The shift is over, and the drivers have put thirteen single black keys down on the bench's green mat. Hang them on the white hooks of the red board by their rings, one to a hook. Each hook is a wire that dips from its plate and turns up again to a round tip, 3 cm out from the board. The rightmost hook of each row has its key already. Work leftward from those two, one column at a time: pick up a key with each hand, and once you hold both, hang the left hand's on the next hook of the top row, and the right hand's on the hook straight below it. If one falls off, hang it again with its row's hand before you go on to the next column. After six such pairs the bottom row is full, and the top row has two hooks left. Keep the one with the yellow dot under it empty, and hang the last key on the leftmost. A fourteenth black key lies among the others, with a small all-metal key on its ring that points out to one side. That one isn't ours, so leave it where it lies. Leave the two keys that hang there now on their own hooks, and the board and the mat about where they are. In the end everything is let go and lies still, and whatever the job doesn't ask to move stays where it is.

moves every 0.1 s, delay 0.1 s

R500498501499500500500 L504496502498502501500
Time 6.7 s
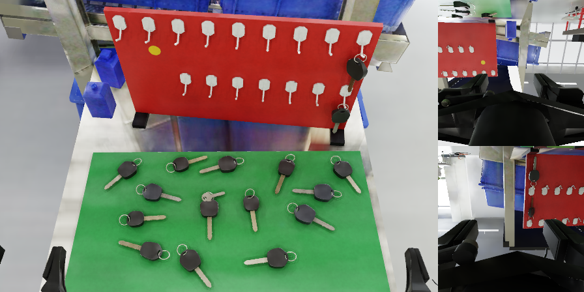C557 R569643298498509600400501498075 L422643301505508600400502505076

R499497502497499499500 L508493503495505502500
R498493505494499498500 L518484508490510505500
R497486508492498498500 L527471512488514506500
R498482507496498498500 L521471510493511505500
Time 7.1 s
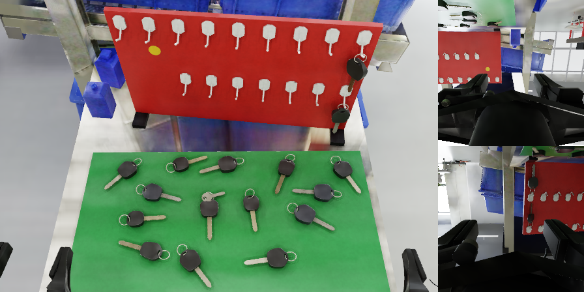C557 R569645299498515599400501497075 L426644302511518598401501511076

R497478510495498497500 L523471512494511505472
R496476515492497496500 L527472515492513506472
R496476514493498497500 L525474514494512506486
R495477517494497497472 L528474515494512506500
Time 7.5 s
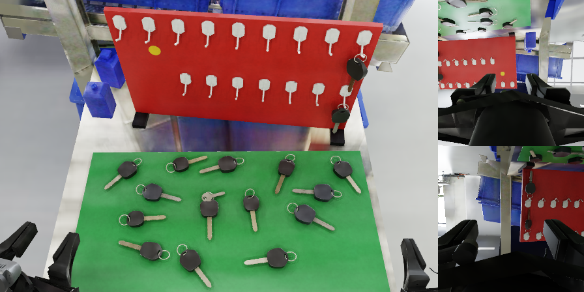C557 R568641302496525597400503495075 L433637306522530593403496525049

R495479520493497496472 L532475517494513506500
R495480520493497496486 L531476516494513506500
R495480522494497496500 L533477517495513506500
R494481524493496496500 L537479517494513506500
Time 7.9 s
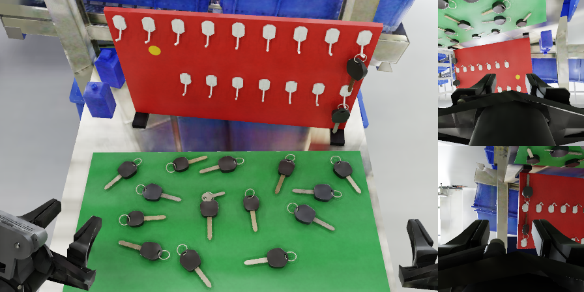C557 R567638307494535593400504492049 L442633311532541586408491538049

R493482524494496496500 L538480516495513505500
R492483525494496497500 L539482515495513504500
R492486527494496497500 L540484515495513505500
R492486528493496497500 L543485513495514505500
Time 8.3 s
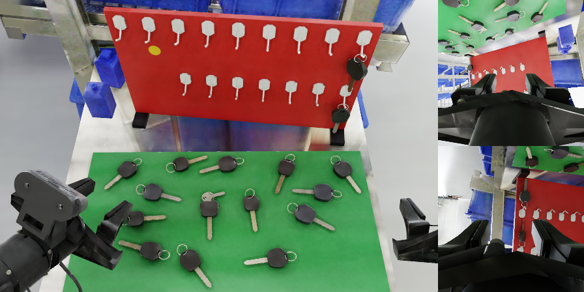C557 R565636315492545589401506488049 L454631316540551576415488552049

R491488528494496497500 L544487511495513505500
R490490529494496497500 L545490509495513505500
R490493529493496497500 L546490508496513505500
R493490520497497498500 L532489504499510503500
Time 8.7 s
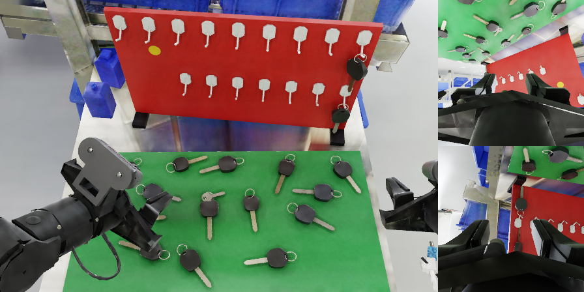C557 R562637324490556582402507483049 L468632320545562564425487565049

R493492519497496498500 L531490502499510503500
R492494522496496498500 L535492500498511503500
R490495526495496497500 L542493500497513504500
R493492519497497498500 L532490498498509502500
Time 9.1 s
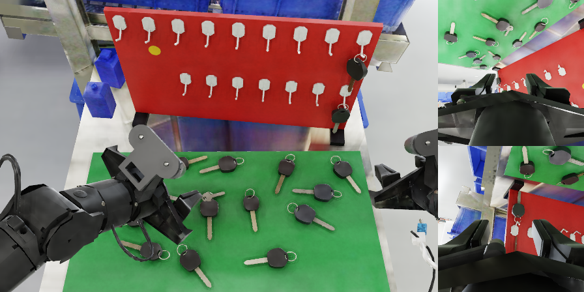C557 R560640332488563577403508479049 L479635322547569555434485574049

R492494517497497498500 L532492495498509502500
R492496519497496498500 L535494493497510502500
R490498522495495498500 L540497493497512504500
R493494516498496498500 L529492493498509502500
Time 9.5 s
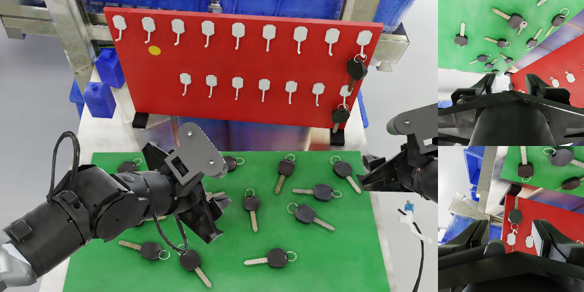C557 R558643338488570571403508475049 L490640322547575546443485581049

R492496515497496499500 L529493490498510502500
R490498516496496499500 L531495488497511503500
R489501519495495498500 L537499485497512504500
R491496512497496499500 L527493486498509502500
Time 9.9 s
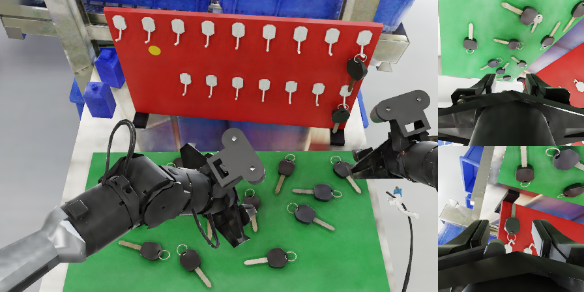C557 R556649345487575564405508471049 L500646321545581537454486588049

R491497511497496499500 L524494484497509502500
R490500511496495499500 L525496482497511504500
R489503513494495498500 L528499480496513505500
R489506509493494498500 L525503475495513506500
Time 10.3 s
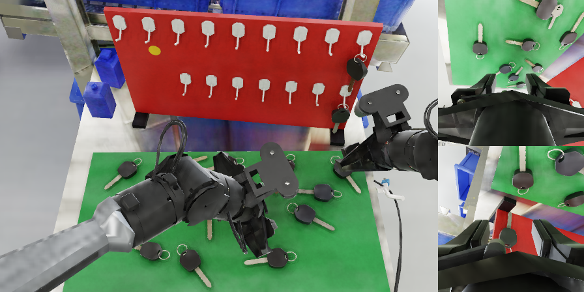C557 R554655350486581557406507467049 L509654318542586528465487593049

R490505505493494499500 L518501474495512506500
R491501502494494499500 L514497475495511505500
R492494500497495499500 L509489480496508503500
R494490497497496500500 L504485481496507502500
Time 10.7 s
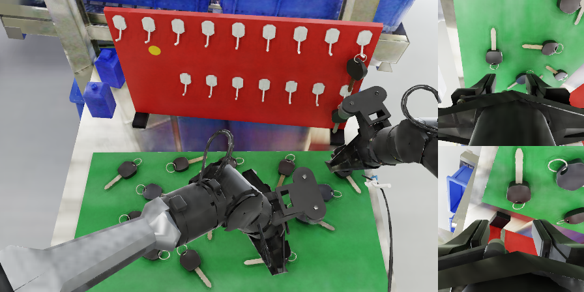C557 R552664352485587548408505462049 L515663313535592518478490597049

R495488495498496500500 L500483482496506502500
R496488494498496500500 L498482482497506502500
R496487494498496500500 L498481482497505501500
R496486495499497500500 L498480485497504500500
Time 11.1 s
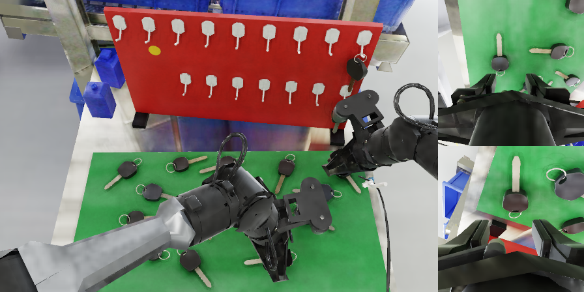C557 R551667352485589543409504459049 L515667311530595513483492598049

R496486495499498501500 L499480487498503499500
R497487496 L499481489498502499500
R497488496499498501500 L500481489
R497486496 L500480489498501499500
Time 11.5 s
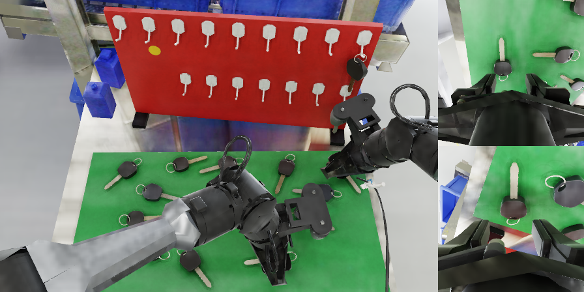C557 R551670351485590540409503458049 L514670310528596510485494599049

R497483497 L500477489
R497479497 L500474490499501497500
R497478497 L500472490499501497500
R498478497 L500472490499501497500
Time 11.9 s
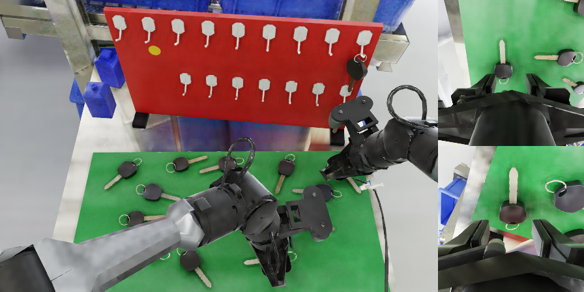C557 R551671351485591539410503458049 L514671310526596510485494599049

R498478497 L500472490499501497500
R498480497 L499475491500501497500
R498486498 L500481494
R499493499 L500490497
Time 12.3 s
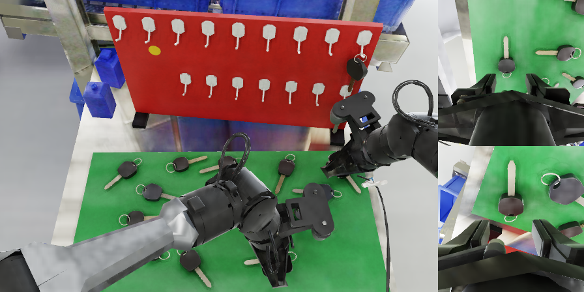C557 R550667351483590540410502457049 L514666308528596509486495599049

R500498499 L500497498
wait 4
R502502502499501500500 L501507499499501502500
R504505503499502499500 L501514497498501503500
R503511502497502499500 L501520498497501504500
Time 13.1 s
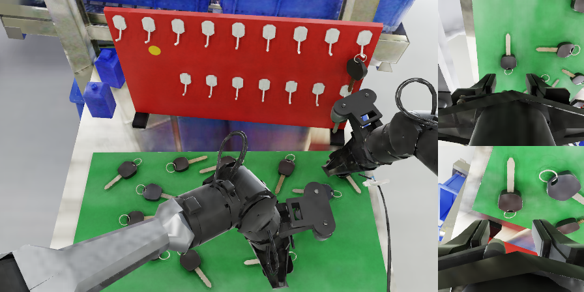C557 R550666351483590540410502456049 L515665307529595509486495599049

R503517501495502499500 L501525499497501505500
R503524501494501499500 L500526500497500505500
R503527500493501498500 L500525500497500505500
R503526500493501498500 L500523500497500504500
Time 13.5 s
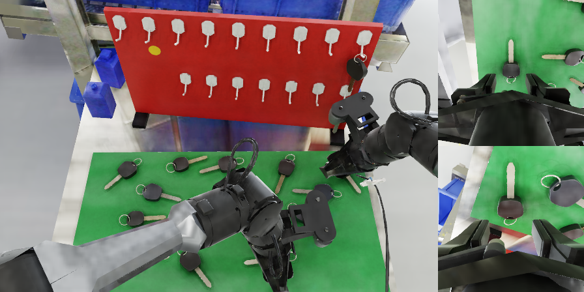C557 R550670351484592536410501457049 L514671306524597505487498599049

R503523500494501499500 L501521501497500504500
R503516500496501499500 L501515501498500503500
R503509500 L501509501
R503505501 L500505500
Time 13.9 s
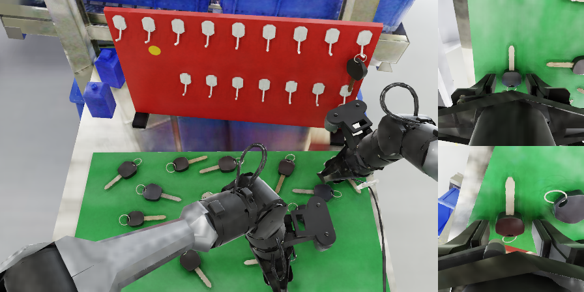C557 R550676350484594532410500457049 L514676306521598503487500599049

R503504501 L500503500
R503504500 L500503500
R503504500 L499503500
R503504500499501499466 L499502500500500500466
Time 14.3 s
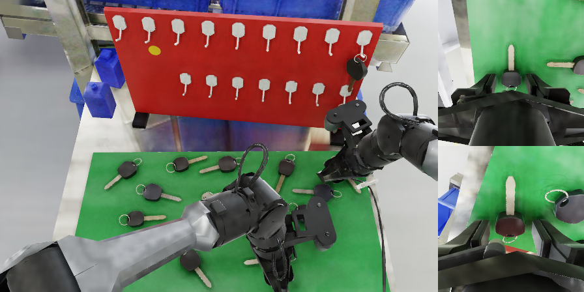C557 R550676351484594532410500457049 L515677306521598503487500599049

R502503499499501499466 L499502500500500500466
R502503499499500499481 L499502500500500500480
R502503498499500499483 L499501500500500500484
R501503498499499500483 L499501500500500500484
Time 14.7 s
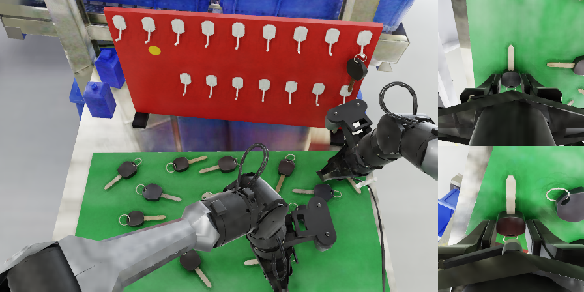C557 R550676351485594532409499459033 L515677306520598503487500599032

R501503498499499500483 L499501500500500500484
R501497499501499500490 L499492502
R501492499502499500490 L499482503
R501487498505501500490 L499469509503496497490
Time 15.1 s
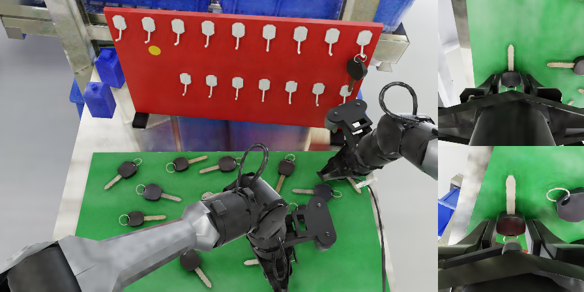C557 R550676351485594532409500458032 L515676306520598502487500599032

R501481498508502501490 L499458514505493493490
R499479500509502502490 L499458516506491491490
R497477503513505504490 L499458519508488488490
R496476503517507505490 L500458521510486486490
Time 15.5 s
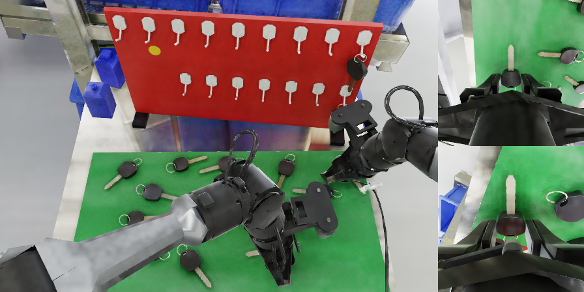C557 R552673350486592536409502459032 L515667308526596507482498598032

R495476503520509506490 L501457524512484484490
R494475505522509507490 L502457526513483483490
R493474506522508508490 L502457528514482482490
R492472507523507509490 L503457529514482482490
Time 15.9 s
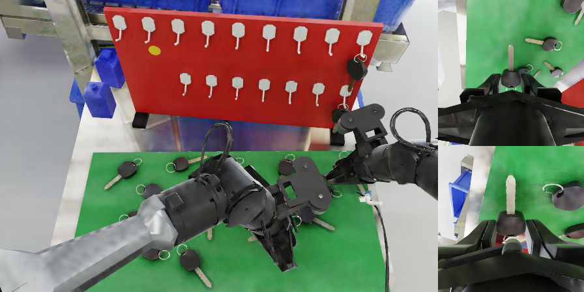C557 R552669349487584552405505468032 L515656313538590521465492593032

R491471507523507510490 L504456531514482481490
R490471507523506511490 L505455531514483481490
R489470508523505512490 L506454532515483481490
R489469508524505512490 L507453532516484481490
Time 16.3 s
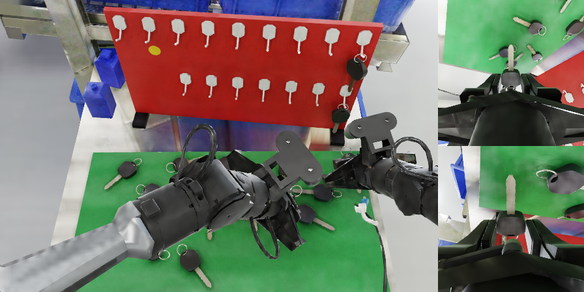C557 R551665349485572568403502477032 L516646321545580539446490583032

R487468509524504514490 L508452533516484480490
R486467509524503514490 L510451531517485480490
R485467509523503517490 L512450530517485479490
R483466509524501517490 L513448530518486479490
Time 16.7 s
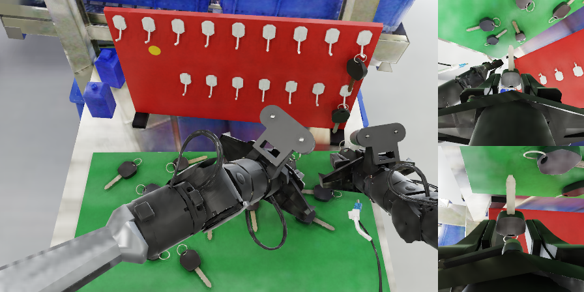C557 R549661350482557580402495482032 L517637331546567558428491568032

R482466509523500518490 L516448531518487479490
R480467509523499518490 L518450532518488480490
R479470510521498518490 L520454532518488482490
R479472509521497519490 L520457532518487482490
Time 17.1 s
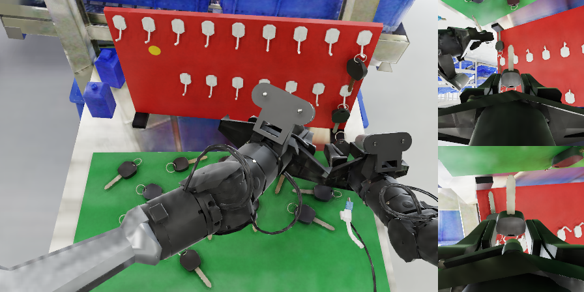C557 R545656351477539589403483482032 L520626341545548576414498552032

R479472510520497520490 L522462533517487483490
R480472509519496519490 L519467533516487486490
R484473507516497515490 L513471527514489490490
R485474507514497512490 L510475522512492494490
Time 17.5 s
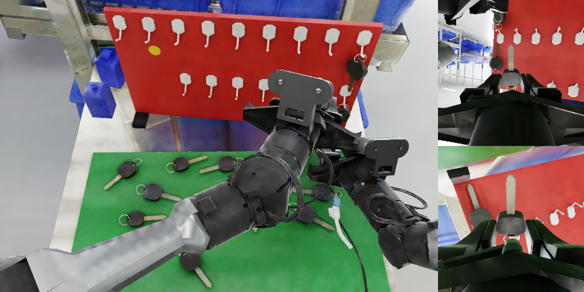C557 R540654354471523593407469479032 L530622351541531586409510540032

R485475507513497510490 L507477518511495497490
R486474508513497508490 L506477516510496498490
R486472509513497507490 L503476514509496499490
R487471508513497507490 L500474513509496499490
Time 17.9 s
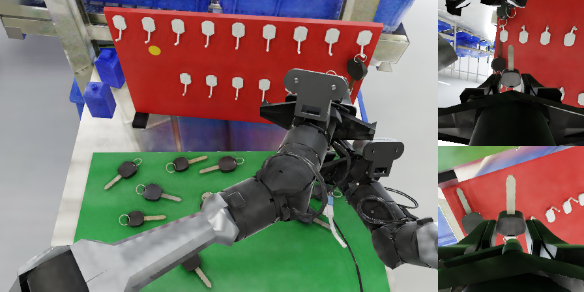C557 R538655356469518593410464477032 L535624356539527588408512537032

R489472506512498506490 L496473509509496499490
R492474506511498505490 L493474508509496500490
R493476508510499505490 L492475509508496500490
R494477510510499505490 L492475511509496500490
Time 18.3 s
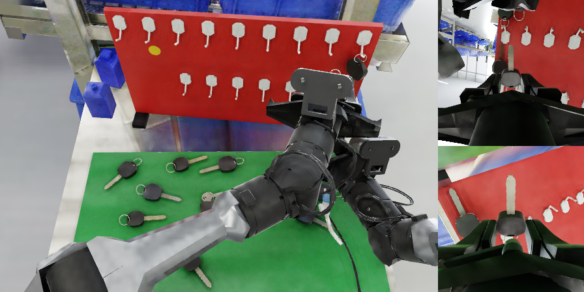C557 R536655357467517593410464475032 L537625357538527588408513536032

R495478510510499505490 L491474511509497500490
R495477509510499504490 L491473510508497500490
R496475507510500504490 L490470509509497500490
R496473506511500505490 L490469507509497500490
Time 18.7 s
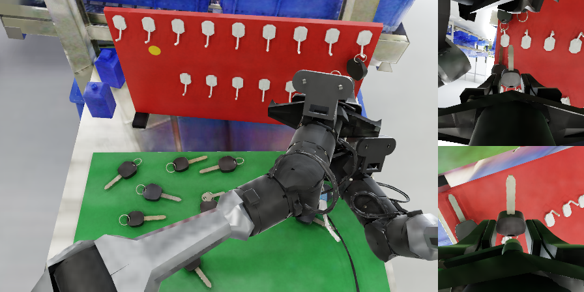C557 R536656359467517593410463475032 L538627359537527589407513535032

R497473505510500505490 L491469505509497500490
R496473504510499504490 L491469505509497500490
R496473504511500504490 L491469505509497500490
R497473504511500505490 L490469505509497501490
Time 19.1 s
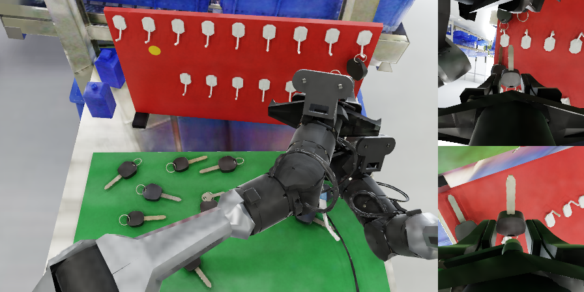C557 R536656359467517593410463475032 L538627359537527589407513535032

R497475503509500504490 L491473504508498501490
R498481502507500503490 L493479503506499500490
R499488501504500502490 L495485502503499500490
R499493500 L497492501
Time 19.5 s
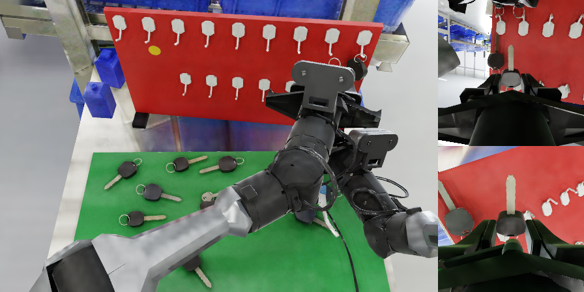C557 R535651360467510594411463472032 L536621360536521591407510534032

R499496500 L499497500
R500498500
L500503499
L500502499
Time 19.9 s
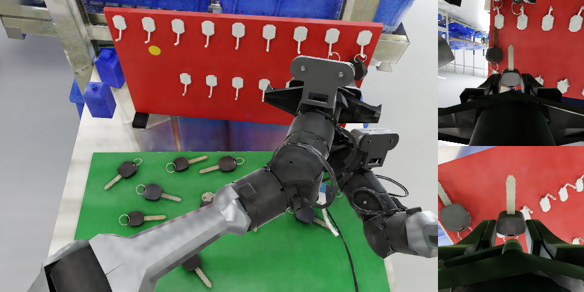C557 R535650361467508594412463472032 L536619361535520591406510534032

hold
L501502500
L501502500
hold
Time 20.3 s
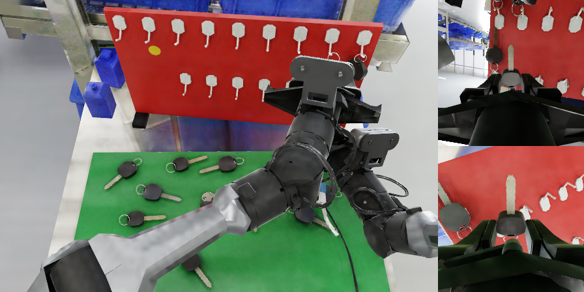C557 R535650361467507594412463472032 L536619361535521591406510534032

hold
hold
R499501504 L500502503
R499501508501500500490 L500504505
R499503509 L500505507501499500490
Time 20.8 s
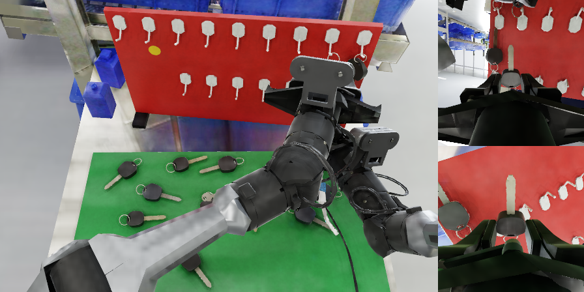C557 R535649361467506594412463471032 L536619361535521591406510534032

R500508507 L501506507
R501508504 L502505505
R501506502 L502503503
R501504501 L501501502
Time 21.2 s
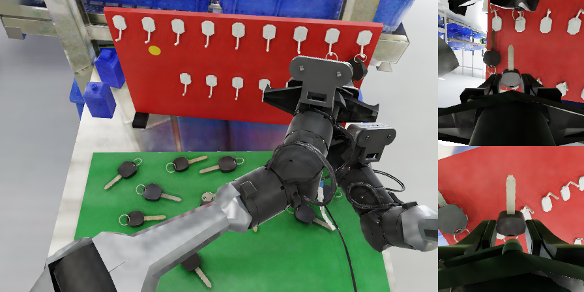C557 R534650363467506594412463471032 L536620362534521592406510533032

R501503501 L501501502
R501503501 L501501502
R501503501 L501501502
R502504503 L501503503
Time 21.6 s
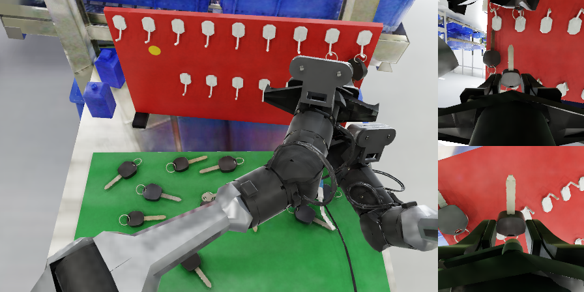C557 R534650363467506594412463471032 L536621363534520592406510533032

R501505504 L501503504
R501505505499501500490 L502504505
R501504506 L502504506500500499490
R501504507 L502503506
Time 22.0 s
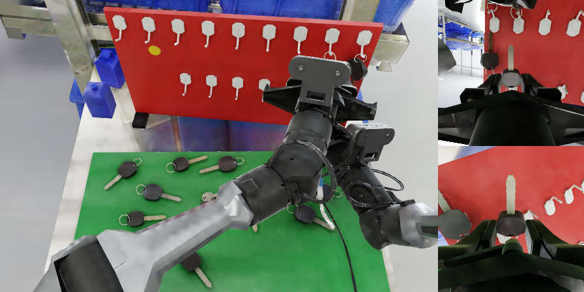C557 R535651364467507594412463472032 L535622364533520592406510532032

R501505507 L502503506
R502506507 L503503505500500500490
R502506507 L503503505
R502505506499501499490 L503503505500500500490
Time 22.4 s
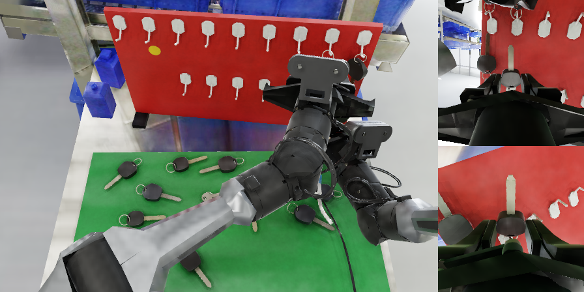C557 R535653367468507594412463472032 L536623367532520593405510531032

R501504506 L502504506
R501503504 L501503504500500500514
R501503502 L501501501500500500511
R501502501 L502500499500500500507
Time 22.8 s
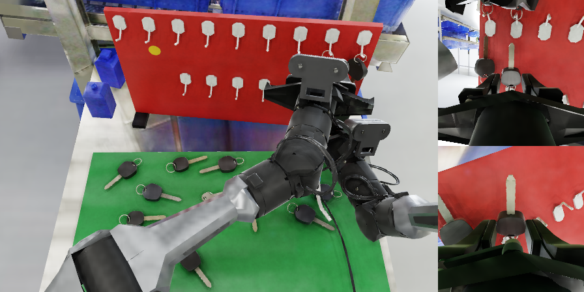C557 R535654369468507594411462473032 L536625368532520593405510530039

L502499498
L502499498
L502499498
R501501500499501500514 L502500498
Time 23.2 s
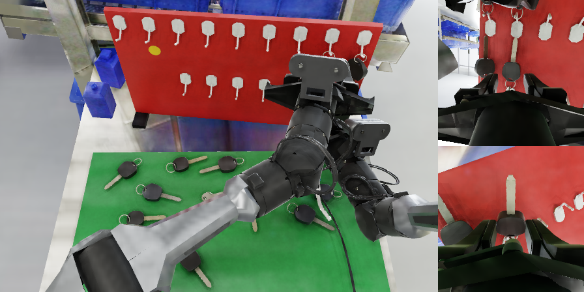C557 R535654369468507594411462473032 L536625369532519593405511530043

R501501500499501500511
R501500500500500500507
hold
hold
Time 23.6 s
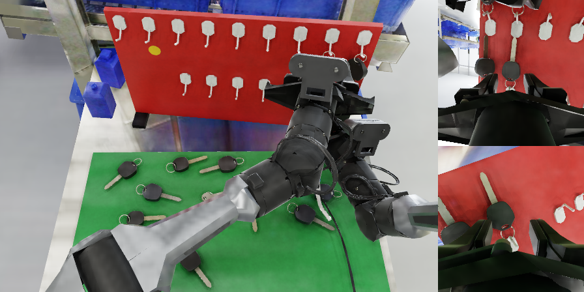C557 R535654369468508594411462473043 L536624369532519593405510530043

hold
L499500496
L497499492
R505500490497501500500 L491502486499500499500
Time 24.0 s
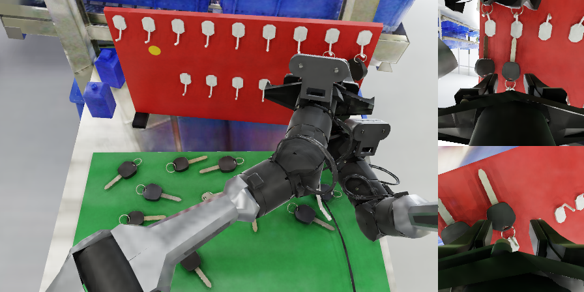C557 R535654369468508595411462473043 L536625368532520593405510530043

R510501481494502501500 L486502481
R512503479488503505500 L477507480495495495507
R511506482483504510500 L470512481490491493507
R508507489486503509500 L475510487492491494500
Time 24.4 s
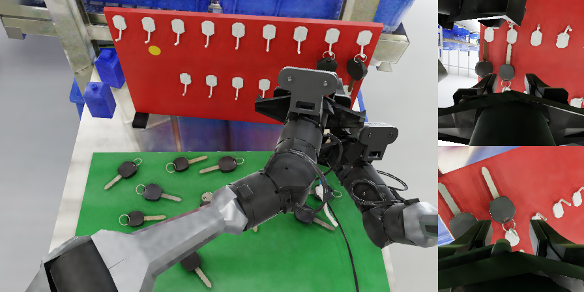C557 R537653364469513594412459477043 L531627363531523592405513529047

R507509490484504510500 L474513491490489493500
R507510489482505510500 L472516492487487492500
R508511488479506512506 L468520492484484492500
R508512488478507513506 L467522491483483492500
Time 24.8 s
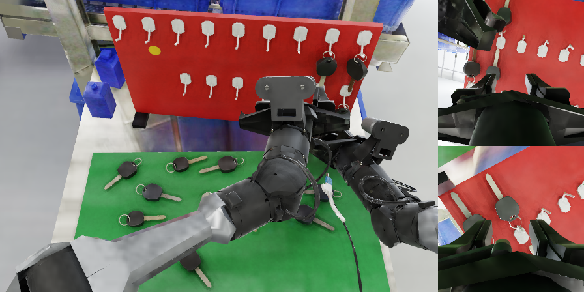C557 R540653361472524593417446489044 L523629359523531592404523516049

R507512488478508514500 L467524491483484492500
R507510489479509514500 L467525491483485493500
R506509489480510513500 L467525492483485493500
R506509489480510513500 L466525493483485493500
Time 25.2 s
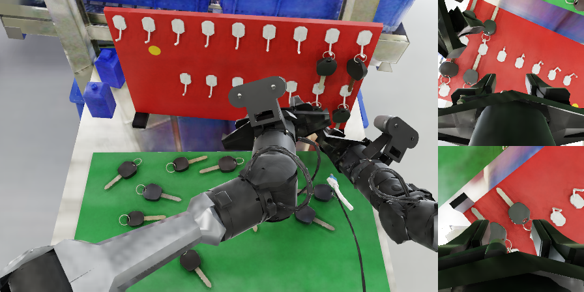C557 R542655357476540588426433510048 L514634355512546588406534494049

R504510489479510513500 L465525494483484493500
R502511488479510512500 L466526493483485493500
R502512487479510511500 L467527493482485493500
R501512486479510510500 L467527493482485493500
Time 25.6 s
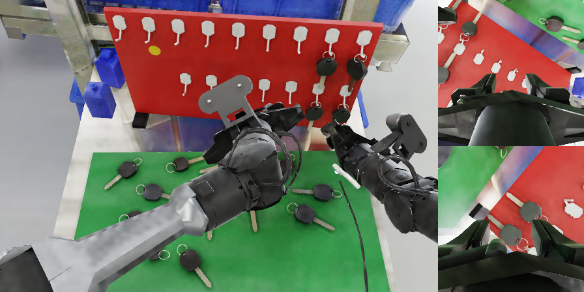C557 R544656354480554582441427533048 L504639353502561579413540472049

R500512485478511510500 L468528492482485493500
R499513485477511509500 L468528492482486493500
R497514484477512509500 L469528491482487493500
R497514483477512508500 L469529491482487493500
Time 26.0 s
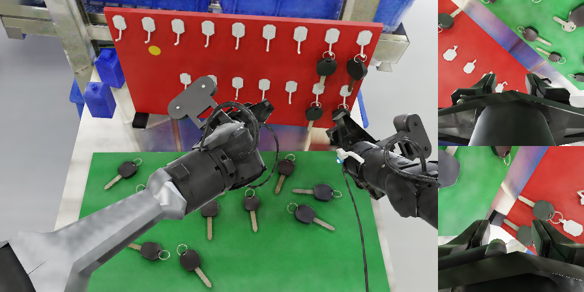C557 R545657352483567572456429555048 L494643350496575566424541450049

R497515482477512507500 L470529490482487493500
R497516482476512505500 L471530490481486493500
R496518482475512505500 L471530490481486493500
R496521481474513504500 L472530489481486492500
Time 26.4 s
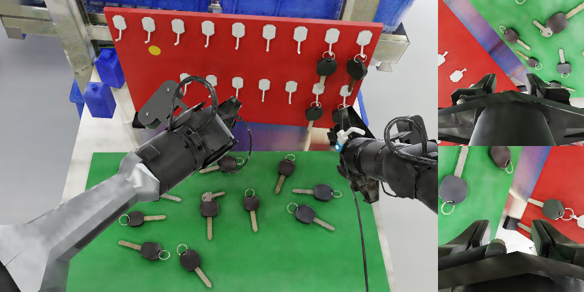C557 R543656349485578561474437573048 L484648348494586551437537432049

R497521480474513503500 L472531488481486492500
R497522478473514502500 L473531487480486491500
R497521478473514501500 L473532486480486491500
R497521477472515500500 L474532485479486491500
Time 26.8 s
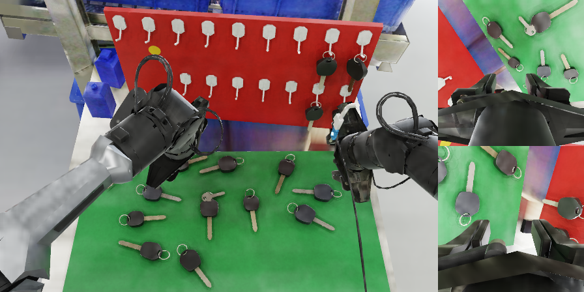C557 R542658347488588547491452587048 L474653346496594535452529417049

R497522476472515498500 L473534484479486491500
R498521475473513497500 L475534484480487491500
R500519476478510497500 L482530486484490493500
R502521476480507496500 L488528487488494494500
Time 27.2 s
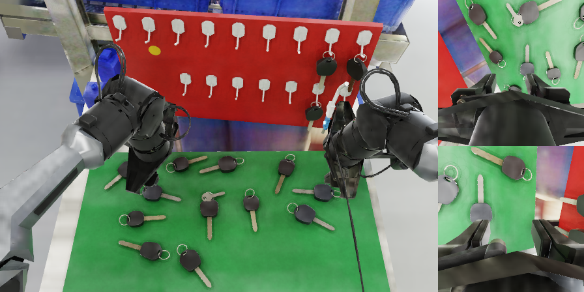C557 R540660345491595530507470595048 L464658344500598519467518407049

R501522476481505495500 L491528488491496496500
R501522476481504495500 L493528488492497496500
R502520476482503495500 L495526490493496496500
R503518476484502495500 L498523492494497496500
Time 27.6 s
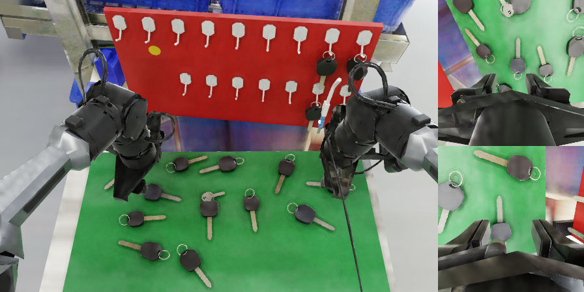C557 R539663344493597522513479597048 L459662341500599513469513406049

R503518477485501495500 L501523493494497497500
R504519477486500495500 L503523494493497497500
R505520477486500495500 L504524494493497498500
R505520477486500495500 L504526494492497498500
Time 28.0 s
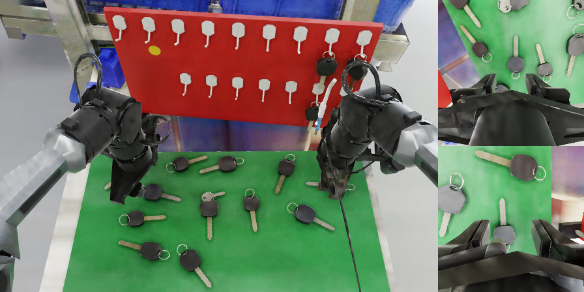C557 R539665344494598518515483597048 L458664341501599513470512405049

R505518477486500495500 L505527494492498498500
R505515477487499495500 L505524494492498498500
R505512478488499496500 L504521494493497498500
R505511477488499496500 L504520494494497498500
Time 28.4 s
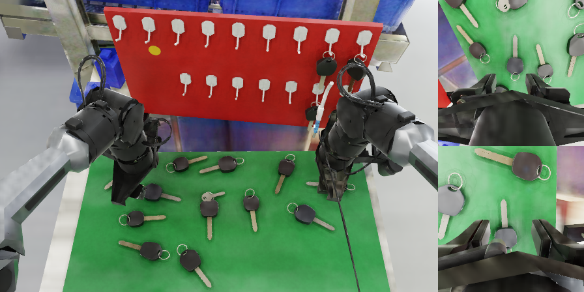C557 R539668344495599516515485598048 L458666341500599511470511405049

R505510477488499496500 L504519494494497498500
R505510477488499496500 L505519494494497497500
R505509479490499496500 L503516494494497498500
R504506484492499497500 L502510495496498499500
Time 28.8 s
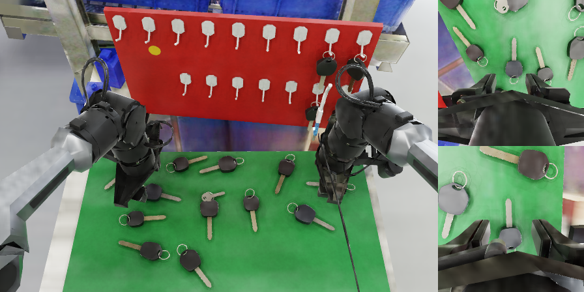C557 R539669342496599512514488598048 L459669340501600508471508405049

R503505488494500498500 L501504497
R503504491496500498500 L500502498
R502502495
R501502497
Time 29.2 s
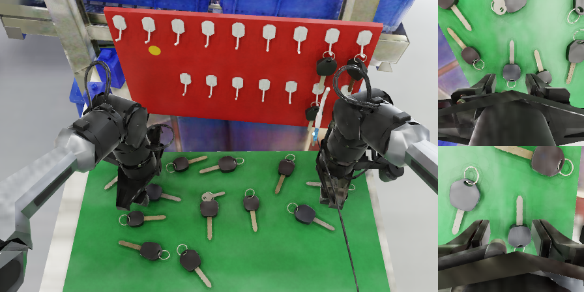C557 R539670339498600507514493599048 L459670339502600506472506404049

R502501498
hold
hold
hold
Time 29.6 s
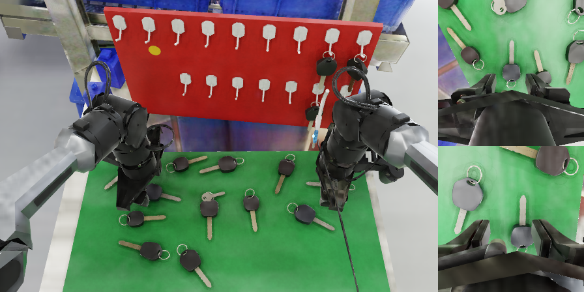C557 R539670339498600506514494599048 L459670339502600506472506404049

hold
R506494503
R511489506
R515489509502499500500
R517490513504498500500
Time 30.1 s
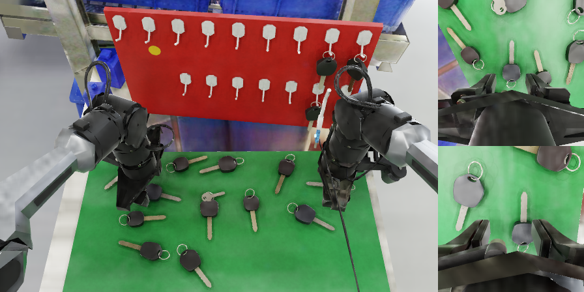C557 R541670338499600505514495599048 L459670339502600506472506404049

R516492513504498500500
R513492512504498500500
R509492511504499501500
R505496509503499501500
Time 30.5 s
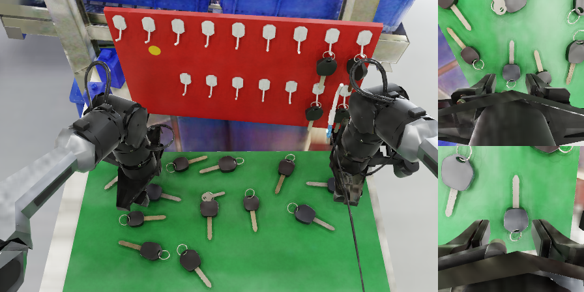C557 R546669340499600506513494599048 L459670339502600506472506404049

R502499508
R500501507502499500500
R500504506500499500500
R500505506
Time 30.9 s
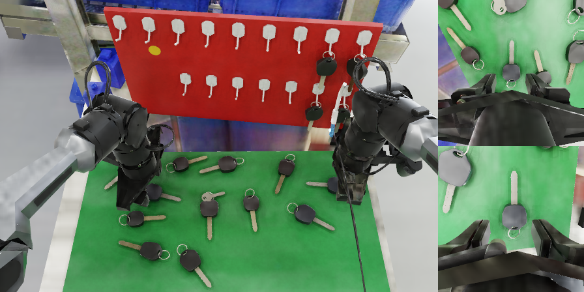C557 R547669340499600506513495599048 L459670339502600506472506404049

R500503506
R500499507
R500498507
R500498507
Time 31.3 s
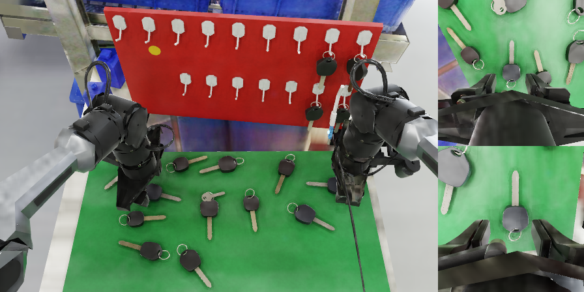C557 R547671340499600504513496599048 L459670339502600506472506404049

R500498507
R500498506
R500499504
R500499502
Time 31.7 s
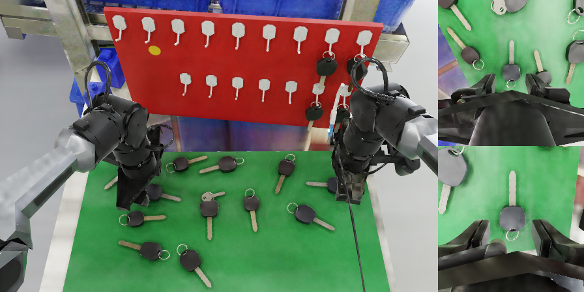C557 R547670341499600505512495599048 L459670339502600506472506404049

hold
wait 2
R500508501498500499500 L501509500498500501500
R500516501496501499500 L501518499496501501500
R500520500495501499500 L501521499495501502500
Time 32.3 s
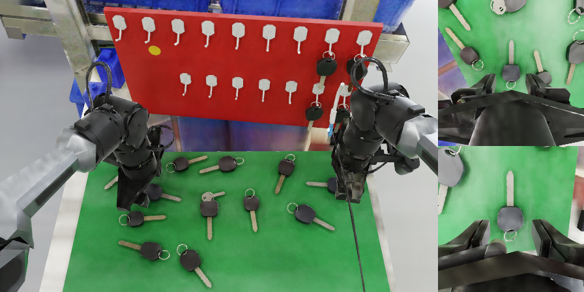C557 R547672342499600505512496599048 L459672339501600504472504404049

R500520500495500498500 L501519500495501502500
R500512500497500499500 L501511500497500501500
R500505500 L501503501
R500502498 L501502501
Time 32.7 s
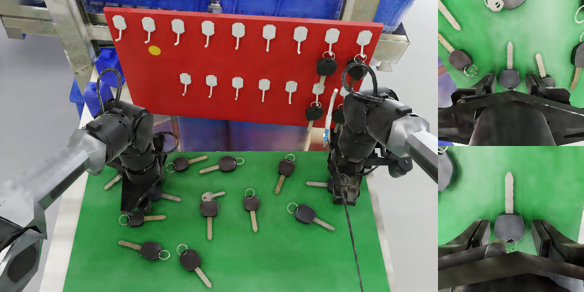C557 R547677342500600501512499599048 L459677339500600500472500404049

R500502498 L501502501
R500503498499500499467 L501502501500501500466
R500502498499500500467 L501502501500501500466
R500502497499501500481 L501502501500501500480
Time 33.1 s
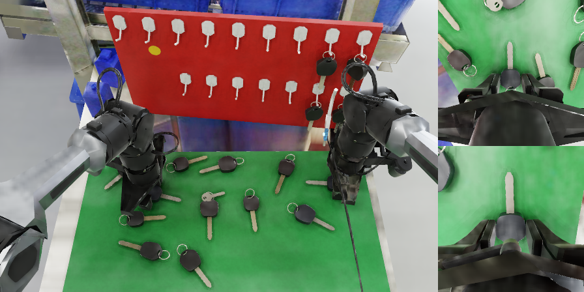C557 R547677343500600501512499599034 L459677339499600500472499404034

R501502497499501499483 L500502501500501500483
R500502497499500500483 L500501501500500500483
R500502497499500500483 L500501501500500500483
R500493498501500500490 L501496501501500499490
R499483499504500501490 L502490501503501499490
R497478501510494501490 L506480504506502498490
R495473504516489502490 L511471506510504497490
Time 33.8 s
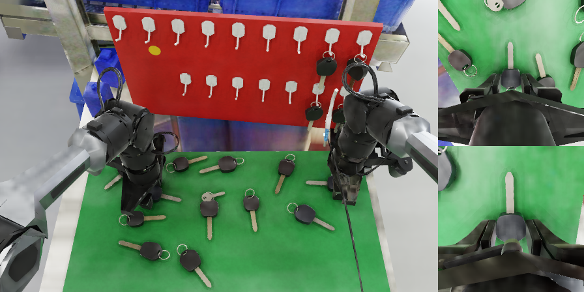C557 R547676342500600502512498599033 L459677339499600500472500404033

R494473508520484501490 L516462508515509498490
R493476511521482501490 L518457510518513499490
R493478511521481500490 L518458511519515501490
R492479512522480499490 L518460512520516502490
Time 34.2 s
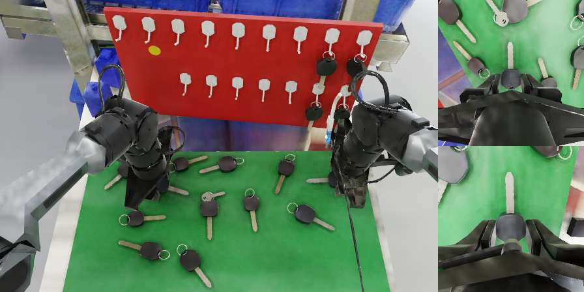C557 R546670342498598518497482598033 L464670340502599511464511407033

R491479513523480499490 L518461513520516503490
R490478515523480499490 L519460513520516502490
R489477516524481498490 L520460513521516502490
R489476517524481498490 L521459514521517502490
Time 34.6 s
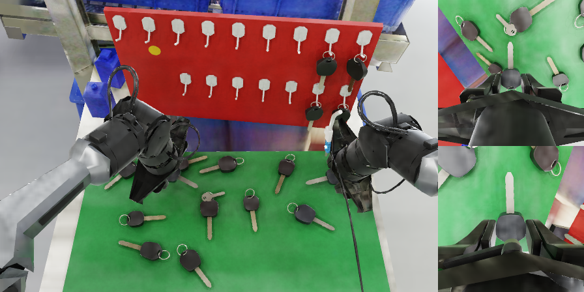C557 R544667343494594534478466591033 L470663343503596526449524418033

R488475517525480497490 L522458515522517502490
R487475518525480497490 L523457515522517502490
R486474519525480497490 L524455516523517502490
R485473519526481497490 L526454516523517502490
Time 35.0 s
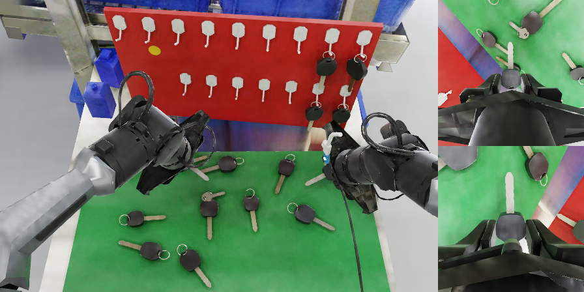C557 R542664344490587549459452577033 L476656345506591541435534433033

R484472519527481497490 L527453516523517502490
R482470520527481497490 L528451515524518502490
R482469520528481496490 L529450515524518502490
R481468520528482496490 L530449515525518502490
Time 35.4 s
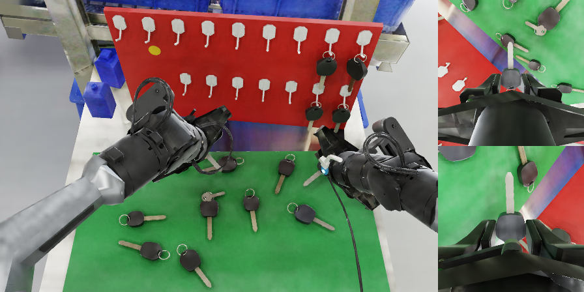C557 R540662346483578561442443558033 L484649348511584553423541451033

R480467520528482496490 L531447514525518501490
R480466520529482496490 L533447514525518501490
R479465520530482496490 L534447513525518502490
R478464519530482496490 L535447512525518502490
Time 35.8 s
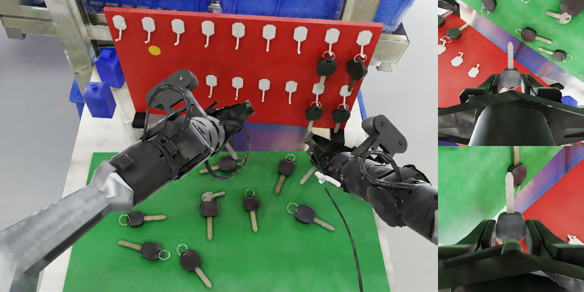C557 R536660348477567571429439535033 L493642352518574565415545473033

R477464519530482496490 L536449511525519503490
R476465519530483496490 L537449511525519502490
R476466518531484497490 L539448510525519502490
R476466518531484497490 L540447508526518502490
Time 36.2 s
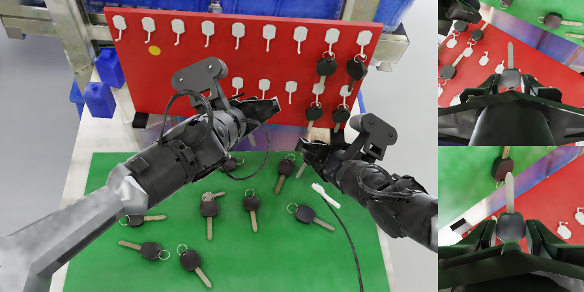C557 R532657351469554578419441508033 L503635355527563573410544495033

R476465518531485497490 L541446507526518502490
R477465517529487498490 L540447506524517501490
R480465514526489500490 L533450504521514500490
R482466515522492502490 L529452502518511497490
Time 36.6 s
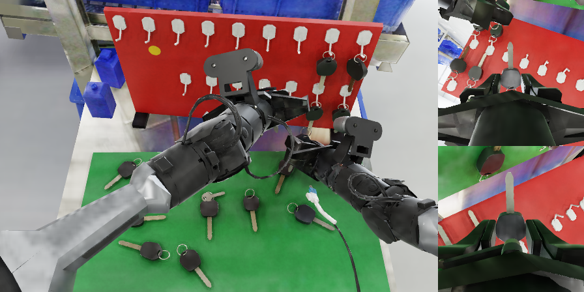C557 R527656354460542582415449484033 L514630358536552577409539516033

R482466515520494504490 L525454502515509496490
R483465516518495505490 L522454501514508495490
R484462517518495506490 L519455500513507494490
R485459516518496506490 L516456498512506494490
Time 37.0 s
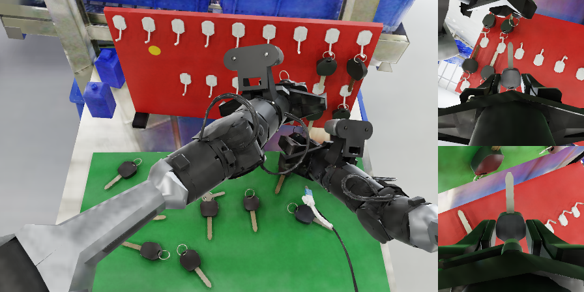C557 R524657356456538582415454476033 L520628360540547579410537524033

R487462516516497506490 L513458499511505495490
R490465516515498506490 L509461500510504495490
R491467517513499507490 L507463502509504495490
R492467517513499507490 L505465502509504495490
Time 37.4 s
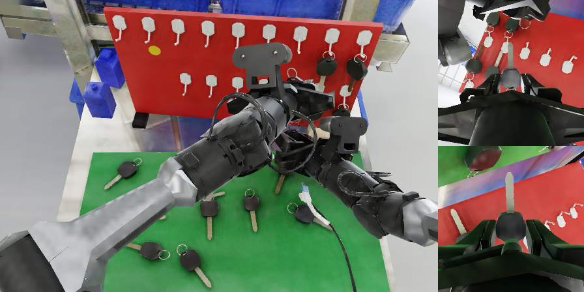C557 R523657358455536582415455473033 L523628361541546579410537525033

R492466516513499507490 L504463501509504495490
R493465513513499507490 L504461499509504495490
R493463512514499508490 L503458499510504495490
R493462512514499508490 L502457498510503495490
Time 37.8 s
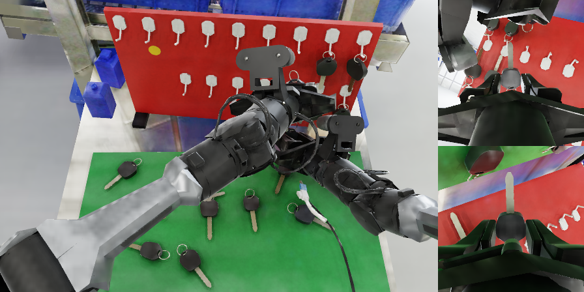C557 R522659359455537581415456473033 L524630362541547578410536525033

R494462511514499508490 L502457498510503494490
R494462511514499508490 L502457498510503494490
R495466509512499507490 L502461498508503495490
R496473507510499505490 L501470498506502496490
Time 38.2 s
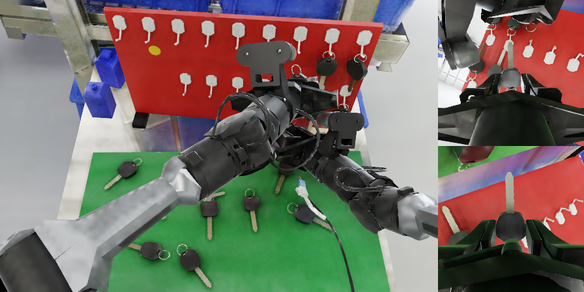C557 R521655361454532583416455471033 L525625362543542580411537528033

R497481504507500503490 L500484498503501498490
R499488501504500502490 L499496499
R500493500 L500502500
R499496500 L500503500
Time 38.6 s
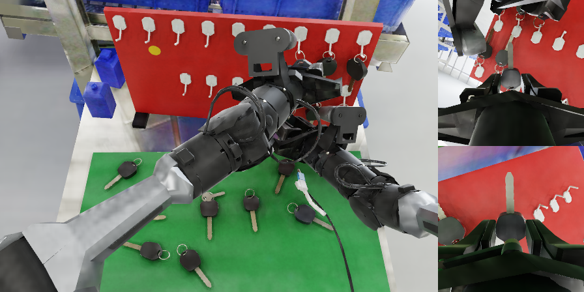C557 R521650363453525584417455467033 L525619362546538581413539531033

L500503500
L500503500
L500502500
L500502500
L500502500
hold
L500502501
hold
R500504505 L500504504
R500507510 L501506508
R500508510499501500490 L501507508
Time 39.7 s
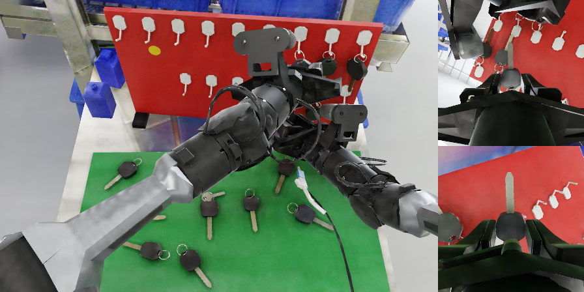C557 R521649363453524585418454467033 L525619362545538581413539531033

R501510508 L502506507
R502508505 L503502504
R502507503 L503499502
R502505502 L502498501
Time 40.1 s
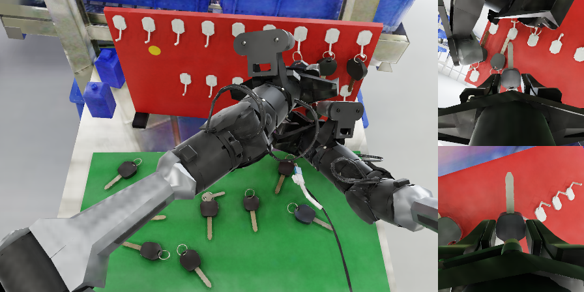C557 R520650365453524585418454467033 L525622364545539581413538530033

R503505502 L502497501
R503505502 L502498501
R503505502 L502498501
R502505503 L502500503500499500490
R501505504 L501502505
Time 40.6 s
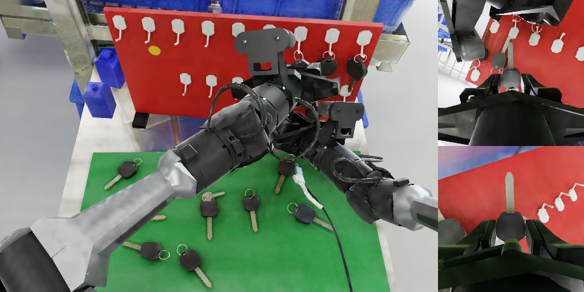C557 R521651366454525585417453468033 L525621364545538581413538531033

R500504505 L500504506
R500504506500500499490 L499505506
R500504506 L499505506
R500503506 L500504506500498500490
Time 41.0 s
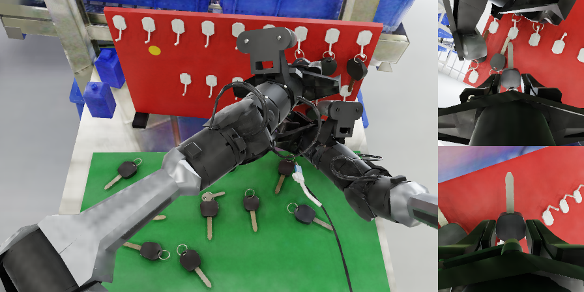C557 R521653368454525585417453469033 L526622366545538581413538530033

R501504506500501499490 L500503507
R501505506 L500503507
R501505506 L499503507
R501504506 L499503507
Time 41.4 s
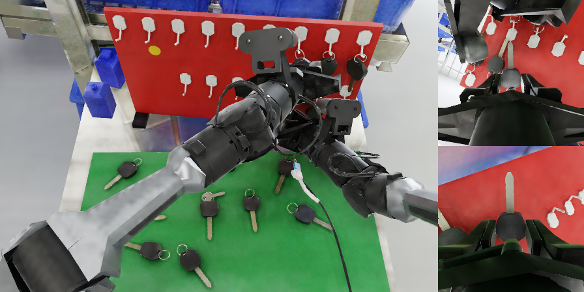C557 R521654370455525586417453470033 L527624368544538581412538530033

R501502505 L499501505500499500514
R500500502 L499499502500499500512
L499498501500499500508
L499498500
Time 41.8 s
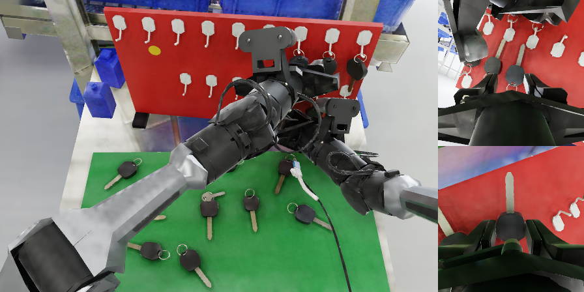C557 R522656371455526586417453471033 L527625370543538582412538529044

hold
hold
R500498500500500499514
R500499500500500499512
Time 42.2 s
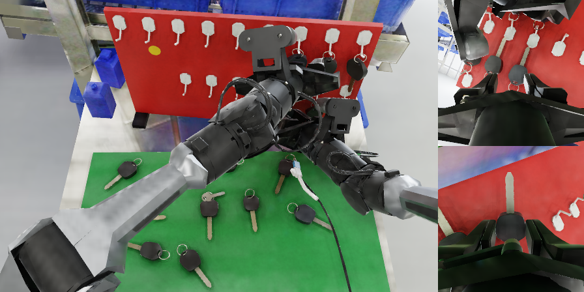C557 R522656371455526586417453470034 L527625370543538582412538529044

R500499500500500499508
hold
hold
hold
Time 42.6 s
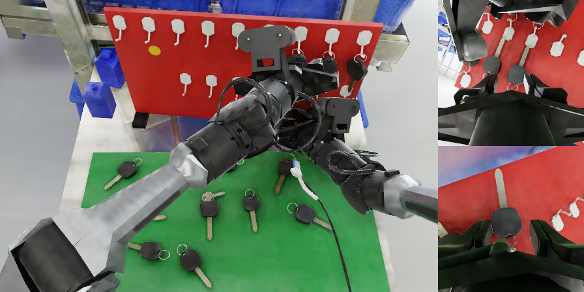C557 R522655371455525586416454470044 L526625370543539582412538528044

L498497495
L495495489
R506500489498500498500 L491490479500502502500
R512501478497501496500 L490486470499505504500
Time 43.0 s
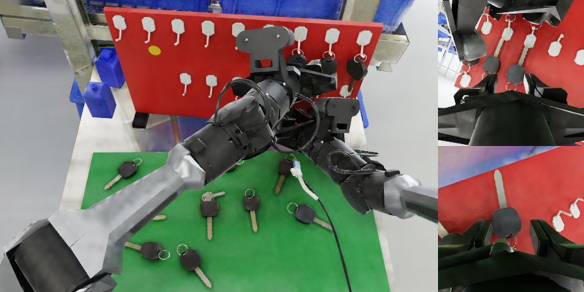C557 R522655371455526586416454470044 L525625369542539582412537528044

R514506473496501489500 L488489467499510508506
R514513475495500482500 L487496467497514512506
R513517477494499477505 L485509473496517515500
R510518478493498476505 L484520479496517515500
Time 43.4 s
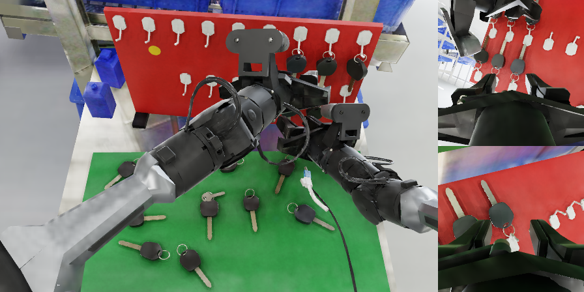C557 R526654364460533585411465471045 L521620358548545576412530538049

R509520477492497476500 L482528487496517515500
R509521477491496476500 L483532491495517515500
R508523476490494476500 L485533495495518514500
R508523475489492477500 L486534496495518514500
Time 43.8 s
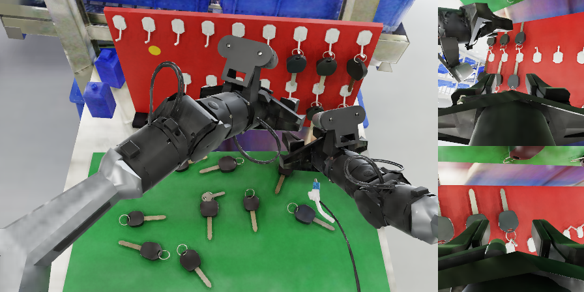C557 R529656358467548581406487469048 L513627353552558563417516554049

R507523473488490478500 L487535498495518513500
R506522473488489479500 L487536499494518513500
R505521473487487479500 L488540500493517514500
R504520473487485480500 L489542501493517514500
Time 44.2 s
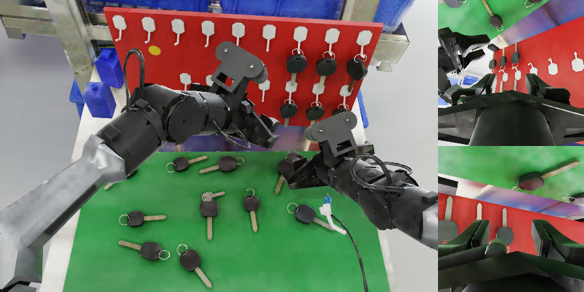C557 R531659350471563572409504459048 L507636352553569549430504571049

R502518472486483482500 L490540502493517513500
R501518471485483484500 L490539502492517513500
R500517470485482486500 L491540501492517513500
R501517470484481487500 L491540499491516513500
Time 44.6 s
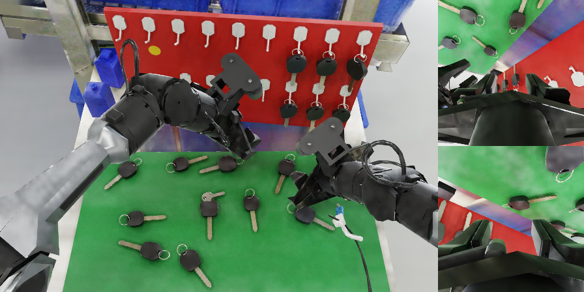C557 R531661342471575559420515442048 L501647354547581535446495584049

R500517469484480489500 L491541499491516513500
R499517470483481491500 L491540498491515512500
R499516475486486494500 L494531497492511508500
R499519477486490496500 L495528496493507505500
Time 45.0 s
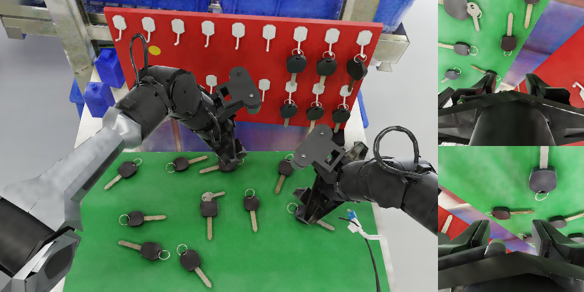C557 R530661335468583545436516425048 L497657355539589524464491593049

R499522478486492497500 L497525495494504502500
R498523478486493497500 L498524495494502501500
R498523478486494497500 L499524495494501500500
R499524479487495497500 L499523495493500500500
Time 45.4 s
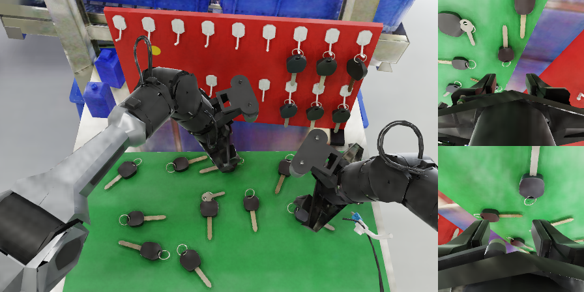C557 R529661332466586538444514418048 L495662356536591520470490595049

R499523482488497498500 L500519495494500499500
R499525484487498498500 L501517494494499499500
R499527484486499498500 L502517493493498499500
R500528484486499498500 L503519493493498499500
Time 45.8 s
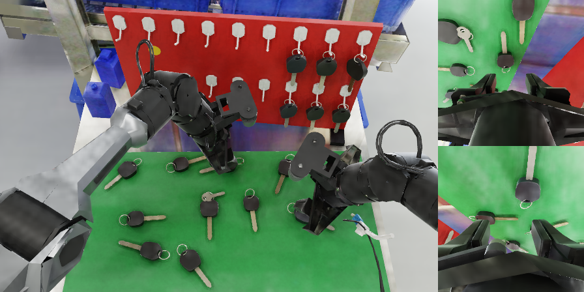C557 R529663331466587535447513416048 L494665356535592519472491596049

R500528484487500498500 L503520493493498499500
R500526484487500498500 L503517493493498498500
R500524485488500498500 L503514493493498498500
R500521485489500498500 L503512492494498498500
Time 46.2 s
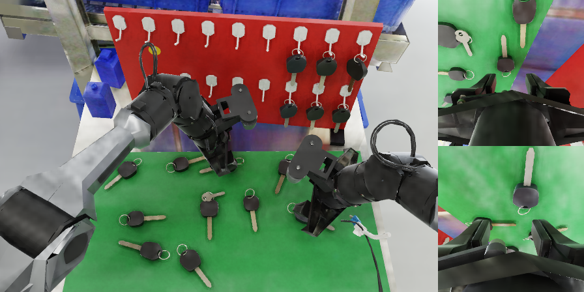C557 R529665331467588533447511416048 L494668356534593518472492596049

R500520485489500499500 L503510492494498498500
R501519485489500499500 L503509492494498498500
R501519485489500499500 L503509492494498498500
R500516486491500499500 L503509493495498498500
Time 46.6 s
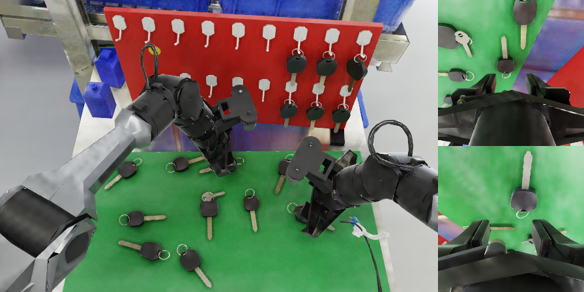C557 R529667330467590530447509416048 L494669356534593517472493596049

R500510490494500499500 L502507494496499498500
R500506493496500500500 L501503496497499499500
R501504495 L501501499
R501503496
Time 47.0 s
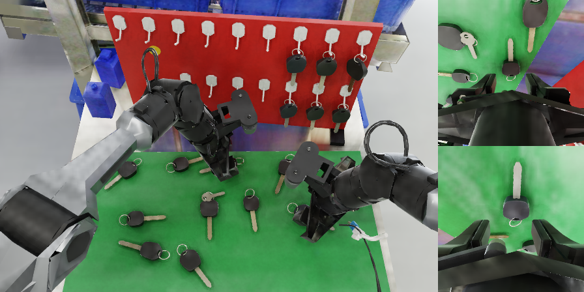C557 R529669328468591525447505415048 L495671354535593514471497596049

R501502498
hold
hold
hold
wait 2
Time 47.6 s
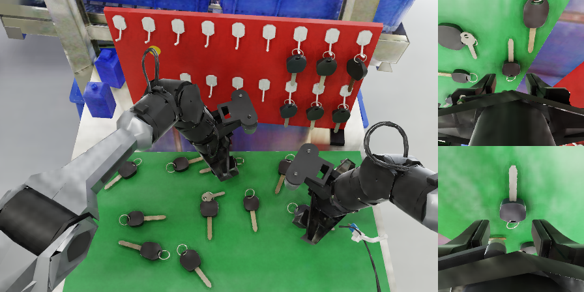C557 R529670327467591524447504415048 L495671354534593513471497596049

hold
hold
R500508500498500499500 L499508501499500500500
R501516501496500498500 L499516501497500501500
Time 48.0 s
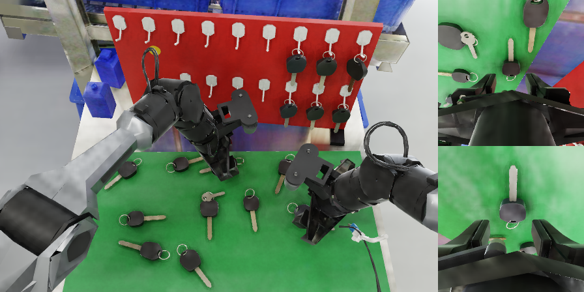C557 R529670327468591524447504415048 L495671354535593513471497596049

R500519501495500498500 L499519501497500502500
R500517502495500498500 L499520500497500502500
R500508503 L500512500
R499502504 L500505501
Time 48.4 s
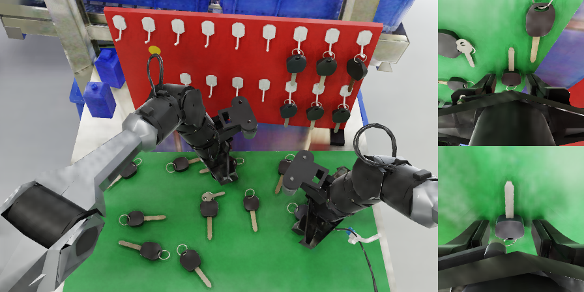C557 R529676326469594518447499415048 L494676354533594510470500595049

R500502503 L500503500
R500502503 L500503500
R500502503501501499467 L500503500500500501466
R500502503501501499467 L500503500500500501466
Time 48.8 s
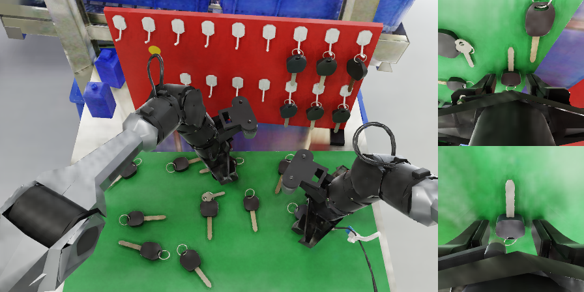C557 R529676327469594518447499415041 L494676354533594510470500595042

R500502502501500499481 L500503499500500501480
R500502502501500499483 L499503499500500500484
R500502502501500499483 L499503500500500500484
R501502502501500499483 L499503500500500501484
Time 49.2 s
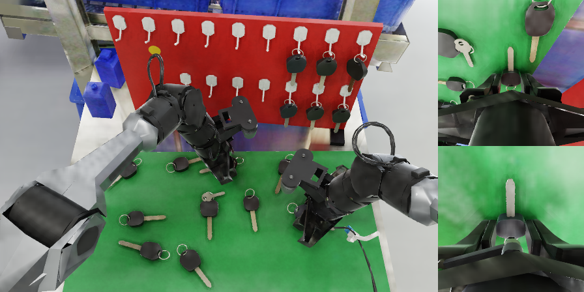C557 R529676327469594518447499415033 L494676354533594510470500595032

R501495502502500500490 L501492498
R501489503504500501490 L501482498
R502481504508503503490 L502467496504495496490
R503474506511505504490 L505453494508490491490
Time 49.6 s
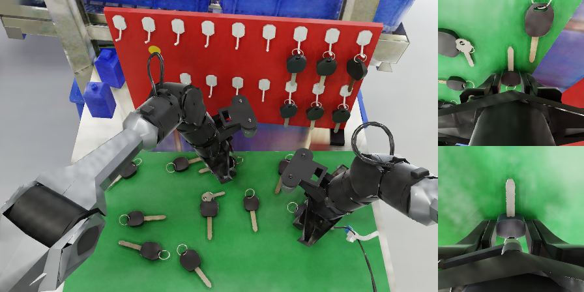C557 R529676327470593519446500416033 L494675354532594510468501595032

R504469507514510507490 L508448494512487488490
R503469509516514509490 L511447497515485485490
R503470511517516510490 L512451497516484484490
R501470512518517512490 L512453498516483484490
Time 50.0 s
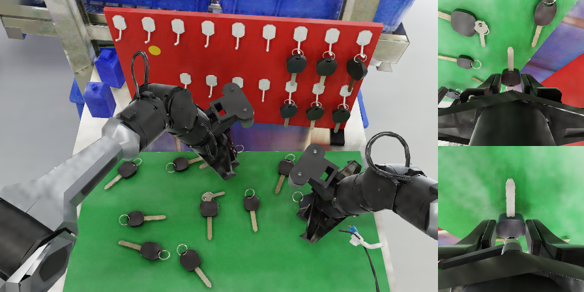C557 R531670330469588535438509422033 L495663352539589525455495589032

R499470514518517513490 L512453500516483484490
R497470516519517514490 L511452501517483484490
R495469519519516516490 L510451503517483484490
R495467521519516516490 L509450504518483484490
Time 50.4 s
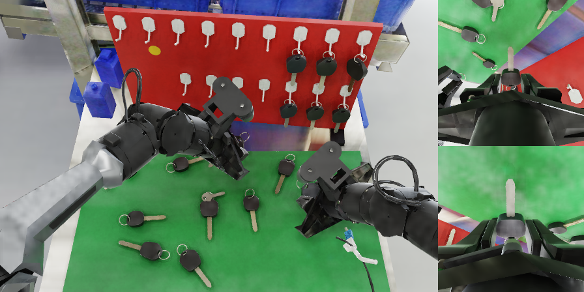C557 R531665333468578554424513437033 L498651349544578544437492578032

R494467523519515517490 L509452505518484485490
R492466524520514518490 L510454505517485486490
R489466525520513520490 L510457505516488488490
R487468526519512521490 L511459504516490488490
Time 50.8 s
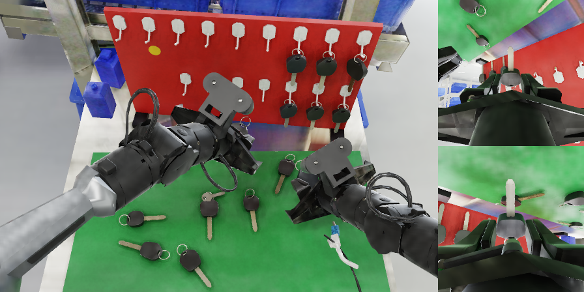C557 R529660339468563571412509453033 L499642349542566562422491562032

R484469525519510521490 L511460504516492489490
R483469525519510521490 L512460503515493489490
R482468525520509523490 L513458502516493489490
R482467525520508524490 L513457501516492490490
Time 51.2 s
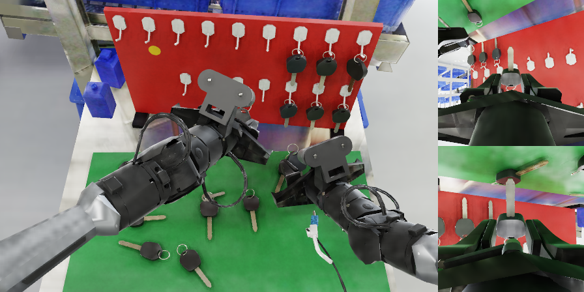C557 R524658346467547582407498464033 L501633350538554575412494548032

R481465524521507525490 L513454502517490489490
R479463522521505525490 L511452505518487489490
R477460522522503526490 L512451513519485489490
R477457522523502526490 L511457519519484490490
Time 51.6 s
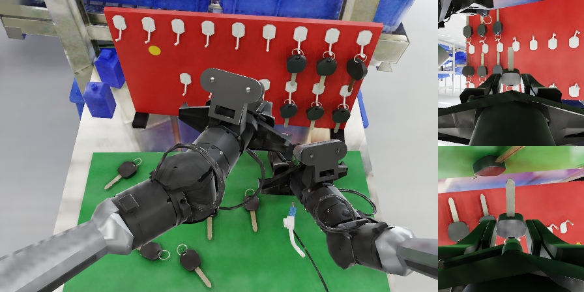C557 R519658352468530590406481472033 L506622350534538586407503536032

R482458516520501519490 L506468517515488495490
R483458512518499515490 L501481518512491498490
R484458511516498511490 L499488519511493501490
R484458511516498511490 L498490520511494502490
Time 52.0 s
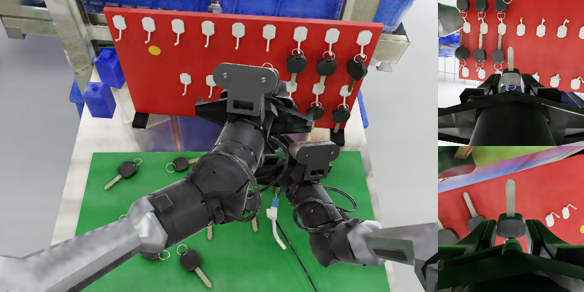C557 R515658358467517593409469473033 L510618355528528592404510527032

R485458509515498510490 L496488519510495502490
R486458507515498509490 L495485517510495502490
R490459505514499507490 L493481513510495503490
R493461506513499506490 L493481512510496503490
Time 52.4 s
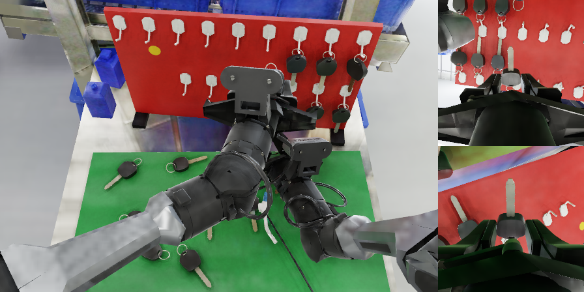C557 R511658360466512593410466472033 L512622358527527593404511525032

R495463507513500506490 L492482512510496504490
R497464508512500506490 L491482513509495504490
R497464508512500505490 L492482514509495504490
R498462507512500505490 L492481512509496504490
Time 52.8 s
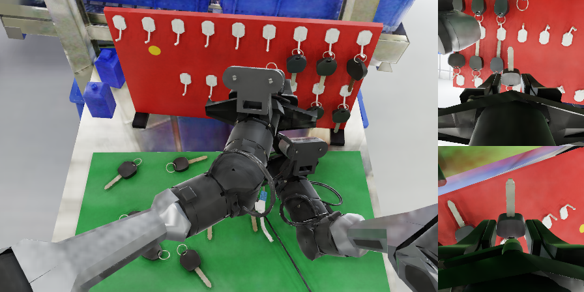C557 R510659362466512593410466472033 L513624360526527593404511524032

R499461506512500505490 L491480509509496504490
R499460505512500506490 L490478507509496504490
R499460504512500506490 L491477507509497504490
R499459504512500506490 L491477507509497504490
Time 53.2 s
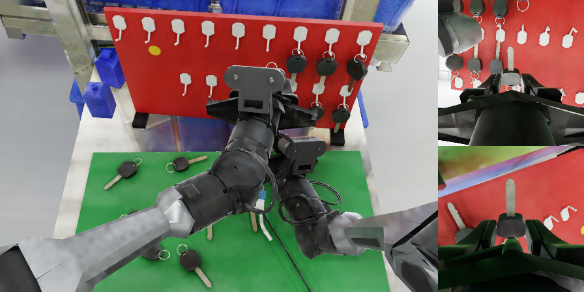C557 R510659362466512593410466472033 L513625361525527593403511523032

R499464503511500505490 L491477506509497504490
R499473502508500503490 L492480505508497504490
R500485500505500502490 L494485503506498503490
R500494500 L496490502504499502490
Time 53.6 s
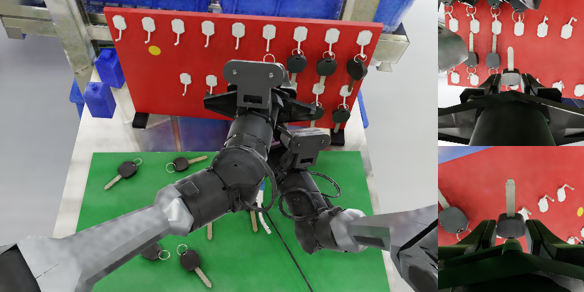C557 R510651364466501594412465469033 L512621363523522595403508522032

L498495501
L499497500
L499498499
hold
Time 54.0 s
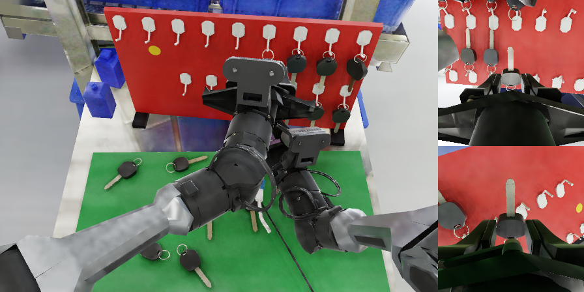C557 R510649364466500594412465468033 L511620363522520595403506522032

hold
hold
hold
hold
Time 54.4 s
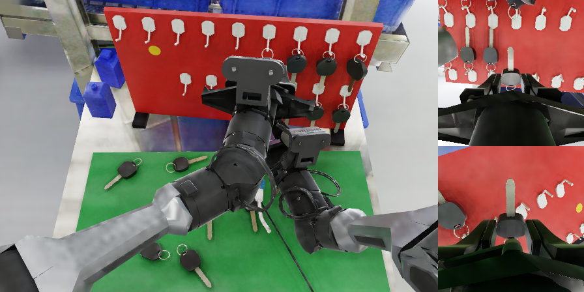C557 R510649364466500594412465468033 L511619363522520595403506522032

hold
R500503504 L501503503
R499506509 L501505505499499501490
R499507510500501499490 L501506506
R499509508 L502507507
R500507504 L501508506
R500505503 L501508504
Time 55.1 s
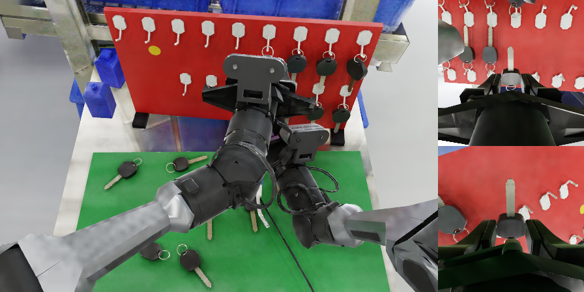C557 R510650366466499594412465468033 L511619364522520596402506521032

R500504502 L501506503
R500504501 L501506502
R500505501 L501505502
R500505501 L502505502
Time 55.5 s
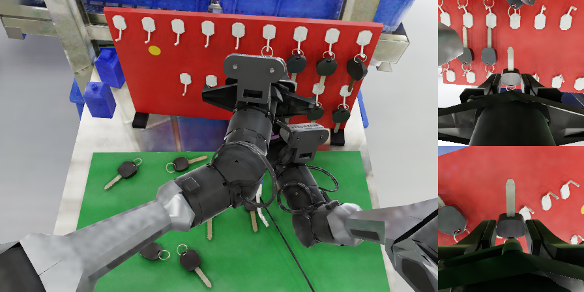C557 R510650367467499594412465469033 L511619365521520596402505521032

R500505502 L502506504
R500505504 L501506505499499500490
R501505506499501500490 L501506506
R501505506 L501505506
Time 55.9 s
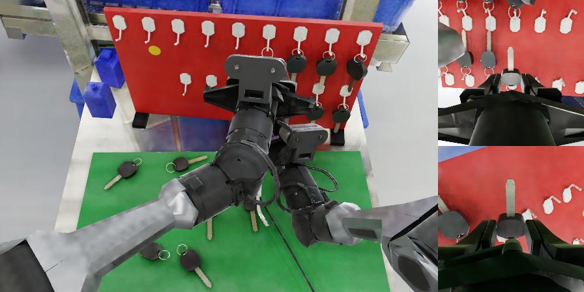C557 R510652368467500594412465469033 L511621366521521596402505520032

R500504506 L501504506500499500490
R500505506 L501503506
R500505506499501500490 L501502506
R500505507 L501502507500499499490
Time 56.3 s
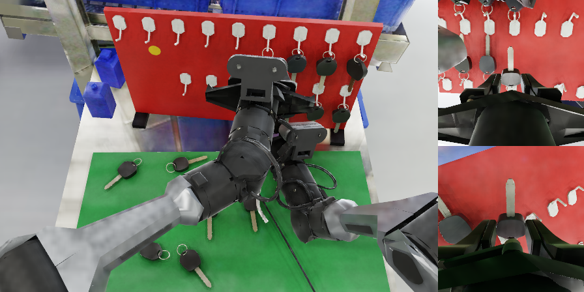C557 R510653370468500595411465470033 L511623368520521596402505519032

R500506507 L501502507
R501506507499501500490 L501503506
R501505504 L501502504500499499514
R500503502 L501499501500499499512
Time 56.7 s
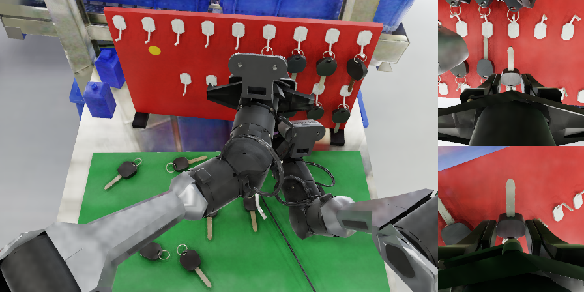C557 R510655372469500595411465471033 L512625370519521596402505518034

R500501500 L501497500501500499508
L500497499
L500498499
L500498499
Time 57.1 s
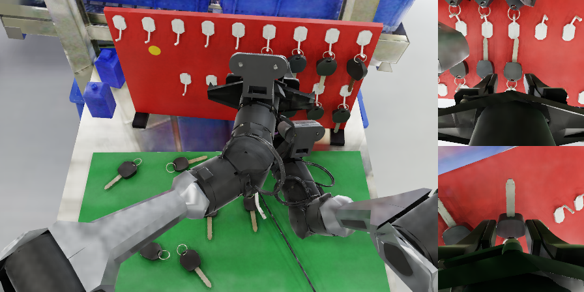C557 R510655372469500595411465471033 L512625371518521596402505518043

R499500500500500500514 L500498499
R499500500500500500512
R500499500500500500507
hold
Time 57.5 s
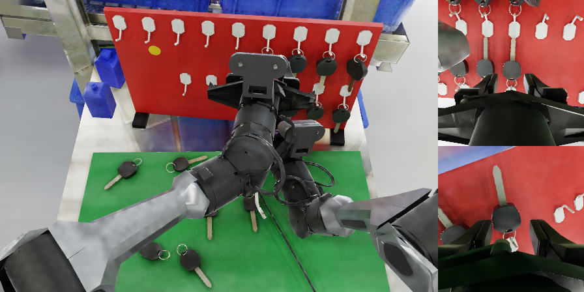C557 R510655372469500595411465471043 L512624371518521596402506518043

hold
hold
L499498493
L498496487
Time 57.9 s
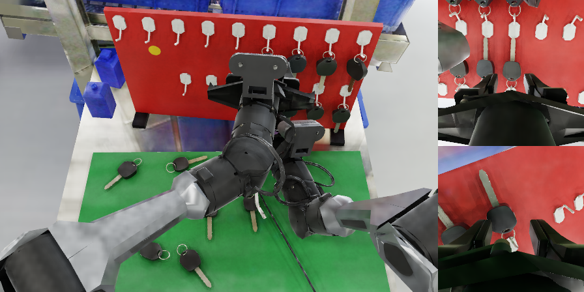C557 R510655372469500595411465471043 L512625371518521596402505518043

R500501486497498499500 L492492476498501501500
R500502473495497497500 L490488467496502502500
R495503464490493496505 L481493466491504505506
R490505462486491496506 L473501469486506508506
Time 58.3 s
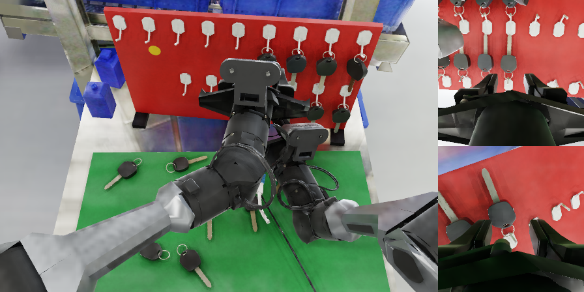C557 R511655368468504595411465471044 L508621363519523595402505519045

R490506469487491496500 L476508477487506508500
R488508469485490495500 L477516484485508509500
R486510467483489494500 L475523488483510509500
R488510473486491495500 L484522492487510507500
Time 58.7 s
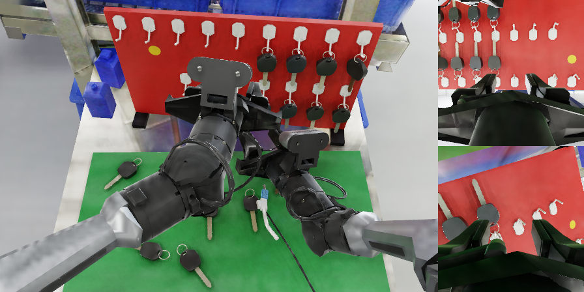C557 R508654358459518589412464467048 L496620356518538591402499520049

R486512471485491494500 L487523493487511506500
R484514467483489493500 L487525495486511506500
R481515461481487490500 L485529495484514507500
R479516458480486488500 L483530496483514506500
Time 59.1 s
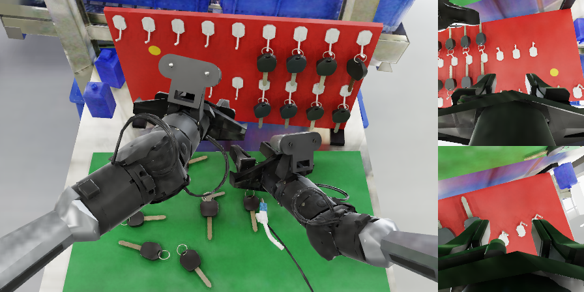C557 R503654349451534580414463464048 L484627353518554582404492527049

R479515460482487487500 L482531498483514506500
R479513463483488486500 L482531499483513505500
R485511474488492489500 L491523501488510502500
R486512474488492489500 L492522504489510501500
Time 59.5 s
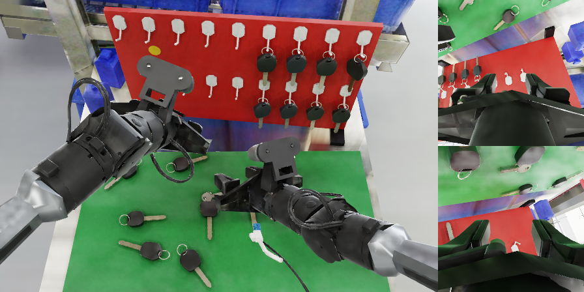C557 R496656336446554564416466458048 L472636350518574565409487539049

R485513472488491487500 L489524507488509501500
R488513476489493488500 L493520509491508500500
R487513474489493487500 L492525510489508500500
R487514472488492485500 L489528512487508501500
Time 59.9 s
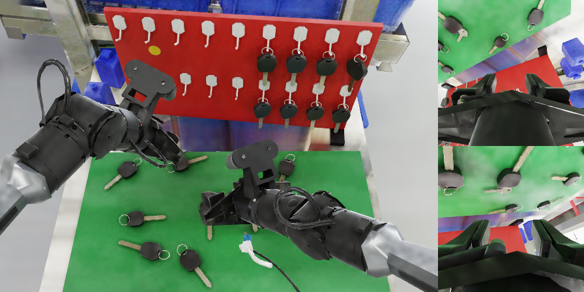C557 R491657329447566554416471453048 L464642348516584552414486549049

R489515475490493486500 L493524512490507499500
R489518474490493484500 L492527512489507500500
R488522472489493481500 L489530512487506501500
R491521476490494483500 L494527512489505499500
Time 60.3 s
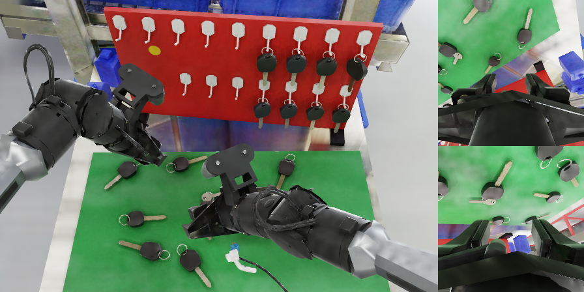C557 R486656322451575544418477448048 L456649349512592537419487558049

R493522475490495482500 L491531511489505500500
R494523474491495481500 L491533511489505500500
R495522476491495481500 L492532510489505499500
R495525476492495482500 L495531510492504497500
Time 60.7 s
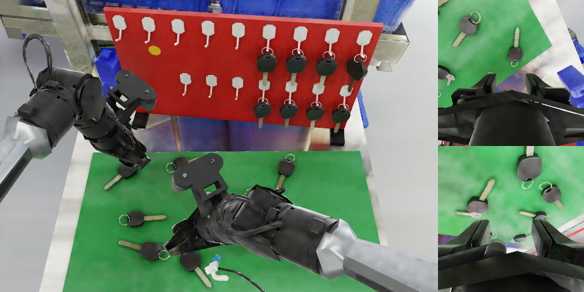C557 R480658316460584535419485444048 L448657350506597523424489564049

R497526477493496484500 L500527509495502496500
R500526479494497486500 L504524509498501494500
R502524482495497487500 L506522508499500494500
R504521485496498488500 L507521508499499494500
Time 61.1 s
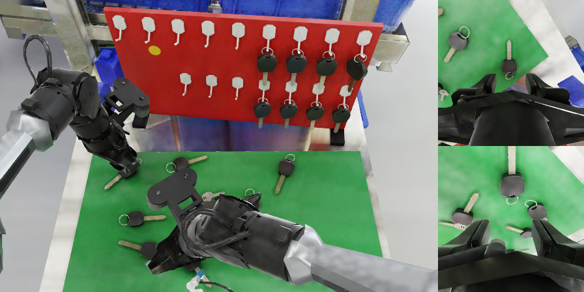C557 R476662310467589530421491439048 L443662350503599516427491568049

R506519488496499489500 L509519509500499493500
R508520491496500490500 L511519508500499493500
R510521493496500490500 L512519508499499493500
R512522494496500490500 L514520507499498493500
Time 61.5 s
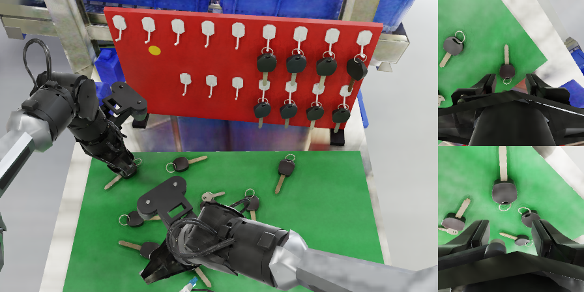C557 R474664308469591528422493438048 L441665350503599515428492568049

R512522494496500490500 L514520507498498493500
R512521494496501491500 L514518507499498493500
R512518494496501492500 L514515507500498493500
R512515494496501492500 L514512507501498493500
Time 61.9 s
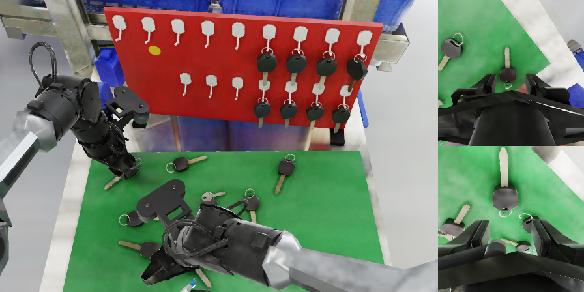C557 R474667308471592527422494438048 L441668350502599512428493569049

R511514494497500492500 L514511508501498493500
R512514494497501492500 L514511507501498493500
R512514494497501492500 L514511507501498493500
R510511495497500494500 L512509505500498494500
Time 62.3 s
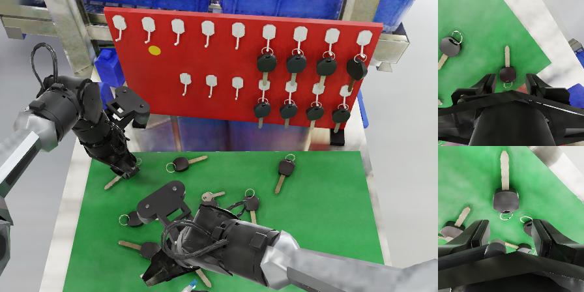C557 R475668308473593527422495438048 L442669351504599513427494568049

R507508496498500496500 L508506503500499496500
R505504497 L505503501
R503503498 L502500501
R503503498
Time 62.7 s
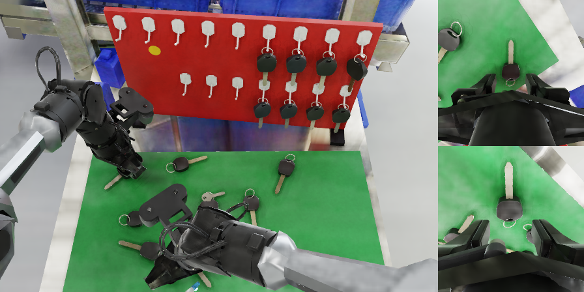C557 R477669307476594525421497439048 L445671352507599513426497567049

R502502498
R501502499
hold
hold
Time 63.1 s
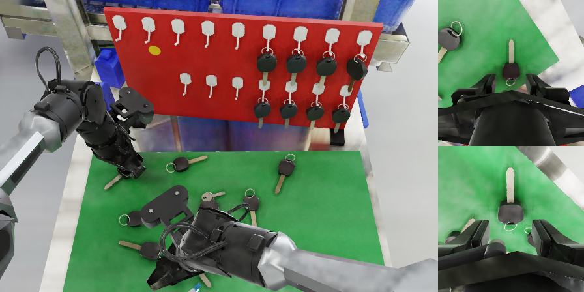C557 R477670307477594525421497439048 L445671352508599513426497567049

hold
R500508500499500498500 L500507500498500500500
R499515500498500497500 L500515500496500500500
R499519500498500496500 L500519500495500501500
R499517500498500496500 L500518501496500501500
R498509501 L500509501
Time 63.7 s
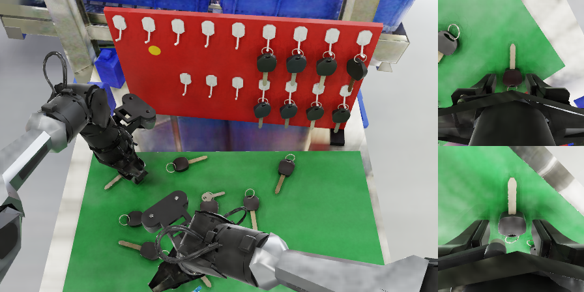C557 R478675306481596522421499439048 L445676351507599508426500568049

R497502501 L500502502
R498502501 L500502502
R499502500 L500502502
R499502500500500500467 L500502502500499500466
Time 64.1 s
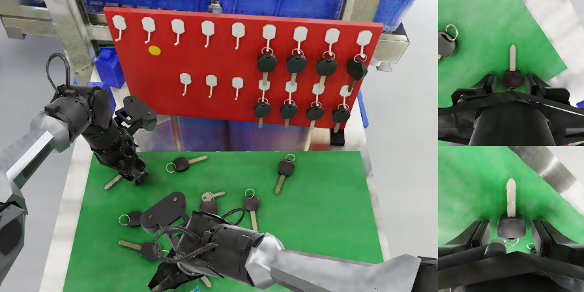C557 R477676307482596522421499439048 L445677351507599508426500568049

R499502500500500500467 L500502501500499500466
R500502501500500499481 L500501500499500500480
R500502501500500499483 L500501499499500500483
R500502501500500500483 L500501499499500500483
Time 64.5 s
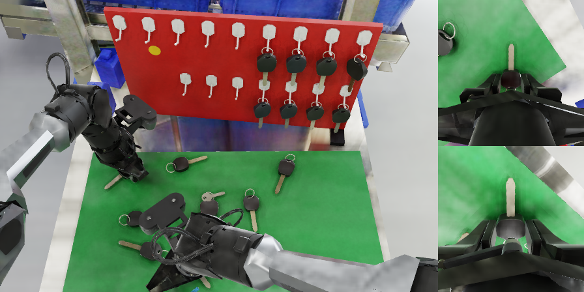C557 R477676306481596522421499438033 L445677352507599508426500567032

R501502500500500500483 L500501498499500500483
R501495501500500501490 L502492499
R501489501501500502490 L504482499
R503478506503502507490 L512465500504496496490
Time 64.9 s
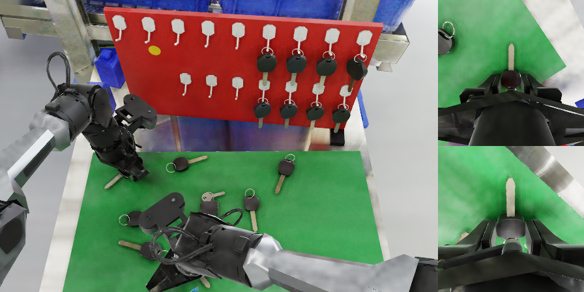C557 R477676306482596522421499438033 L445677353507599508426500567032

R504467510504503511490 L520449501509493491490
R505460517505504518490 L527443503514490487490
R504459522506505524490 L530442504516489485490
R504463524507505525490 L530447505517488484490
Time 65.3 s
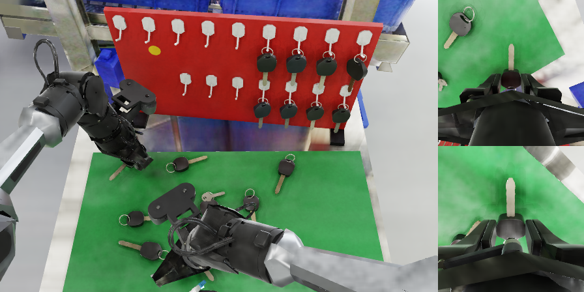C557 R479670309473593525419493441033 L450665353514598515421502562032

R504466526509506526490 L530452505518487484490
R500472520508504520490 L523465504514491488490
R500472522509505520490 L524464506514491487490
R501471525510507521490 L526461507516490486490
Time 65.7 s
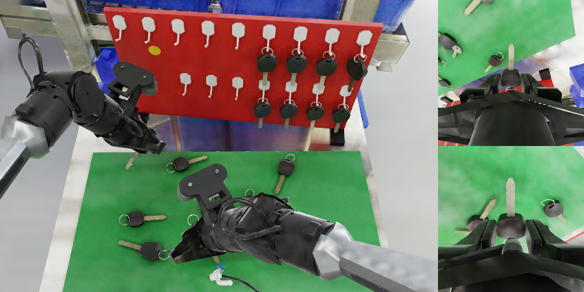C557 R482664315458584533419480445033 L458654353524592531415505552032

R500473522509506518490 L522465507514491488490
R501471526511507519490 L524461508515491487490
R502469530514508521490 L527458508517490486490
R501471527513508518490 L522464508515491488490
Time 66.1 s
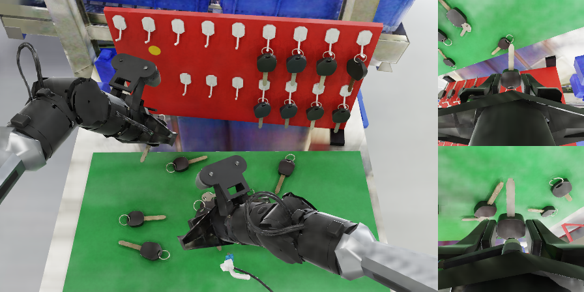C557 R485661320449575541418472449033 L464646354530585542411509545032

R502470531514509518490 L525460509516490487490
R505468535516511518490 L526457510518489486490
R504470530515509516490 L521462509517491488490
R505468533517511516490 L524458510518491487490
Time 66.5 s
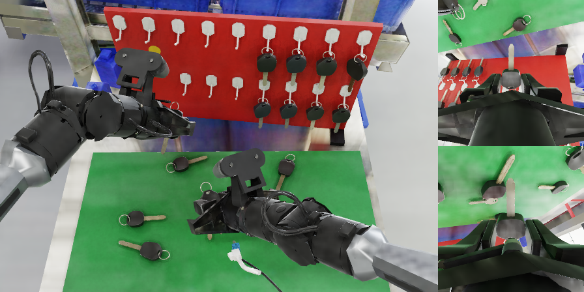C557 R487659328444564553418467453033 L472639354534577554408515536032

R507468537519512516490 L527454511520490486490
R506471533517511514490 L523459510518492488490
R509472536519512513490 L523458509519493488490
R511472539521514512490 L525456509519493487490
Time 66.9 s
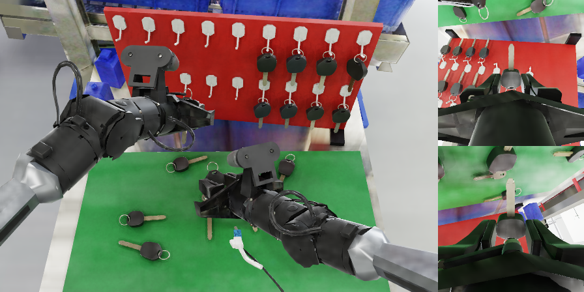C557 R489656335444551565417463457033 L479633356534567566406521527032

R514470544524517512490 L528455509520493486490
R516469546526519511490 L529455508520494487490
R517468546527519510490 L531458508519496488490
R516467544527518508490 L532462507517498489490
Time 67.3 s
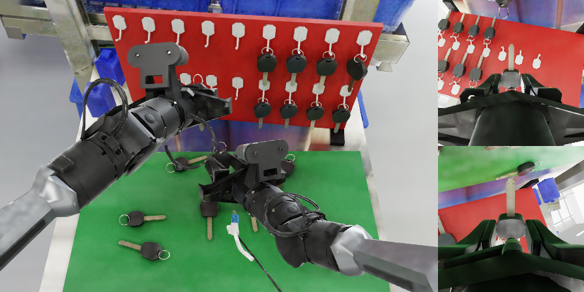C557 R492656346452535580414464464033 L485627358530555578405527518032

R511465533523514507490 L527467506514501492490
R509463529519511507490 L526470506512503494490
R508463526516509506490 L526472506510503496490
R508464525515508506490 L526473506510504497490
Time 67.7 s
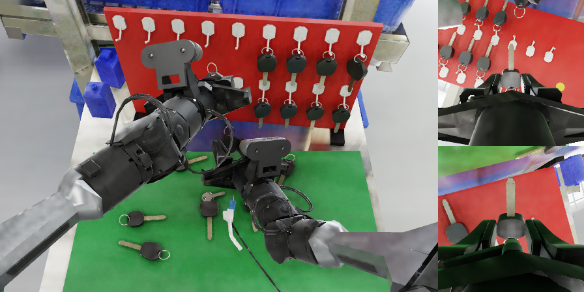C557 R495656355462523589410467470033 L492623360530546584407533515032

R508465523515507506490 L522475505509503498490
R508465520514506505490 L517476504508503499490
R507467517513505505490 L511479504507502500490
R506468515512505505490 L507481505507502501490
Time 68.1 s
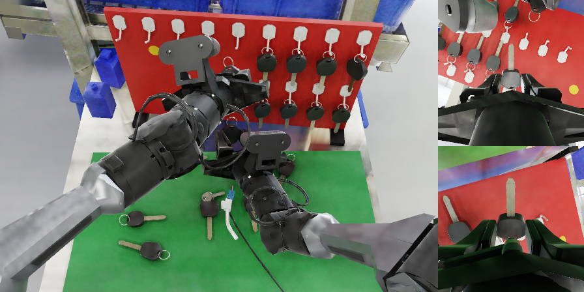C557 R496656360465520592409467473033 L498622362531543585408535516032

R505469515512505504490 L505483506507502501490
R505470515512504504490 L505483506507502501490
R505468513512504504490 L504481505507502501490
R506466511512504504490 L503479503507502500490
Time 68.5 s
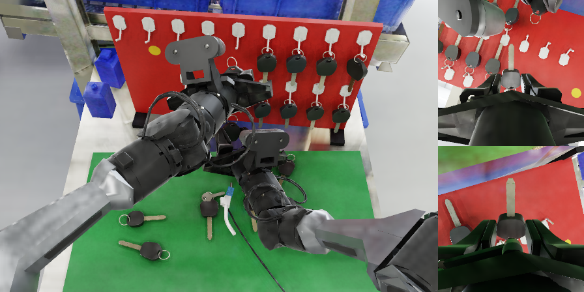C557 R496658363467520592409468475033 L499624364530544584407534515032

R504464509512503505490 L502477502507502500490
R504463508512503505490 L501476501507502500490
R505463508512503505490 L501476501507503500490
R505463508512503505490 L501476501507503500490
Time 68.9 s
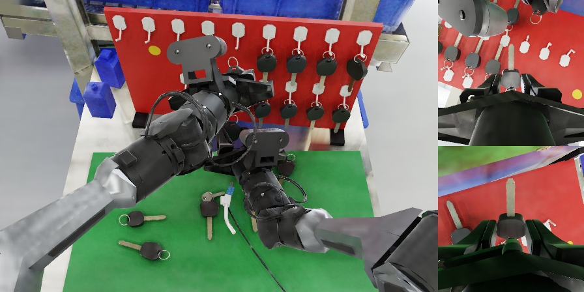C557 R496658363468520593409468475033 L499625364530544584407534515032

R504467506510502504490 L502476501507503500490
R503474504508502503490 L502478500507503500490
R501483502505501501490 L502483499505502500490
R500492500 L501488499504501500490
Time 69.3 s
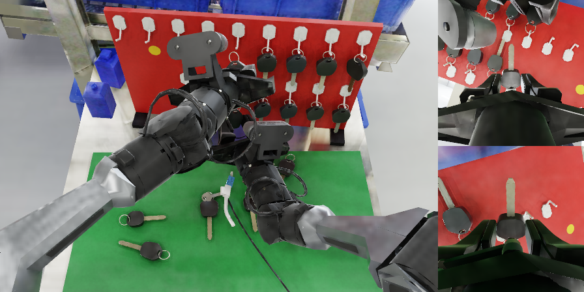C557 R497651366469511595409467474033 L500622365531541586407533518032

L501493499
L501498499
hold
hold
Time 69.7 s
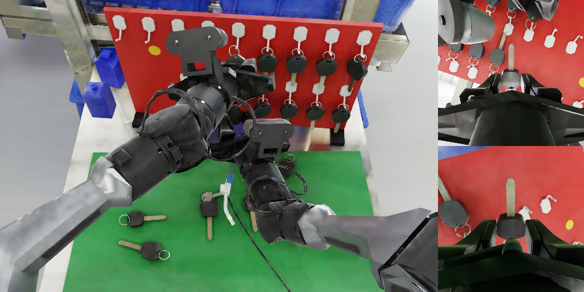C557 R497649366470509595409468474033 L500619365532539587407532519032

hold
R500504503 L501504503
R501507507499501500490 L502507507
R501508508 L502507508499500500490
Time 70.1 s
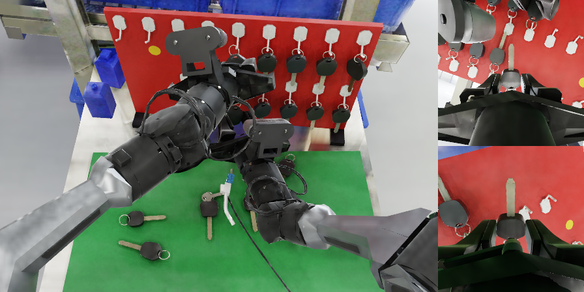C557 R497649366470509595409468474033 L500619365532538587408533519032

R502509508 L503509508
R501509506 L501508506
R501507504 L500507504
R499506502 L499506503
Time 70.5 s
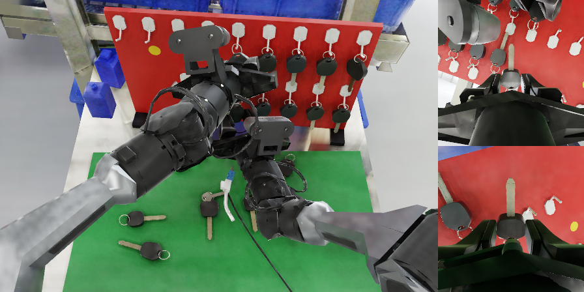C557 R498650368471509595409468475033 L501620366532538587408533520032

R499505502 L499506503
R499505502 L500506503
R499505502 L500505502
R500507503 L500505503499499501490
R500507504499501500490 L500504504
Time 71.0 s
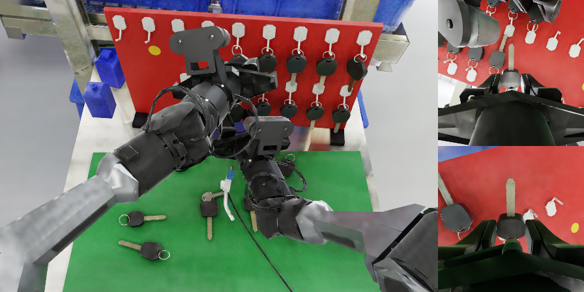C557 R498651368471509595409468475033 L501621367532539586408533519032

R500506505 L500504506
R500504506 L499504506
R502504507 L499504507499498501490
R502504507 L499503506
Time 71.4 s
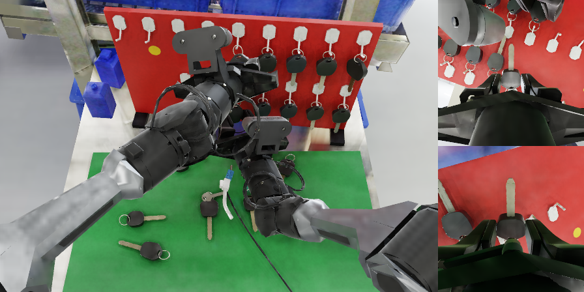C557 R498653370471510595408468476033 L501622369532540586407533519032

R502504507500502500490 L499503506
R501504507 L498504506
R501504507 L498505507
R502504507 L498505507
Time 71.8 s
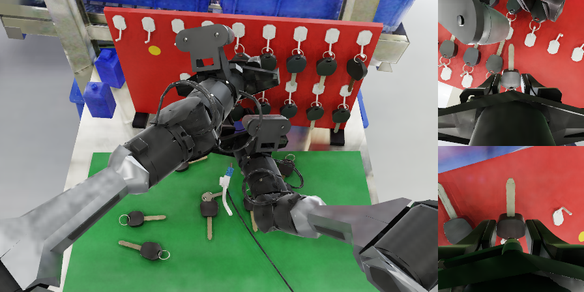C557 R498655372472510596408468477033 L502624371531540586407533518032

R502502505 L498502504500498500514
R501500502 L499499502500499500511
R500498501 L499497500500499500508
R500497500 L498497500
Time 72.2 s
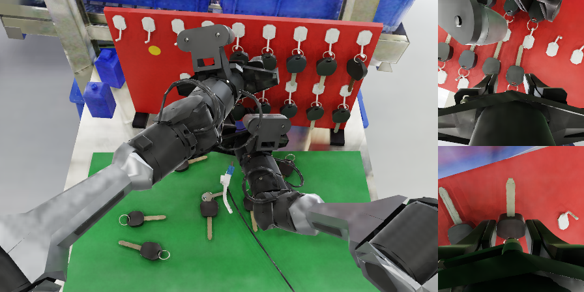C557 R499656373473510596408468478033 L502625373530541586407533517043

R500497500 L498499499
R500498500 L498500499
R500498500500501501514 L498500499
R500498500500501501512
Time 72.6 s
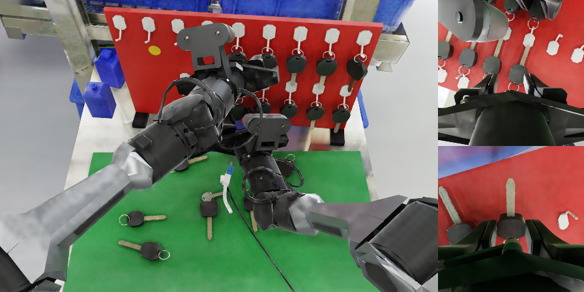C557 R499656373473510596408468478034 L502625373530541586407532517043

R500498500500500501507
hold
hold
hold
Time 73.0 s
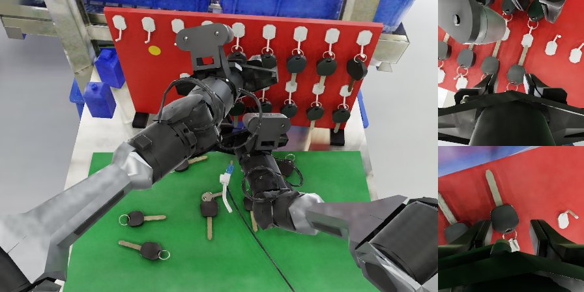C557 R499655374473510596408468478043 L501625373529541586407532516043

L495500493497498497500
L491501486494496494500
R502500495500500499500 L481505479489493490500
R503500490499500499500 L475510475486490487500
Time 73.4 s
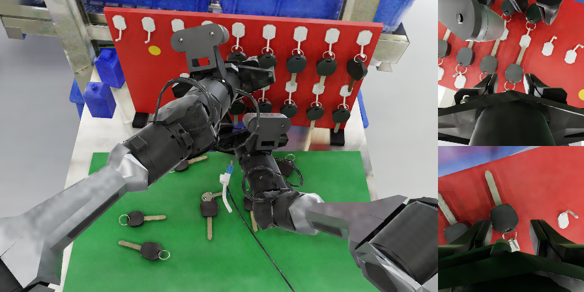C557 R499655374473510596408468478043 L499625371528543586407535512043

R507501484496498498500 L469516476484487486500
R511503480493497498500 L466520478483486487500
R507504484494497499500 L475517487488490491500
R505508485490495499500 L474519489488490493500
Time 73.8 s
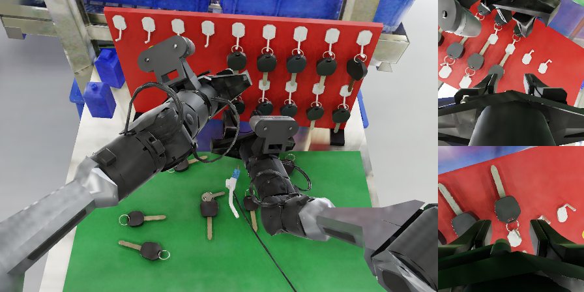C557 R501654369472513595408467478043 L490627362523553582413549493043

R506510486486493500500 L472522488487489492500
R505511489488494499500 L477520490489491494500
R506512488486494499500 L475523490488489493500
R507514486484494499500 L472526489487488492500
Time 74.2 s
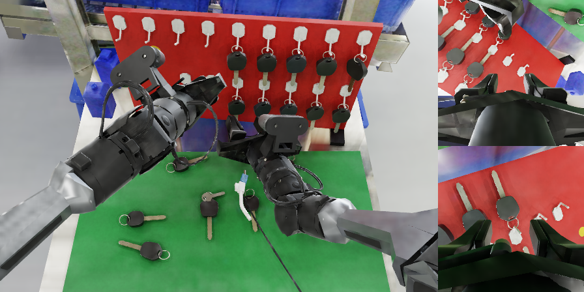C557 R503653365467522592410462477043 L481631359518561577418553477043

R506514488487495499500 L477523491489490494500
R507514487486495498500 L475526490488489493500
R507516484483495497500 L473529488487487492500
R506515487486496497500 L479525490489490494500
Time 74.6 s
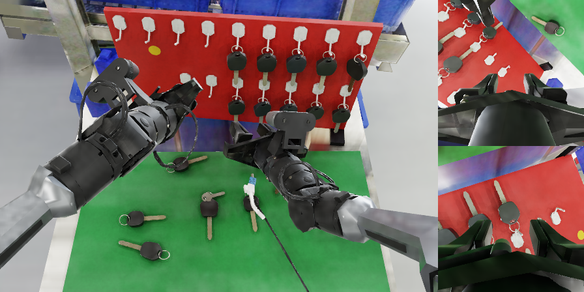C557 R504654361461534586412458477043 L472635355514568572426555461043

R506516485484496497500 L478527488488488494500
R506517483482496496500 L475531486486487493500
R507518479480495494500 L471535483484484491500
R505518478479495493500 L471537481483482490500
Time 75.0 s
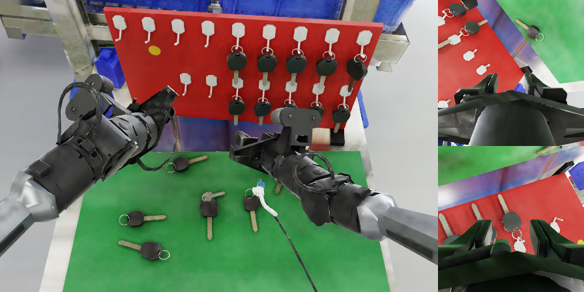C557 R506656356458547577412457479043 L464640351509576565437555445043

R504516478480496492500 L474538480482482490500
R503516478480497491500 L476538479482482490500
R502516477480498489500 L479538478482482489500
R502517477480498488500 L482538476481482489500
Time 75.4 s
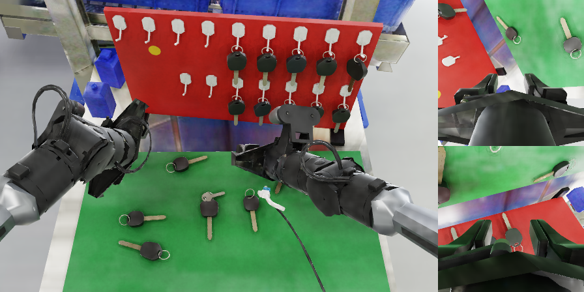C557 R507657350459564565410459482043 L455648345506585553456550426043

R501518476481499486500 L486537475481483489500
R499519474481498485500 L489537474480483489500
R499520474482499483500 L493537474480483488500
R500522475483500481500 L497537473479483488500
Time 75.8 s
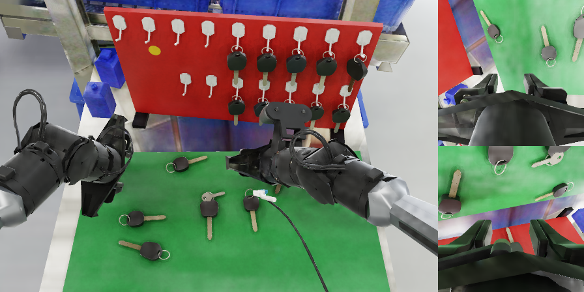C557 R506657344466577553406468487043 L450655339508591540475541412043

R501526475483501480500 L503536472478483487500
R502527475484502479500 L506535472478484488500
R504525480487502483500 L506531478481488491500
R506526482489501486500 L508529480482490492500
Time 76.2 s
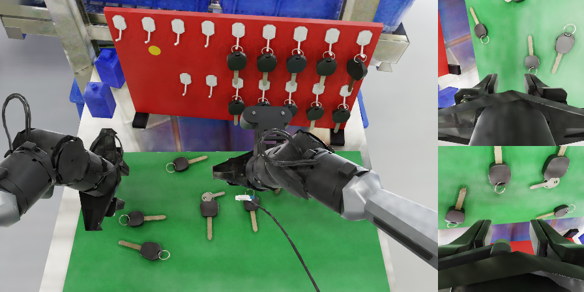C557 R503659339478587544402481489043 L449659333514595528493529405043

R507527484490500488500 L510528480483491493500
R508528484490500488500 L510527480483492493500
R508526485491501488500 L509526481484492494500
R508525487491501489500 L506527484485494496500
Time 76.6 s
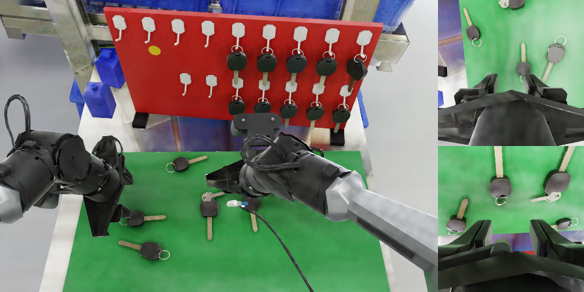C557 R503662337484590540401487489043 L452662330518596521501521402043

R510525489491501490500 L504528486486495498500
R511525490491501491500 L503529487487496499500
R511526489491501491500 L503528487487497499500
R511524489492500491500 L503526487488497499500
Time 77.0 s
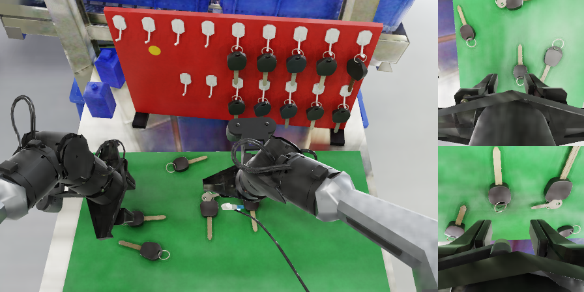C557 R502665336486591538401489490043 L452665329519597517503516401043

R511521489492500492500 L503523487489497499500
R511519489493501492500 L503520488490497498500
R511517489493500492500 L503519488490497498500
R511517489493501492500 L503519488490497499500
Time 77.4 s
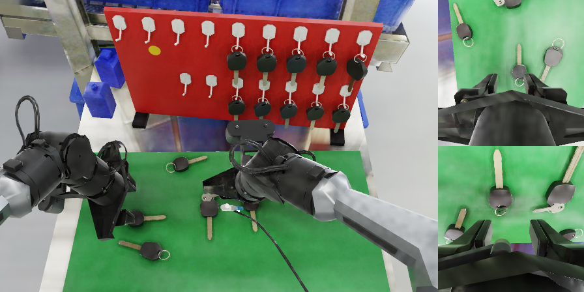C557 R502666336487592538401490490043 L452666329518597515503515401043

R511517489493501492500 L503519488490497499500
R510514491494501494500 L502516489492497499500
R507509493496500496500 L501509492495498499500
R504505496498500497500 L501504495497499499500
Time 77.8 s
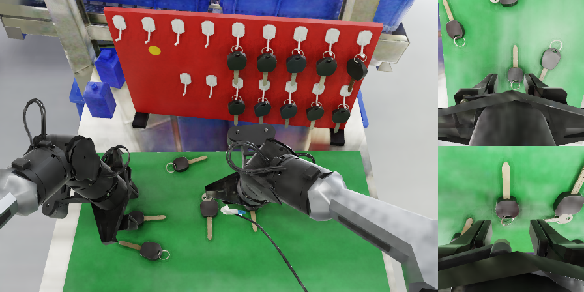C557 R504669334491594534401494491043 L453670327519598510505509401043

R503503497 L500501497
R502503497 L499501498
R501501499
hold
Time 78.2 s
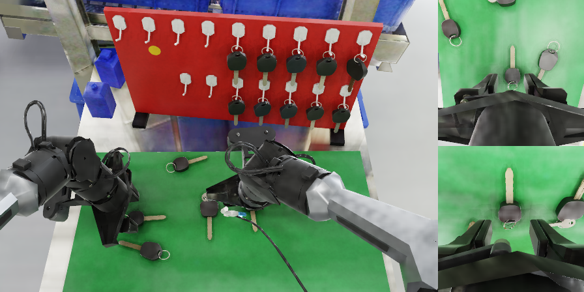C557 R505670334493594532400496491043 L453670326519598508506507400043

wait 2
R501509499498500499500 L500508500497500501500
R500517499497500497500 L500516499495500502500
R500520499496500497500 L500519500494500502500
R500519499496500497500 L501517501495500502500
R499510500 L501510502
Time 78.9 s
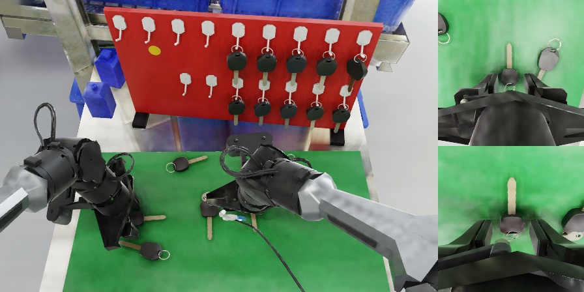C557 R505675333496596529400499491043 L452676325517598502506501400043

R499503501 L501502504
R499503501 L501502503
R499503501 L501502504
R499503500500500500472 L501502504500500500472
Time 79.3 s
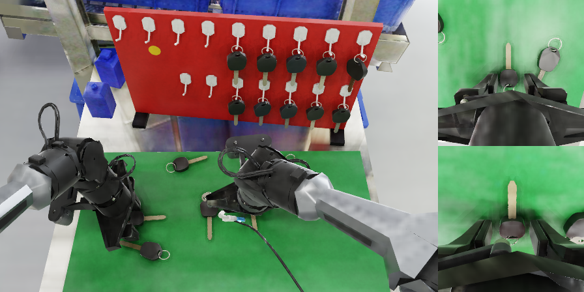C557 R505676333497596528400499491043 L452677325517599500506499400043

R499503500500500500472 L501502504500500500472
R500503500499500500486 L500502502500500500485
R500502500499500500487 L501501502501500500488
R500502500500500500487 L500501502501500500488
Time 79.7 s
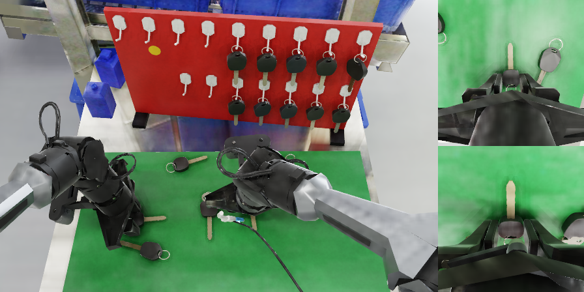C557 R505676333496596528400499490028 L452677325517599500506499400028

R501502500500500500487 L500501502501500500488
R500497500 L500492504
R500492500501501502490 L500482506
R499485502503500505490 L501470513505506503490
R498478503504499508490 L501461517508511506490
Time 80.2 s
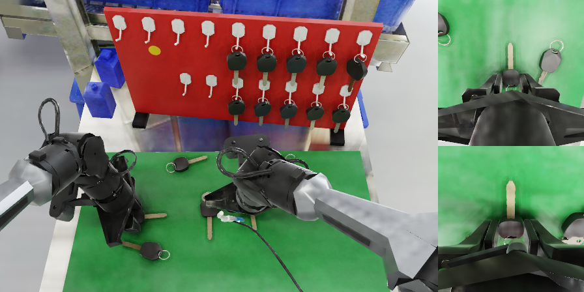C557 R505676333496596528400499490028 L453675327517598501506499400028

R498478504504499508490 L499468514508510505490
R496474507506498513490 L501470512510513506490
R495473508507497517490 L502471513513517507490
R494472509509496520490 L503468516516520509490
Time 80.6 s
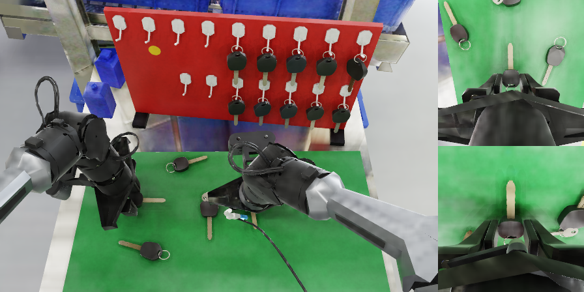C557 R505673333489595530401492489028 L453667332513599506496507400028

R492471511511496521490 L503465518517521509490
R490470512513496521490 L503465519517521509490
R488469514515497521490 L503464520518521509490
R488468516518498520490 L504464521518521509490
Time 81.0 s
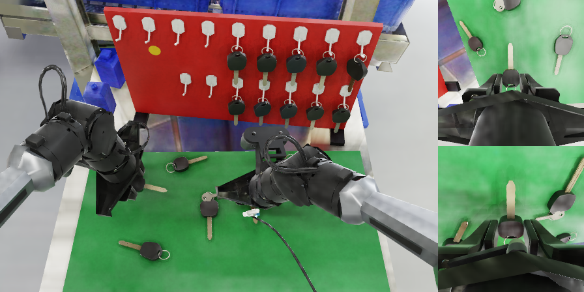C557 R504669335470589536405475483028 L455660336508598517474519405028

R487467518520499519490 L505463522519521510490
R488466520522501517490 L506462523520521510490
R488464522523502516490 L507461524521521509490
R489463524524504513490 L508460525522522508490
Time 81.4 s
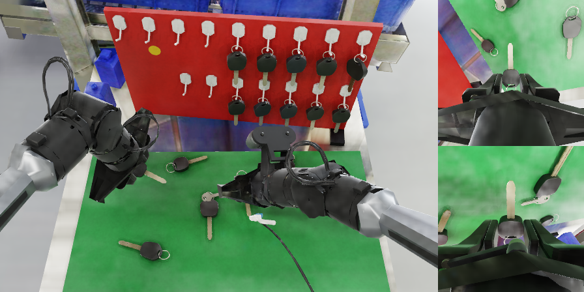C557 R501665337456577547410464475028 L456653340504596528452527416028

R489463525526505511490 L510458526522522508490
R489463525527507508490 L511457526522522508490
R488464524527508506490 L512456526523522508490
R491466524526510503490 L513455526524522508490
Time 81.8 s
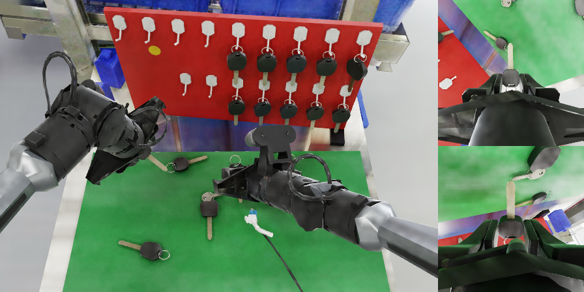C557 R497660343452562563412464469028 L459647346505591540434533433028

R494469525525512500490 L515454526524522508490
R495471524524512497490 L516452525525522508490
R495469524523513496490 L518451524525523508490
R495466524522514496490 L519450524526523508490
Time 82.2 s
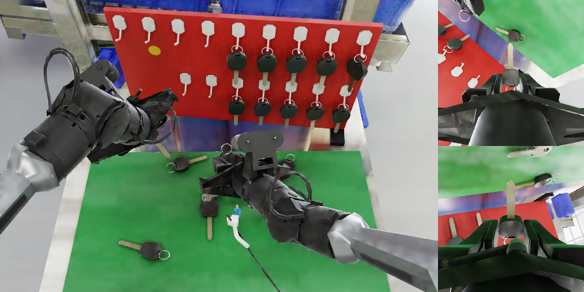C557 R494659348460550577408474469028 L463641351508585551418536454028

R496465524522516495490 L521449523526523508490
R496466523521517494490 L522448522526523507490
R497466521519517493490 L524448521526523507490
R497466519517518493490 L526448520527523507490
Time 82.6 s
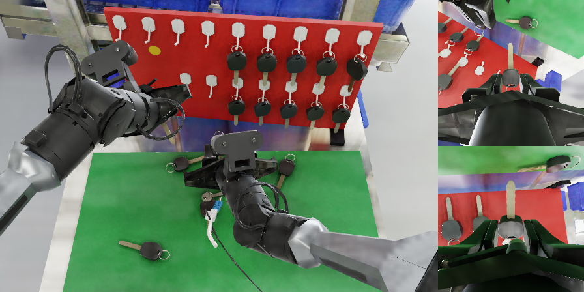C557 R491657354475539589403488478028 L467635355515578561408533480028

R498466518516519493490 L529449519526523506490
R497466518515520494490 L532450518526523505490
R497466517514519495490 L534451517526522505490
R500467512512514497490 L527455513522516502490
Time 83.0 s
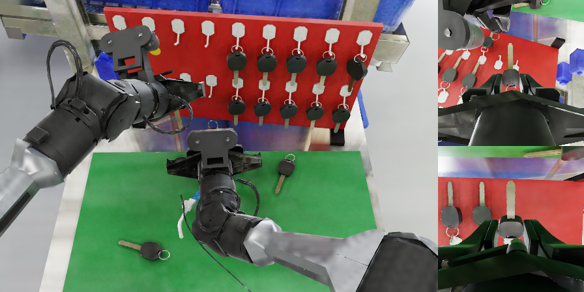C557 R488656360496531595400499496028 L474629359524570567404527507028

R500467510510509500490 L525456512519511500490
R498466509510506502490 L524456511517507498490
R497465509510505502490 L524456511516506497490
R497465509510504502490 L521457510515506497490
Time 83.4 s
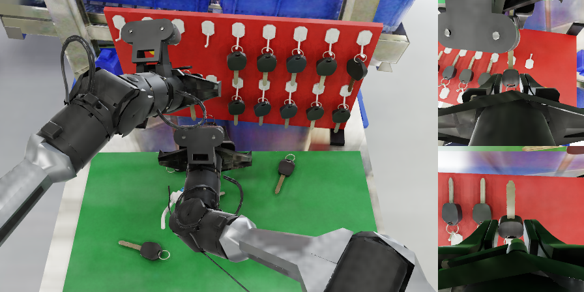C557 R487656363506529596400502506028 L481627362530566569405523519028

R498465508509503502490 L517459509514505497490
R499465505509502502490 L511461507514504498490
R501467506509502502490 L508465507513503497490
R502469507509502501490 L507467508512502497490
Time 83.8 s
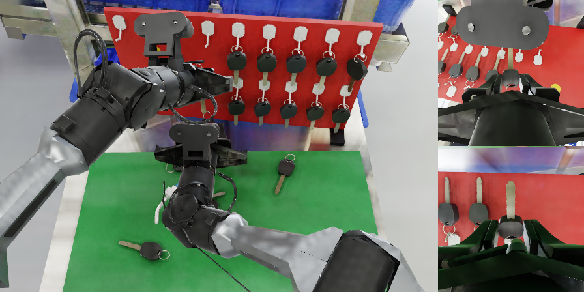C557 R486656364509528596400501509028 L485625363531565569405522522028

R502471508509502501490 L506468510512502498490
R503471510508502502490 L506468511512502497490
R503469509509502502490 L505467510512502497490
R504466508509501502490 L504464508513502497490
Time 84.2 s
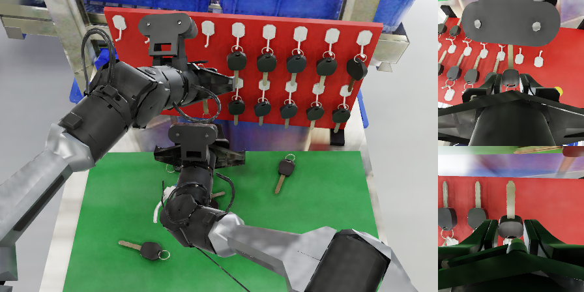C557 R485658365510528596400501510028 L486627365531566569405522521028

R503465506509501502490 L503462506513502497490
R503464505509501502490 L503461506513502497490
R502463505509501501490 L503461506513502497490
R502463505509501501490 L503462505513502497490
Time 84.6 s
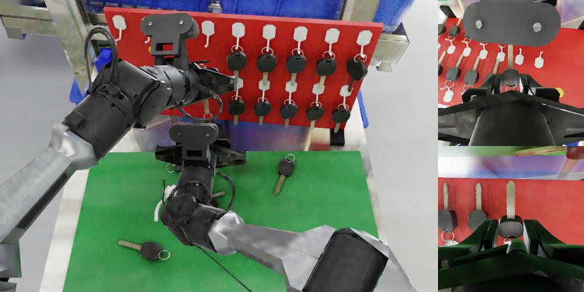C557 R486658366510527596401501510028 L486627365531566569405522522028

R502467504508500501490 L502467504512502497490
R502475502506500501490 L503473503509502497490
R501485501503500501490 L502482501506501498490
R500495500 L501492501503501499490
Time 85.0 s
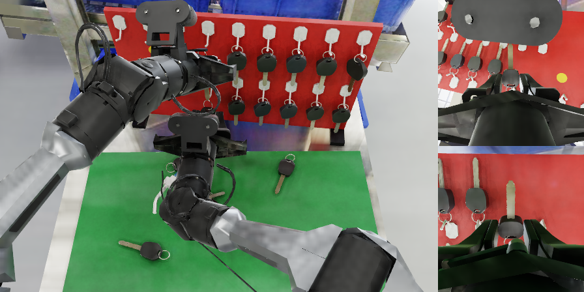C557 R486650367510521597401500511028 L487620367533559574406522525028

L501498500
hold
hold
hold
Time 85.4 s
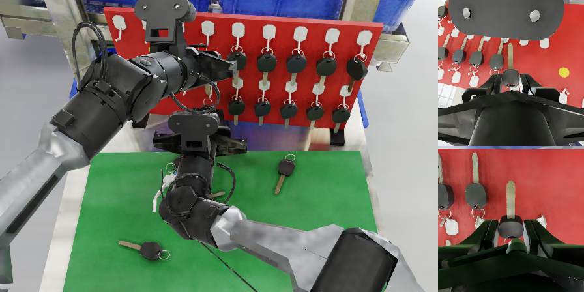C557 R486649368510520597401499511028 L487618367534557575406522526028

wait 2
R500503504 L501504503
R500505508500501501490 L502506507499499500490
R500506509 L502507508
R499509508 L501508508
R499509504 L500506506
R498508502 L500503505
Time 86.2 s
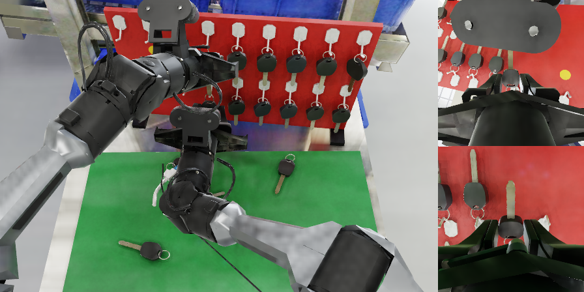C557 R487649370512520597401498512028 L487620368534558574406521526028

R497506501 L500501504
R497506501 L500501503
R498506501 L500501503
R498506501 L500501503
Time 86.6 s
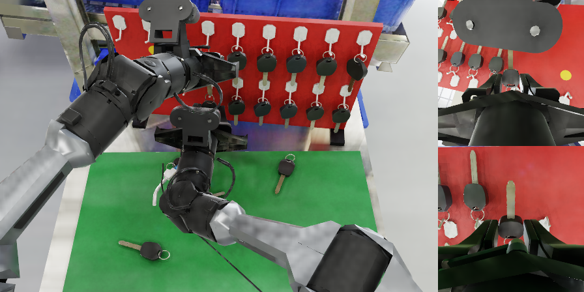C557 R487650370512520597401498513028 L488620369534558575406521526028

R498507502499500500490 L500503505
R498506504 L500504506
R499506506500501500490 L500504506499499500490
R501505507 L500504507
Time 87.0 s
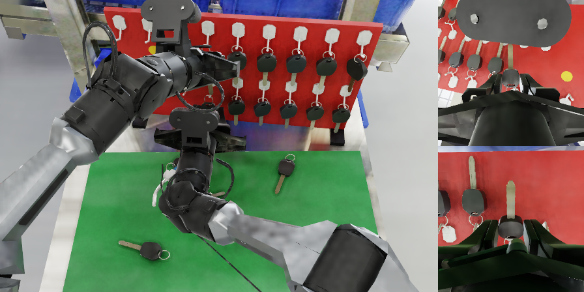C557 R486651371512520597401498513028 L488621370533558574406521526028

R501504507 L500503507
R501504506500501501490 L499504506
R500503506 L499504506499499500490
R500503506501501501490 L499503507
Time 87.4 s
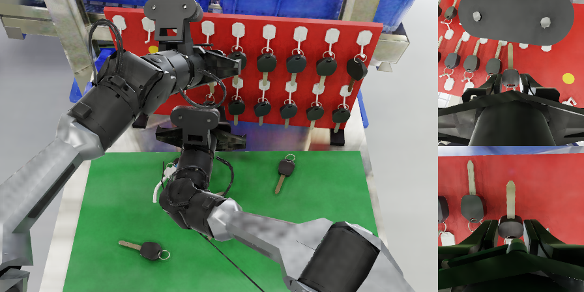C557 R487653373513520597401498514028 L488623372533558574406521525028

R500503507 L499503507
R500503507501502501490 L499504506
R500501505 L499502503499499500514
R500499502 L499500502500499500512
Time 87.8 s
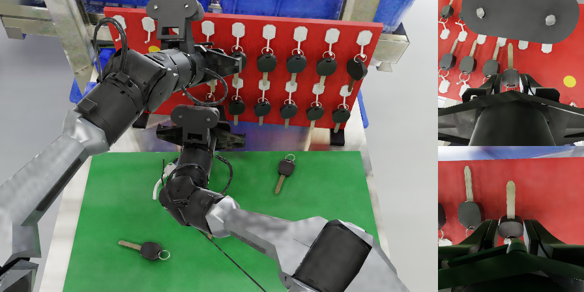C557 R486655375514520597401497515028 L489624374532559574405522524030

R502498500 L499498500500499500507
R502498500 L499499499
R502498500 L498499499
R502498500 L498499499
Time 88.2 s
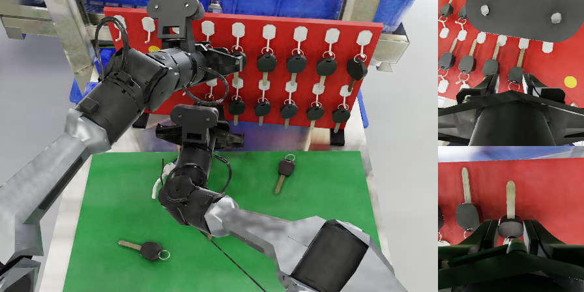C557 R486655376514519597401497515028 L489624375532559574405522524039

R502498500500500500514 L498499499
R501498500500500500511
R501499500500500500507
hold
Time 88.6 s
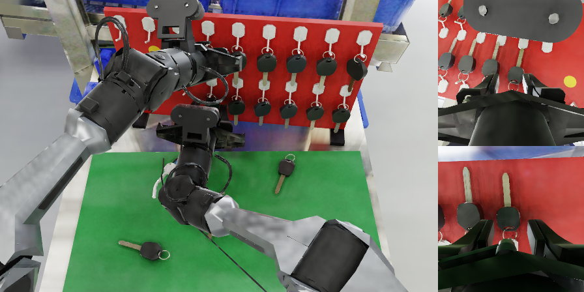C557 R486655376515519597401497515038 L489624375532559574405522524039

hold
hold
L491494491500501501500
L482488482
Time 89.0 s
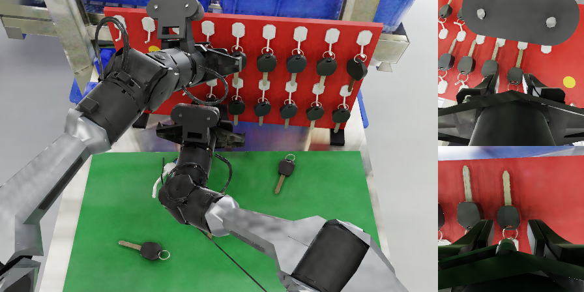C557 R487655376515519597401497516038 L488624374532559574405522523039

R501500494499499499500 L472489476499507506506
R501500489498498497500 L467493474497512509506
R500500490498498498500 L474500480497511509500
R502501487498495498500 L478507481496514511500
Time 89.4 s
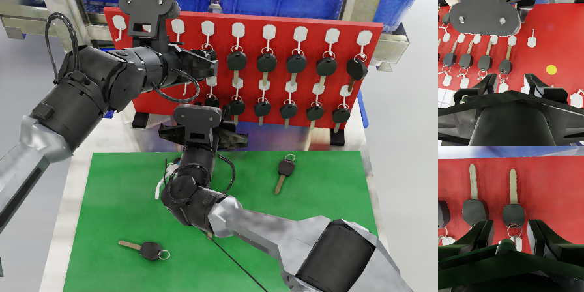C557 R488654375515520597401499516038 L479618368533560572406516530044

R504502483497493498500 L479511480494516513500
R506504483495486503500 L478515476493519515500
R505505485493481507500 L478517474493519515500
R506506488491480512507 L481520473493520515500
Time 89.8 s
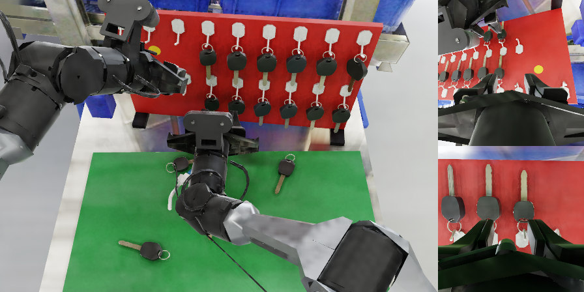C557 R491653369506524597400499507038 L469618362535568564411503546045

R509507491489482514507 L483524472493520514500
R511509492487484515500 L486528471492520514500
R512510492485486516500 L489530470491520514500
R513511491483488516500 L492532469491520514500
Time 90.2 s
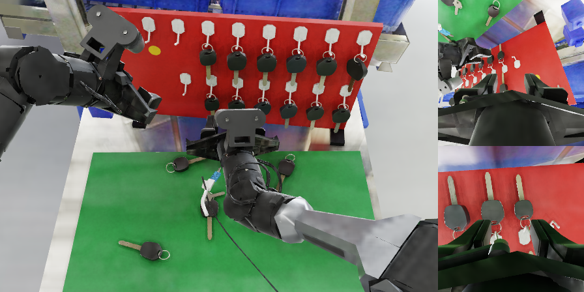C557 R495653366482533593402483487045 L461622353534576555423489563045

R514512492481490516500 L494533468490520514500
R515513492479493514500 L496535468490520514500
R517514492477495513500 L497537468489520514500
R518515492475498511500 L499539468489520514500
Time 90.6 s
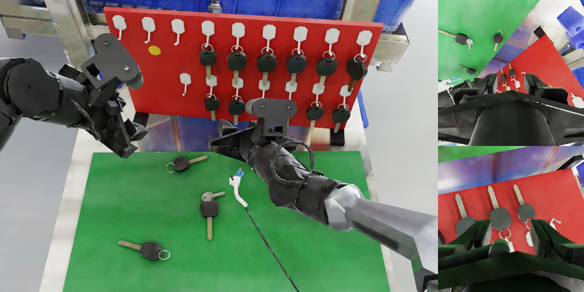C557 R500654363464545582409464480045 L457627344531584545441480578045

R520515492474500510500 L500540467489520515500
R517514493474502507500 L503541466489520515500
R511510496481504506500 L505533474490514510500
R512509497479506504500 L505534474489514510500
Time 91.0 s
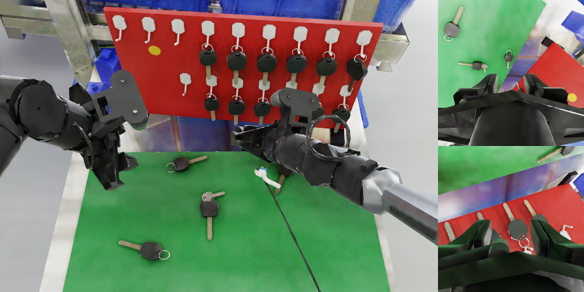C557 R507657359458561567412454487045 L455634337524590537462474589045

R515509497478508500500 L506537471488516512500
R517509496476510498500 L506542467487518515500
R516511495477513495500 L506544465487519517500
R515514494478514493500 L506545465487519518500
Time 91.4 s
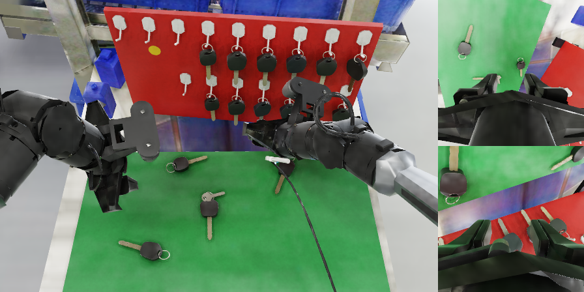C557 R514657357466576556410457502045 L455641331518594531481473594045

R513518493479516491500 L505545465487519518500
R510521491481516489500 L505545464487519518500
R508522490483517487500 L505547464487519519500
R505523488485516486500 L504548465487518520500
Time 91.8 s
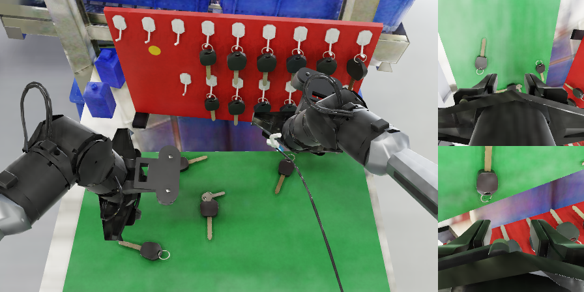C557 R521658356486588546407473523045 L458649322507597525506475597045

R501521489488512491500 L501539474488512515500
R499523490490508495500 L499538477489507512500
R497524491491505497500 L499538479490505510500
R497525491491504497500 L499539478490504510500
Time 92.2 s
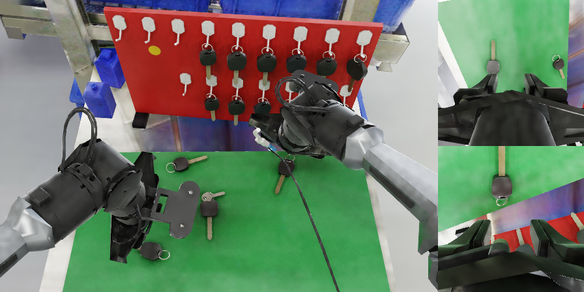C557 R524660355501591541408485535045 L460656317500598522522478595045

R497524490491504497500 L498537479490502509500
R496522490491504497500 L496534480490501509500
R496521490491503498500 L494531481490501508500
R496522491491503498500 L493530483490500509500
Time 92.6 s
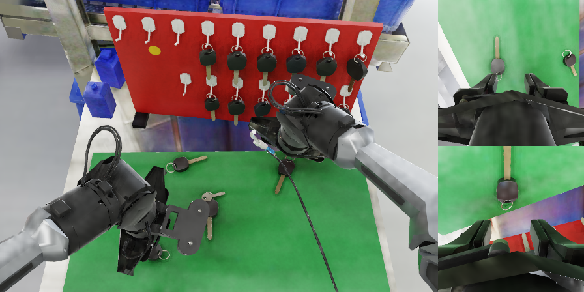C557 R525662355505592539408489538045 L462661315498598521527480594045

R496523491492502498500 L492529484489499509500
R495524490492502498500 L491529485488499509500
R495524490491502499500 L490529485488499509500
R495523490491501499500 L490526485489499509500
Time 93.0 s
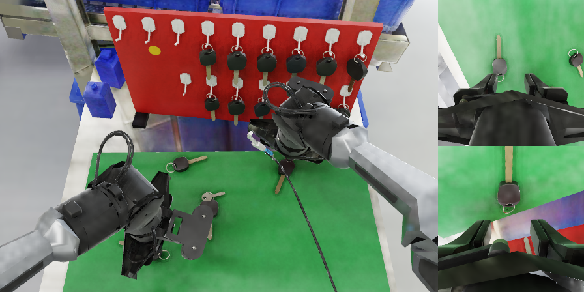C557 R525665355507593537408492539045 L462665314496598520528482594045

R496520490492501500500 L490523485490499508500
R495517490493502500500 L489521485490499508500
R495516490493502500500 L489520485490499508500
R495516490493502500500 L489519485490499508500
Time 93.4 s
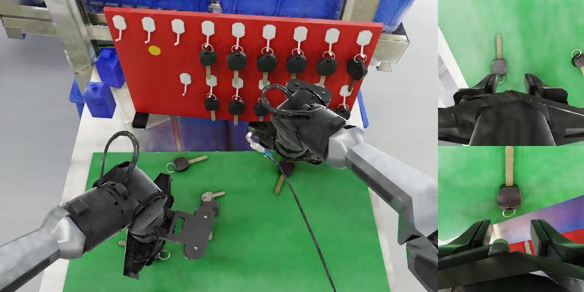C557 R525666355508593536408493539045 L463666314495598519528483595045

R496516490493501500500 L489519484490499508500
R496513490494501500500 L490515486492499506500
R497508493496501501500 L492509489494499504500
R498504496 L496504493496499503500
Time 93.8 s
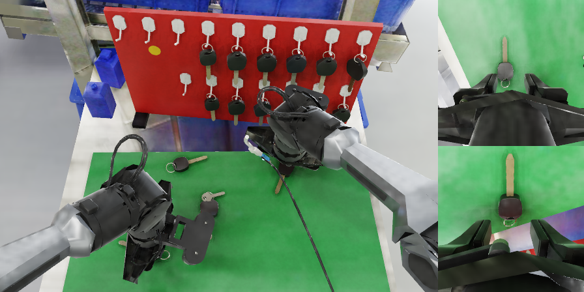C557 R524669353508594532408494540045 L461670312491599514528489595045

R500502498 L498502496
L499501498
hold
hold
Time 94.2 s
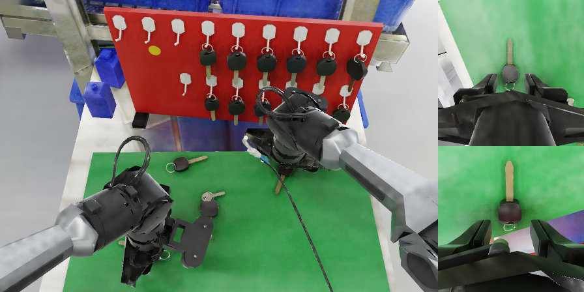C557 R523670353508595531409494541045 L460671311488599511528493596045

hold
R500508499498500499500 L500507500498500501500
R500516499496500498500 L500515500496500503500
R500520499496500497500 L500518500495500504500
R500519500496500497500 L501518500495500504500
R500510501 L502510501
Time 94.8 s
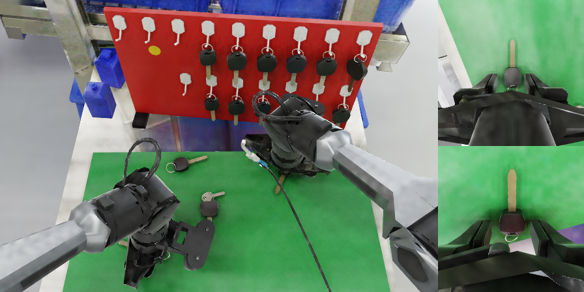C557 R524675352510596527409498541045 L459675310484598506528499596045

R499503501 L502504501
R500503500 L501502501
R500503499 L501502500
R500502499500500499470 L501502500500500500470
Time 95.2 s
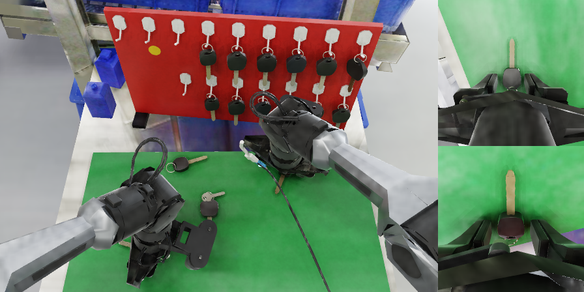C557 R523676353510596526409499541045 L459677310483598505528500596045

R500502499500500499470 L501502500500500500470
R501503499499500499484 L500502500500500500484
R502503499499499499487 L500502500500500500487
R502502499499499499487 L500502500500500500487
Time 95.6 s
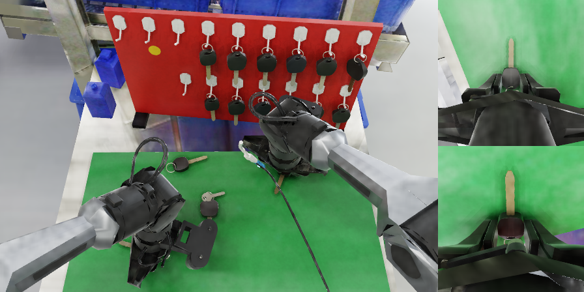C557 R523676352510596526409499541029 L460677311483598505528500596029

R502502499500500499487 L500501500500500500487
R501498499 L498488504
R501494499 L497476508500499499490
R498486498 L494463516503494494490
R494477497502499500490 L491455521505488490490
R487470497507498499490 L490454522507484486490
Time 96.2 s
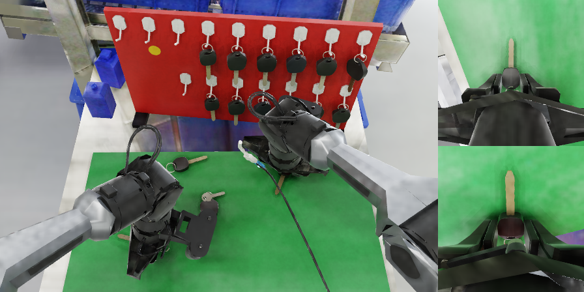C557 R523675352512596525409501541029 L459671314485599505524499597029

R482465498513496499490 L491457521508483485490
R480464499517496500490 L493460520508482484490
R481467500518496500490 L494461521508482484490
R480471502519496499490 L495461522509481483490
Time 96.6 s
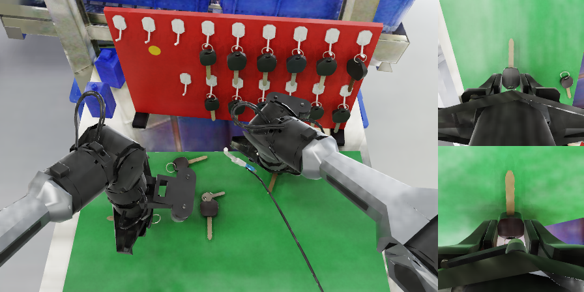C557 R518668350514593535407500537029 L457661321499600510504490599029

R480473503519495499490 L495460523510481483490
R478474504519495499490 L496459524510480483490
R478474505519495499490 L497459525511480483490
R477474506519495499490 L499458526511480482490
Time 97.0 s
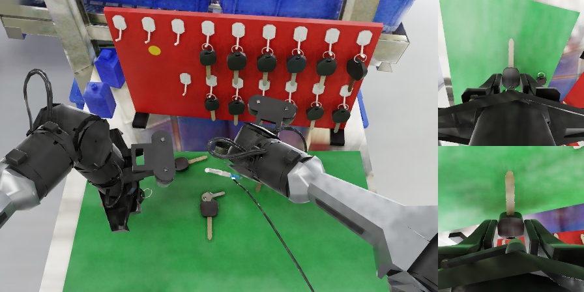C557 R511663349515585551405498532029 L455652326510598516481486597029

R477474507519494499490 L499457527512481482490
R477474508519494499490 L500456530513481481490
R477475509519494499490 L501455531514480481490
R476477510520495498490 L501454532515480481490
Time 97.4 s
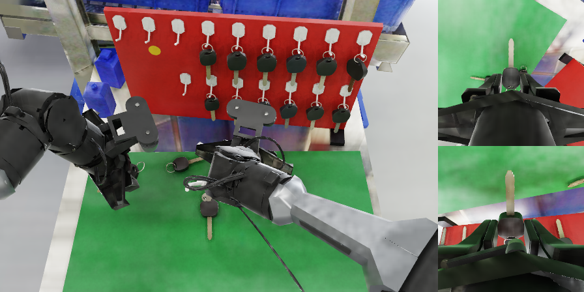C557 R504658350514574565404495527029 L454644333520595525459485590029

R476479510519495497490 L502452532515479481490
R476480511519494497490 L502451533516479481490
R476478512520494498490 L503450533516479480490
R476475514520494498490 L504449534517479480490
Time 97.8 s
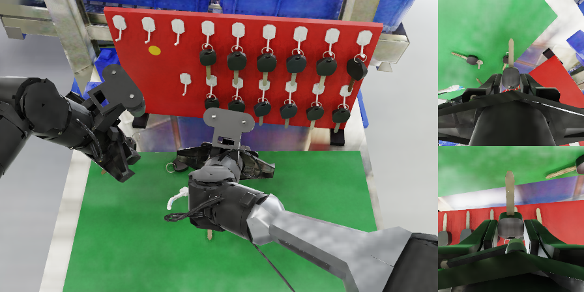C557 R496657352512562577402494520029 L454637341527589537438487578029

R476474515521495498490 L505448534517479480490
R476473516521495498490 L506447535517479481490
R476472516521495498490 L508447536517479481490
R478471516521496497490 L511449537517479481490
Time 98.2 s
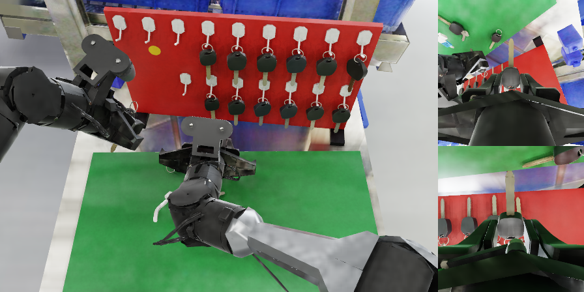C557 R488656356508548587401494512029 L456629349530581550421492560029

R479470516522496497490 L514452536518479481490
R479469518522497497490 L521455534518480481490
R479467520522498498490 L526456533519480482490
R488466516518500499490 L520459525517486486490
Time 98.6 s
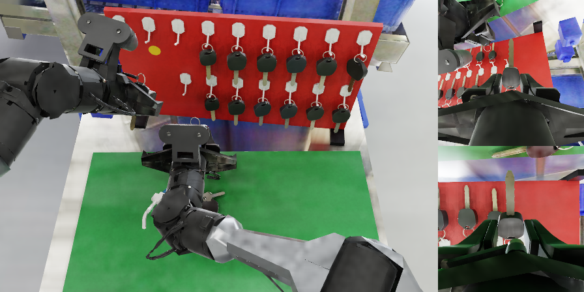C557 R478656361502534594400496504029 L461624358528573562408501540029

R494466512514502500490 L519463521516491489490
R499466509511503500490 L519465518515495492490
R500465508510503501490 L521465516515496492490
R502466508509503500490 L519464515515497493490
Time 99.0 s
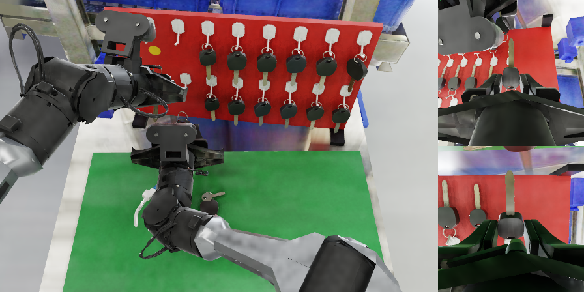C557 R474656364500528596400497501029 L468625362524570567404506528029

R503466507509504500490 L515463514515498494490
R504467506509504500490 L512461512515499494490
R507470507508504500490 L508462512515500495490
R509472508508505500490 L506463513514501495490
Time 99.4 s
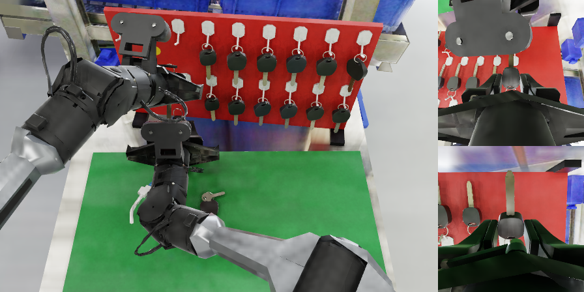C557 R472655366500527596400497501029 L472627364522569569403507524029

R509473509508505500490 L505464514514501496490
R510474510508505500490 L504464515514501496490
R511472510508505501490 L503463514514501495490
R512470509508505501490 L503460511514501495490
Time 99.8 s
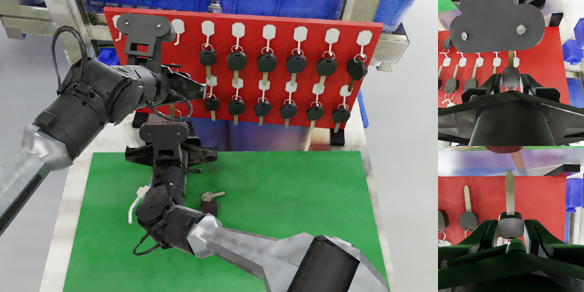C557 R471657366500527596400497501029 L473629366522570568403507524029

R511467507508505501490 L502458510514501495490
R510466506508504501490 L501458509514501495490
R511466506508504501490 L501458508514501496490
R509470505507504500490 L501459508514501496490
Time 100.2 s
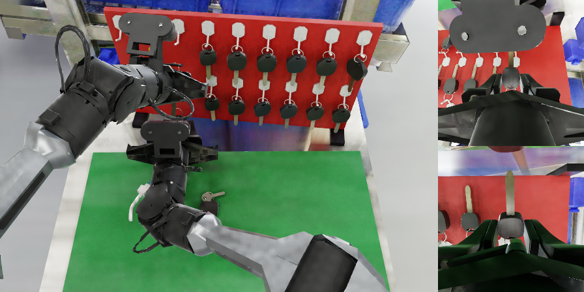C557 R472656367502526597400497503029 L473629367522569569403507524029

R506476504505502501490 L501463506513501496490
R503485501503501500490 L500472504509501497490
R500494500 L500483502506501498490
L500493501
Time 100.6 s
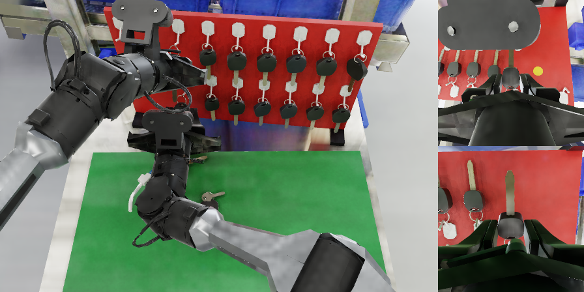C557 R474649369504521598400496505029 L474620368525561575404508526029

R499502500
R499502499 L499502500
R499502500 L499503500
R499502500 L499503500
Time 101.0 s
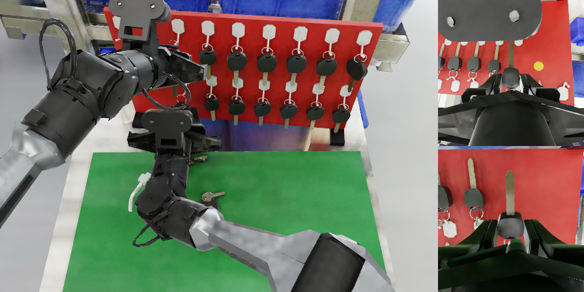C557 R474649369504520598400497505029 L474619369526559576404509526029

R499502500 L500502500
R499502500
R499502500
R499502499
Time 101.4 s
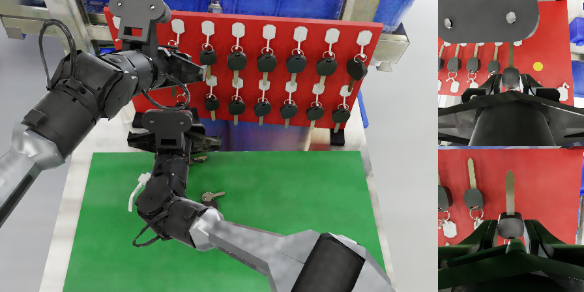C557 R474649369504520598400497505029 L474619369526559576404508526029

R499502500
R499504503 L500503502499499500490
R498506507501501501490 L499506505
R499507508 L499506506
R500506508 L500507507
R502503505 L501505506
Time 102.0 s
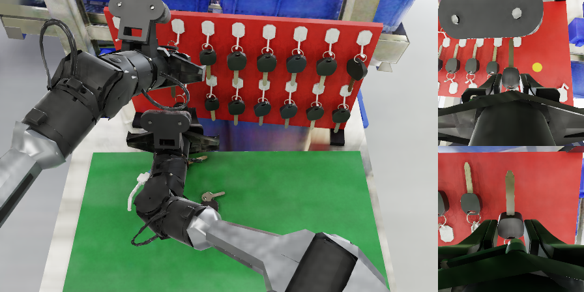C557 R473651370505520598400497505029 L474620369525560576404508526029

R502500503 L501503504
R501499502 L501501503
R501499502 L501500503
R501499502 L501500503
L501500503
R500502503 L501501504499499500490
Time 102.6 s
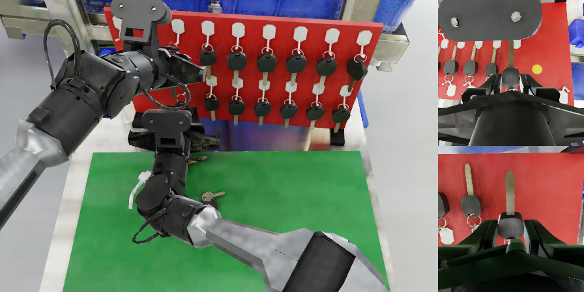C557 R474651371505520598400497506029 L474621370525560576404508526029

R500503504500501501490 L501502505
R500504505 L501504505
R500505506 L500506505
R501505506500501501490 L499506506
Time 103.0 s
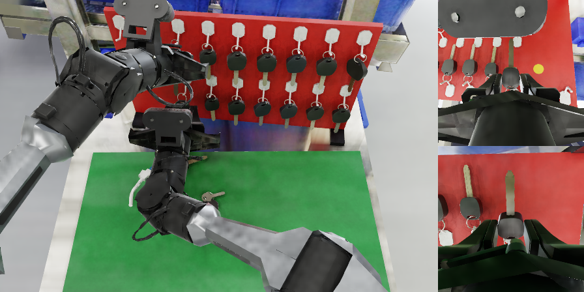C557 R474652373506519598400496507029 L475621372525560576404508525029

R500505507 L499504506
R500505507500501502490 L500503506499499500490
R500504507 L501502506
R500504506500501502490 L501503506
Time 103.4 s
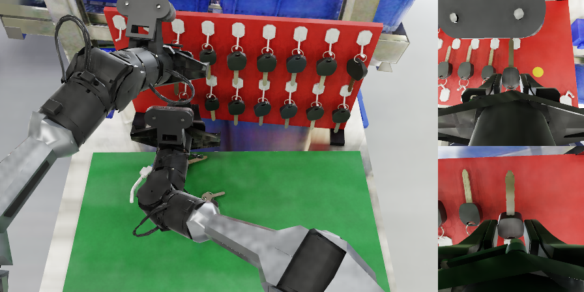C557 R474654375507519598400495508029 L475623374524561576403507525029

R499504506 L500504505
R499503504 L499502503499499500514
R499502502 L499500501499499500511
L500498499500499500507
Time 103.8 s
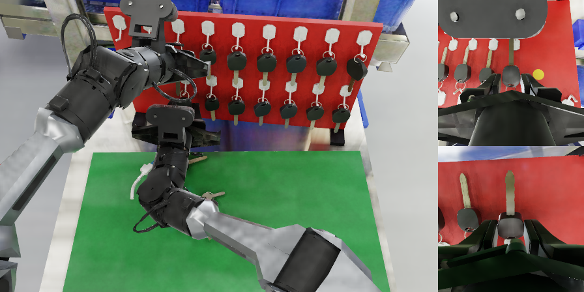C557 R474655377508518598401494509029 L475625376523561575403507524036

L500499498
hold
L499500498
R499500499500500501514
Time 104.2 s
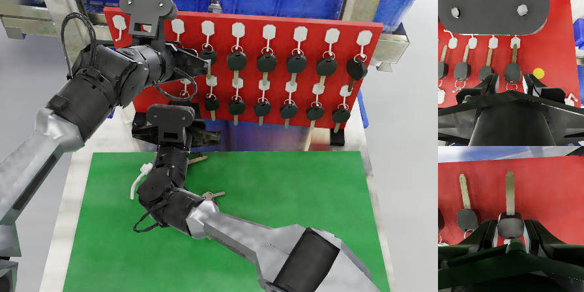C557 R474655377508518598401494509029 L475625376523561576403508524040

R500500499500500500511
R500500500500500500507
hold
hold
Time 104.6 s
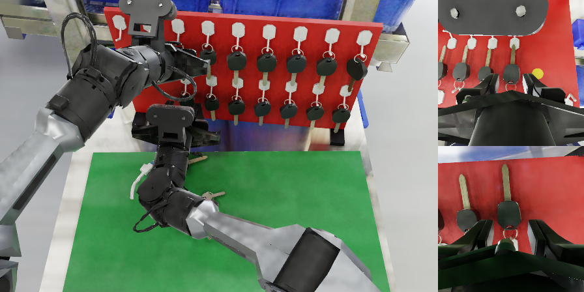C557 R474655377508518598401494509039 L474625376523561576403508523040

hold
hold
hold
R499501488498498497500
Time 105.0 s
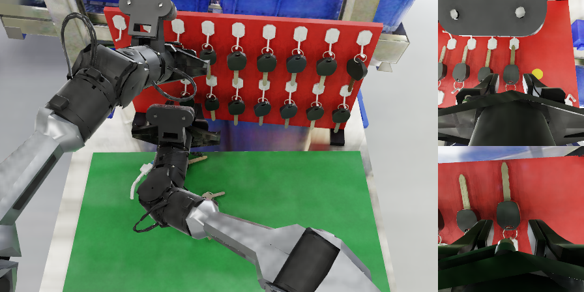C557 R474655377508518598401494509039 L474625376523561576403507523040

R499503477496496494500
R501507468490495490500 L500499498499500498500
R501509462486493487500 L500499496498498497500
R505511464483493486500 L499501492496496493500
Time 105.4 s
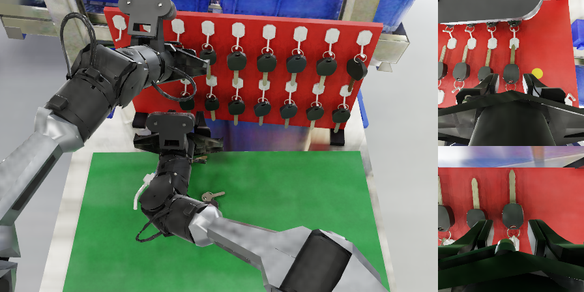C557 R475656371506524597400501506039 L474624376523561576403508523040

R510513468481493485500 L498502490494494490500
R515514471480493486500 L498505487491491486500
R520514473479493486500 L498508485488488484500
R525512474479491487500 L497512486487486483500
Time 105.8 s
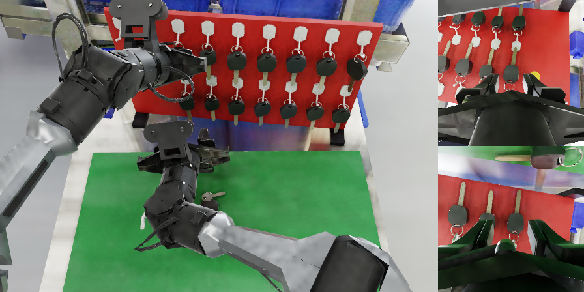C557 R478658360504543590401515497039 L473624373523563574403519514040

R529511475478491489500 L497515487486486483500
R534508477477490491500 L498518489486486484500
R536507478477489493500 L498520490486486485500
R524508484483491496500 L498517493489490490500
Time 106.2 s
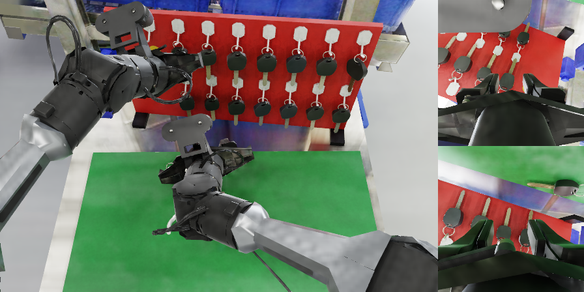C557 R489656352503562578404524485039 L473627368523569569407536495040

R523508485485490499500 L498517495490491491506
R524507483484489502500 L498518495489490491506
R524506483485488503500 L498519496489490491500
R524503484487489505500 L497522496488489491500
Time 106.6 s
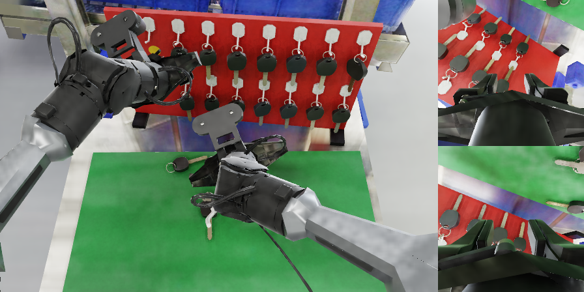C557 R501654347500574567406523475039 L473629366523573565412544481045

R524502485488488508500 L498524497488489492500
R524501485489488510500 L497527497487489492500
R524499486492488512500 L497529497486489492500
R522498486496489513500 L497529497486489492500
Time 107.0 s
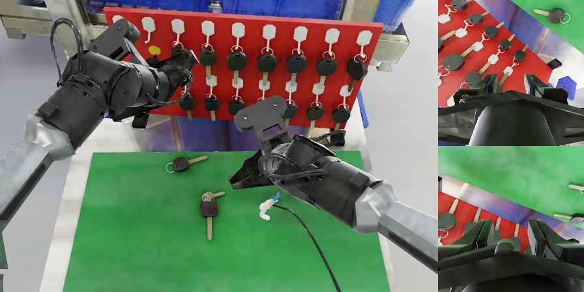C557 R515650341491582557408515464039 L473633365523576560420550467045

R520497488498490514500 L497529497486488493500
R519497488501494514500 L496530497486487492500
R519496489503498513500 L496531497485486492500
R512498493503500512500 L497528497487488493500
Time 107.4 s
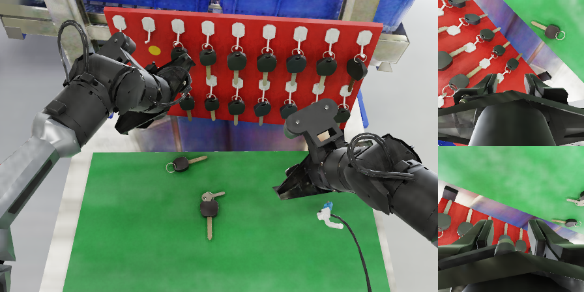C557 R528646334480583553411507456039 L473638364522581555429552452045

R500501501503501510500 L497530495485487493500
R490504507502501509500 L497532494484485492500
R485506510502501509500 L497535493482482491500
R485507511501501509500 L497536493481481491500
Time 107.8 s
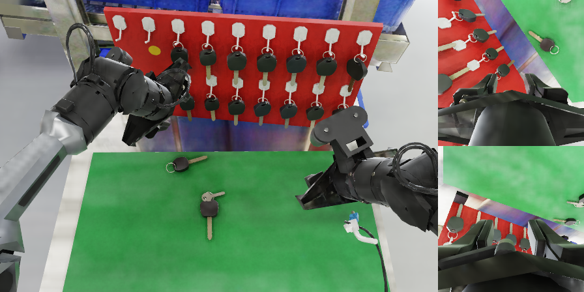C557 R533644330478581554411505456039 L472645363521585548442550436045

R484507511501501508500 L497535492481481491500
R484507511501501508500 L497534491481481491500
R486506510501501507500 L498532490481480492500
R489503508502501506500 L498531489481480492500
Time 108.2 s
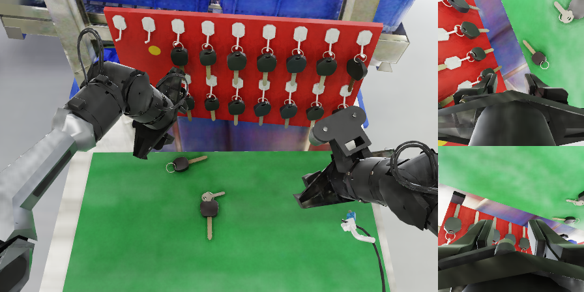C557 R532646331476581554410503456039 L472653362520590538461543418045

R492499506502500504500 L498530487481480493500
R495498504502500502500 L498529486481481493500
R498498502 L498523487484486495500
R499498501 L499520487485488496500
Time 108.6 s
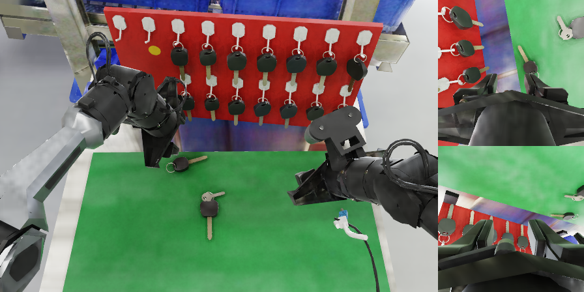C557 R530647333473579555410500457039 L472659360519594530482533407045

R499498501 L499518487486489497500
L499518486486489497500
L498518485487489497500
L499518484486489497500
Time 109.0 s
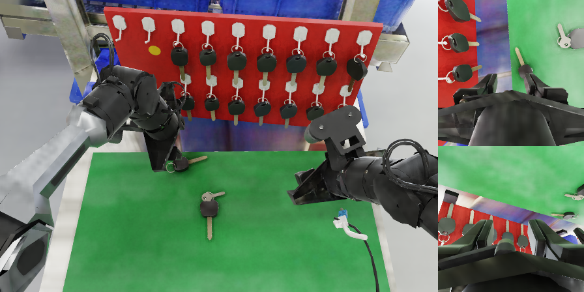C557 R530646333473579555410500457039 L473662359519595525494527404045

L499518483486489497500
L498518483486491498500
L498515485488494499500
L497514486490497499500
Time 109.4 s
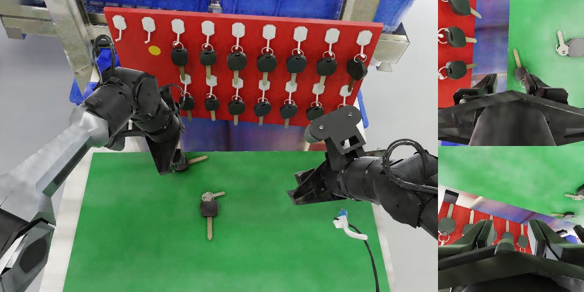C557 R530646333473579555410500457039 L473663358520596522504522402045

L498512487491498500500
L498512488491499500500
L497512488491499500500
L498510490493499500500
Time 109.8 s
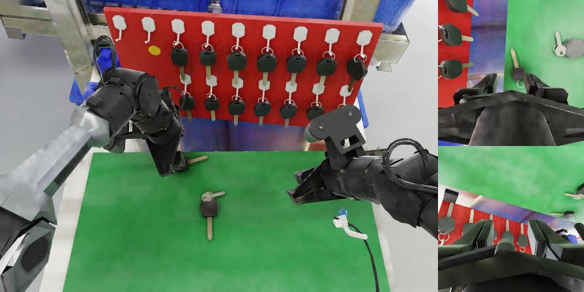C557 R530646333473579555410500457039 L473665357520596519506518402045

L499506494496499500500
L499503496
L499503497
L499503498
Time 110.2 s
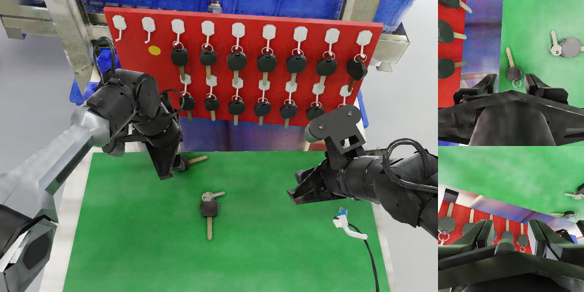C557 R530646333473579555410500457039 L473666355519597516507515401045

L499502499
hold
hold
hold
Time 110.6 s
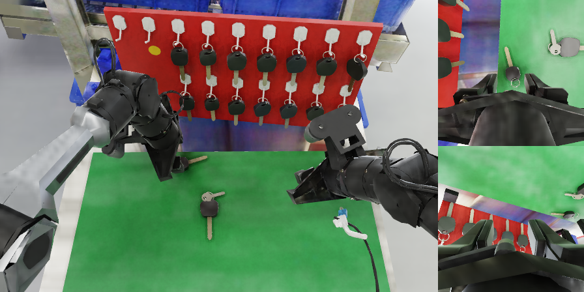C557 R530646333473579555410500457039 L472666355519597515507514401045

hold
L500507500498500500500
L501514500497501501500
L501519500496501502500
L501520500496501502500
L501518500496501502500
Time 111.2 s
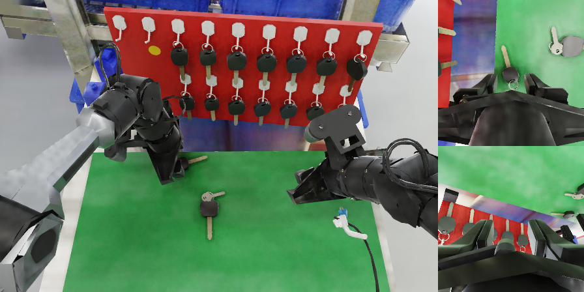C557 R530646333473579555410500457039 L472672354518598511507509401045

L501516501497501501500
L502508502
L502501503
L502501502
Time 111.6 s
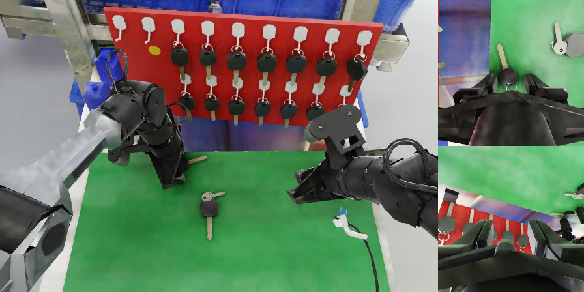C557 R530646333473579555410500457039 L472676354516598507507506400045

L502501502
L501501502
L501501502
L501501501500501500470
L501501500500501500470
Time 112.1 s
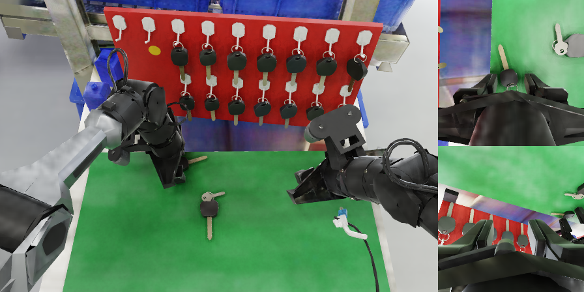C557 R530646333473579555410500457039 L472676354517598507507506400038

L500501500500500500483
L500501500500500500486
L500501500500500500486
L500501500500500500486
L499496503503504501490
L499492506506508502490
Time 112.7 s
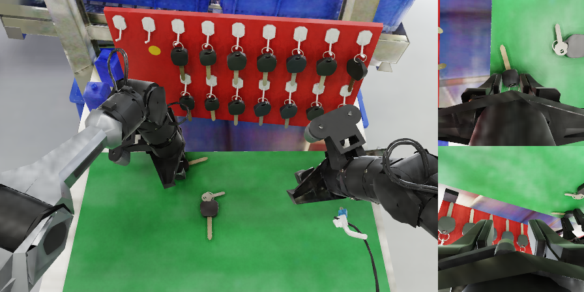C557 R530646333473579555410500457039 L472676354517598507507506400029

L497485509510514503490
L495477513514517503490
L493470514517519504490
L492464512518520504490
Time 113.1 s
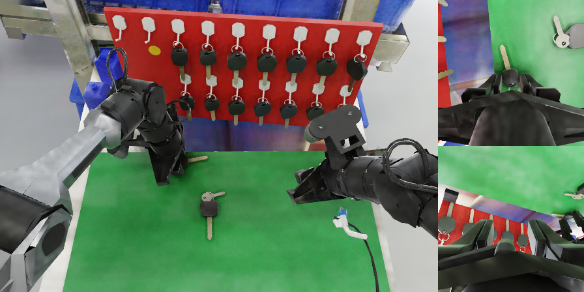C557 R530646333473579555410500457039 L472674356516598512491513401029

L490461511518519505490
L489460511518519506490
L488459511519519506490
L487458510519519507490
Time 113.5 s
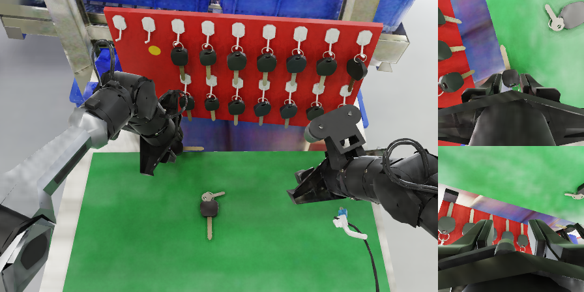C557 R530646333473579555410500457039 L470665358517596523469527409029

L486457510520518508490
L485456509520518508490
L485455509521517509490
L485455508521517510490
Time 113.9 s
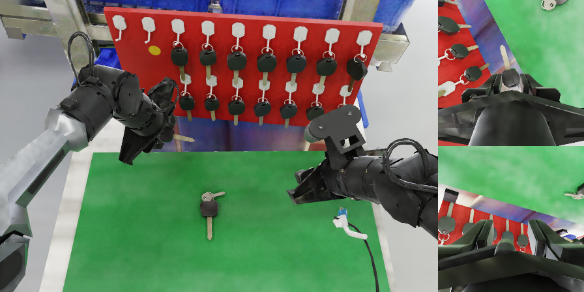C557 R530646333473579555410500457039 L466655360517592535449538423029

L485456508521517511490
L485456508521517511490
L484456508521517512490
L484456508521516512490
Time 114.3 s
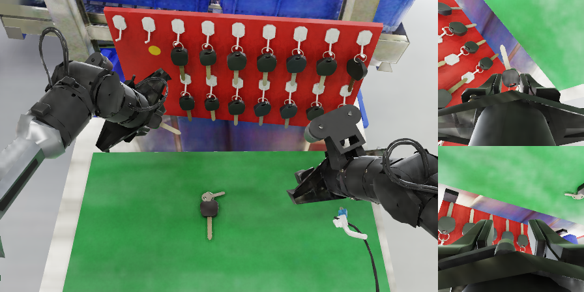C557 R530646333473579555410500457039 L462645360516587546432544441029

L485457508521516513490
L486457508521516514490
L486458509522516515490
L487459510522515515490
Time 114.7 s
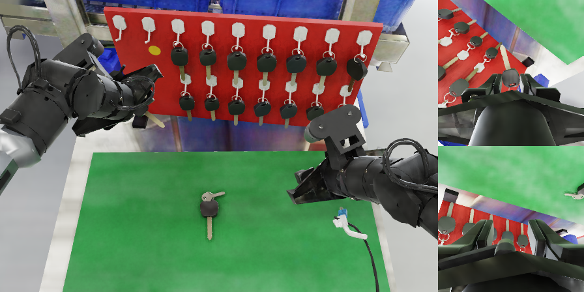C557 R530646333473579555410500457039 L457636360515582556417541463029

L488460511521515516490
L488460512521514517490
L489462513521514517490
L491462515521514517490
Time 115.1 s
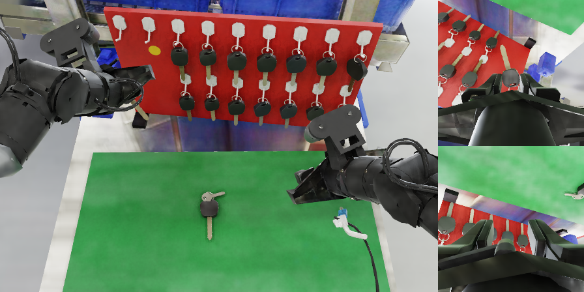C557 R530646333473579555410500457039 L453628361514575565407531483029

L493464517520514518490
L494464519520514519490
L495465520519514518490
L497465522519513517490
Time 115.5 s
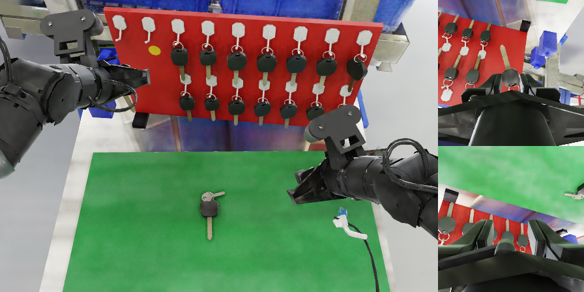C557 R530646333473579555410500457039 L451624364512569571401515502029

L499471521516509511490
L500478520513504506490
L501483519510502503490
L501484518509501501490
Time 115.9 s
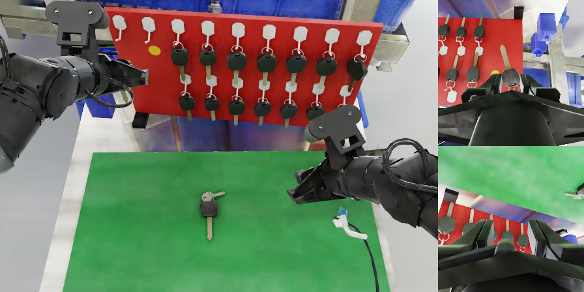C557 R530646333473579555410500457039 L450622367511566574401503512029

L502482516509501500490
L501481514510501500490
L501479512510501500490
L501478511510501500490
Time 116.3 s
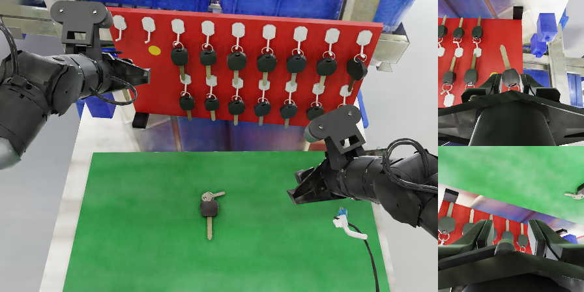C557 R530646333473579555410500457039 L450623369511567574401502512029

L501478511510501500490
L501478511510501500490
L501478510510501500490
L501482509509501500490
L500487506506500500490
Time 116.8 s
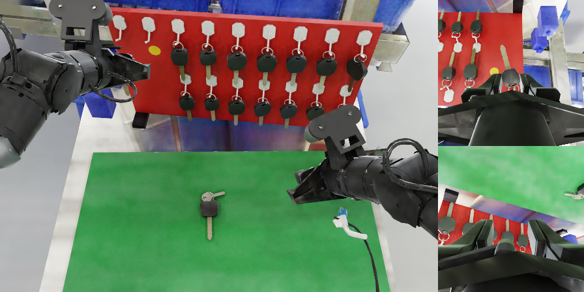C557 R530646333473579555410500457039 L451621370511563577401502513029

L500491503503500499490
L500495501
hold
hold
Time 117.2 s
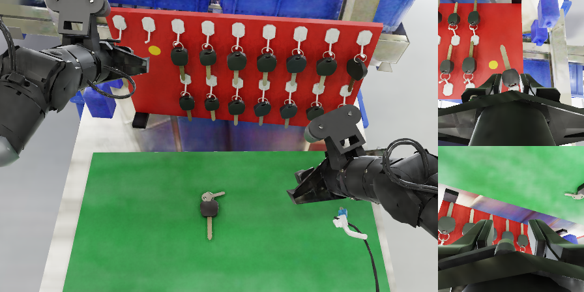C557 R530646333473579555410500457039 L450618372511560579401501513029

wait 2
L500502503
L500505507
L500506508
L501506507499500501490
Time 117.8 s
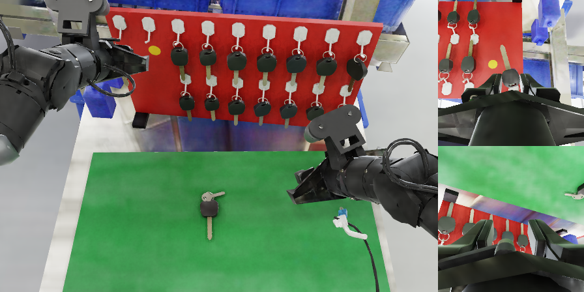C557 R530646333473579555410500457039 L450618373511560579401502513029

L501504504
L501502502
L500502500
L500503500
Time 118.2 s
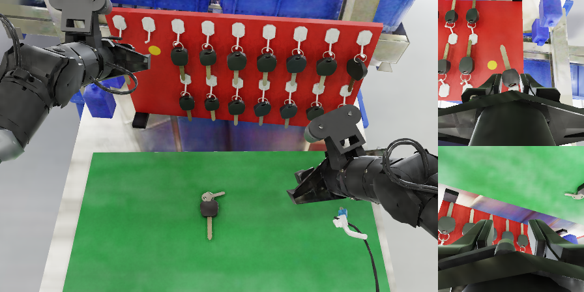C557 R530646333473579555410500457039 L451619374511560579401502513029

L500503500
L500503500
L500503502
L500504503
L500505504
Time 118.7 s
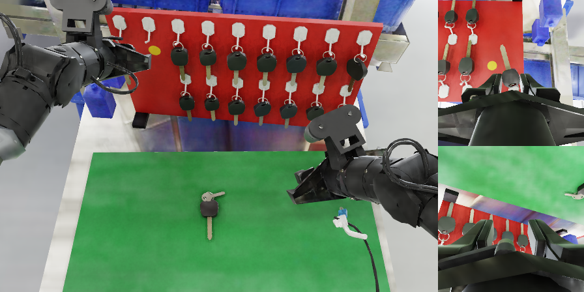C557 R530646333473579555410500457039 L451620375511560579401502513029

L501505505
L501504506
L500503507500500500490
L500502507
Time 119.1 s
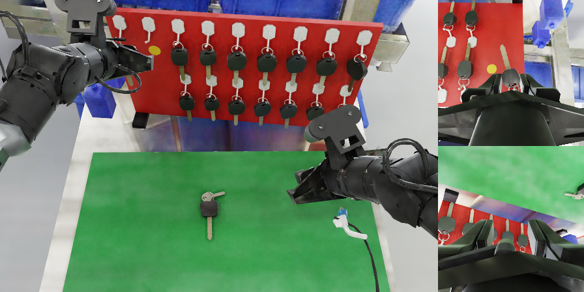C557 R530646333473579555410500457039 L451622376511562578401502513029

L500502507500499500490
L500502507
L500502507
L500501504500500500514
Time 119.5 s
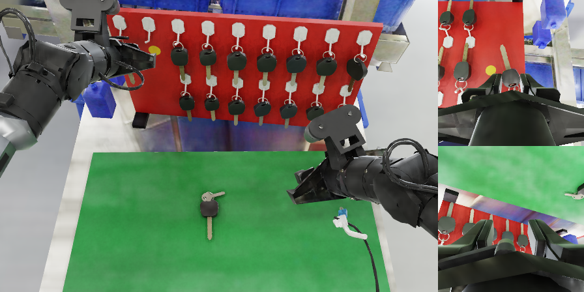C557 R530646333473579555410500457039 L451623379511562578401501512029

L499500502500500501511
L499498500500500500507
L499498500
hold
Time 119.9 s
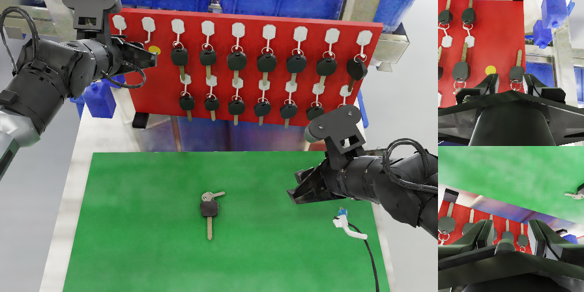C557 R530646333473579555410500457039 L452624380511562578401502512040

hold
L498501499
hold
L499496492
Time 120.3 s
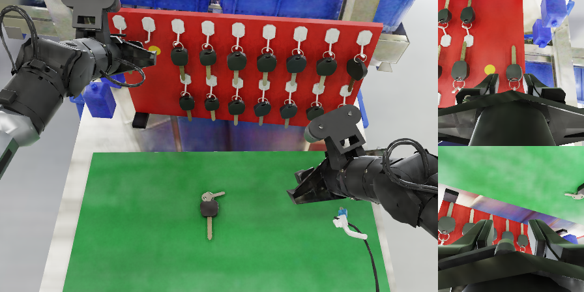C557 R530646333473579555410500457039 L451623380510562578401501512040

L499492486
L498489474
L497488467
L498490467
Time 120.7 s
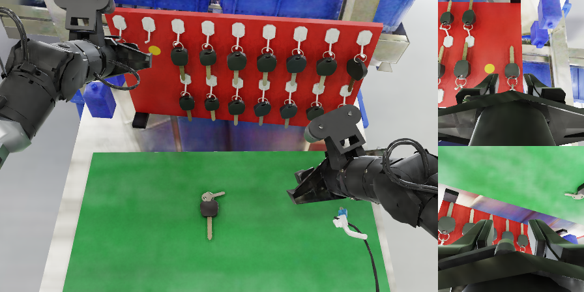C557 R530646333473579555410500457039 L450621375510562578401501512040

L500494477
L500501481
L500506483
L501508484
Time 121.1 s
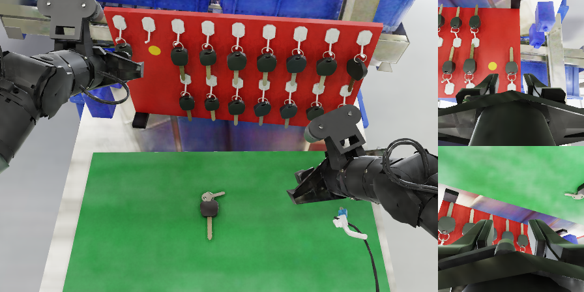C557 R530646333473579555410500457039 L449618367511562578401502512040

L502506487
L502504490
L502503491
L502504492
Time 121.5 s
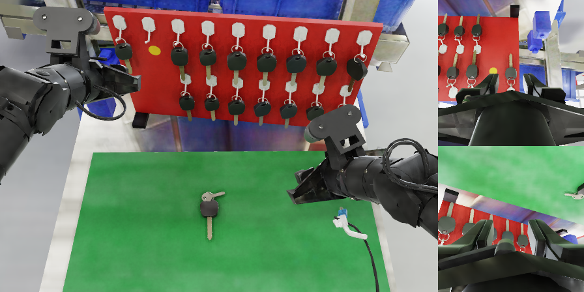C557 R530646333473579555410500457039 L448619363510563577401502512040

L503504492
L503504494
L503504497
L503504499
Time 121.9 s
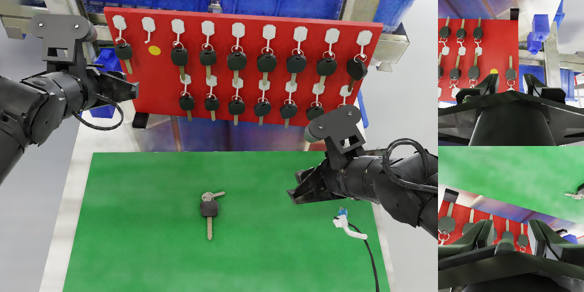C557 R530646333473579555410500457039 L447619360510562578401502511040

L503504500
L503504501
L504504501
L504504501
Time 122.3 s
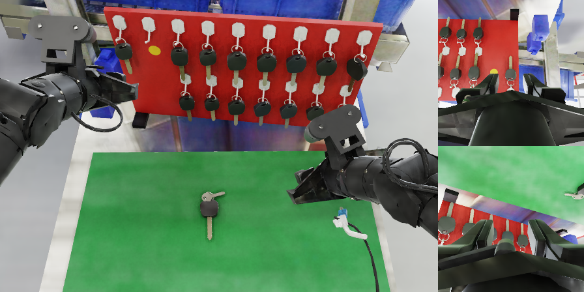C557 R530646333473579555410500457039 L447619360510562578401502511040

L503503501
L501502501
L501502501
L500502501
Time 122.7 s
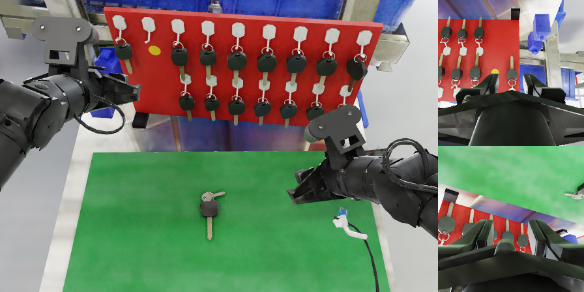C557 R530646333473579555410500457039 L448620360510562578401502512040

L500502501
hold
hold
hold
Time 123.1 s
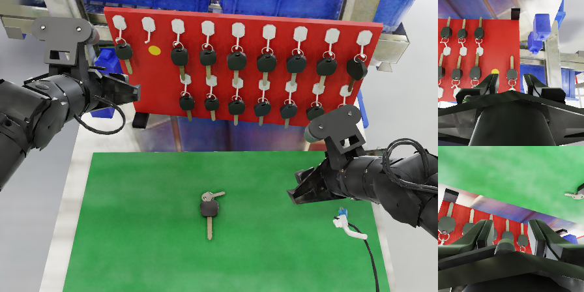C557 R530646333473579555410500457039 L448620360510562578401502512040

hold
hold
hold
hold
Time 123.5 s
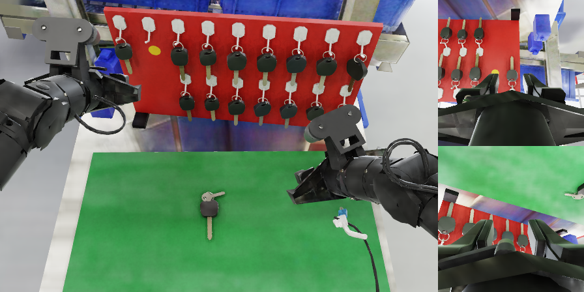C557 R530646333473579555410500457039 L448620360510562578401502512040

hold
hold
hold
hold
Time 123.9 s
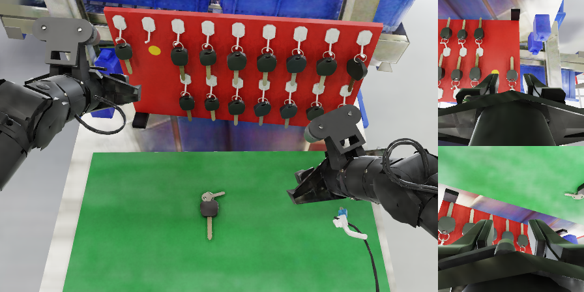C557 R530646333473579555410500457039 L448620360510562578401502512040

done
